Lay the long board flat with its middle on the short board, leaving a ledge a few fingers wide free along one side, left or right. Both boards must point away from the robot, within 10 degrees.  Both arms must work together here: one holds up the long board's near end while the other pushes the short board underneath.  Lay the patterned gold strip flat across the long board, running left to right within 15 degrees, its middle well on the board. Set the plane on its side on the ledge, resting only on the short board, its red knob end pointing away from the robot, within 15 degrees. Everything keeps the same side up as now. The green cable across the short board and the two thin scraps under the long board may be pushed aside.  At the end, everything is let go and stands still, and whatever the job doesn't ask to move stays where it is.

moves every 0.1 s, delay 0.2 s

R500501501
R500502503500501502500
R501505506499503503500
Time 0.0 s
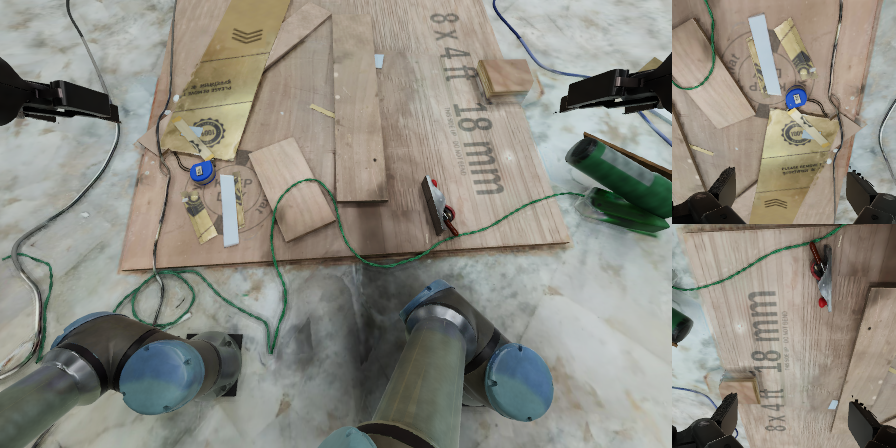C569 R589580328501586551400501501088 L405583326500587549400501500087

R501509510498505506500
R501512513498507507500
R500514517498508509500
R499517520497510510500
R497522522496511511500
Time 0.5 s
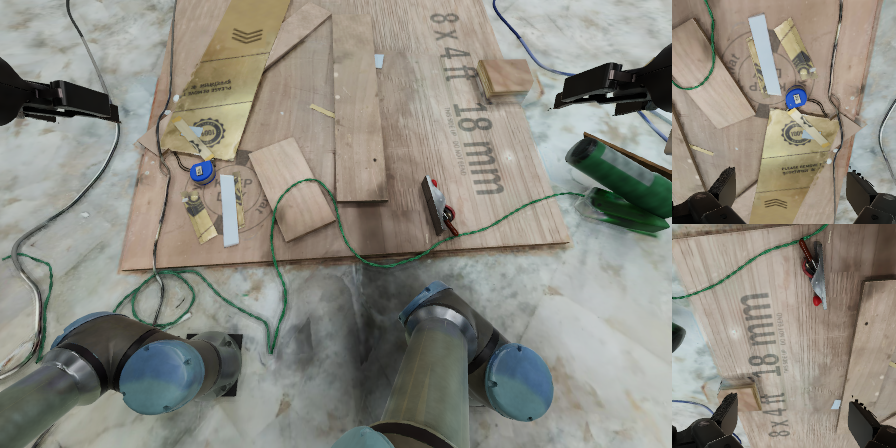C569 R589584332499587549401494508088 L405583326500587549400501500087

R496525524495513512500
R494528526494514512500
R493532528493515513500
R490535529493516513500
R488538529492517513500
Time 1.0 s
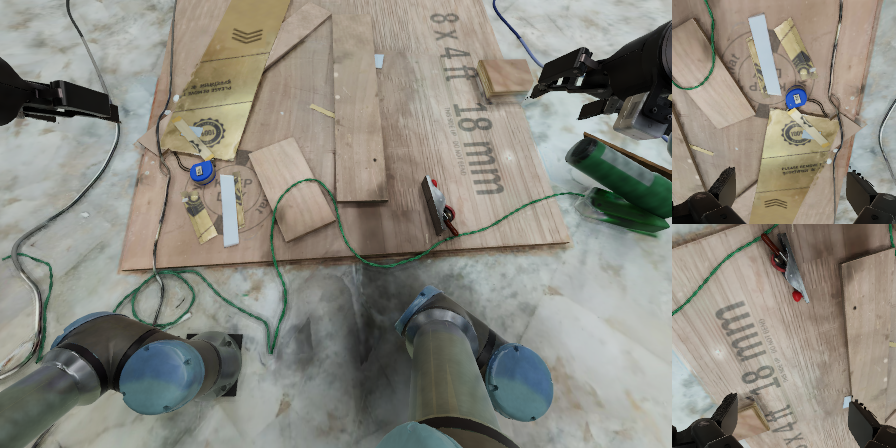C569 R587594342492590544407478528088 L405583326500587549400501500087

R484541529491518513500
R481544529490518513500
R478546528490519513500
R476549526489519512500
R473550524488520511500
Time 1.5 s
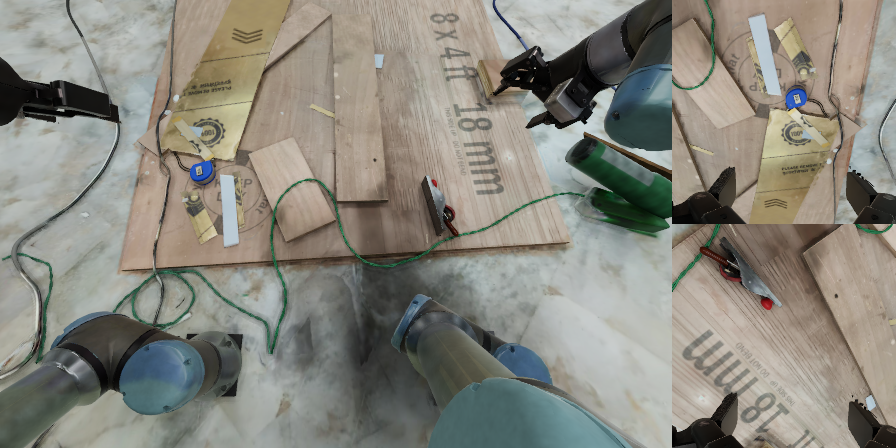C569 R581612355484592535424466555088 L405583326500587549400501500087

R470552522488519510500
R468553520488520509500
R467553517488519507500
R467553514487519506500
R466552510487518506500
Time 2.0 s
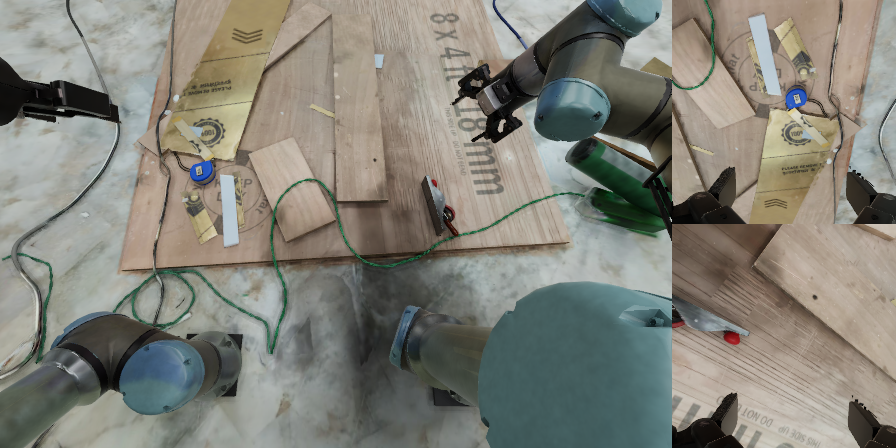C569 R568634365478595524451468581088 L405583326500587549400501500087

R466551507488518505500
R466549504489517504500
R468547502489516503500
R470545500489515502500
R472541499490514501500
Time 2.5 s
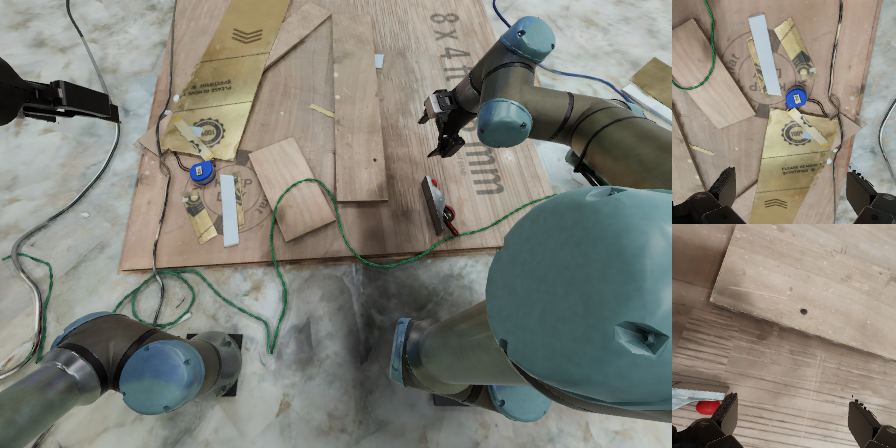C569 R553657369475596512478482596088 L405583326500587549400501500087

R474537498492513501500
R477532497493511501500
R480528496494509500500
R484522496495507500500
R489516497496505500500
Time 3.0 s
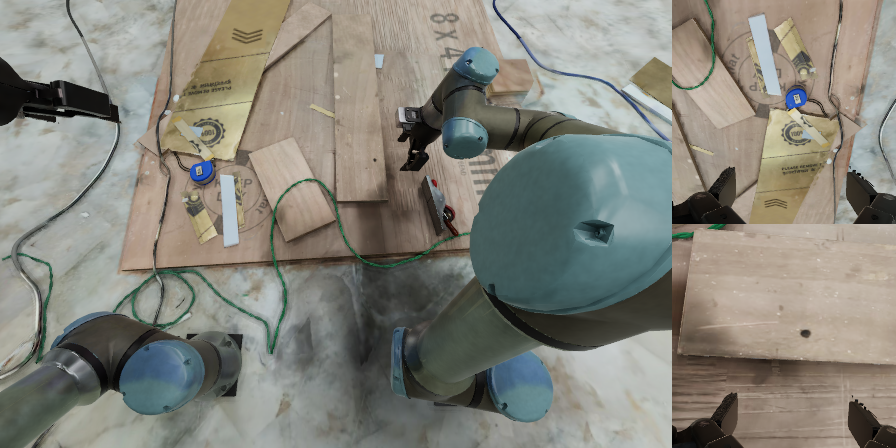C569 R541675368475597503500497600088 L405583326500587549400501500087

R493510498497503500500
R496505499
hold
hold
hold
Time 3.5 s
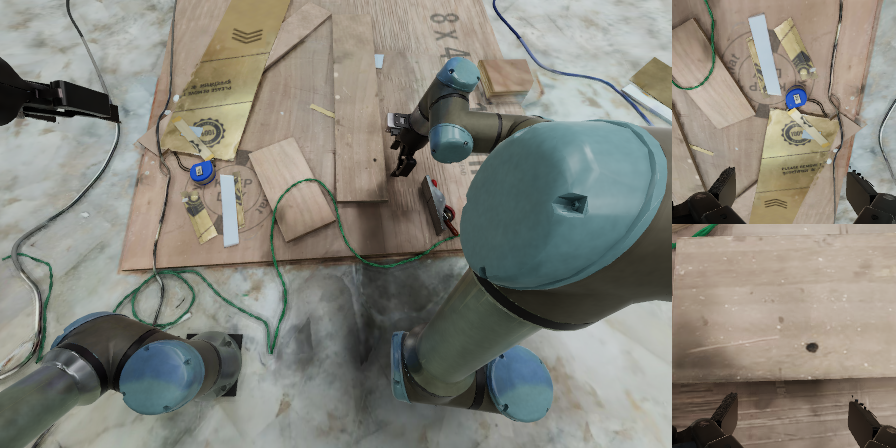C569 R538679367476597501504500600088 L405583326500587549400501500087

hold
L505502505
L518510517499501497500
L538522535497502493500
L560536551494503489500
L578550560492504487500
L593563562490504485500
L603577558489504484500
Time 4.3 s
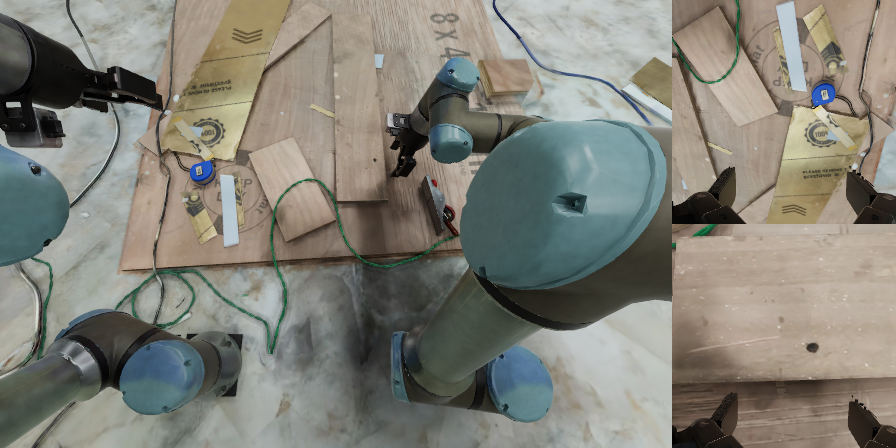C569 R538679367476597501504500600088 L420591340510589545401510502087

L610588549487504483500
L611597535485505484500
L607601521484505485500
L599600506484504486500
L587596494485503488500
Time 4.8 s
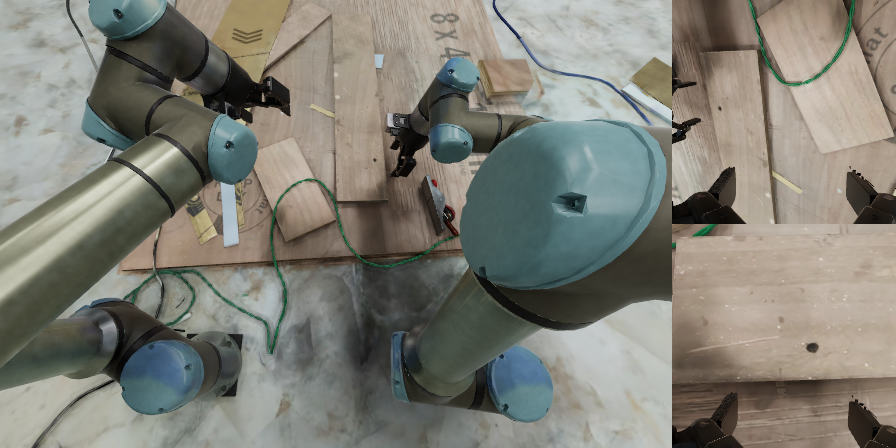C569 R538679367476597501504500600088 L466627362535590527407535504087

L573587485485503490500
L557574481487503492500
L541556481490502494500
L524535486494501496500
L511516493497501499500
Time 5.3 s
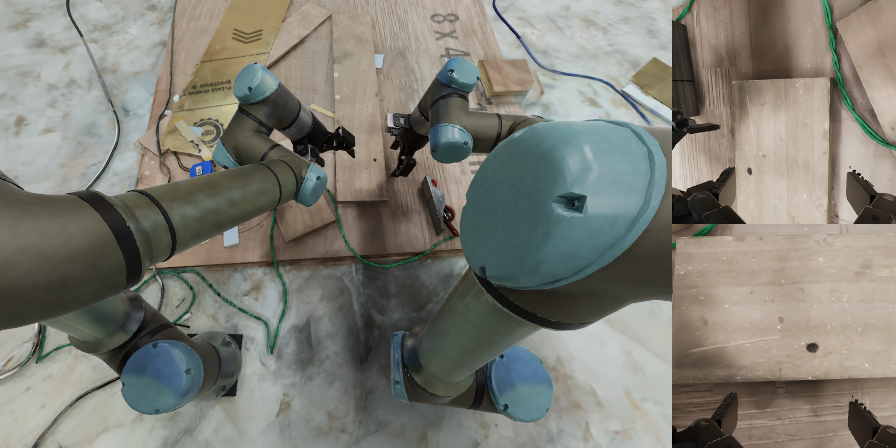C569 R538679367476597501504500600088 L501666359551586505414551499087

L502504498
hold
hold
hold
R500504500 L501504501
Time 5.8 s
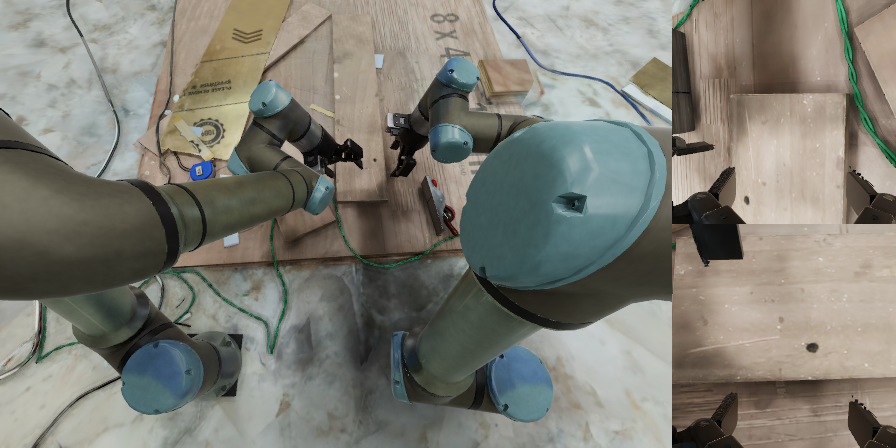C569 R538679367476597501504500600088 L505672356553585501415553498087

R500508500 L501508501
R500510500 L501510501
R500510499 L500510500
R499509499 L500510499
R499509499 L500510499
R499508499 L501508499
R500505499 L500505500
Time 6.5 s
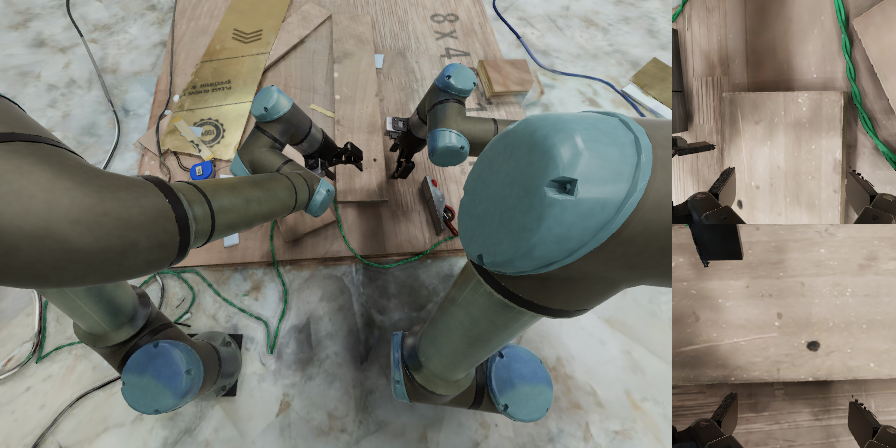C569 R538683368476597501504500600088 L505676357553585501415553498087

R500504499 L500505500
R500504499 L500506500
R500506499 L500506500
R500506499 L500506500
R500505499 L500505499
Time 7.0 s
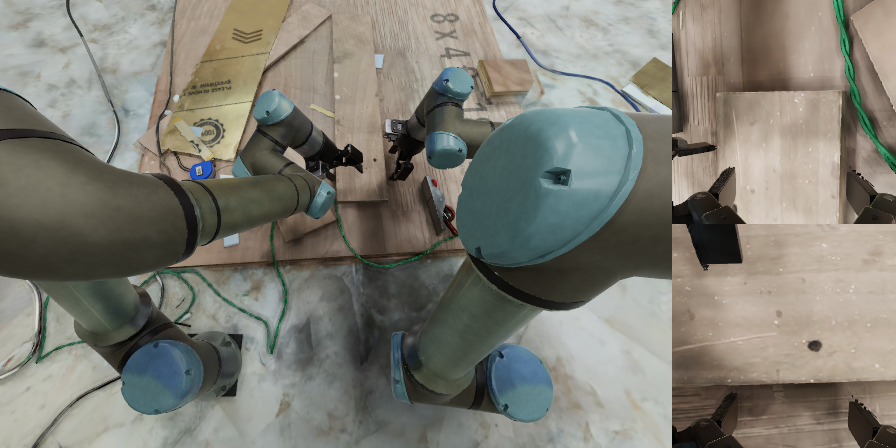C569 R537685368476597501504500600088 L505678357553585501415553498087

R500504499 L500506499
R500504499 L500505499
R500503499 L500504500
R499502499 L501502500
R498501499 L502502500
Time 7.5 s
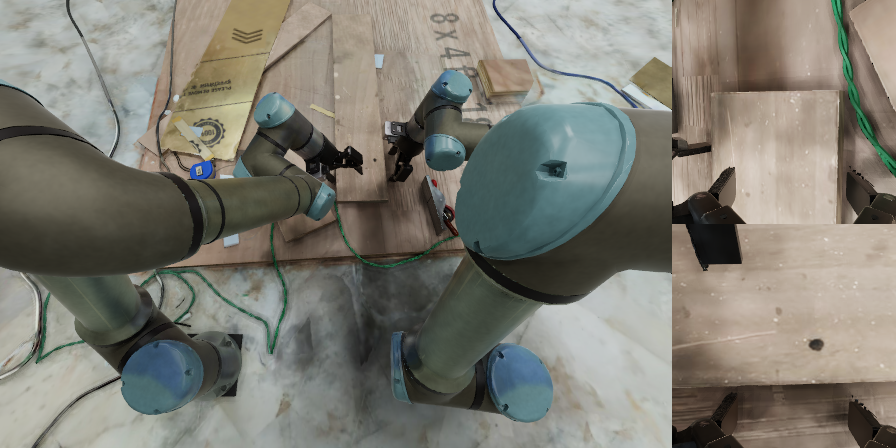C569 R537687368476597501504500600088 L505680357553585501415553498087

R497502499 L503502500
R497502499 L503501500
R497502499 L503501500
R497501499 L503501500
R498501499 L502501501
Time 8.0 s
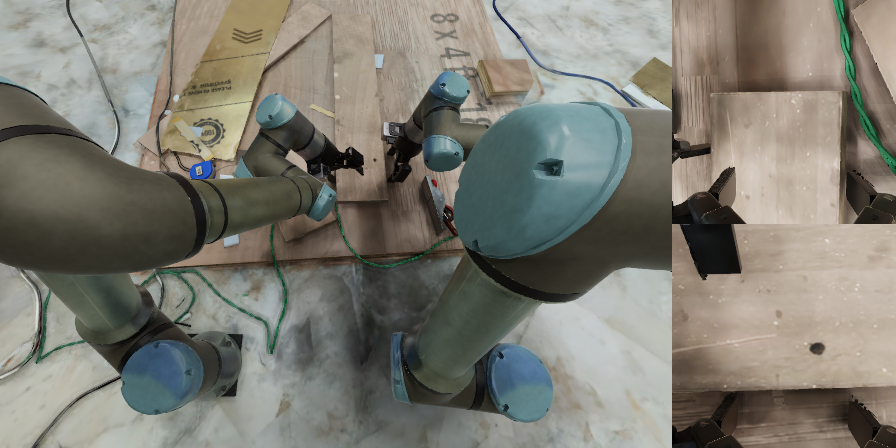C569 R536688368476597501504500600088 L506681357553585501415553498087

R498501499 L502500501
L502500501
R498501499 L503501500
R498500499 L503501500
R498500499 L502500500
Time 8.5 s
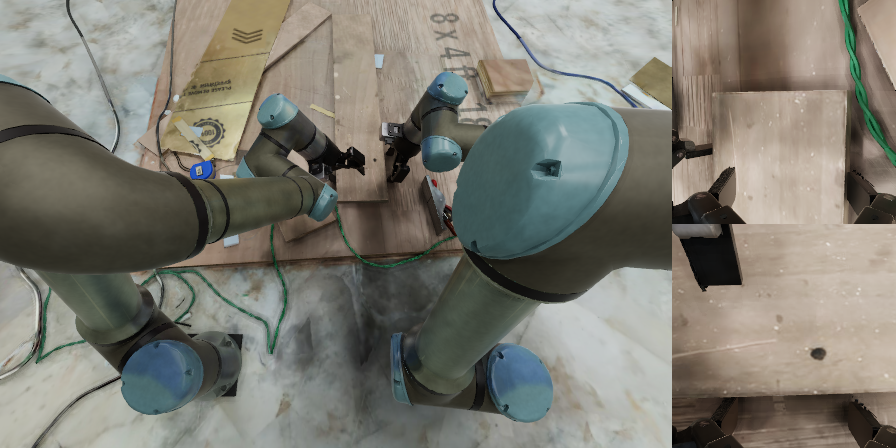C569 R536688367476597501504500600088 L507681357553585501415553498087

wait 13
R498500499 L502500500
R497498499499500502500 L502497500
R497495498498500504500 L502494499
R497493498497500506500 L502491499
R497491498497500507500 L503488499
R497491498497500508500 L503488499
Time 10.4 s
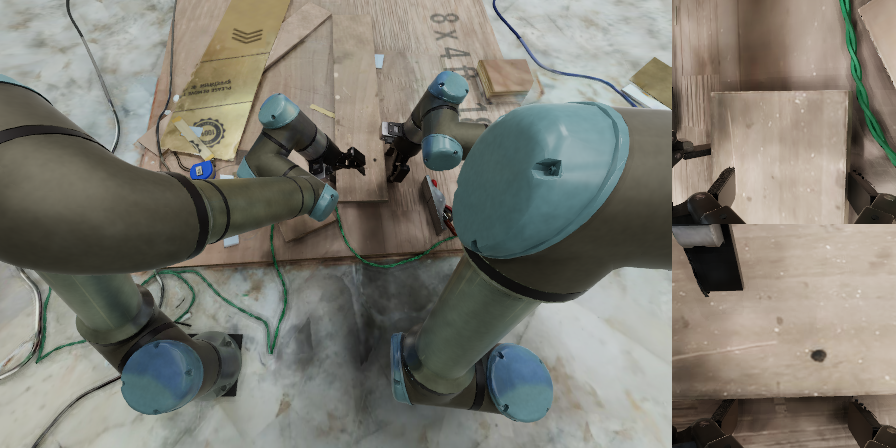C569 R535687367474596499504502600088 L507680357552585501415552497088

R497491498497501509500 L503488499
R497492498496501511500 L503489499
R496492498495501514500 L503489499
R496492498494502517500 L503488499
R495493498493503518500 L503488499
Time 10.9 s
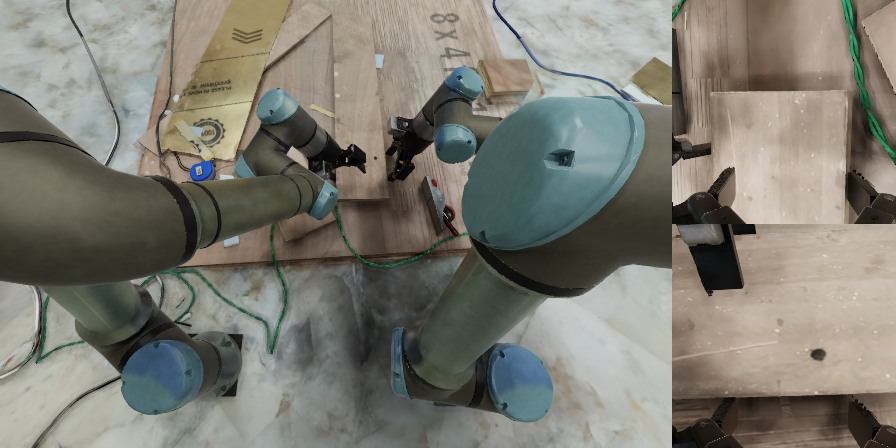C569 R534684366459591493504509599088 L507676356552585501415552497088

R495493498493503518500 L503488499
R495493498493503519500 L503489499
R495493498493503519500 L503488499
R496492498492504519500 L503488499
R496492498492504518500 L503488499
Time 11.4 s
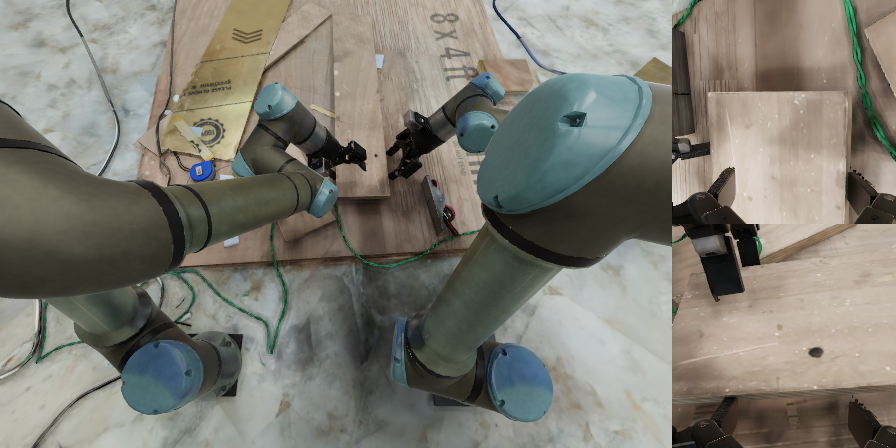C569 R533681365438577487504520598088 L507673356552585501415552497088

R496492498492504518500 L503489499
R496493498493503517500 L503489499
R496493498494503517500 L503489499
R496493498495501515500 L503490499
R495493499496499513500 L503491499
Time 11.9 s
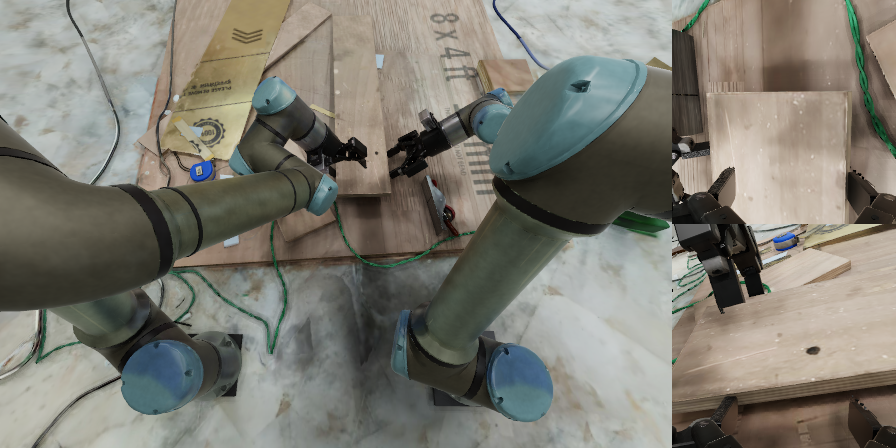C569 R532678364419556482502533595088 L507669355552585501415552497088

R495493499497497511500 L503491500
R495493499497496511500 L503491500
R495493499497496511500 L503491500
R495494498497495511500 L503492499
R495494498497495510500 L502492499
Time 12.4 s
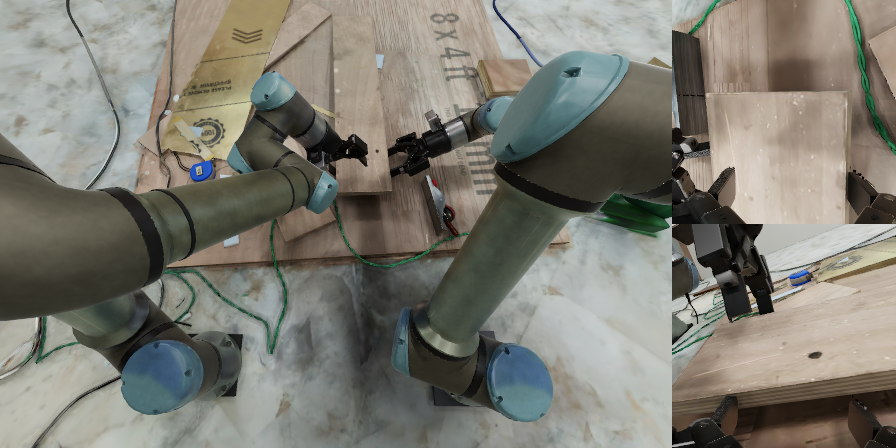C569 R530675363411538477492538592088 L507666355552585501415552497088

R495494498497495510500 L503492499
R495493498496494510500 L503492500
R494493498497494510500 L503492500
R494492498496493510500 L502490500
R494492497497493510500 L502489500
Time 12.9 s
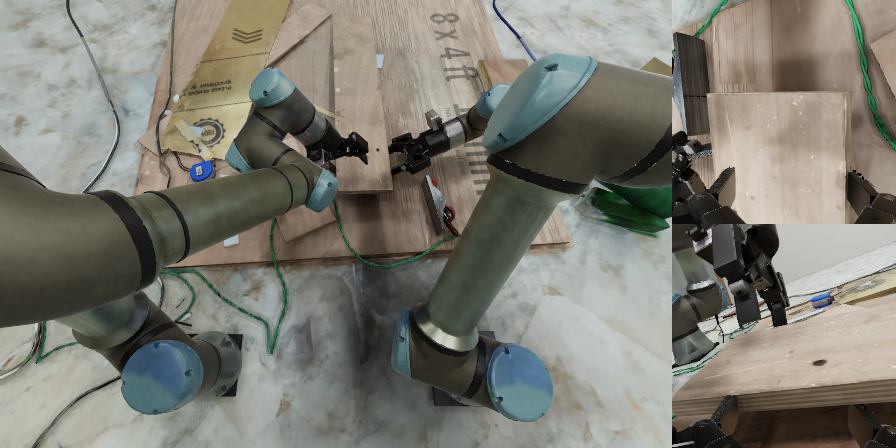C569 R529673363408522468478540589088 L507664355552585501415552497088

R494491498496492510500 L502488501
R494490498496492510500 L502489501
R495489498496493510500 L502488502
R495489498497494510500 L502488502
R496489499498496509500 L502488502
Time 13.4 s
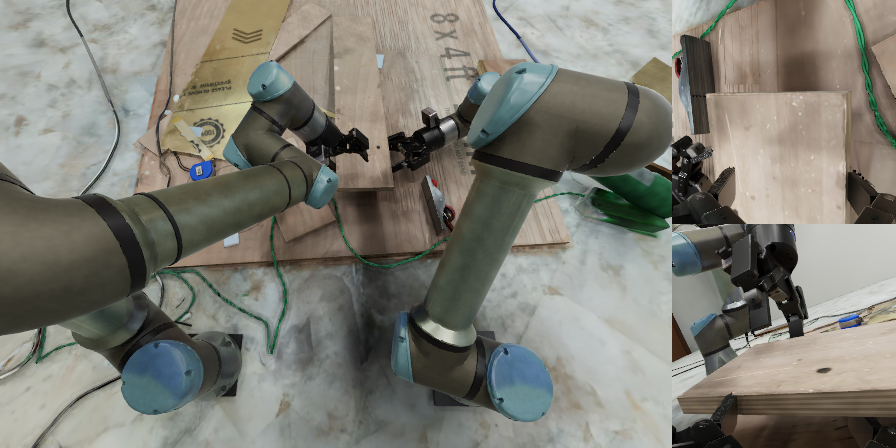C569 R526669362410506456462540583088 L507661355552585501415552497088

R496488500499497509500 L502487502
R497488501500500509500 L502487502
R497487502501501509500 L502487502
R498492502501502505500 L498491501
R499496501 L494494501
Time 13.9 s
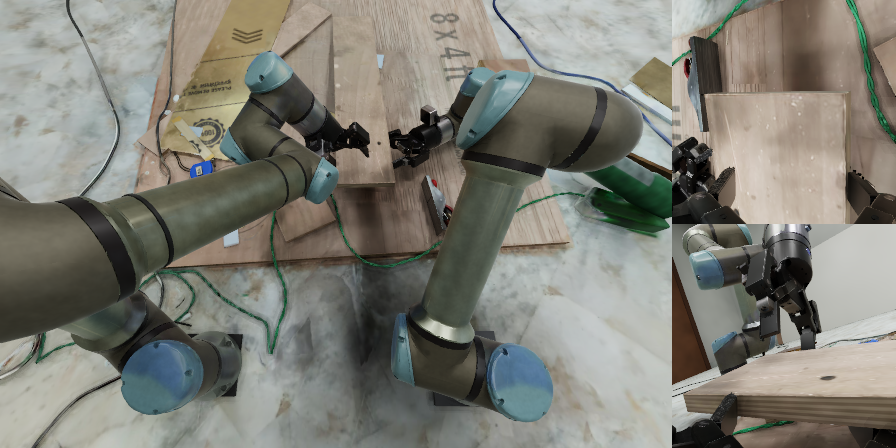C569 R525664362413493452453535581088 L507657356552585501415552497088

L489496501501492499500
L486496501500484500500
R500498500 L490496500500485500500
R500494501492499497500 L491494500500486500500
R499490502485498493500 L490494500500484500500
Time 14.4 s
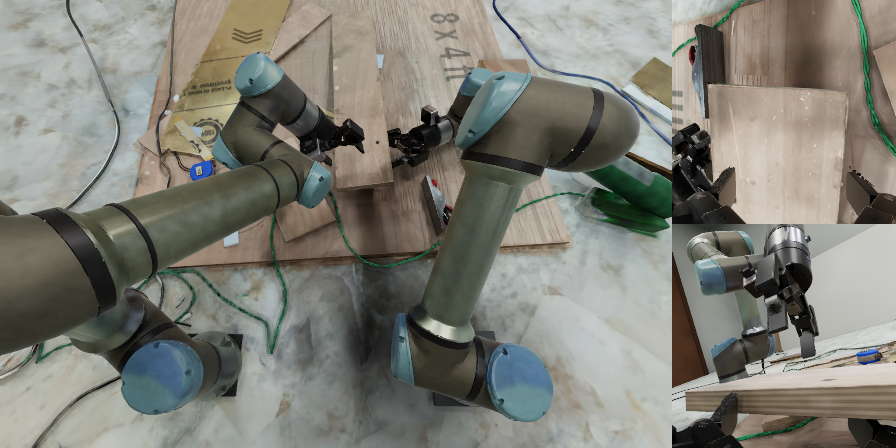C569 R525663362412490453453533582088 L504654356552585507416553488087

R499486503480497490500 L487490501500478500500
R499487503480497490500 L488489501500477500500
R499486504480498490500 L489486501501478499500
R499487504480498490500 L490486500501478499500
R499491503486499492494 L493489500500485500500
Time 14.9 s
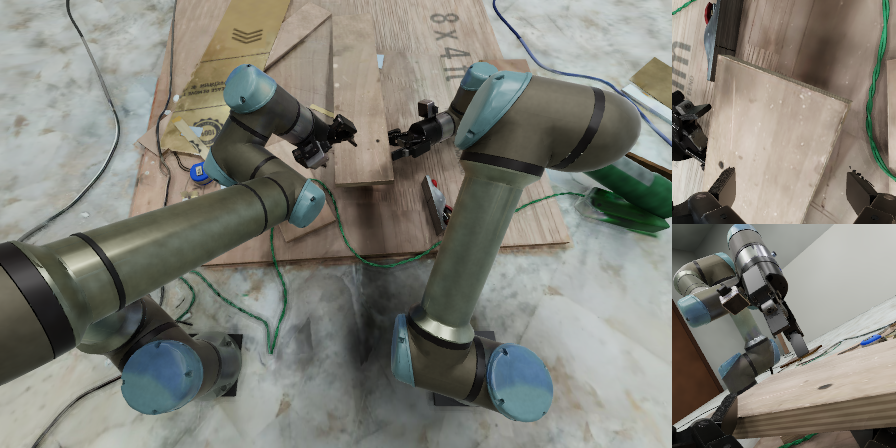C569 R525658363413489453455556569088 L499651356548585522423553465087

R500495503492499495494 L497494500500491500500
R500498502496500498494 L498497500500496500500
R500499502496500498500 L499497500500496500500
R499499501496500499500 L499497500500496500500
R500500502497500498500 L499498500500496500500
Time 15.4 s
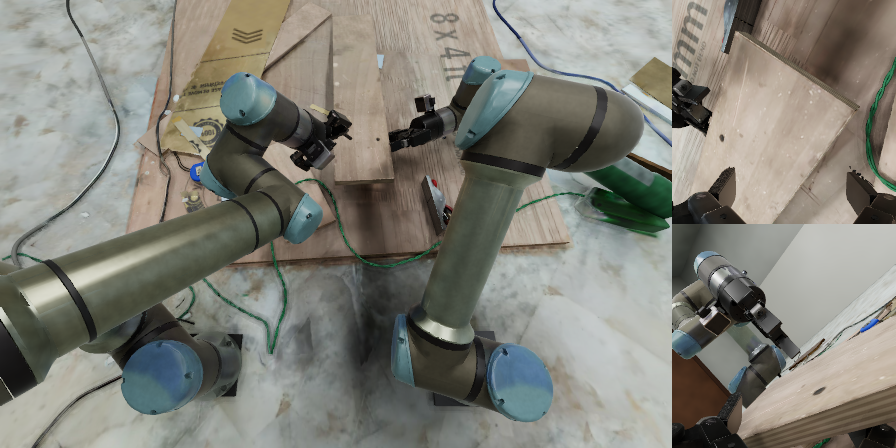C569 R524655364412489453461572558082 L496647357543585531431553451087

R500499502497500498500 L499496500500496500500
R500500502497500498500 L498497500500496500500
R500498502497500498500 L499497500500496500500
R500498502497500498500 L499496500500496500500
R499499502496500498500 L499497500500496500500
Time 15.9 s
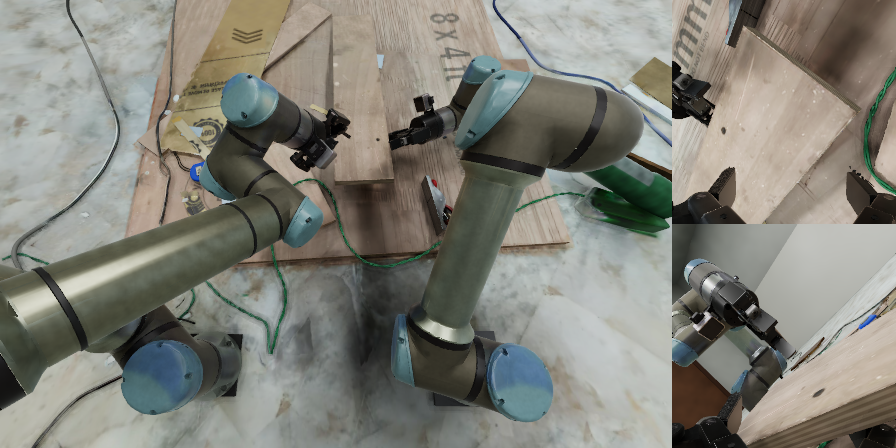C569 R524655365412490454463576554082 L496647357541585533434553447087

R500499502 L499498499
L500498500
hold
hold
hold
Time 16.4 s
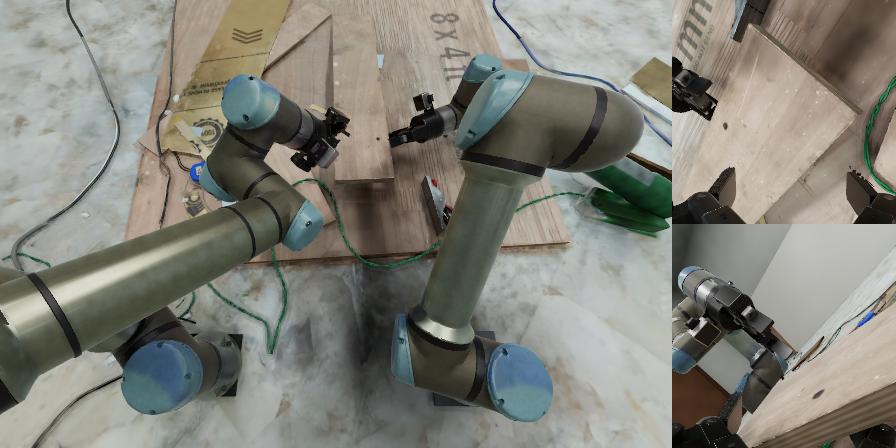C569 R524654365412490454464578551082 L495645357540585535436553444087

L499500499500499500500
L497503497498497499500
L494506494496494499500
L492510491493490499500
L489512487491487499500
L487516484489484498500
L484517481488482498500
L482520479487480498500
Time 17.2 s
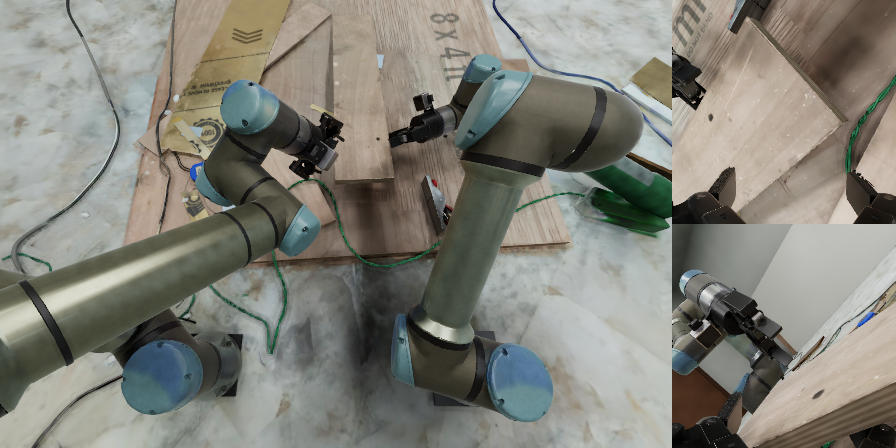C569 R524655366412490454464578551082 L492650352536588532447547429087

L480520477487478499500
L477522475486476499500
L476522473486474500500
L475523473486473500500
L474523472486472501500
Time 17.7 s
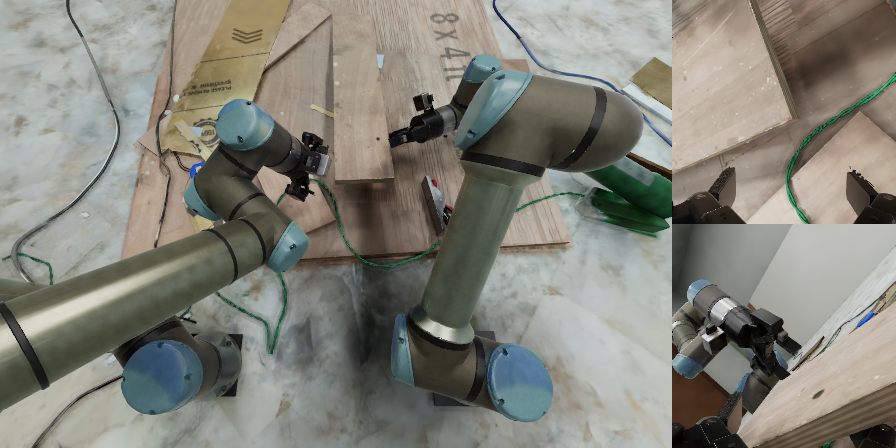C569 R524655366412490454464578551082 L483658343529592525474533409087

L473523472487471501500
L473522471487471502500
L474521472489472502500
L474520473490473503500
L475519475491474503500
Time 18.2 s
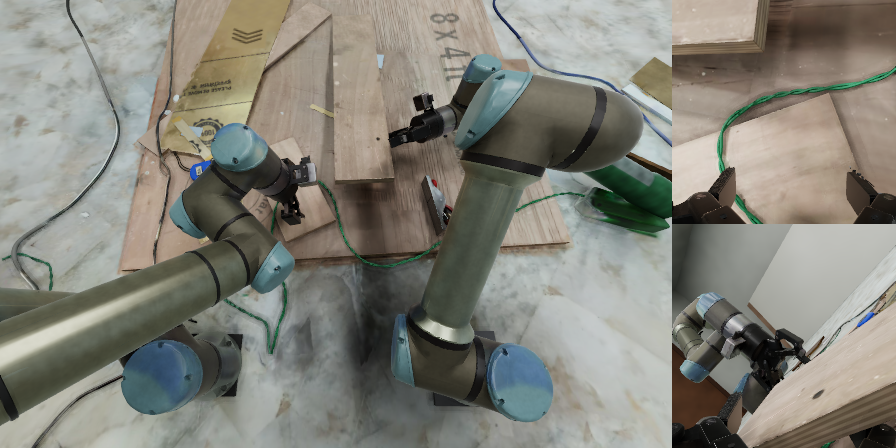C569 R524655366412490454464578551082 L471669329518597515521511403087

L476517476492475503500
L478515478493478503500
L480513480494480503500
L483512483495483503500
L486510486496486503500
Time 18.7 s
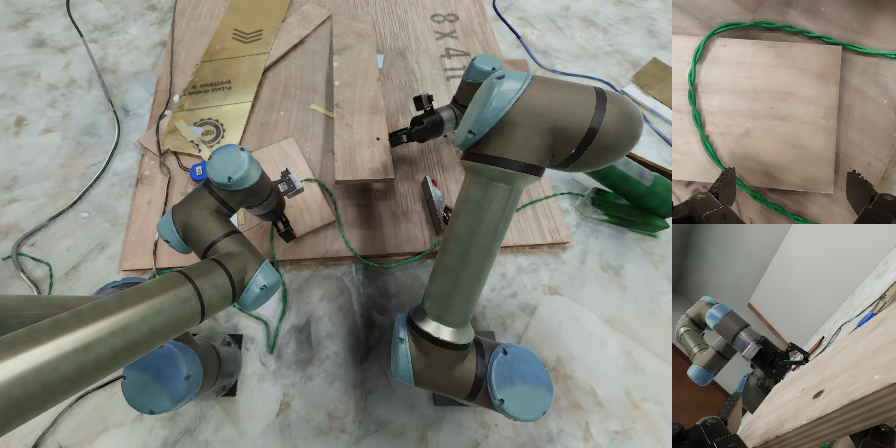C569 R524655366412490454464578551082 L461675319510599509552502415087

L489507489497490502500
L493504494498494501500
L497502497
hold
hold
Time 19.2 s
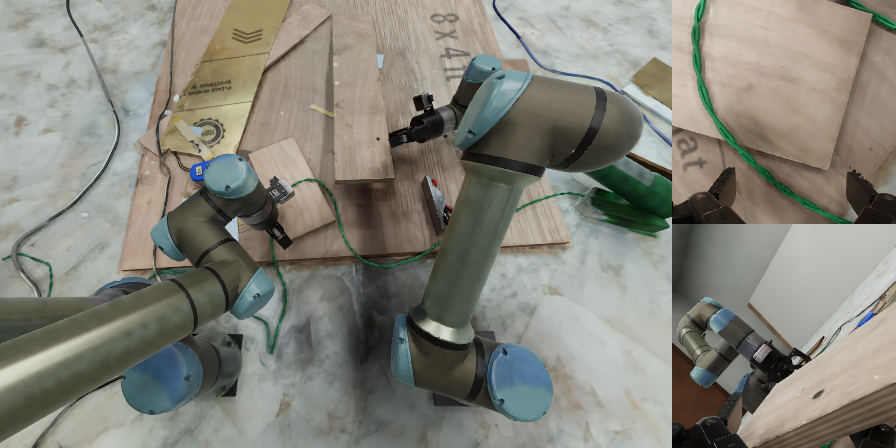C569 R524655366412490454464578551082 L456679314506600505566500425087

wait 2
R499498503493500496494 L499506500
R499497506486500492494 L499511500
R498495508481500490489 L499515500
R499495507481500490494 L499515500
R499496508481500490489 L499516500
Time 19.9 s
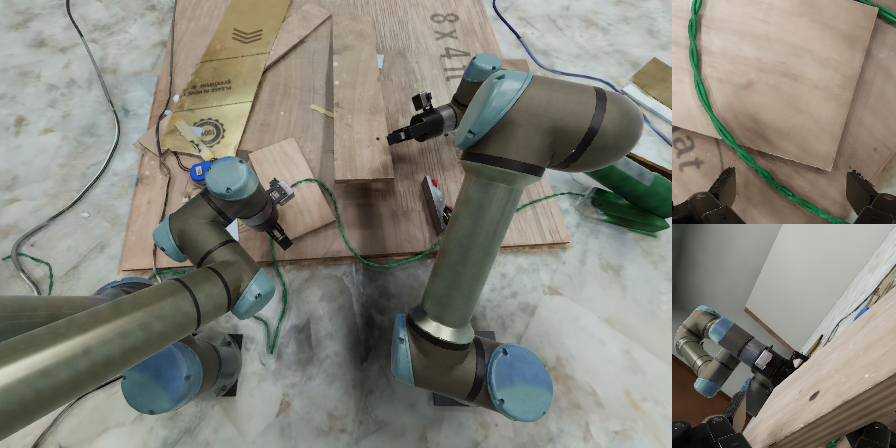C569 R524654367411490455469585542076 L456681314505600505567500425087

R499497507480500490494 L498516500
R499497508481500490489 L503511503
R499497506480500491494 L507506506
R499498507481500491489 L510501509
R499498506480500491494 L510500510
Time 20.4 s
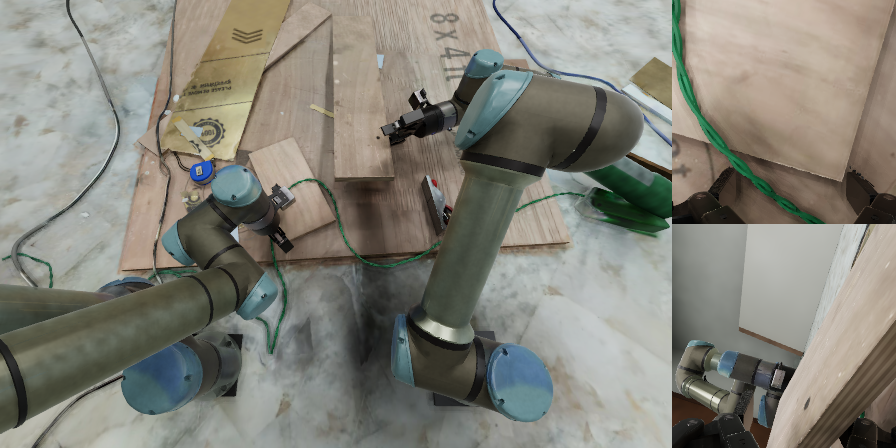C569 R523653371410491458485598511060 L456688315505600504567500425087

R499500506480500491488 L507499513
R499500505480500491493 L505500515
R501504503488500494478 L503500517
R502508501495500497484 L503500516
R503511499500500500468 L503499517
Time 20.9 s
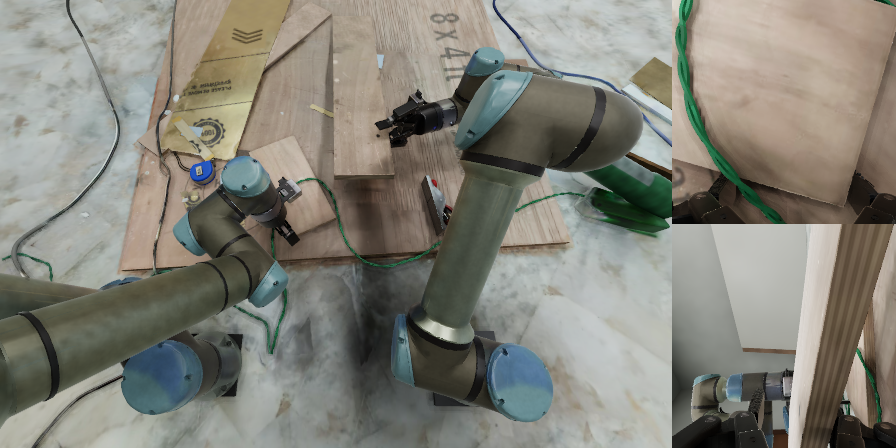C569 R523653373409491461498599484048 L459688320505600504567500425088

R502511498500500500482 L503499516
R501507498500500500468 L503499517
R501503499500500500481 L502500516
R501500499499500500481 L502500517
R501500499499500500481 L502500516
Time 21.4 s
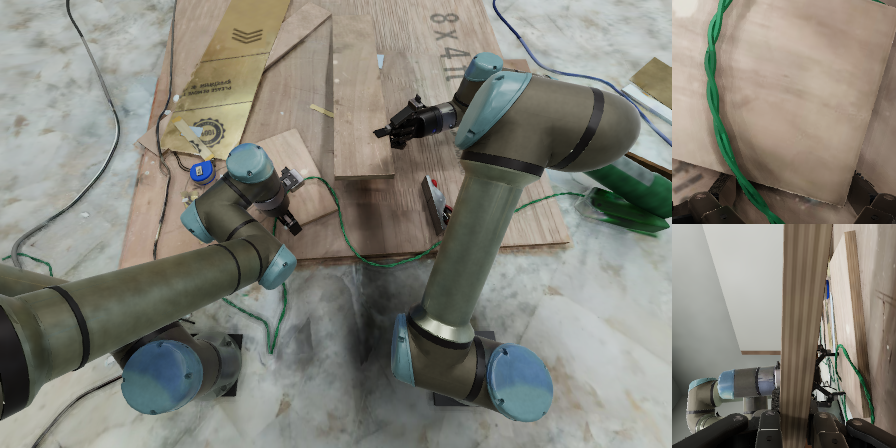C569 R523656373408492461499598482019 L460688327505600504567500425088

L503499517
L503499516
R500500498 L502500517
R501500496 L502500516
R501499494 L502500517
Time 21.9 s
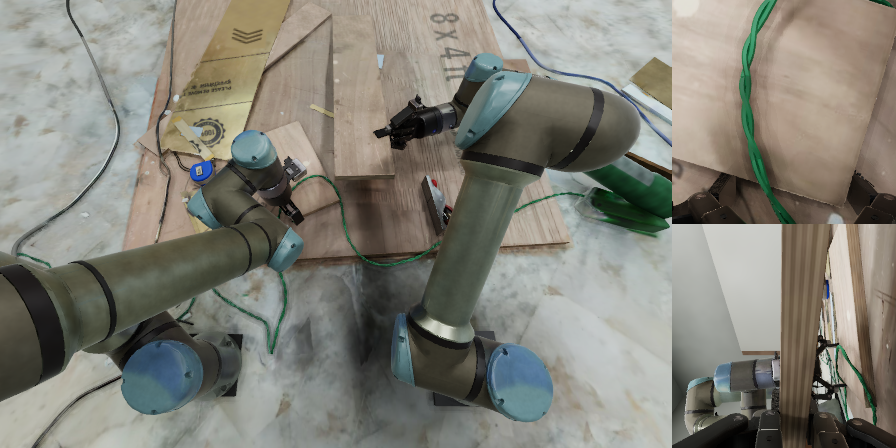C569 R523656373408492461499598482019 L461688334505600504567500425088

R501499494 L503499516
R500499494 L502500517
R500499494 L502500517
R500499494 L502500517
R500499495 L503500516
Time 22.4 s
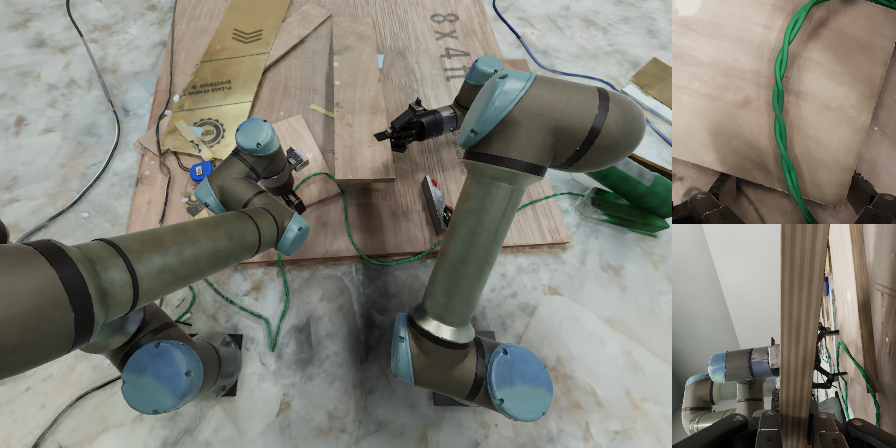C569 R524657370408492461499598481019 L462688341505600504567500425088

R500499495 L503500516
R501499494 L502500516
R501499494 L502499517
R501499494 L502499517
R500499495 L502500517
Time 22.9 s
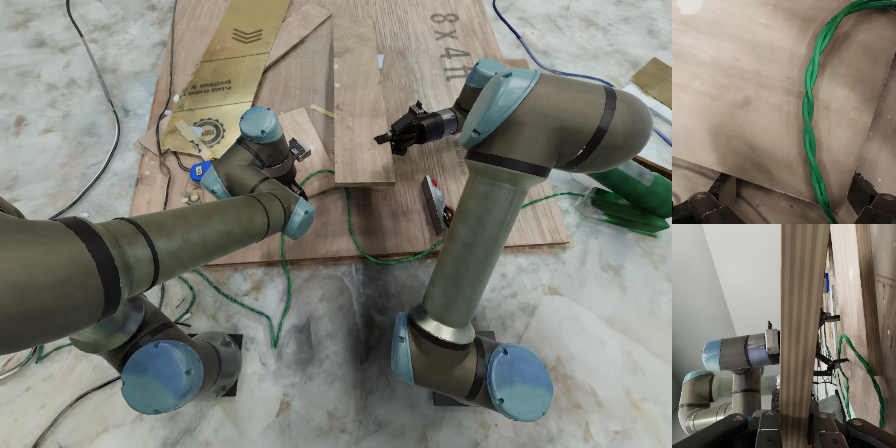C569 R524656368408492461499598481019 L463688348505600504567500425088

R500499494 L502500516
R500499495 L502500516
R501499494 L503500517
R501499495 L502500517
R501499494 L502500517
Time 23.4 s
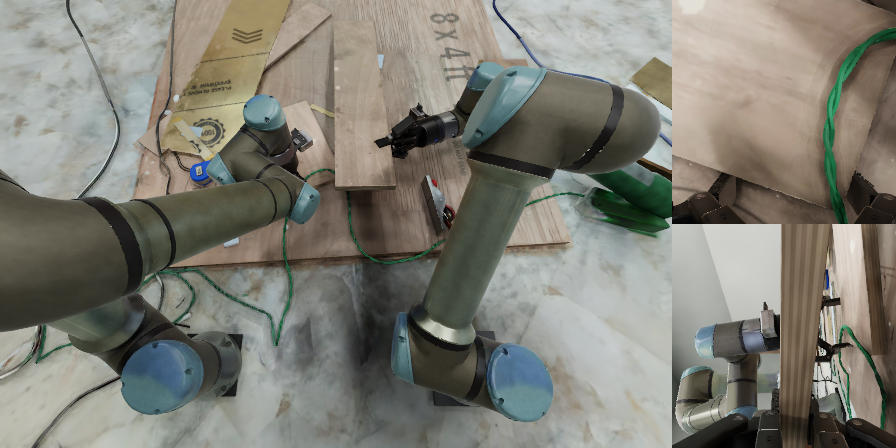C569 R524656365408492461499598481019 L464688355505600504567500425088

R500499495 L502500516
R500499494 L502500515
R500500496 L501500511
R500500496 L501499509
R500500496 L501500508
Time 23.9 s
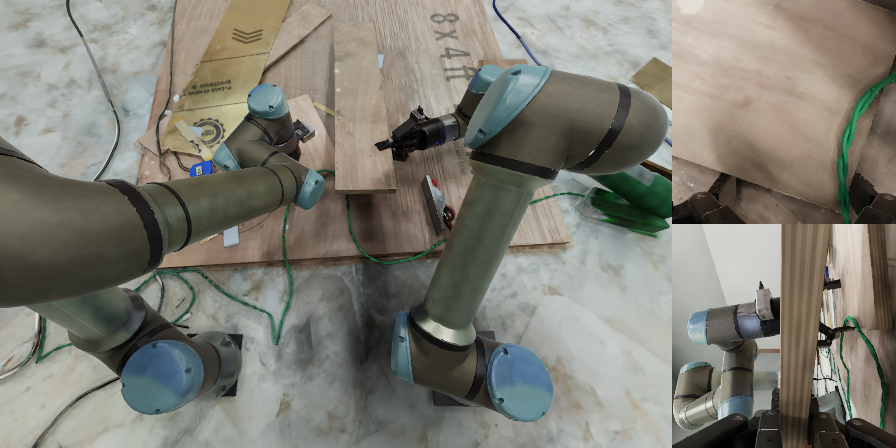C569 R524656363408492461499598481019 L465688362505600504567500425088

R501499494 L501500506
R501499494 L500500504
R501499497 L499497500
L498495498
L497494496
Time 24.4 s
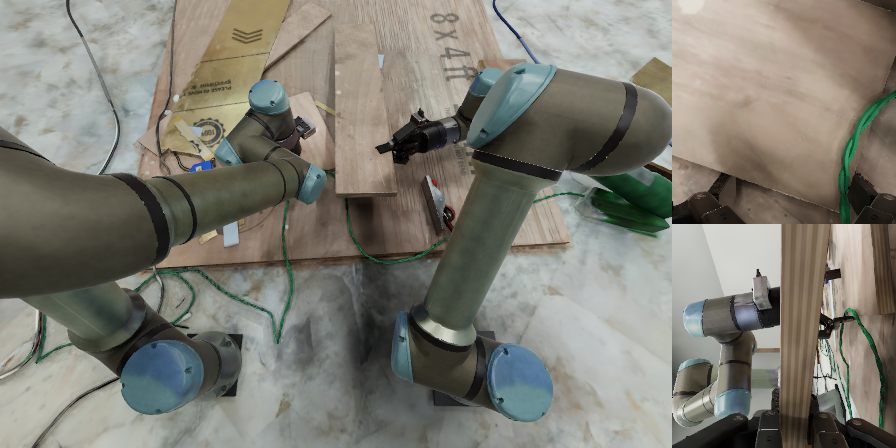C569 R524656360408492461499598481019 L466688364505600504567500425088

L497494496
L498494497
L498494498
L499494498
L499495499
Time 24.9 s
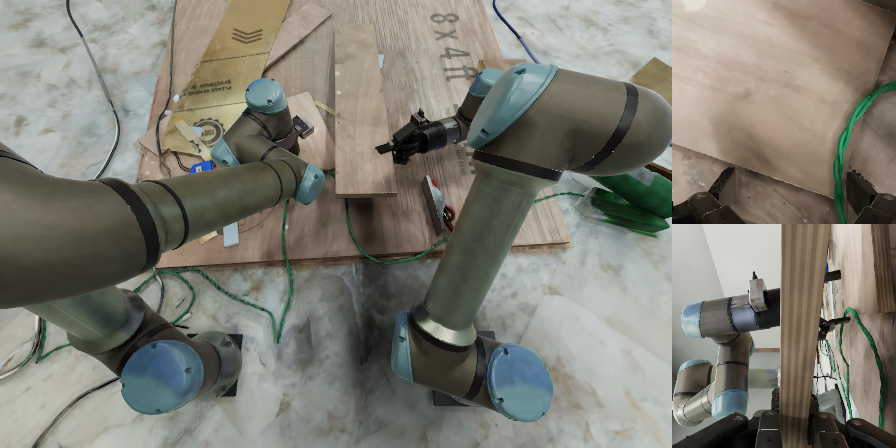C569 R524656360408492461499598481019 L465686362505600504567500425087

L499495499
L499496499
L499496499
L499497499
L499497499
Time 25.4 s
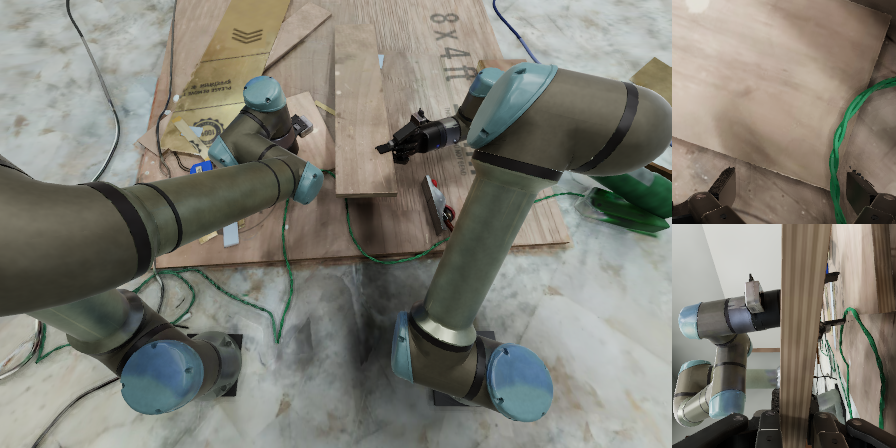C569 R524656360408492461499598482019 L465684362505600504567500425087

L499496499
L499496499
L499496500
L500497500
L500496500
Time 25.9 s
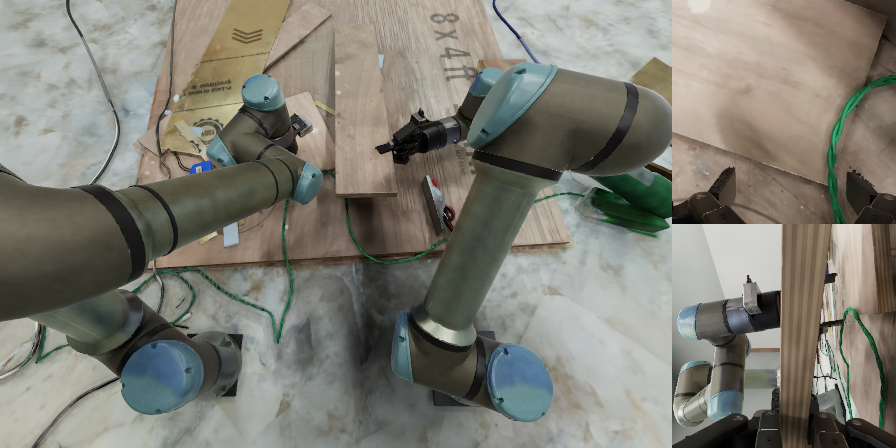C569 R524656360408492461499598482019 L464683361505600504567500425087

L500496500
L500495500
L500496500
L500496500
L500498500
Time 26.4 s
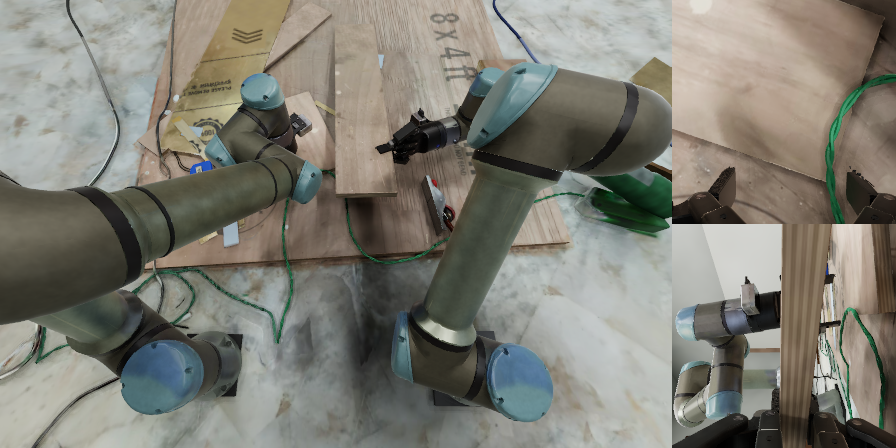C569 R524656360408492461499598482019 L464682361505600504567500425087

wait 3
L499499505500501500500
L495499515500505499500
L489499530501510498500
L482501543501514498500
L477502551501516497500
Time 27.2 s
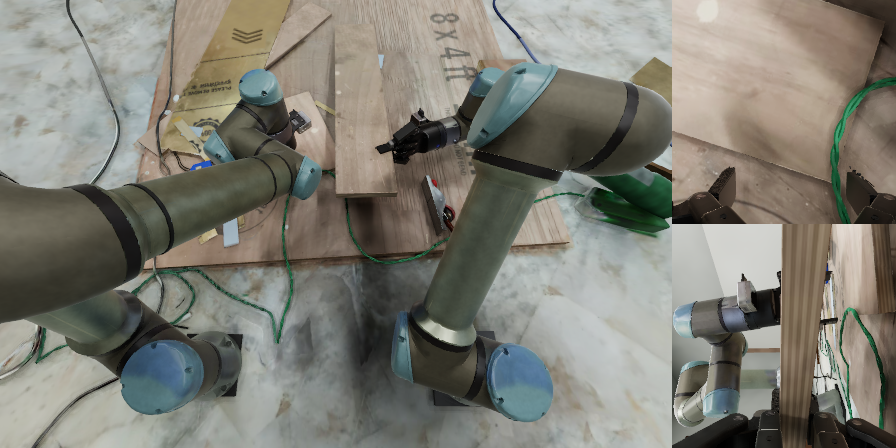C569 R524656360408492461499598482019 L463680364506600505564500423087

L472503553501517497500
L471504548502516497500
L473504539502513498500
L481504526501508499500
L490502512500504499500
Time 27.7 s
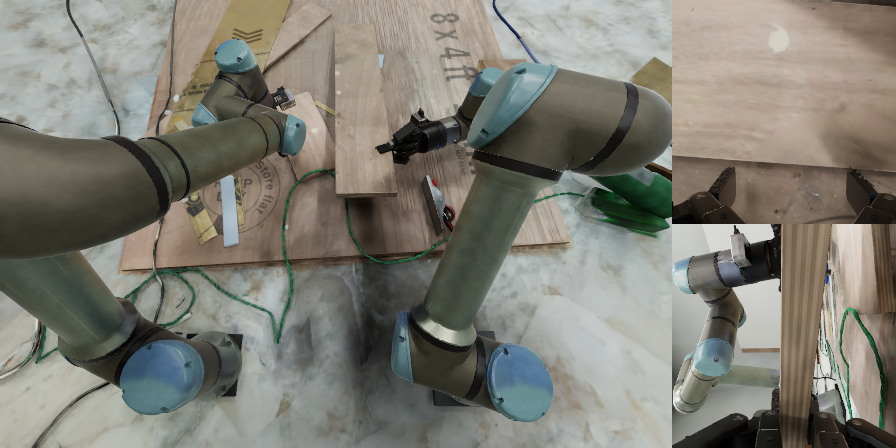C569 R524656360408492461499598482019 L452681385512599505543500410087

L498502503
hold
hold
hold
L499507501
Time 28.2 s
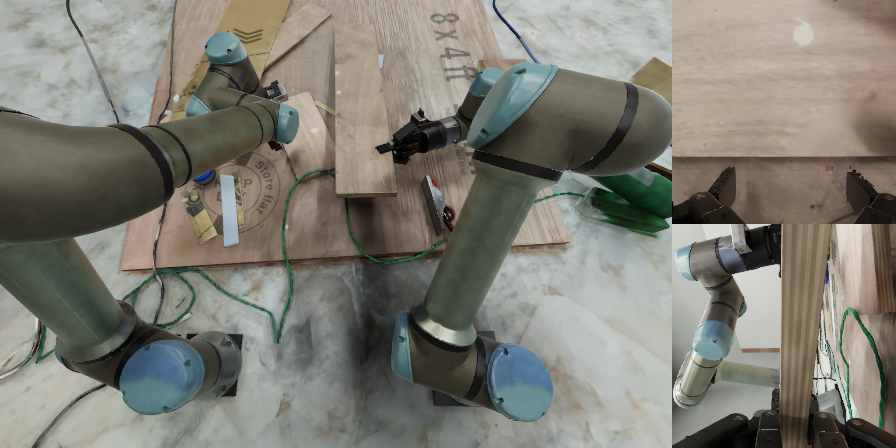C569 R524656360408492461499598482019 L449681390513599505538500408087

L498512502
L498516504
L498516504
L502512504
L506507505
L512503504501497500500
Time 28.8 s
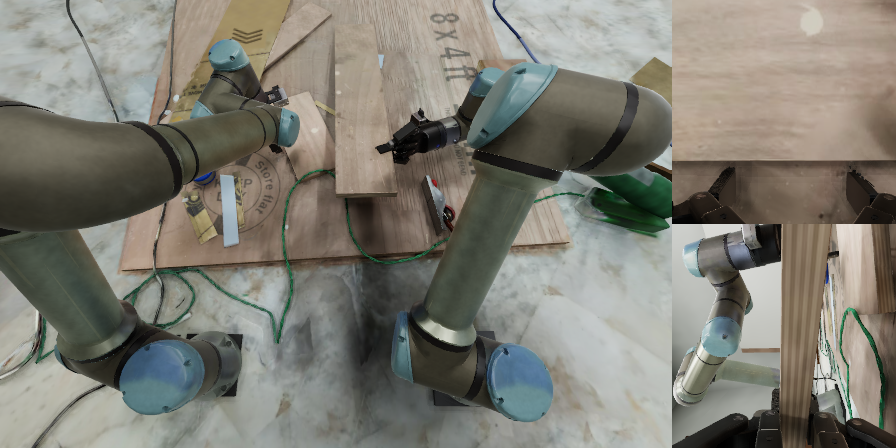C569 R524656360408492461499598482019 L448687392513599505538500408087

L515501504501495499500
L516500504501496499500
L515501505500498498500
L516501507
L515500507501500498500
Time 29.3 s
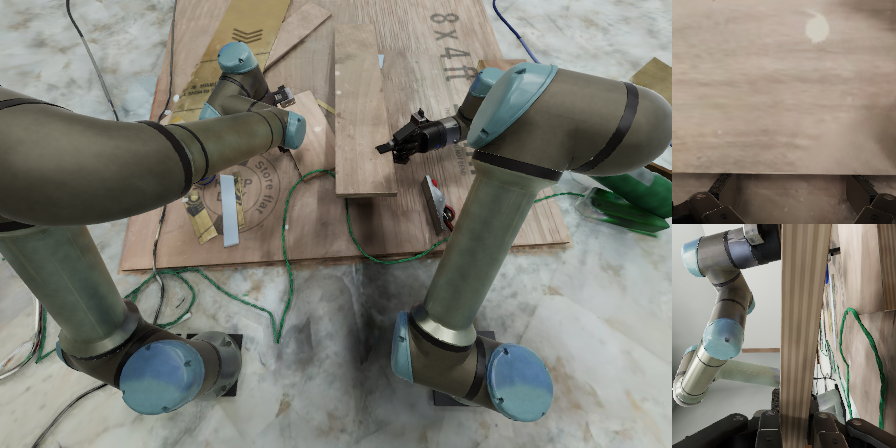C569 R524656360408492461499598482019 L453688393514599507542500409087

L515500508
L514500507501501498500
L515501509500503498500
L514500509500505498500
L513500511501506499500
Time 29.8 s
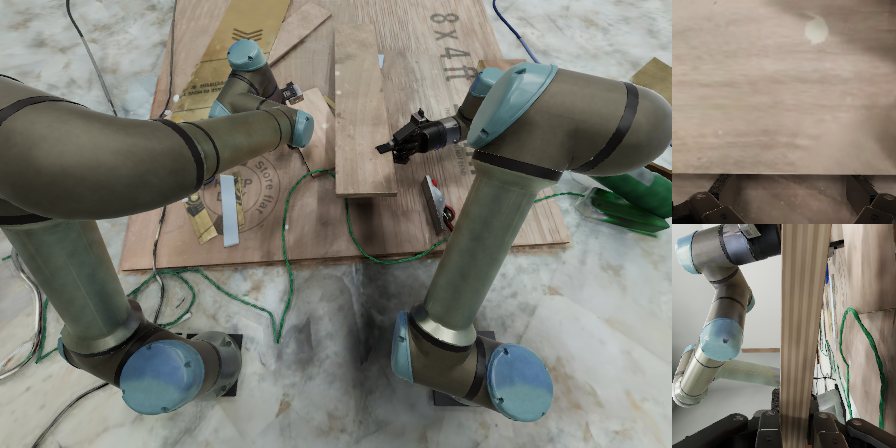C569 R524656360408492461499598482019 L460688396516598508542500409087

L513500510501506499500
L513501510501507498500
L514501510500507498500
L513501509500507498500
L513500509500506499500
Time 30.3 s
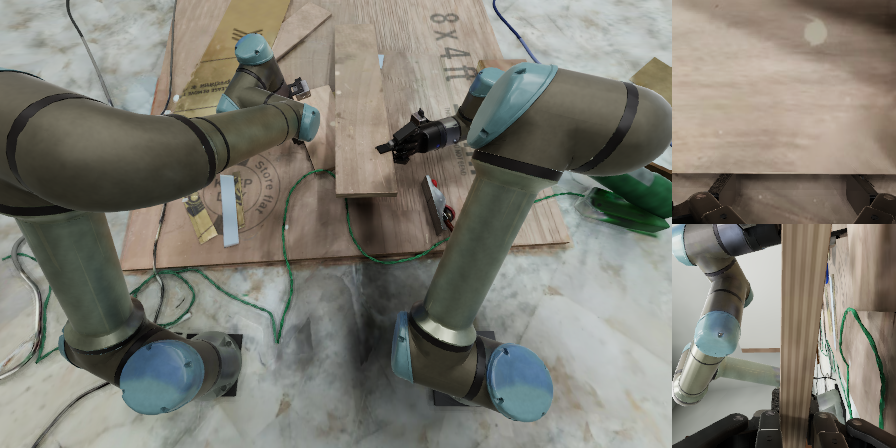C569 R524656360408492461499598482019 L465688401519598507533500406087

L514500508500506499500
L515500508500506499500
L515501508500507498500
L515501508501507498500
L515501507500507498500
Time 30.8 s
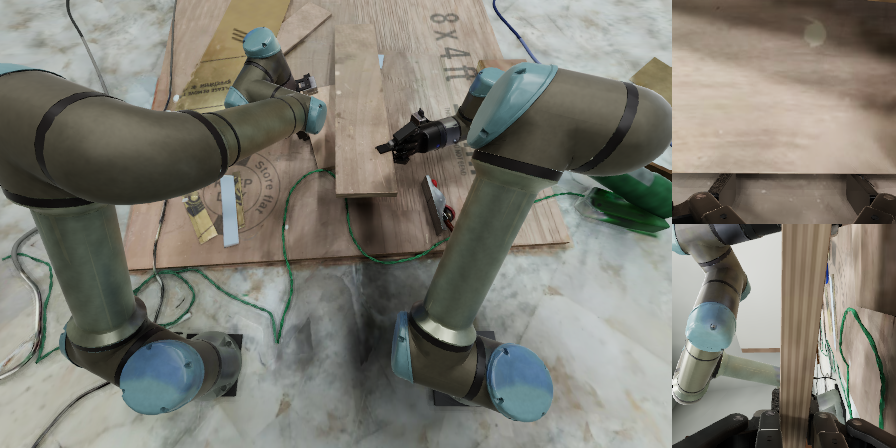C569 R524656360408492461499598482019 L471688405522597505524500403087

L515501507500506499500
L515500507500507498500
L515501506500506498500
L510500504500504499500
L509501503500504499500
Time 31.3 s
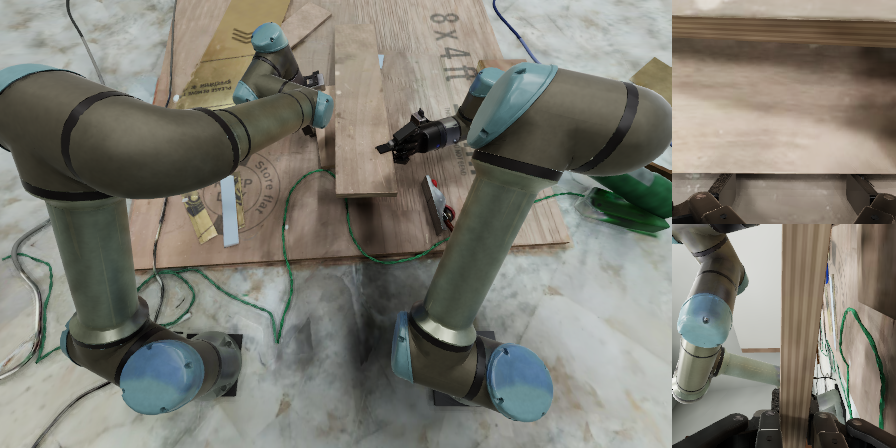C569 R524656360408492461499598482019 L477688409525597504514500401087

L509500503500504499500
L510501504500505499500
L509501503500503500500
L508501503500504500500
L506500501
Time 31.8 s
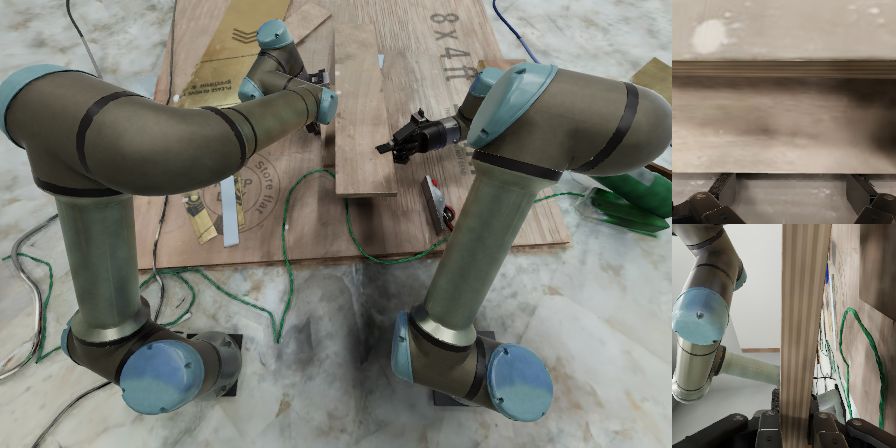C569 R524656360408492461499598482019 L481688410527596502508500400087

L504500501
L500498500
L497495500
L494490499
L493485500
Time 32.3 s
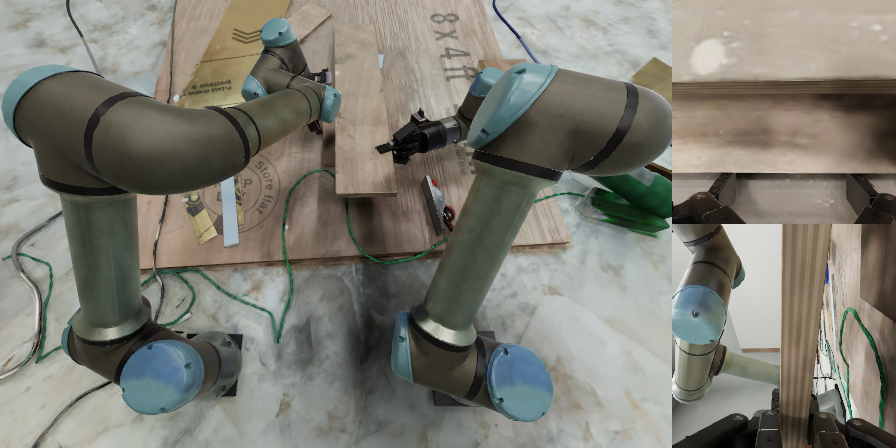C569 R524656360408492461499598482019 L483688411527596501505500400087

L494483500
L495483500
L497487501
L499493501
L500498501
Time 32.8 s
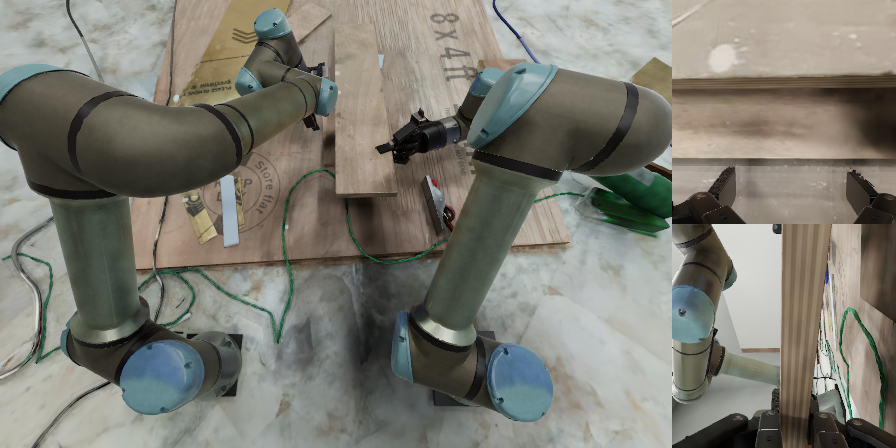C569 R524656360408492461499598482019 L481683411527596501505500400087

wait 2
L497498500
L490498501501502500500
L478498502502505501500
L465498502503509503500
L454497503504511504500
L445496502505513505500
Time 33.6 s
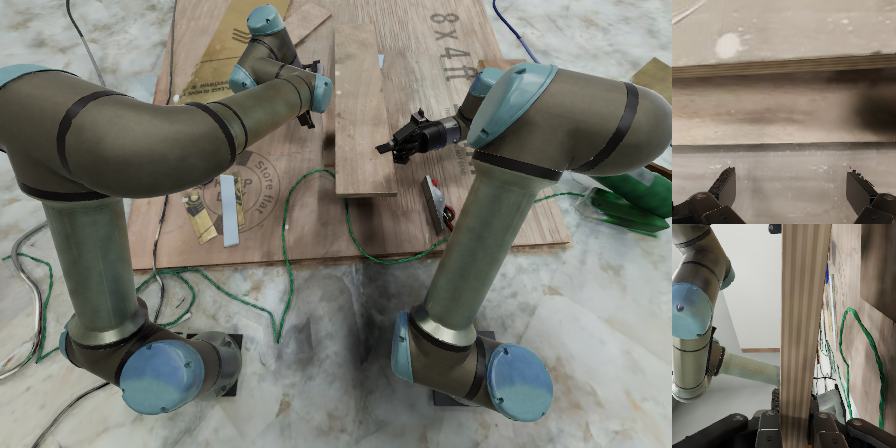C569 R524656360408492461499598482019 L476681411526596501501501400087

L437496500505515505500
L431495497505516506500
L426495494504518507500
L424495491504519507500
L422495488503520508500
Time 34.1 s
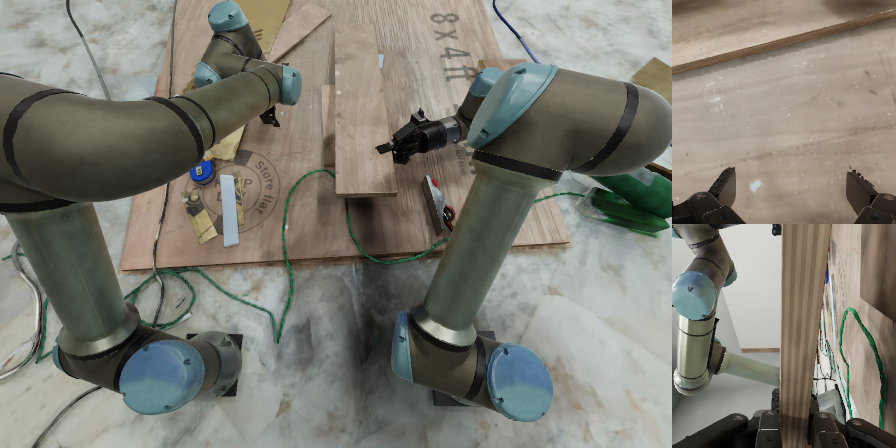C569 R524656360408492461499598482019 L450679411519598503479508403087

L423495486502519507500
L424494483501519507500
L428495480501519506500
L432495478500519506500
L438496478500517506500
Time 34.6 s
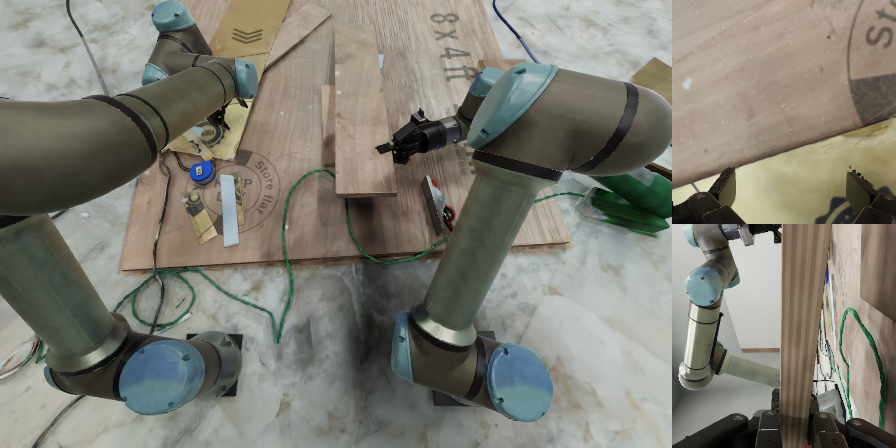C569 R524656360408492461499598482019 L415677405509600503450507414087

L444495478499515505500
L453496479499513505500
L462497482499511504500
L472498486499509503500
L482499491499505501500
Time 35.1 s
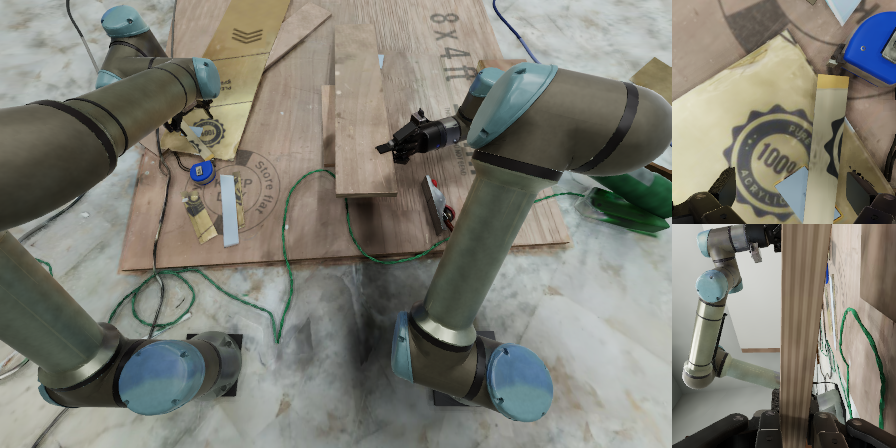C569 R524656360408492461499598482019 L390675396502600501430502429087

L492499496
L498500499
hold
hold
hold
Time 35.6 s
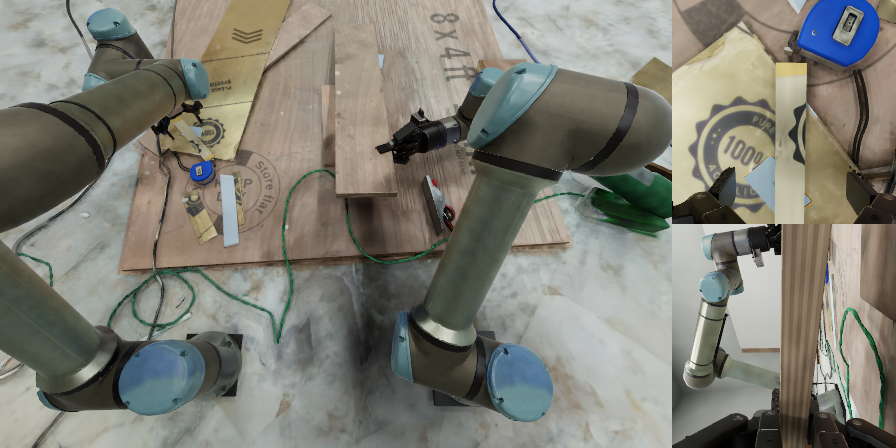C569 R524656360408492461499598482019 L384675393500600500426500433087

hold
R503502499501499499514
R506505499503498498500
R509506499504498497512
R509505499504498497506
R509503500503498496506
R508504499503497496508
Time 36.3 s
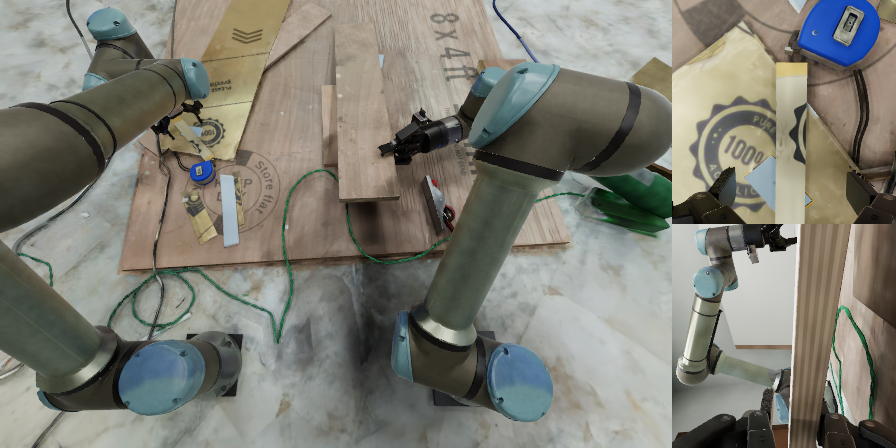C569 R526658360409495459502599485032 L384674393500600500426500433087

R505506498504498495512 L502503497500500500495
R502510497505498495505 L505506494500500500495
R499512497506499494508 L507508491500500500490
R498513497506499493500 L507508491500500500495
R496512497506499493507 L506509493500500500490
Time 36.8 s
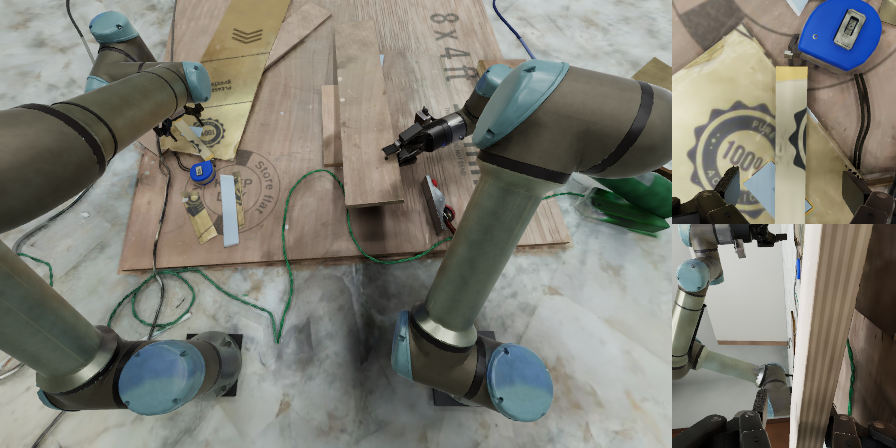C569 R529661360410504456509599491043 L385676391500600500426500433082

R497512497506499493500 L505511494500500500495
R497513497506499493507 L503512497501500500492
R497513496506500493500 L501514498
R497512497506499493500 L500513499500500500495
R498511497505499493500 L500511499
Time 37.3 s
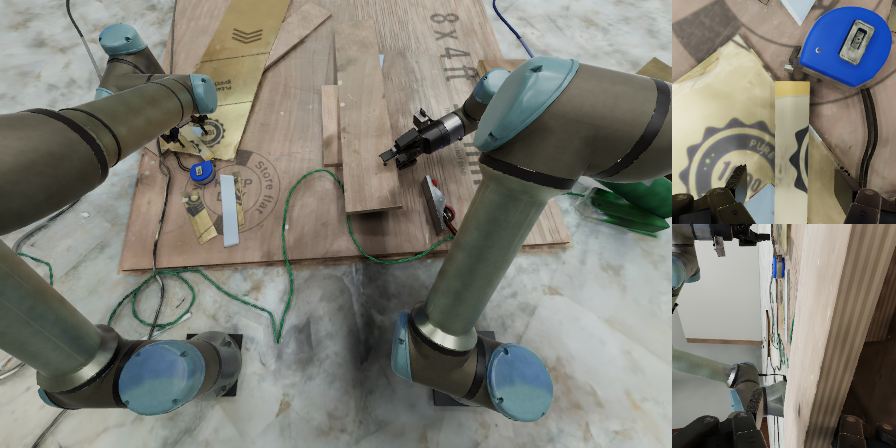C569 R528667358412518456520598501053 L387680389500600500426500433070

R499511498505499493500 L500506499499500500490
R499511498505500493500 L500504499500500500492
R499511498506499492500 L500502499500500500487
R499511498505499492500 L500501500500500500494
R499511498505499492500 L500500500500500500487
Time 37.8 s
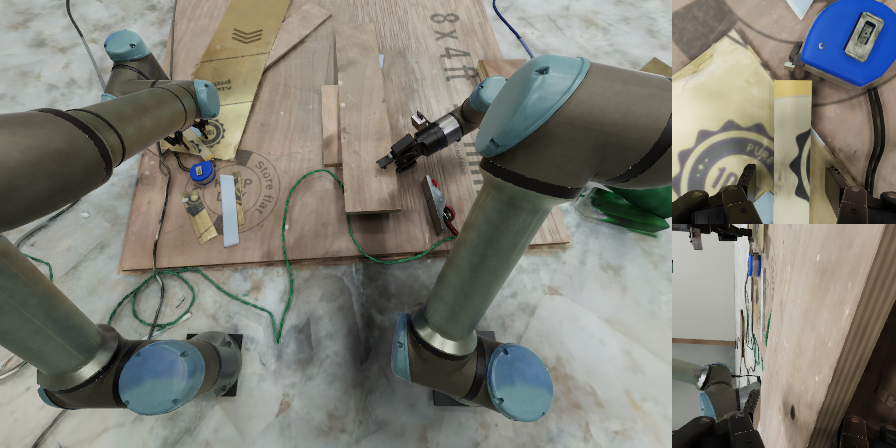C569 R527672357415531458530595509055 L387683389500600500426500433058

R499511498505500493500 L500500500500500500493
R504507501504500495500 L500501500500500500482
R510502504 L500501500500500500489
R514499507 L500501500500500500460
R515500507 L500501499500500500466
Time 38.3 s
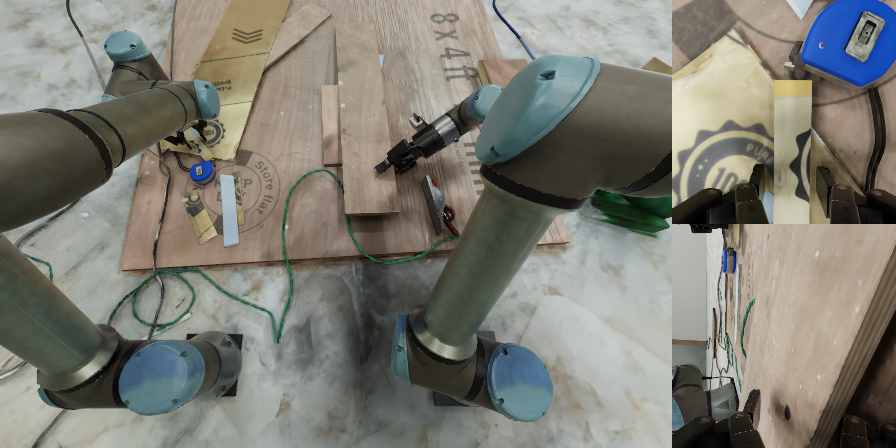C569 R528676357419543460540590516055 L388683389500600500426500433039

R515500507 L500501499500500500468
R515500507 L500501499500500500471
R510500505 L500500499499500500471
R508501504 L500498499499500500471
R508500504 L500495499
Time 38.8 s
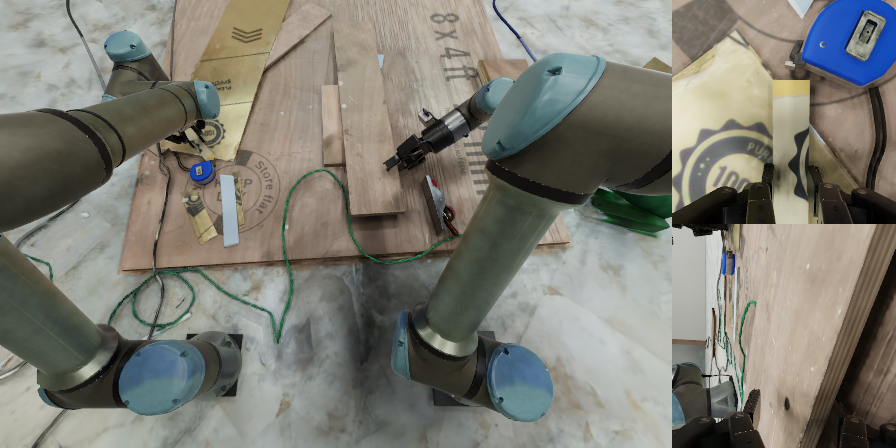C569 R534675360419543460540590516055 L387683389500600500426500433029

R510500505 L500495500
R510497505500500500508 L500489501
R510495506500500500508 L500485501
R510491505500500500525 L500481501
R508489504500500500517 L500482500
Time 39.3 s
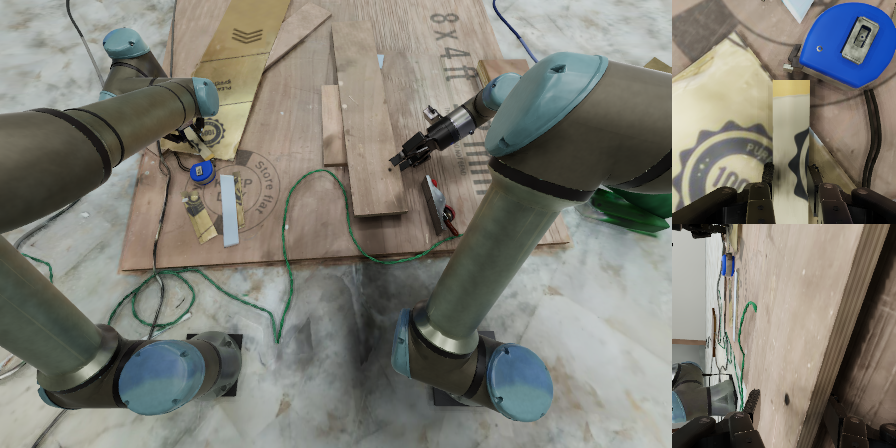C569 R538675362419543460540590516058 L387681388500600499426500433029

R506487502500500500525 L500482501
R504484503500500500513 L500482501
R502489502500500500508 L500488501
R501495501 L500494500
hold
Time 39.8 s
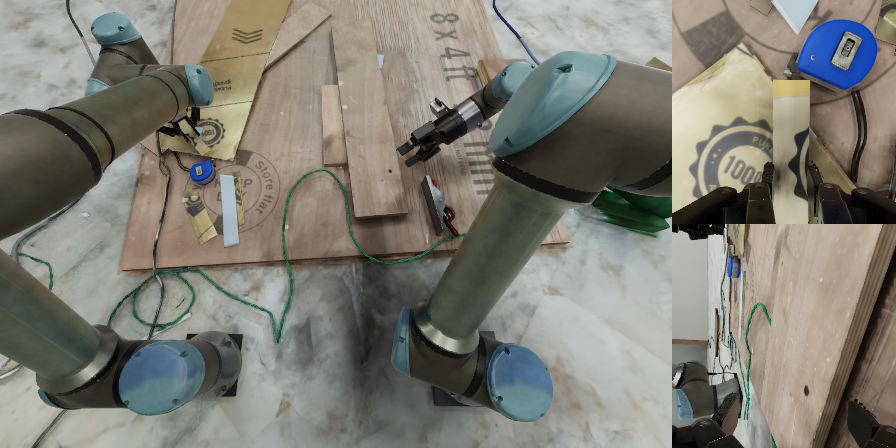C569 R541669363419543460540590515087 L387674389500600499426500433029

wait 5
R500500500501499500500
R500500498503498500500
R501500497506496501500
R501499494509494501500
R501499493512492501500
R501499490515490501500
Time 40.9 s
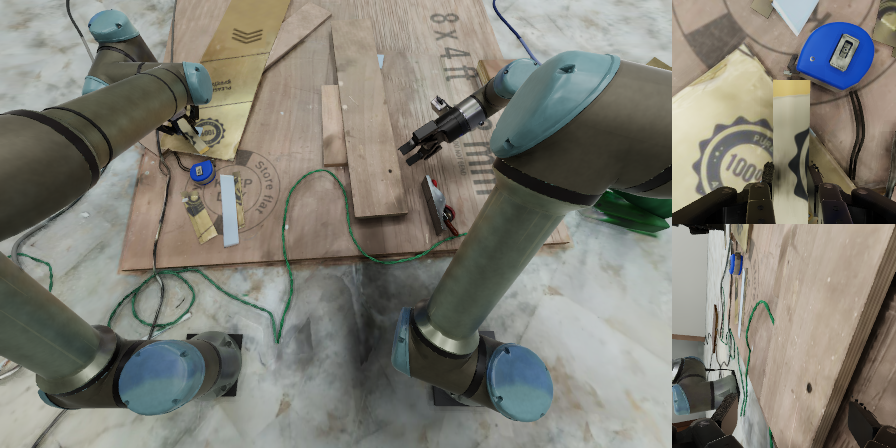C569 R542669363420544460539590521088 L387673389500600500426500433029

R502499490518488502500
R502499488520486502500
R503499487522485502500
R504499486523483502500
R505499486524481503500
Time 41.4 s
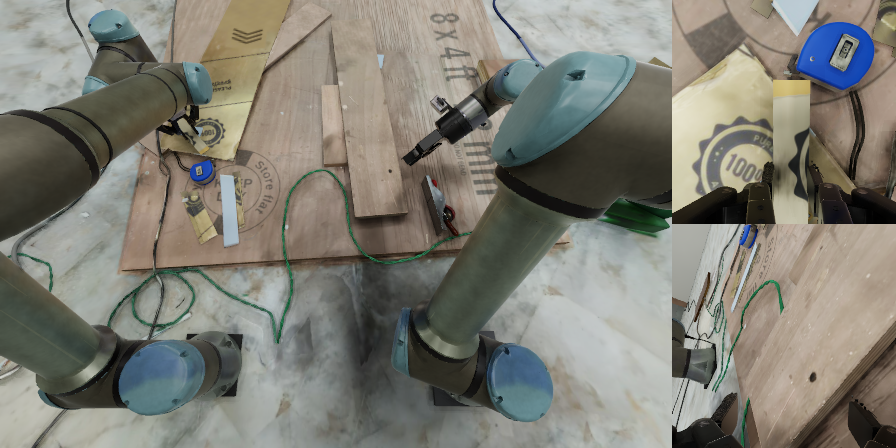C569 R543668359426553459530581550088 L387673389500600500426500433029

R506499486525478502500
R506500485526477502500
R508500485527475502500
R508499485527474502500
R509499486527472501500
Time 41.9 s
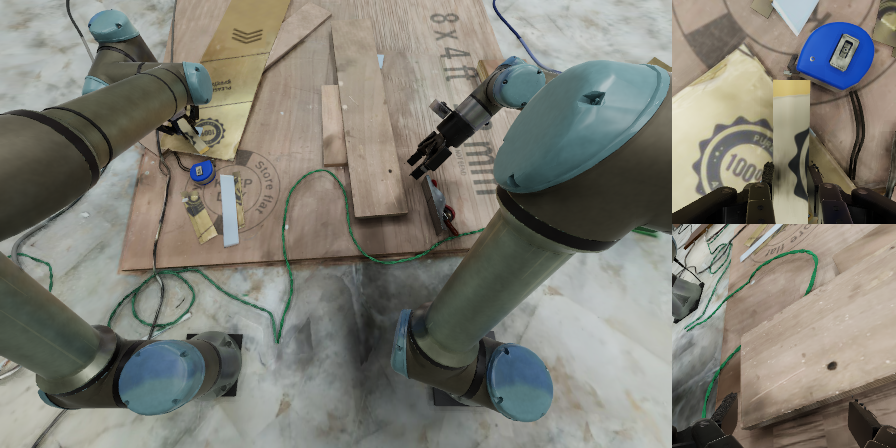C569 R546668352437566460506556583088 L387673389500600500426500433029

R509499486526472500500
R511499486526470500500
R511498487525470500500
R512498487524468499500
R512498488522468498500
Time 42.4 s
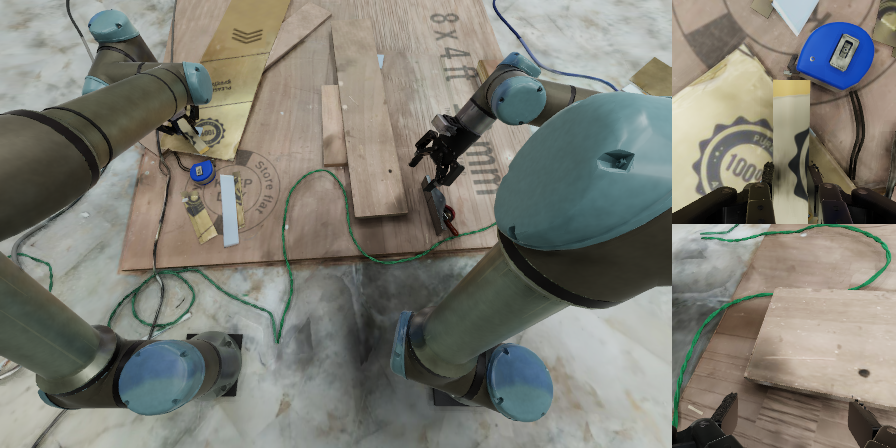C569 R551667346452581466465518592088 L387673389500600500426500433029

R512497489521468497500
R512497490520469497500
R512496490518469496500
R512496490517469495500
R512495491515470495500
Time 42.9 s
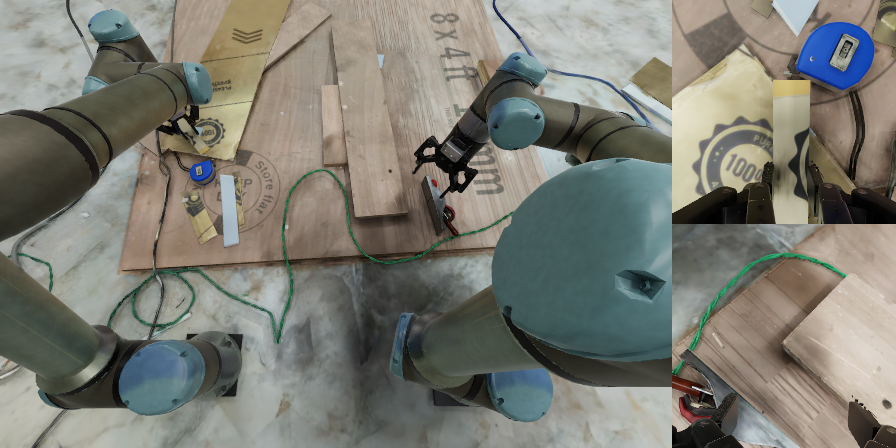C569 R556666341469592477425492566088 L387673389500600500426500433029

R512496492514472495500
R511495492512474494500
R510495493511475494500
R509495493509477494500
R509496494508478494500
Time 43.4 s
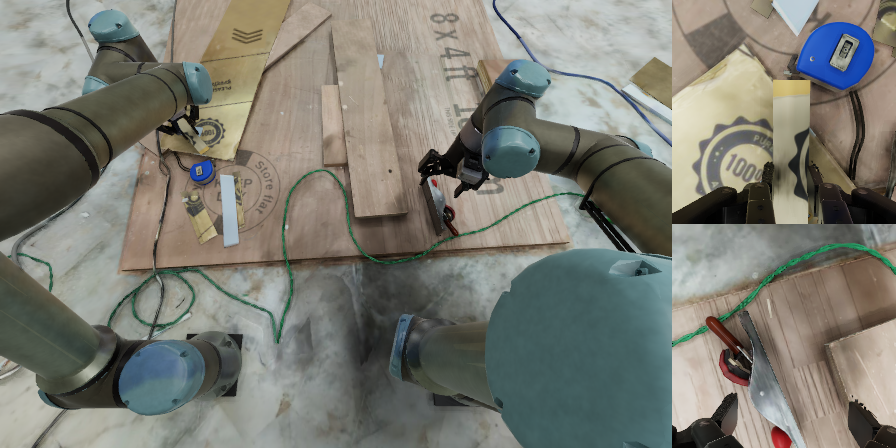C569 R562664337487599489403489521088 L387673389500600500426500433029

R508496494507481494500
R507496495506484495500
R506496496505487495500
R504497497503489496500
R503498498502492497500
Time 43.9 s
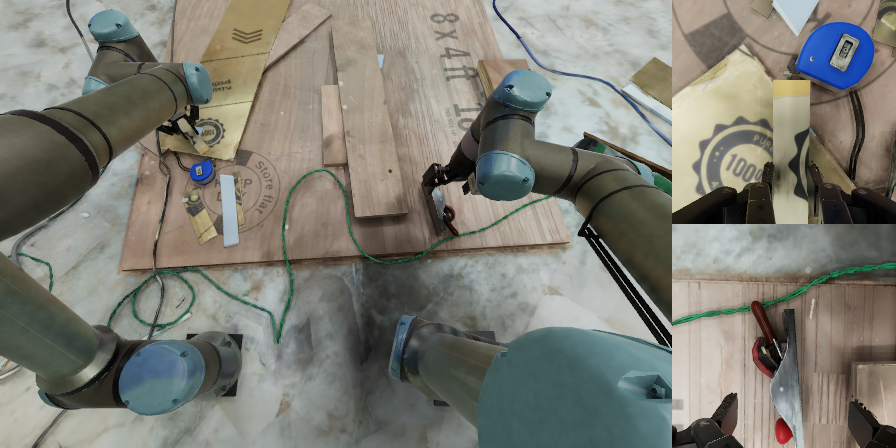C569 R566662335496600497400496494088 L387673389500600500426500433029

R501499498501495499500
hold
hold
hold
hold
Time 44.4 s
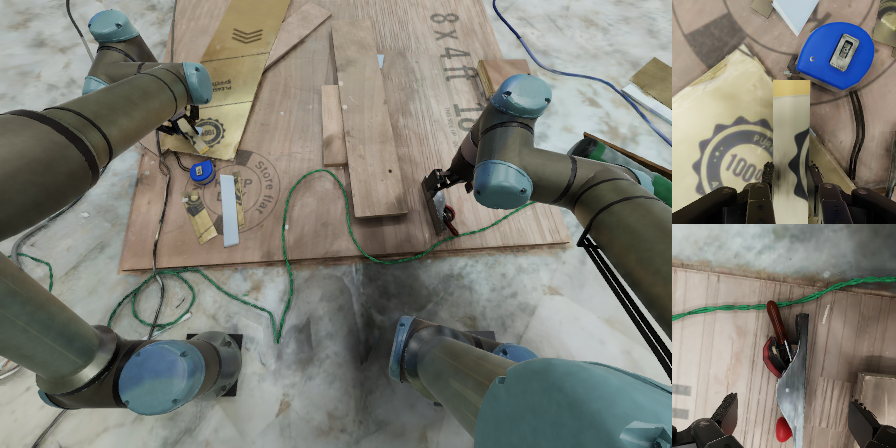C569 R567661334500600500401500484088 L387673389500600500426500433029

hold
L502499501
L508499503500499500490
L517499506500497500490
L528499510500494500490
L538500513500493500490
L547500514500491500490
L554500514500490500490
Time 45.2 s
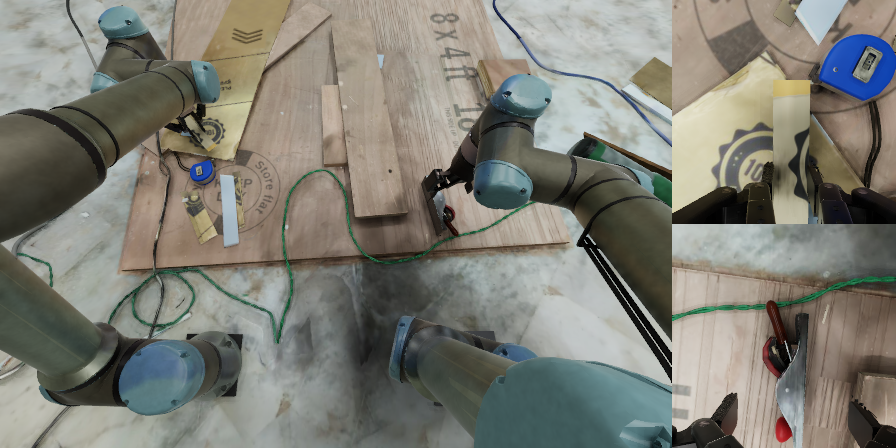C569 R567661334500600500401500484088 L396672392500600500430500429029

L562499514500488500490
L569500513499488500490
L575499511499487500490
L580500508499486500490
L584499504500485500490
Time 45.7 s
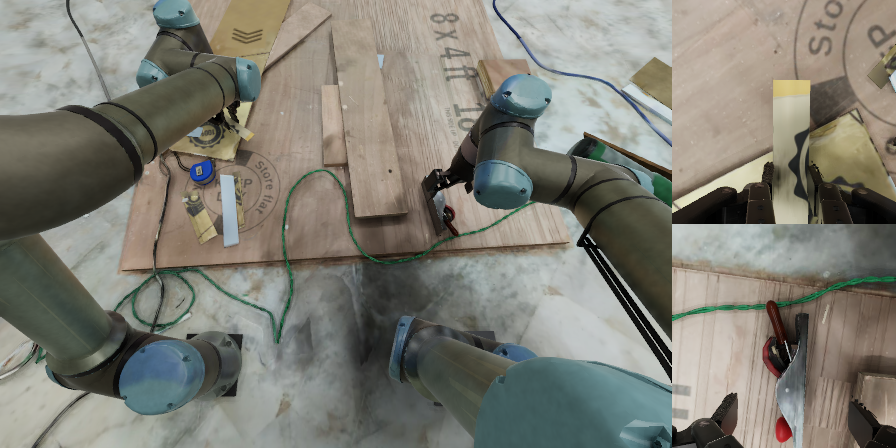C569 R567661334500600500401500484088 L421671397500600500442500419029

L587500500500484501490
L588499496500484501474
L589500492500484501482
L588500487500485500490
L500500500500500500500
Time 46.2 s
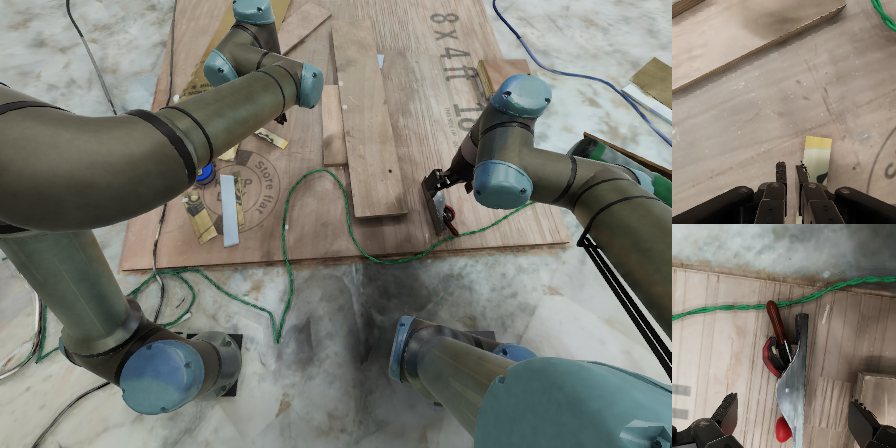C569 R567661334500600500401500484088 L459670398500600500463500407006

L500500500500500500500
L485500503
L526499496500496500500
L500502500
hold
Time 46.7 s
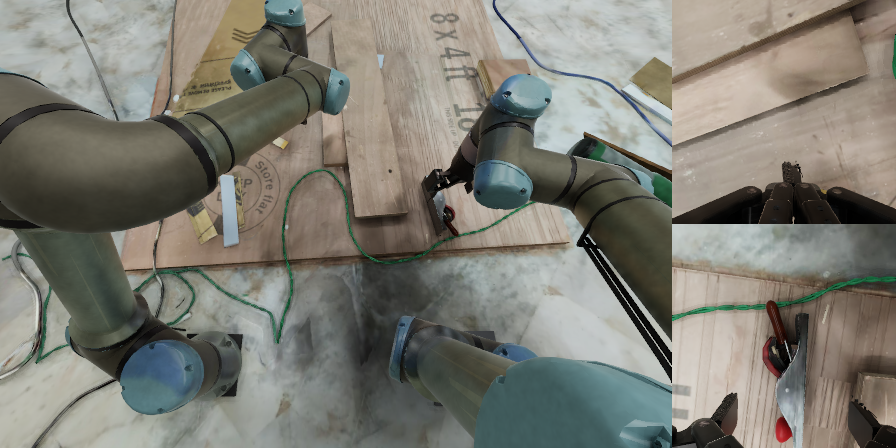C569 R567661334500600500401500484088 L471669397500600500469500405000

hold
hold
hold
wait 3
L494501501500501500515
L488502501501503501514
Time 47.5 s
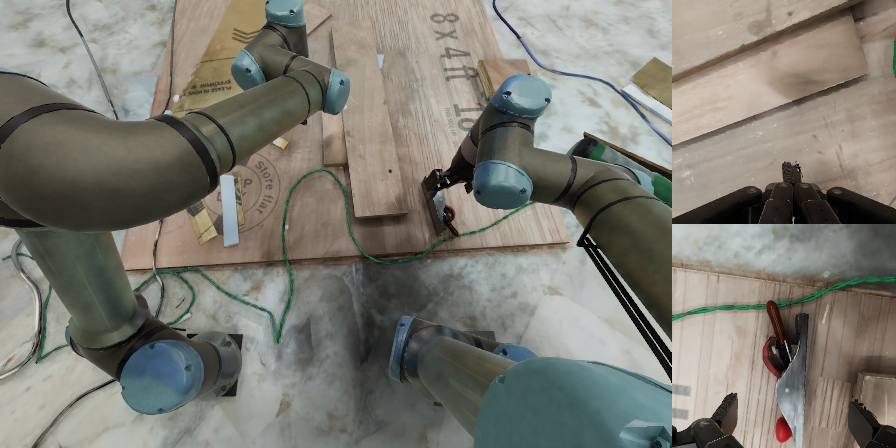C569 R567661334500600500401500484088 L471670397500600500469500405000

L483503502501504501528
L483503502501504501515
L484501503501504501528
L484501502501504501516
L484501502501504501528
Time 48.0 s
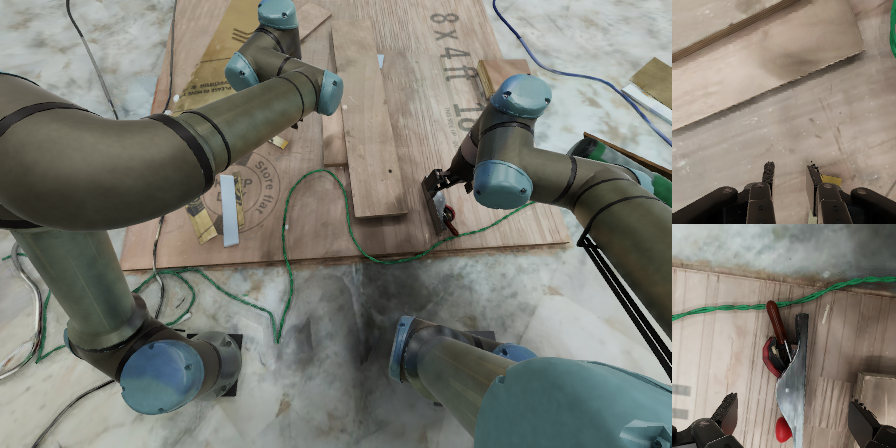C569 R567661334500600500401500484088 L465671398499600501465500406029

L483501502501504501516
L483501502501504501527
L483501502501504501515
L484501502500504501528
L484501502500504501516
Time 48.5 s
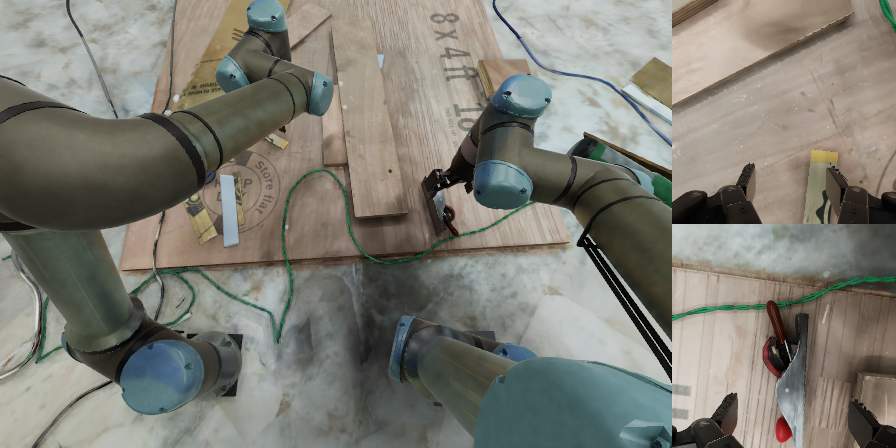C569 R567661334500600500401500484088 L457673398497600502458500409072

L484501502501504501514
L483502502501503501500
L484502502501504502500
L484501502501504501500
L489501501501503501500
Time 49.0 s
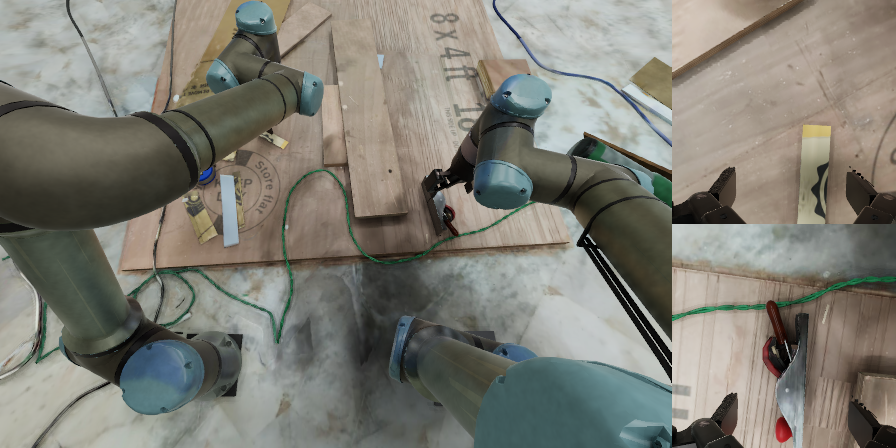C569 R567661334500600500401500484088 L450674399495600503453500412087

L490501501500502500500
L491500501500502501500
L489500501
L490501501501502501500
L491501501
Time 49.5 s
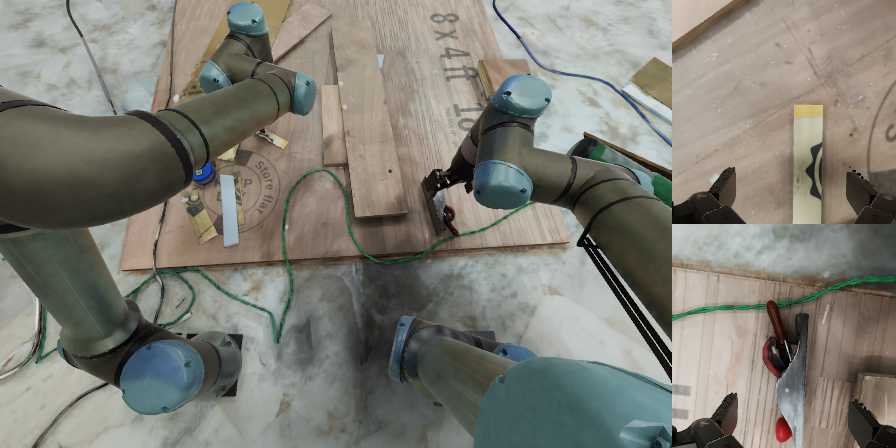C569 R567661334500600500401500484088 L446674400494600503450500414087

L491501501501503501500
L492500501
L493499501
L493499501500501500500
L494499501
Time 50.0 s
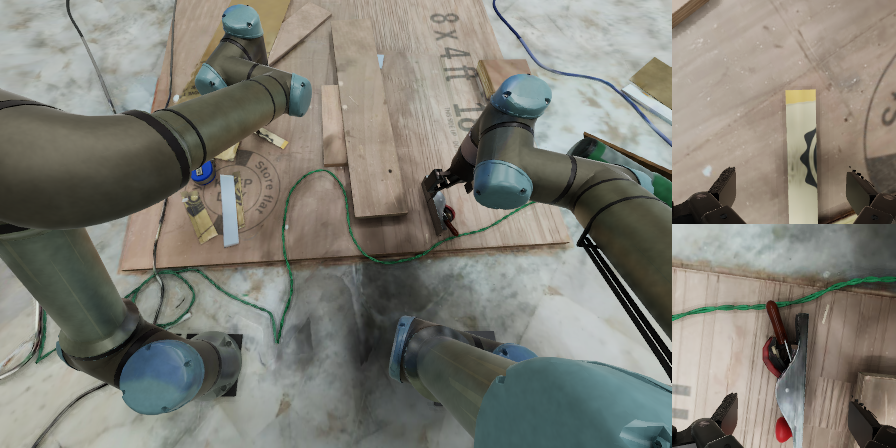C569 R567661334500600500401500484088 L442675400493600504447500415087

L494500500500502500500
L496500500
L496500500
L497499501
L496500501501501500500
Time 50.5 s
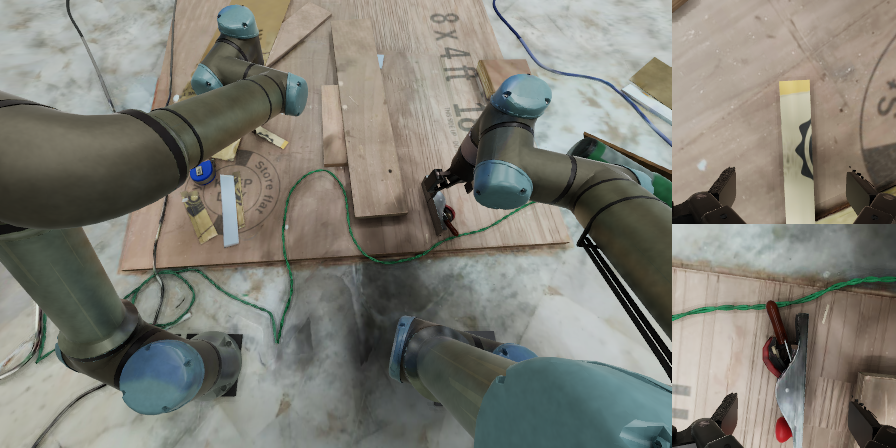C569 R567661334500600500401500484088 L440676400493600504445499416087

L497500501
L497500500
L497499500500501501500
L496499500
L496499500
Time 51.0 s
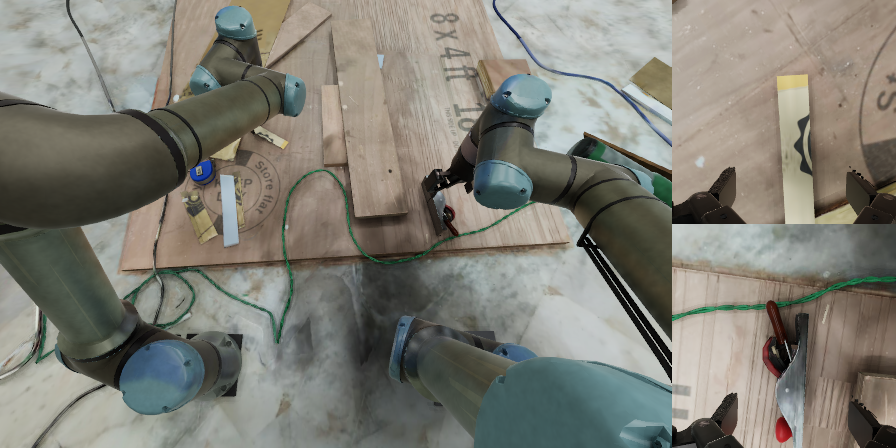C569 R567661334500600500401500484088 L439676401493600505444500417087

L497499501
L497499501
L497499501
L497500500500501500500
L497500500
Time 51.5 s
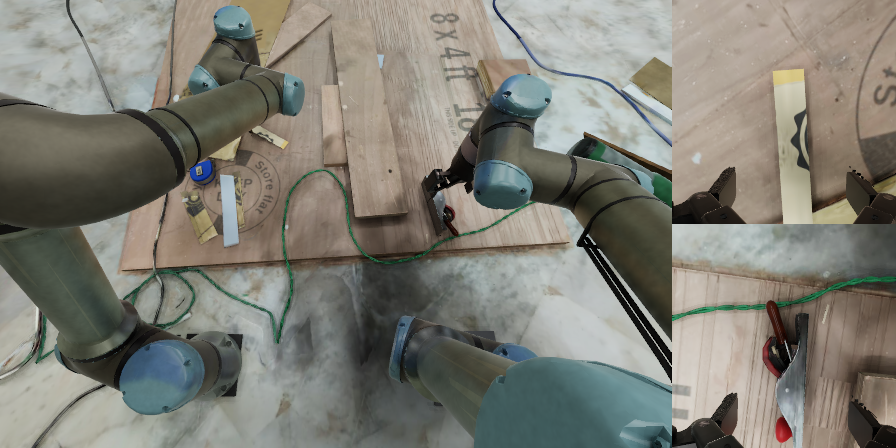C569 R567661334500600500401500484088 L437676401492600504444499417087

L498500500
hold
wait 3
L498505500501499500491
L497509501501497500491
L495513501500496500483
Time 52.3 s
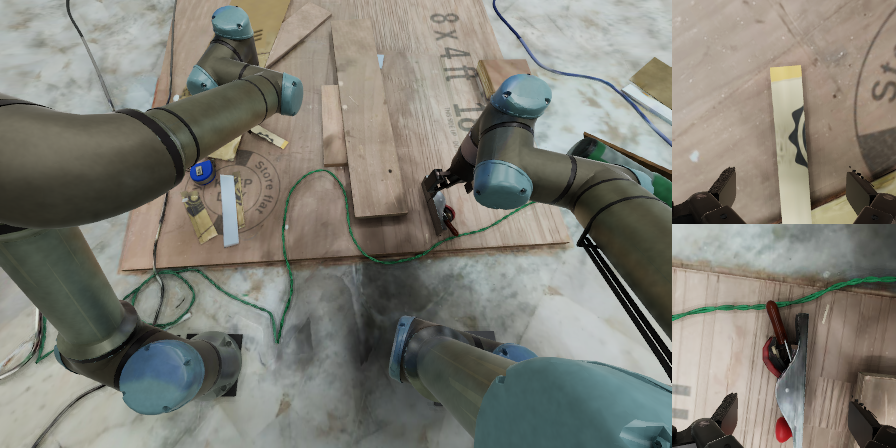C569 R567661334500600500401500484088 L436676401492600505443499418087

L495514501500496501492
L496514501500496501484
L497513501500496501491
L498513500500497500485
L498512500500498500493
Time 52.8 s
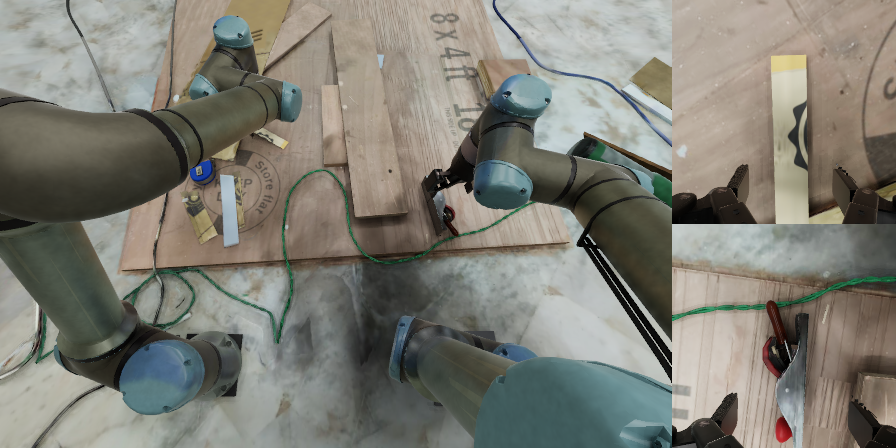C569 R567661334500600500401500484088 L435681401491599505448499415065

L498508500500499500460
L499504500500499500460
L500500501500500500460
L500500501500500500463
L500500500500500500471
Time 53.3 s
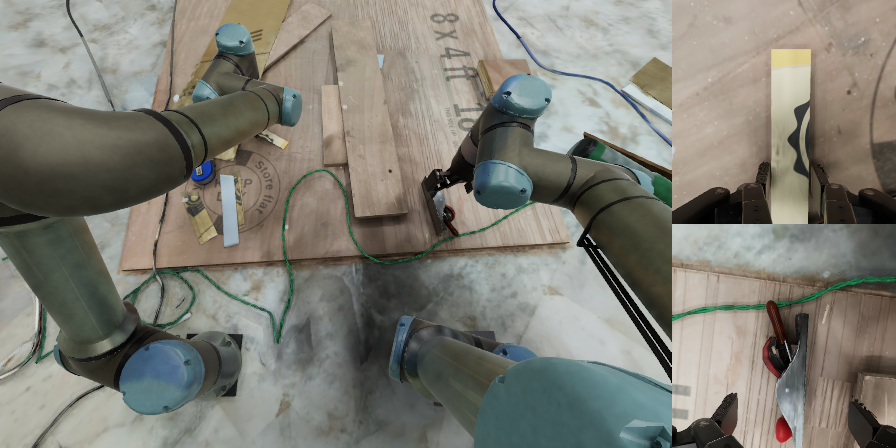C569 R567661334500600500401500484088 L434685401491599505450499414033

L500501500500500500471
L500501500500500500471
hold
hold
hold
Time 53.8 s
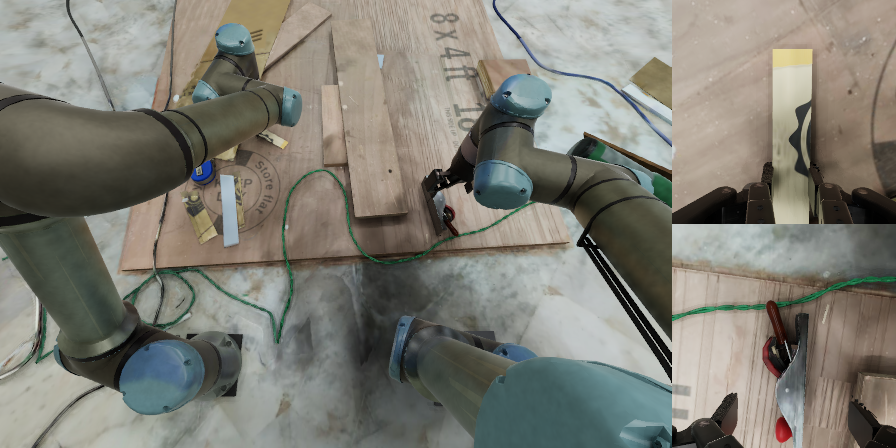C569 R567661334500600500401500484088 L434685401491599505450499414029

hold
L500496500
L500492500
L500488500
L501484501
L501484501
L501484501
L501485501
L501484501
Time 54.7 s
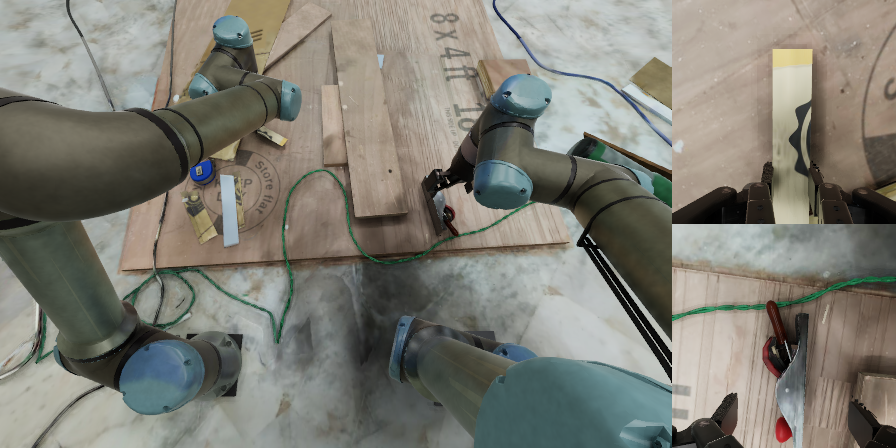C569 R567661334500600500401500484088 L434681401491599504450499414029

L501484501
L501484501
L501489500
L500493500
L500497500
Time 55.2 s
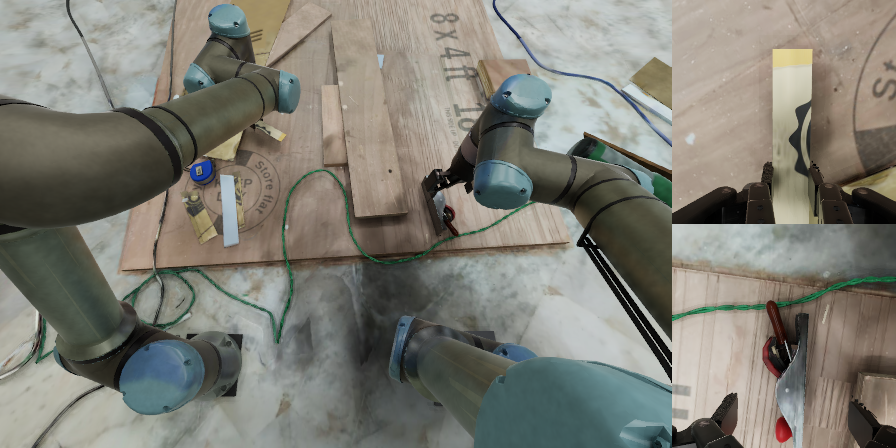C569 R567661334500600500401500484088 L434675401491599504450499414029

L500498500
L500498500
L500498500
hold
hold
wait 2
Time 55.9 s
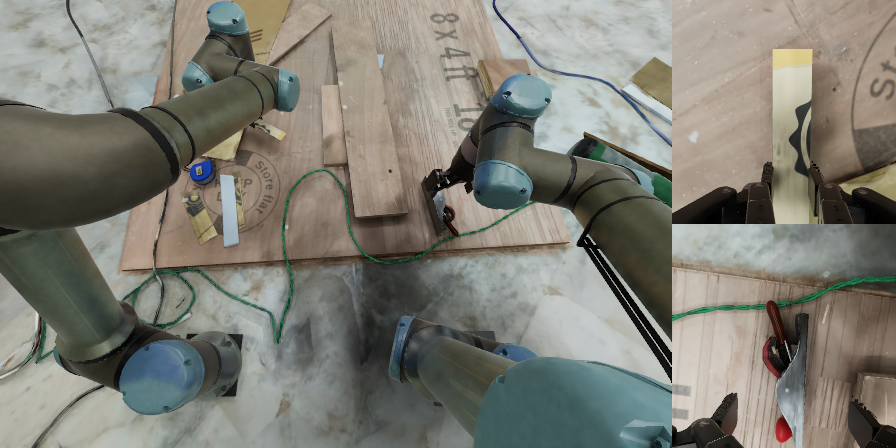C569 R567661334500600500401500484088 L434674401491599505450499414029

L505500500
L516499500500497499490
L534498499500494498490
L552498497500490498490
L567499494500489498490
L577498490500486497490
L586497486500485496490
L591497480500484496490
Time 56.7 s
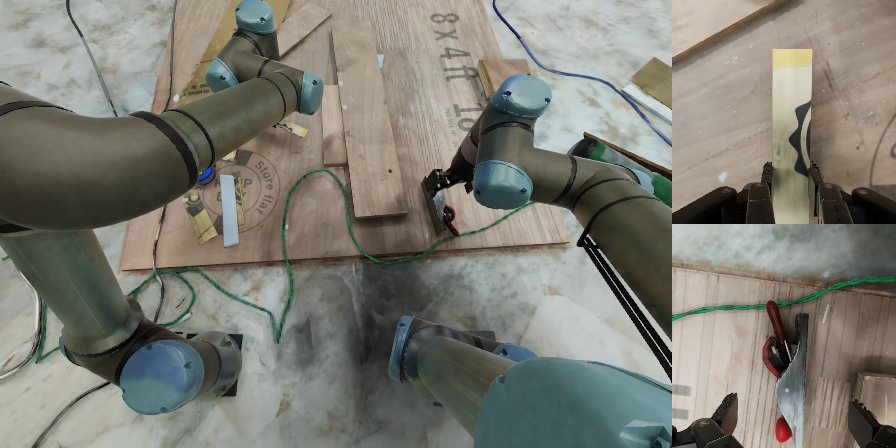C569 R567661334500600500401500484088 L457672400493600504462502407029

L593497475499484497490
L591497470498483497490
L588497467498483498490
L580497465498485498490
L570498465499487498490
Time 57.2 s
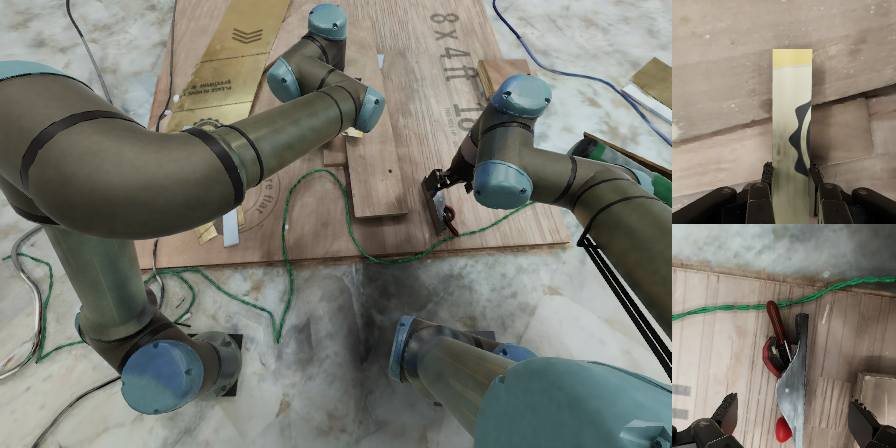C569 R567661334500600500401500484088 L493670390498600502485502401029

L557498469498489498490
L543499475499491499490
L527500485499495500490
L512502493
L503502499
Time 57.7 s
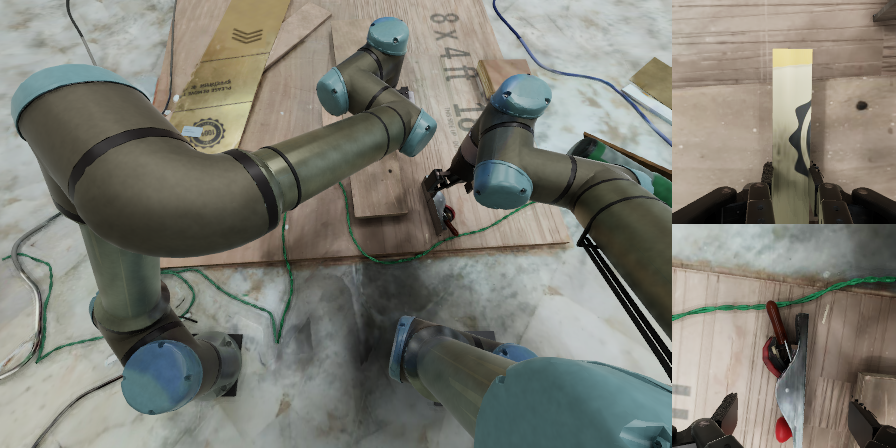C569 R567661334500600500401500484088 L521669377500600500503500400029

hold
hold
hold
hold
hold
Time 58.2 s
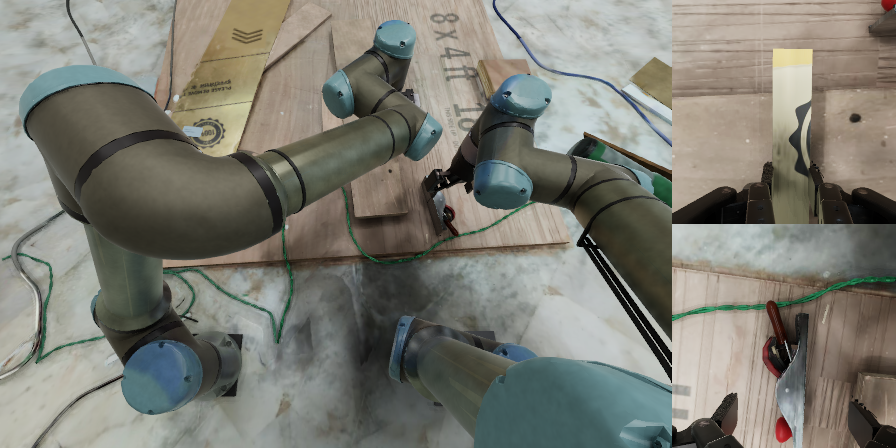C569 R567661334500600500401500484088 L522669376500600500504500400029

hold
R500506501 L500505500
R500511501 L500510499
R500515501 L500515499
R500515501 L500515499
R499515501500499500495 L500513500
R499516501500499500494 L500510500
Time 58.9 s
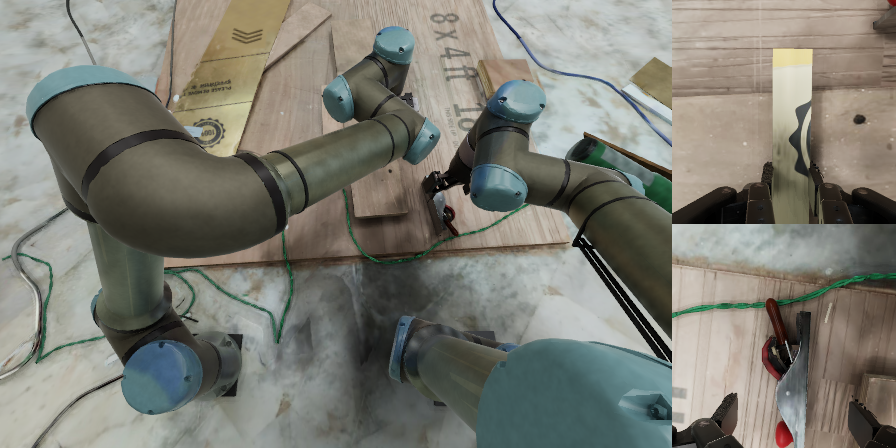C569 R567665334500600500401500484088 L522673376500600500504500400029

R499515500500499500493 L499508500
R499516501 L499507500
R499515500500500500495 L499504500
R499516501 L500502500
R500515500500500500489
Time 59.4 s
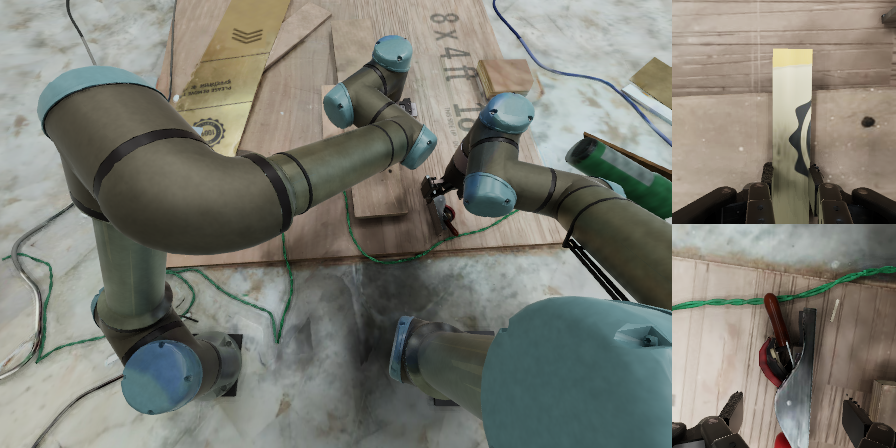C569 R567672335500600500401500483080 L523676376500600500504500400029

R500516500500499500492
R499515499500499500485
R499515500500500500491
R500510500500500500460 L499500500500500500528
R500505500500500500460 L499500500500500500528
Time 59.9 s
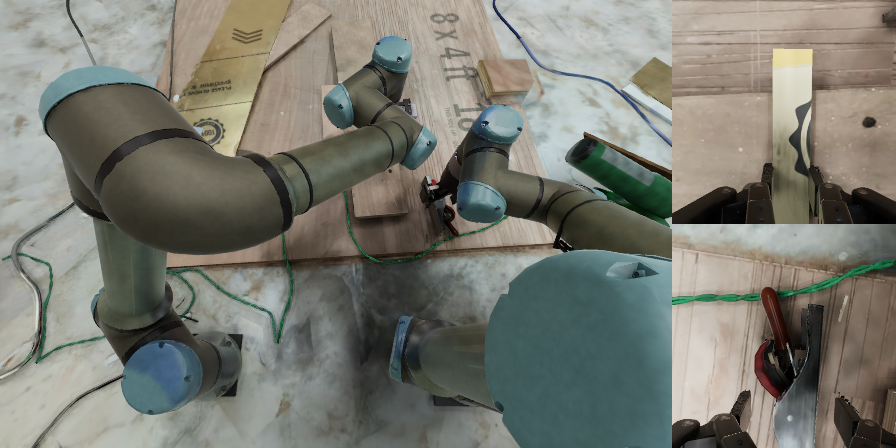C569 R567678335500600500402500483066 L523677376500600500504500400029

R500500500500500500460 L500500500500500500528
R500500500500500500460 L500500500500500500519
R500500500500500500466 L500500500500500500507
R500500500500500500466
R500500500500500500466
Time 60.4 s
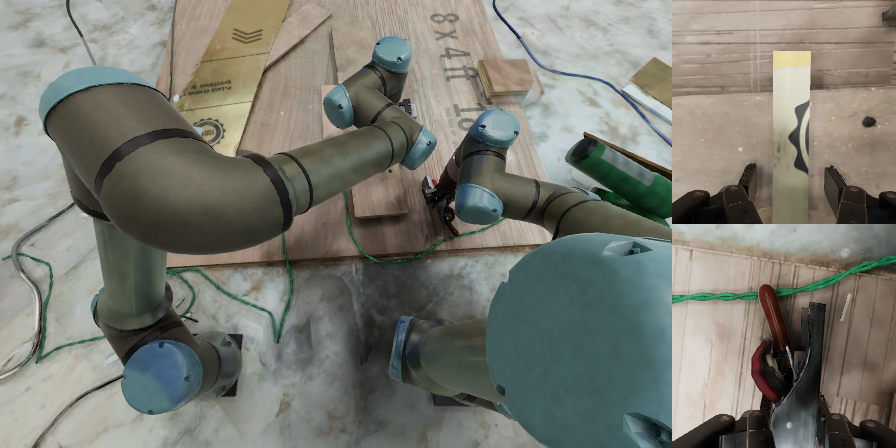C569 R567680335500600500401500483034 L522677376500600500504500400057

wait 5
R500496500 L500496500
R500492500 L500492500
R500487500 L500487500
R500485502 L500484500
R500485502 L500484500
R500485502 L500484500
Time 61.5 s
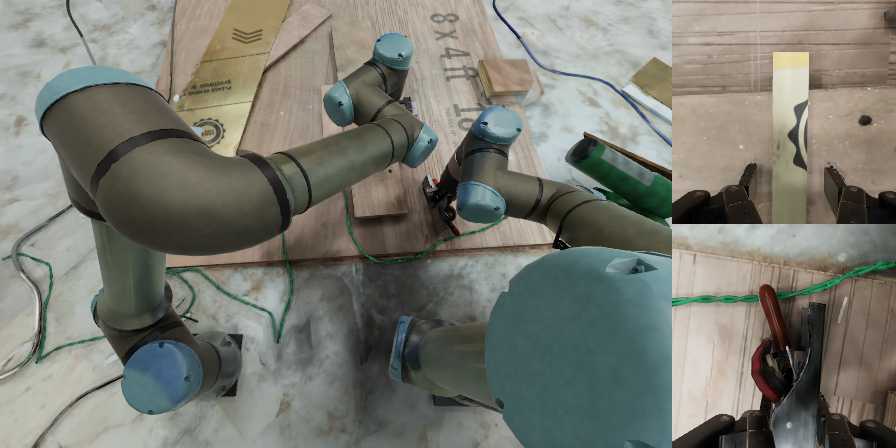C569 R567678334500600499402499483034 L522674376500600500504500400057

R500485501 L501484501
R500485501 L501484501
R500485501 L501484501
R500485501 L500484500
R500485501 L500484500
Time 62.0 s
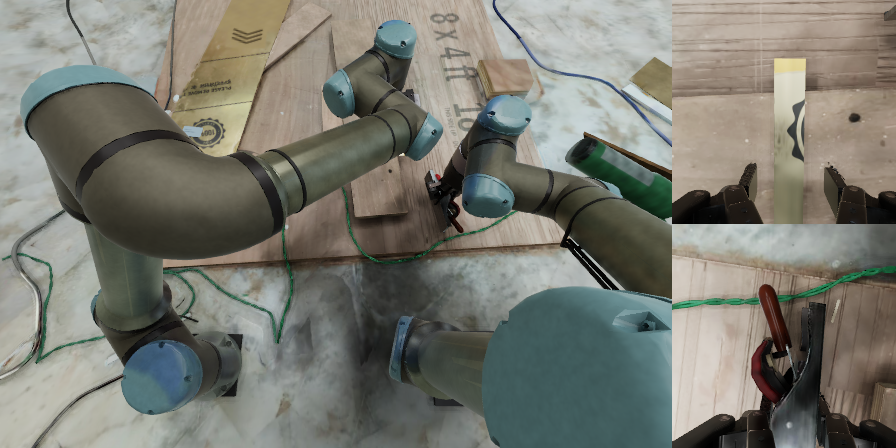C569 R567672334500600499402499483034 L522668376500600500504500400057

R500485501 L500484500
R500490501 L500489500
R500494502 L500494500
L500498500
hold
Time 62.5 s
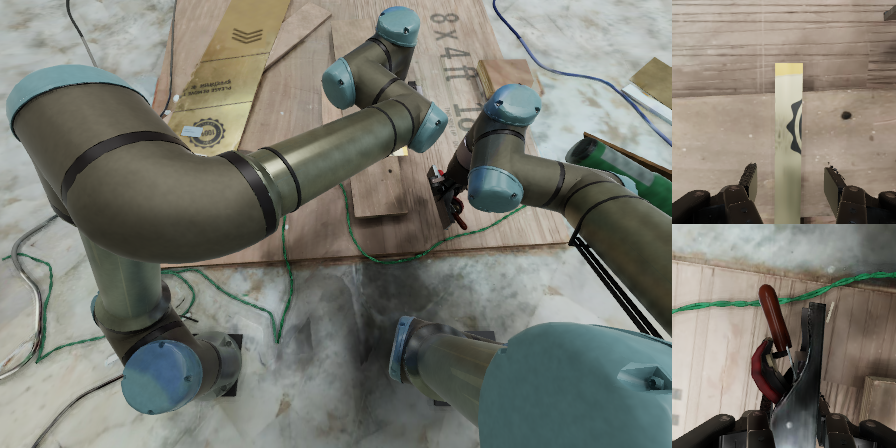C569 R567666334500600499402500483034 L522663376500600500504500400057

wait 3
L486496504
L449488511
L397477516500501500500
L352470511
L393479504
L385480492500502500500
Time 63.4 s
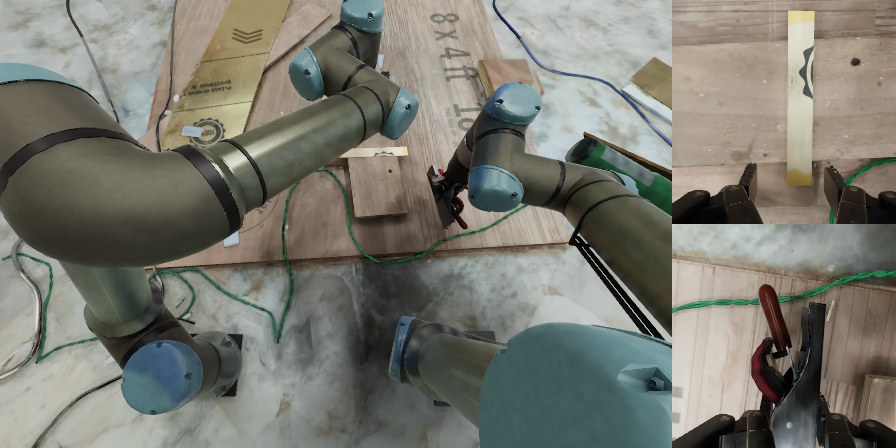C569 R567666335500600500402500483034 L499658379500600500504500400057

L377483479
L390484480
L407489473500501500500
L422494470500502500500
L420494467
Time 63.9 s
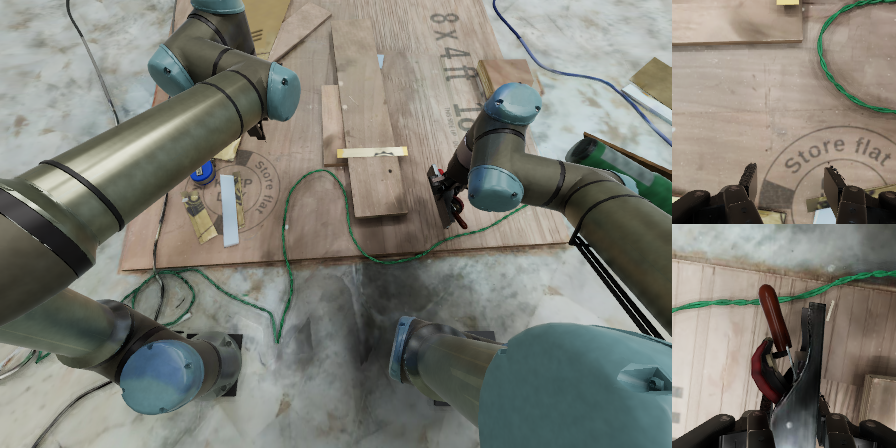C569 R567666335500600500402500483034 L447649374500600500501500400057

L466497484
L492500497
hold
hold
hold
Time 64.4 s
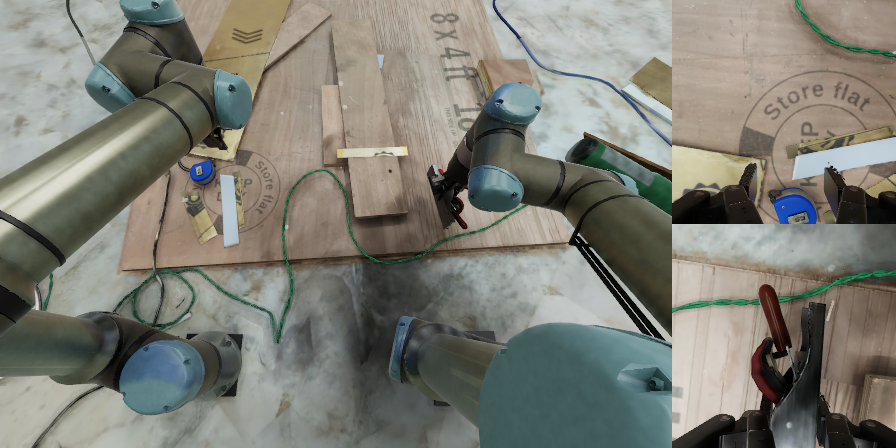C569 R567666335500600500402500483034 L426647365500600500500500400057

hold
R499499503
R497496512
R493493527
R488489542500501500490
R481487555
R473487564500502500490
R465489571
R456491576499502500490
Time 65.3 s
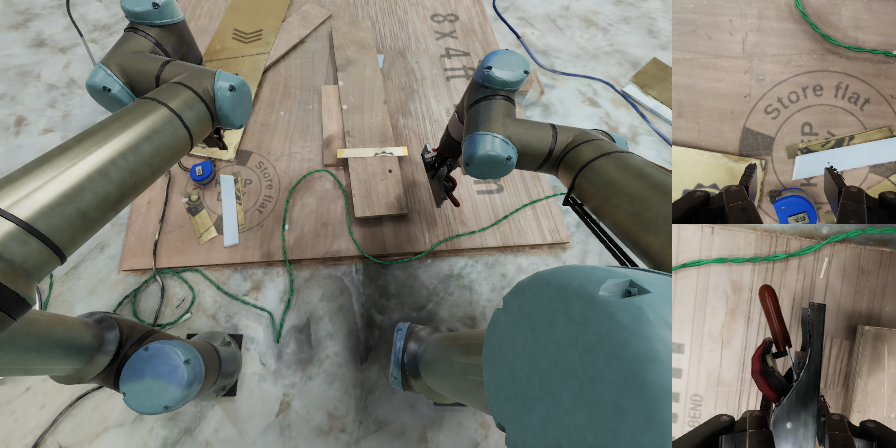C569 R562661351500600500401500484034 L426648365500600500500500400057

R446494577499502500490
R437499575
R430504571500502500490
R426508565
R423512556500503500490
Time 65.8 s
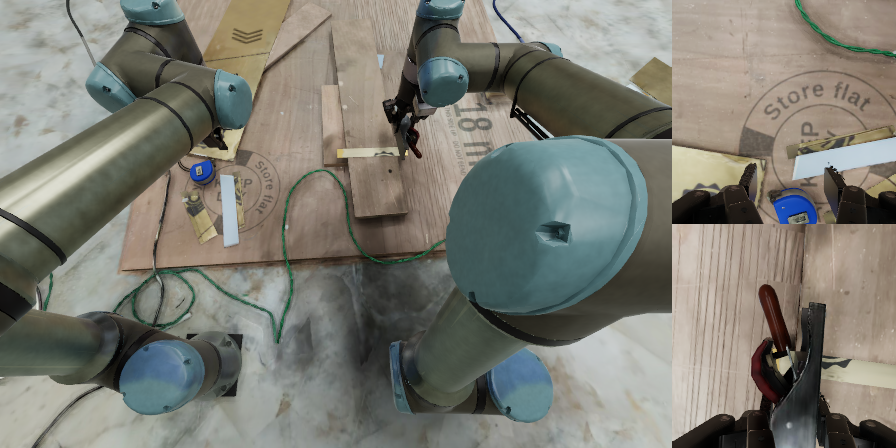C569 R539658384500600500401500487034 L426648365500600500500500400057

R423514546
R426516537
R433516528499501500490
R444516520
R458513513
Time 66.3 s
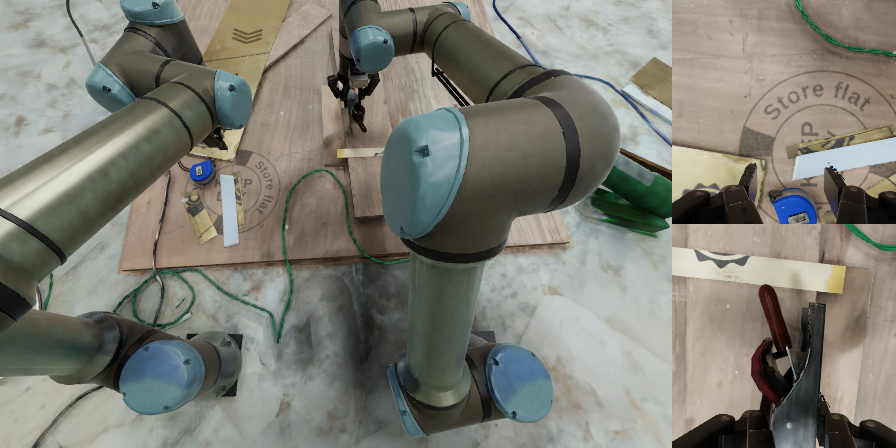C569 R505662407500600500401500489034 L426648365500600500500500400057

R473509507
R488505503
R497503500
R501502500
hold
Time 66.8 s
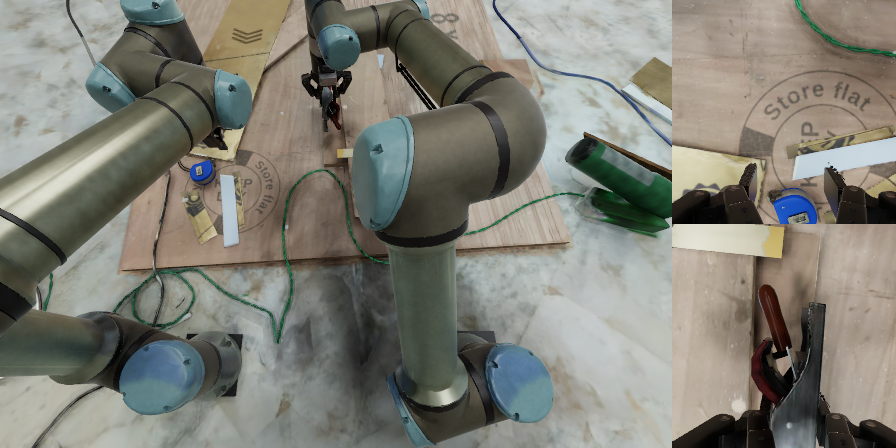C569 R490666411500600500400500490034 L426648365500600500500500400057

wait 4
R500507500
R500512500
R500515500
R500514500
R500513500
R500513500
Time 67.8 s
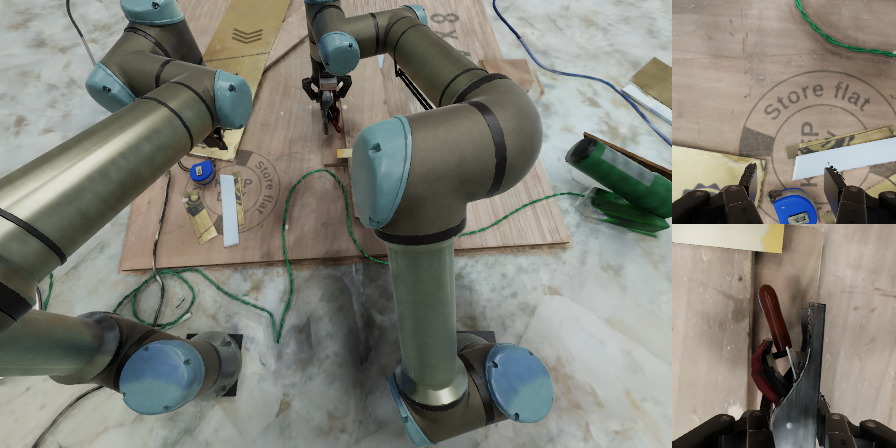C569 R490670411500600499400500490034 L426648365500600500500500400057

R500510500
R500507500
R500505500
R500505500
R500503500500501500524
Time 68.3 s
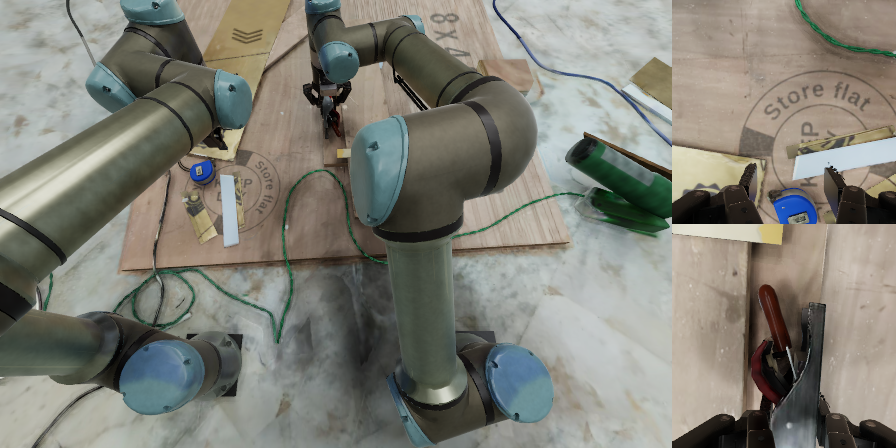C569 R490675411500600499400500490034 L426648365500600500500500400057

R500501500500501500524
R500500500500501500524
R500500500500500500518
R500500500500500500506
hold
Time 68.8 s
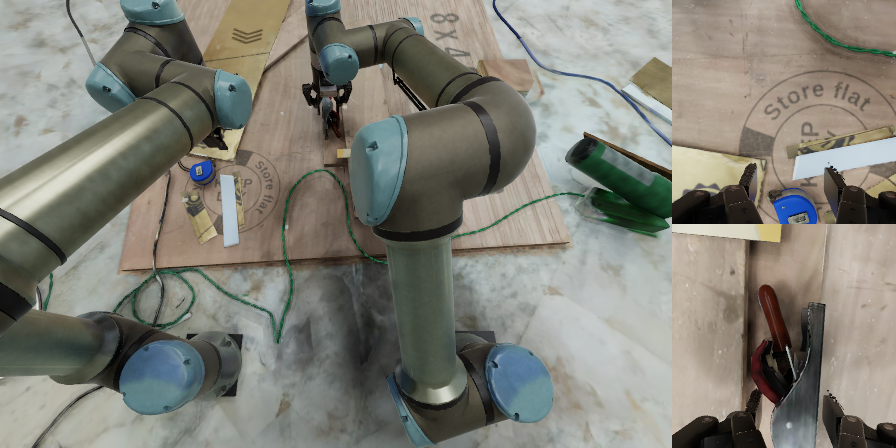C569 R490675412500600500400500491055 L426648365500600500500500400057

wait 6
R500495500
R500489500
R500483500
R500480500
R500481500
R500481500
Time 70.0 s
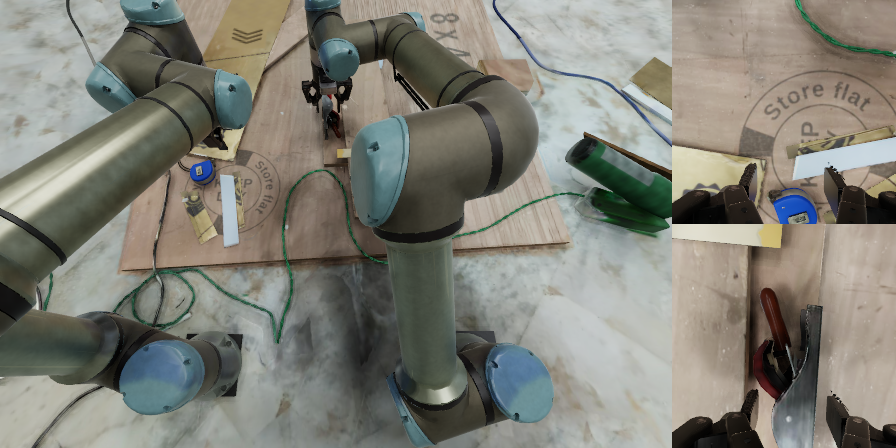C569 R490671411500600499400500491058 L426648365500600500500500400057

R500487501
R500493501
R500498501
hold
hold
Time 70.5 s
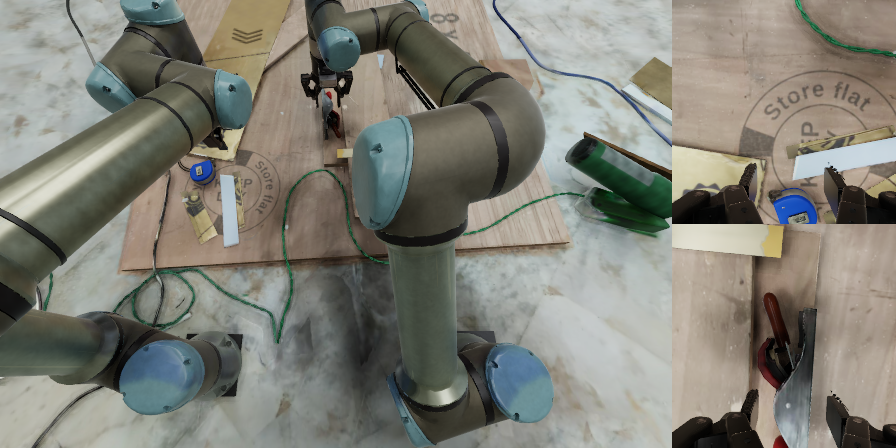C569 R490667411500600499400500491058 L426648365500600500500500400057

R514493501
R552480500500501500500
R605463493500502500500
R649450477500504500500
R607463480
R614463464501503500500
R621465445500503499500
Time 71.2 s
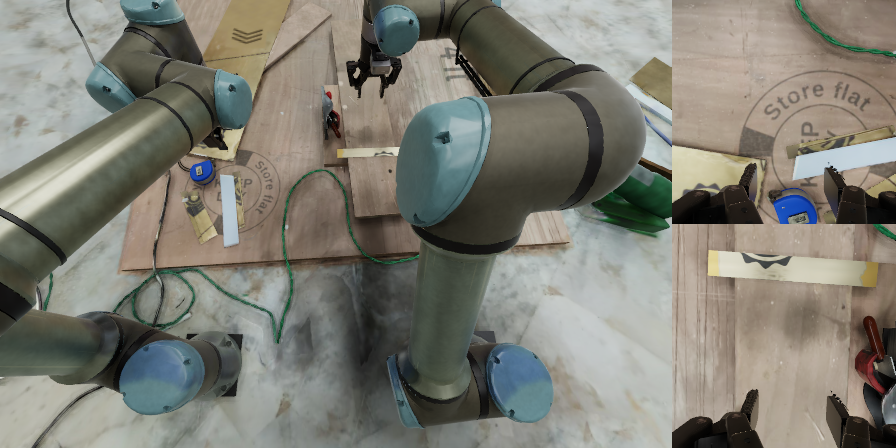C569 R527654408500600499400500494058 L426648365500600500500500400057

R609469448
R592475442500503500500
R580483435500502500500
R592481418500503500500
R553489445
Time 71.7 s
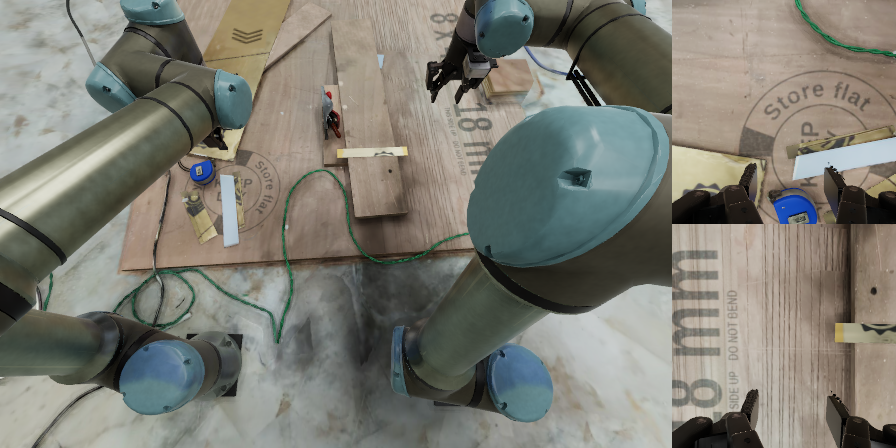C569 R572641387500600499400500498058 L426648365500600500500500400057

R523497475
R506500494
hold
hold
hold
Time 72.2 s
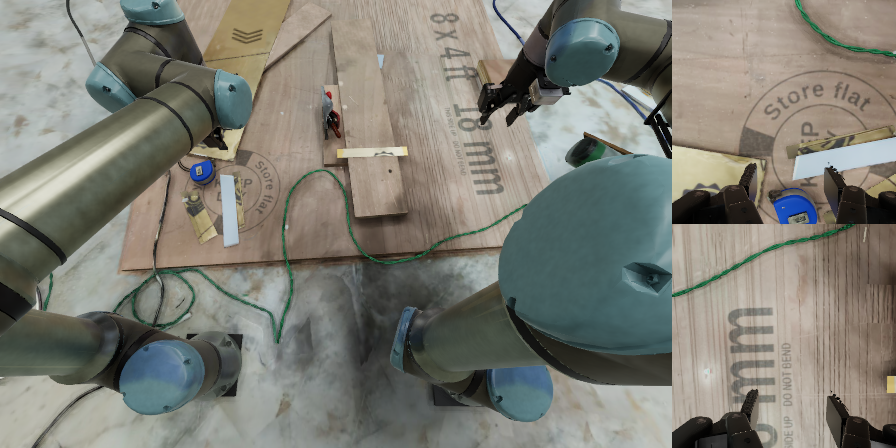C569 R591637369500600500400500500058 L426648365500600500500500400057

hold
hold
hold
hold
hold
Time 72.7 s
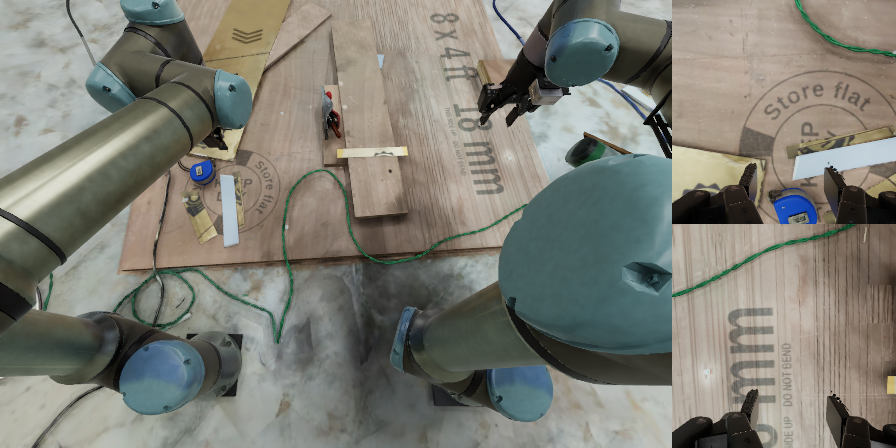C569 R591637369500600500400500500058 L426648365500600500500500400057

hold
hold
hold
hold
hold
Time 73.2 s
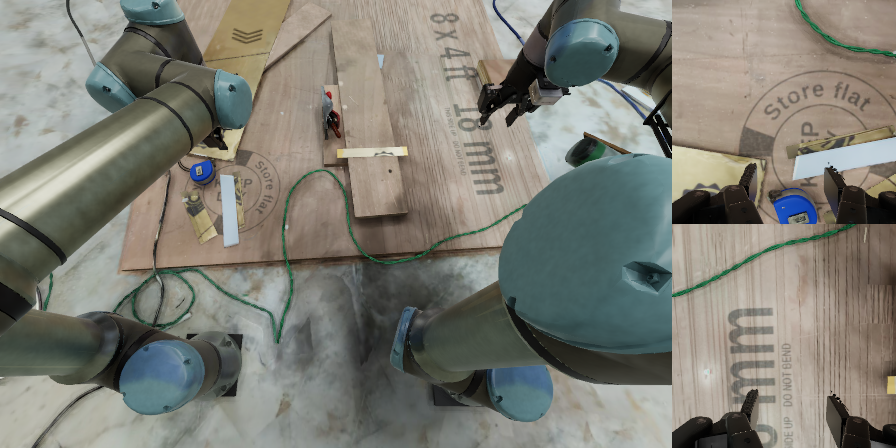C569 R591638369500600500400500500058 L426648365500600500500500400057

done
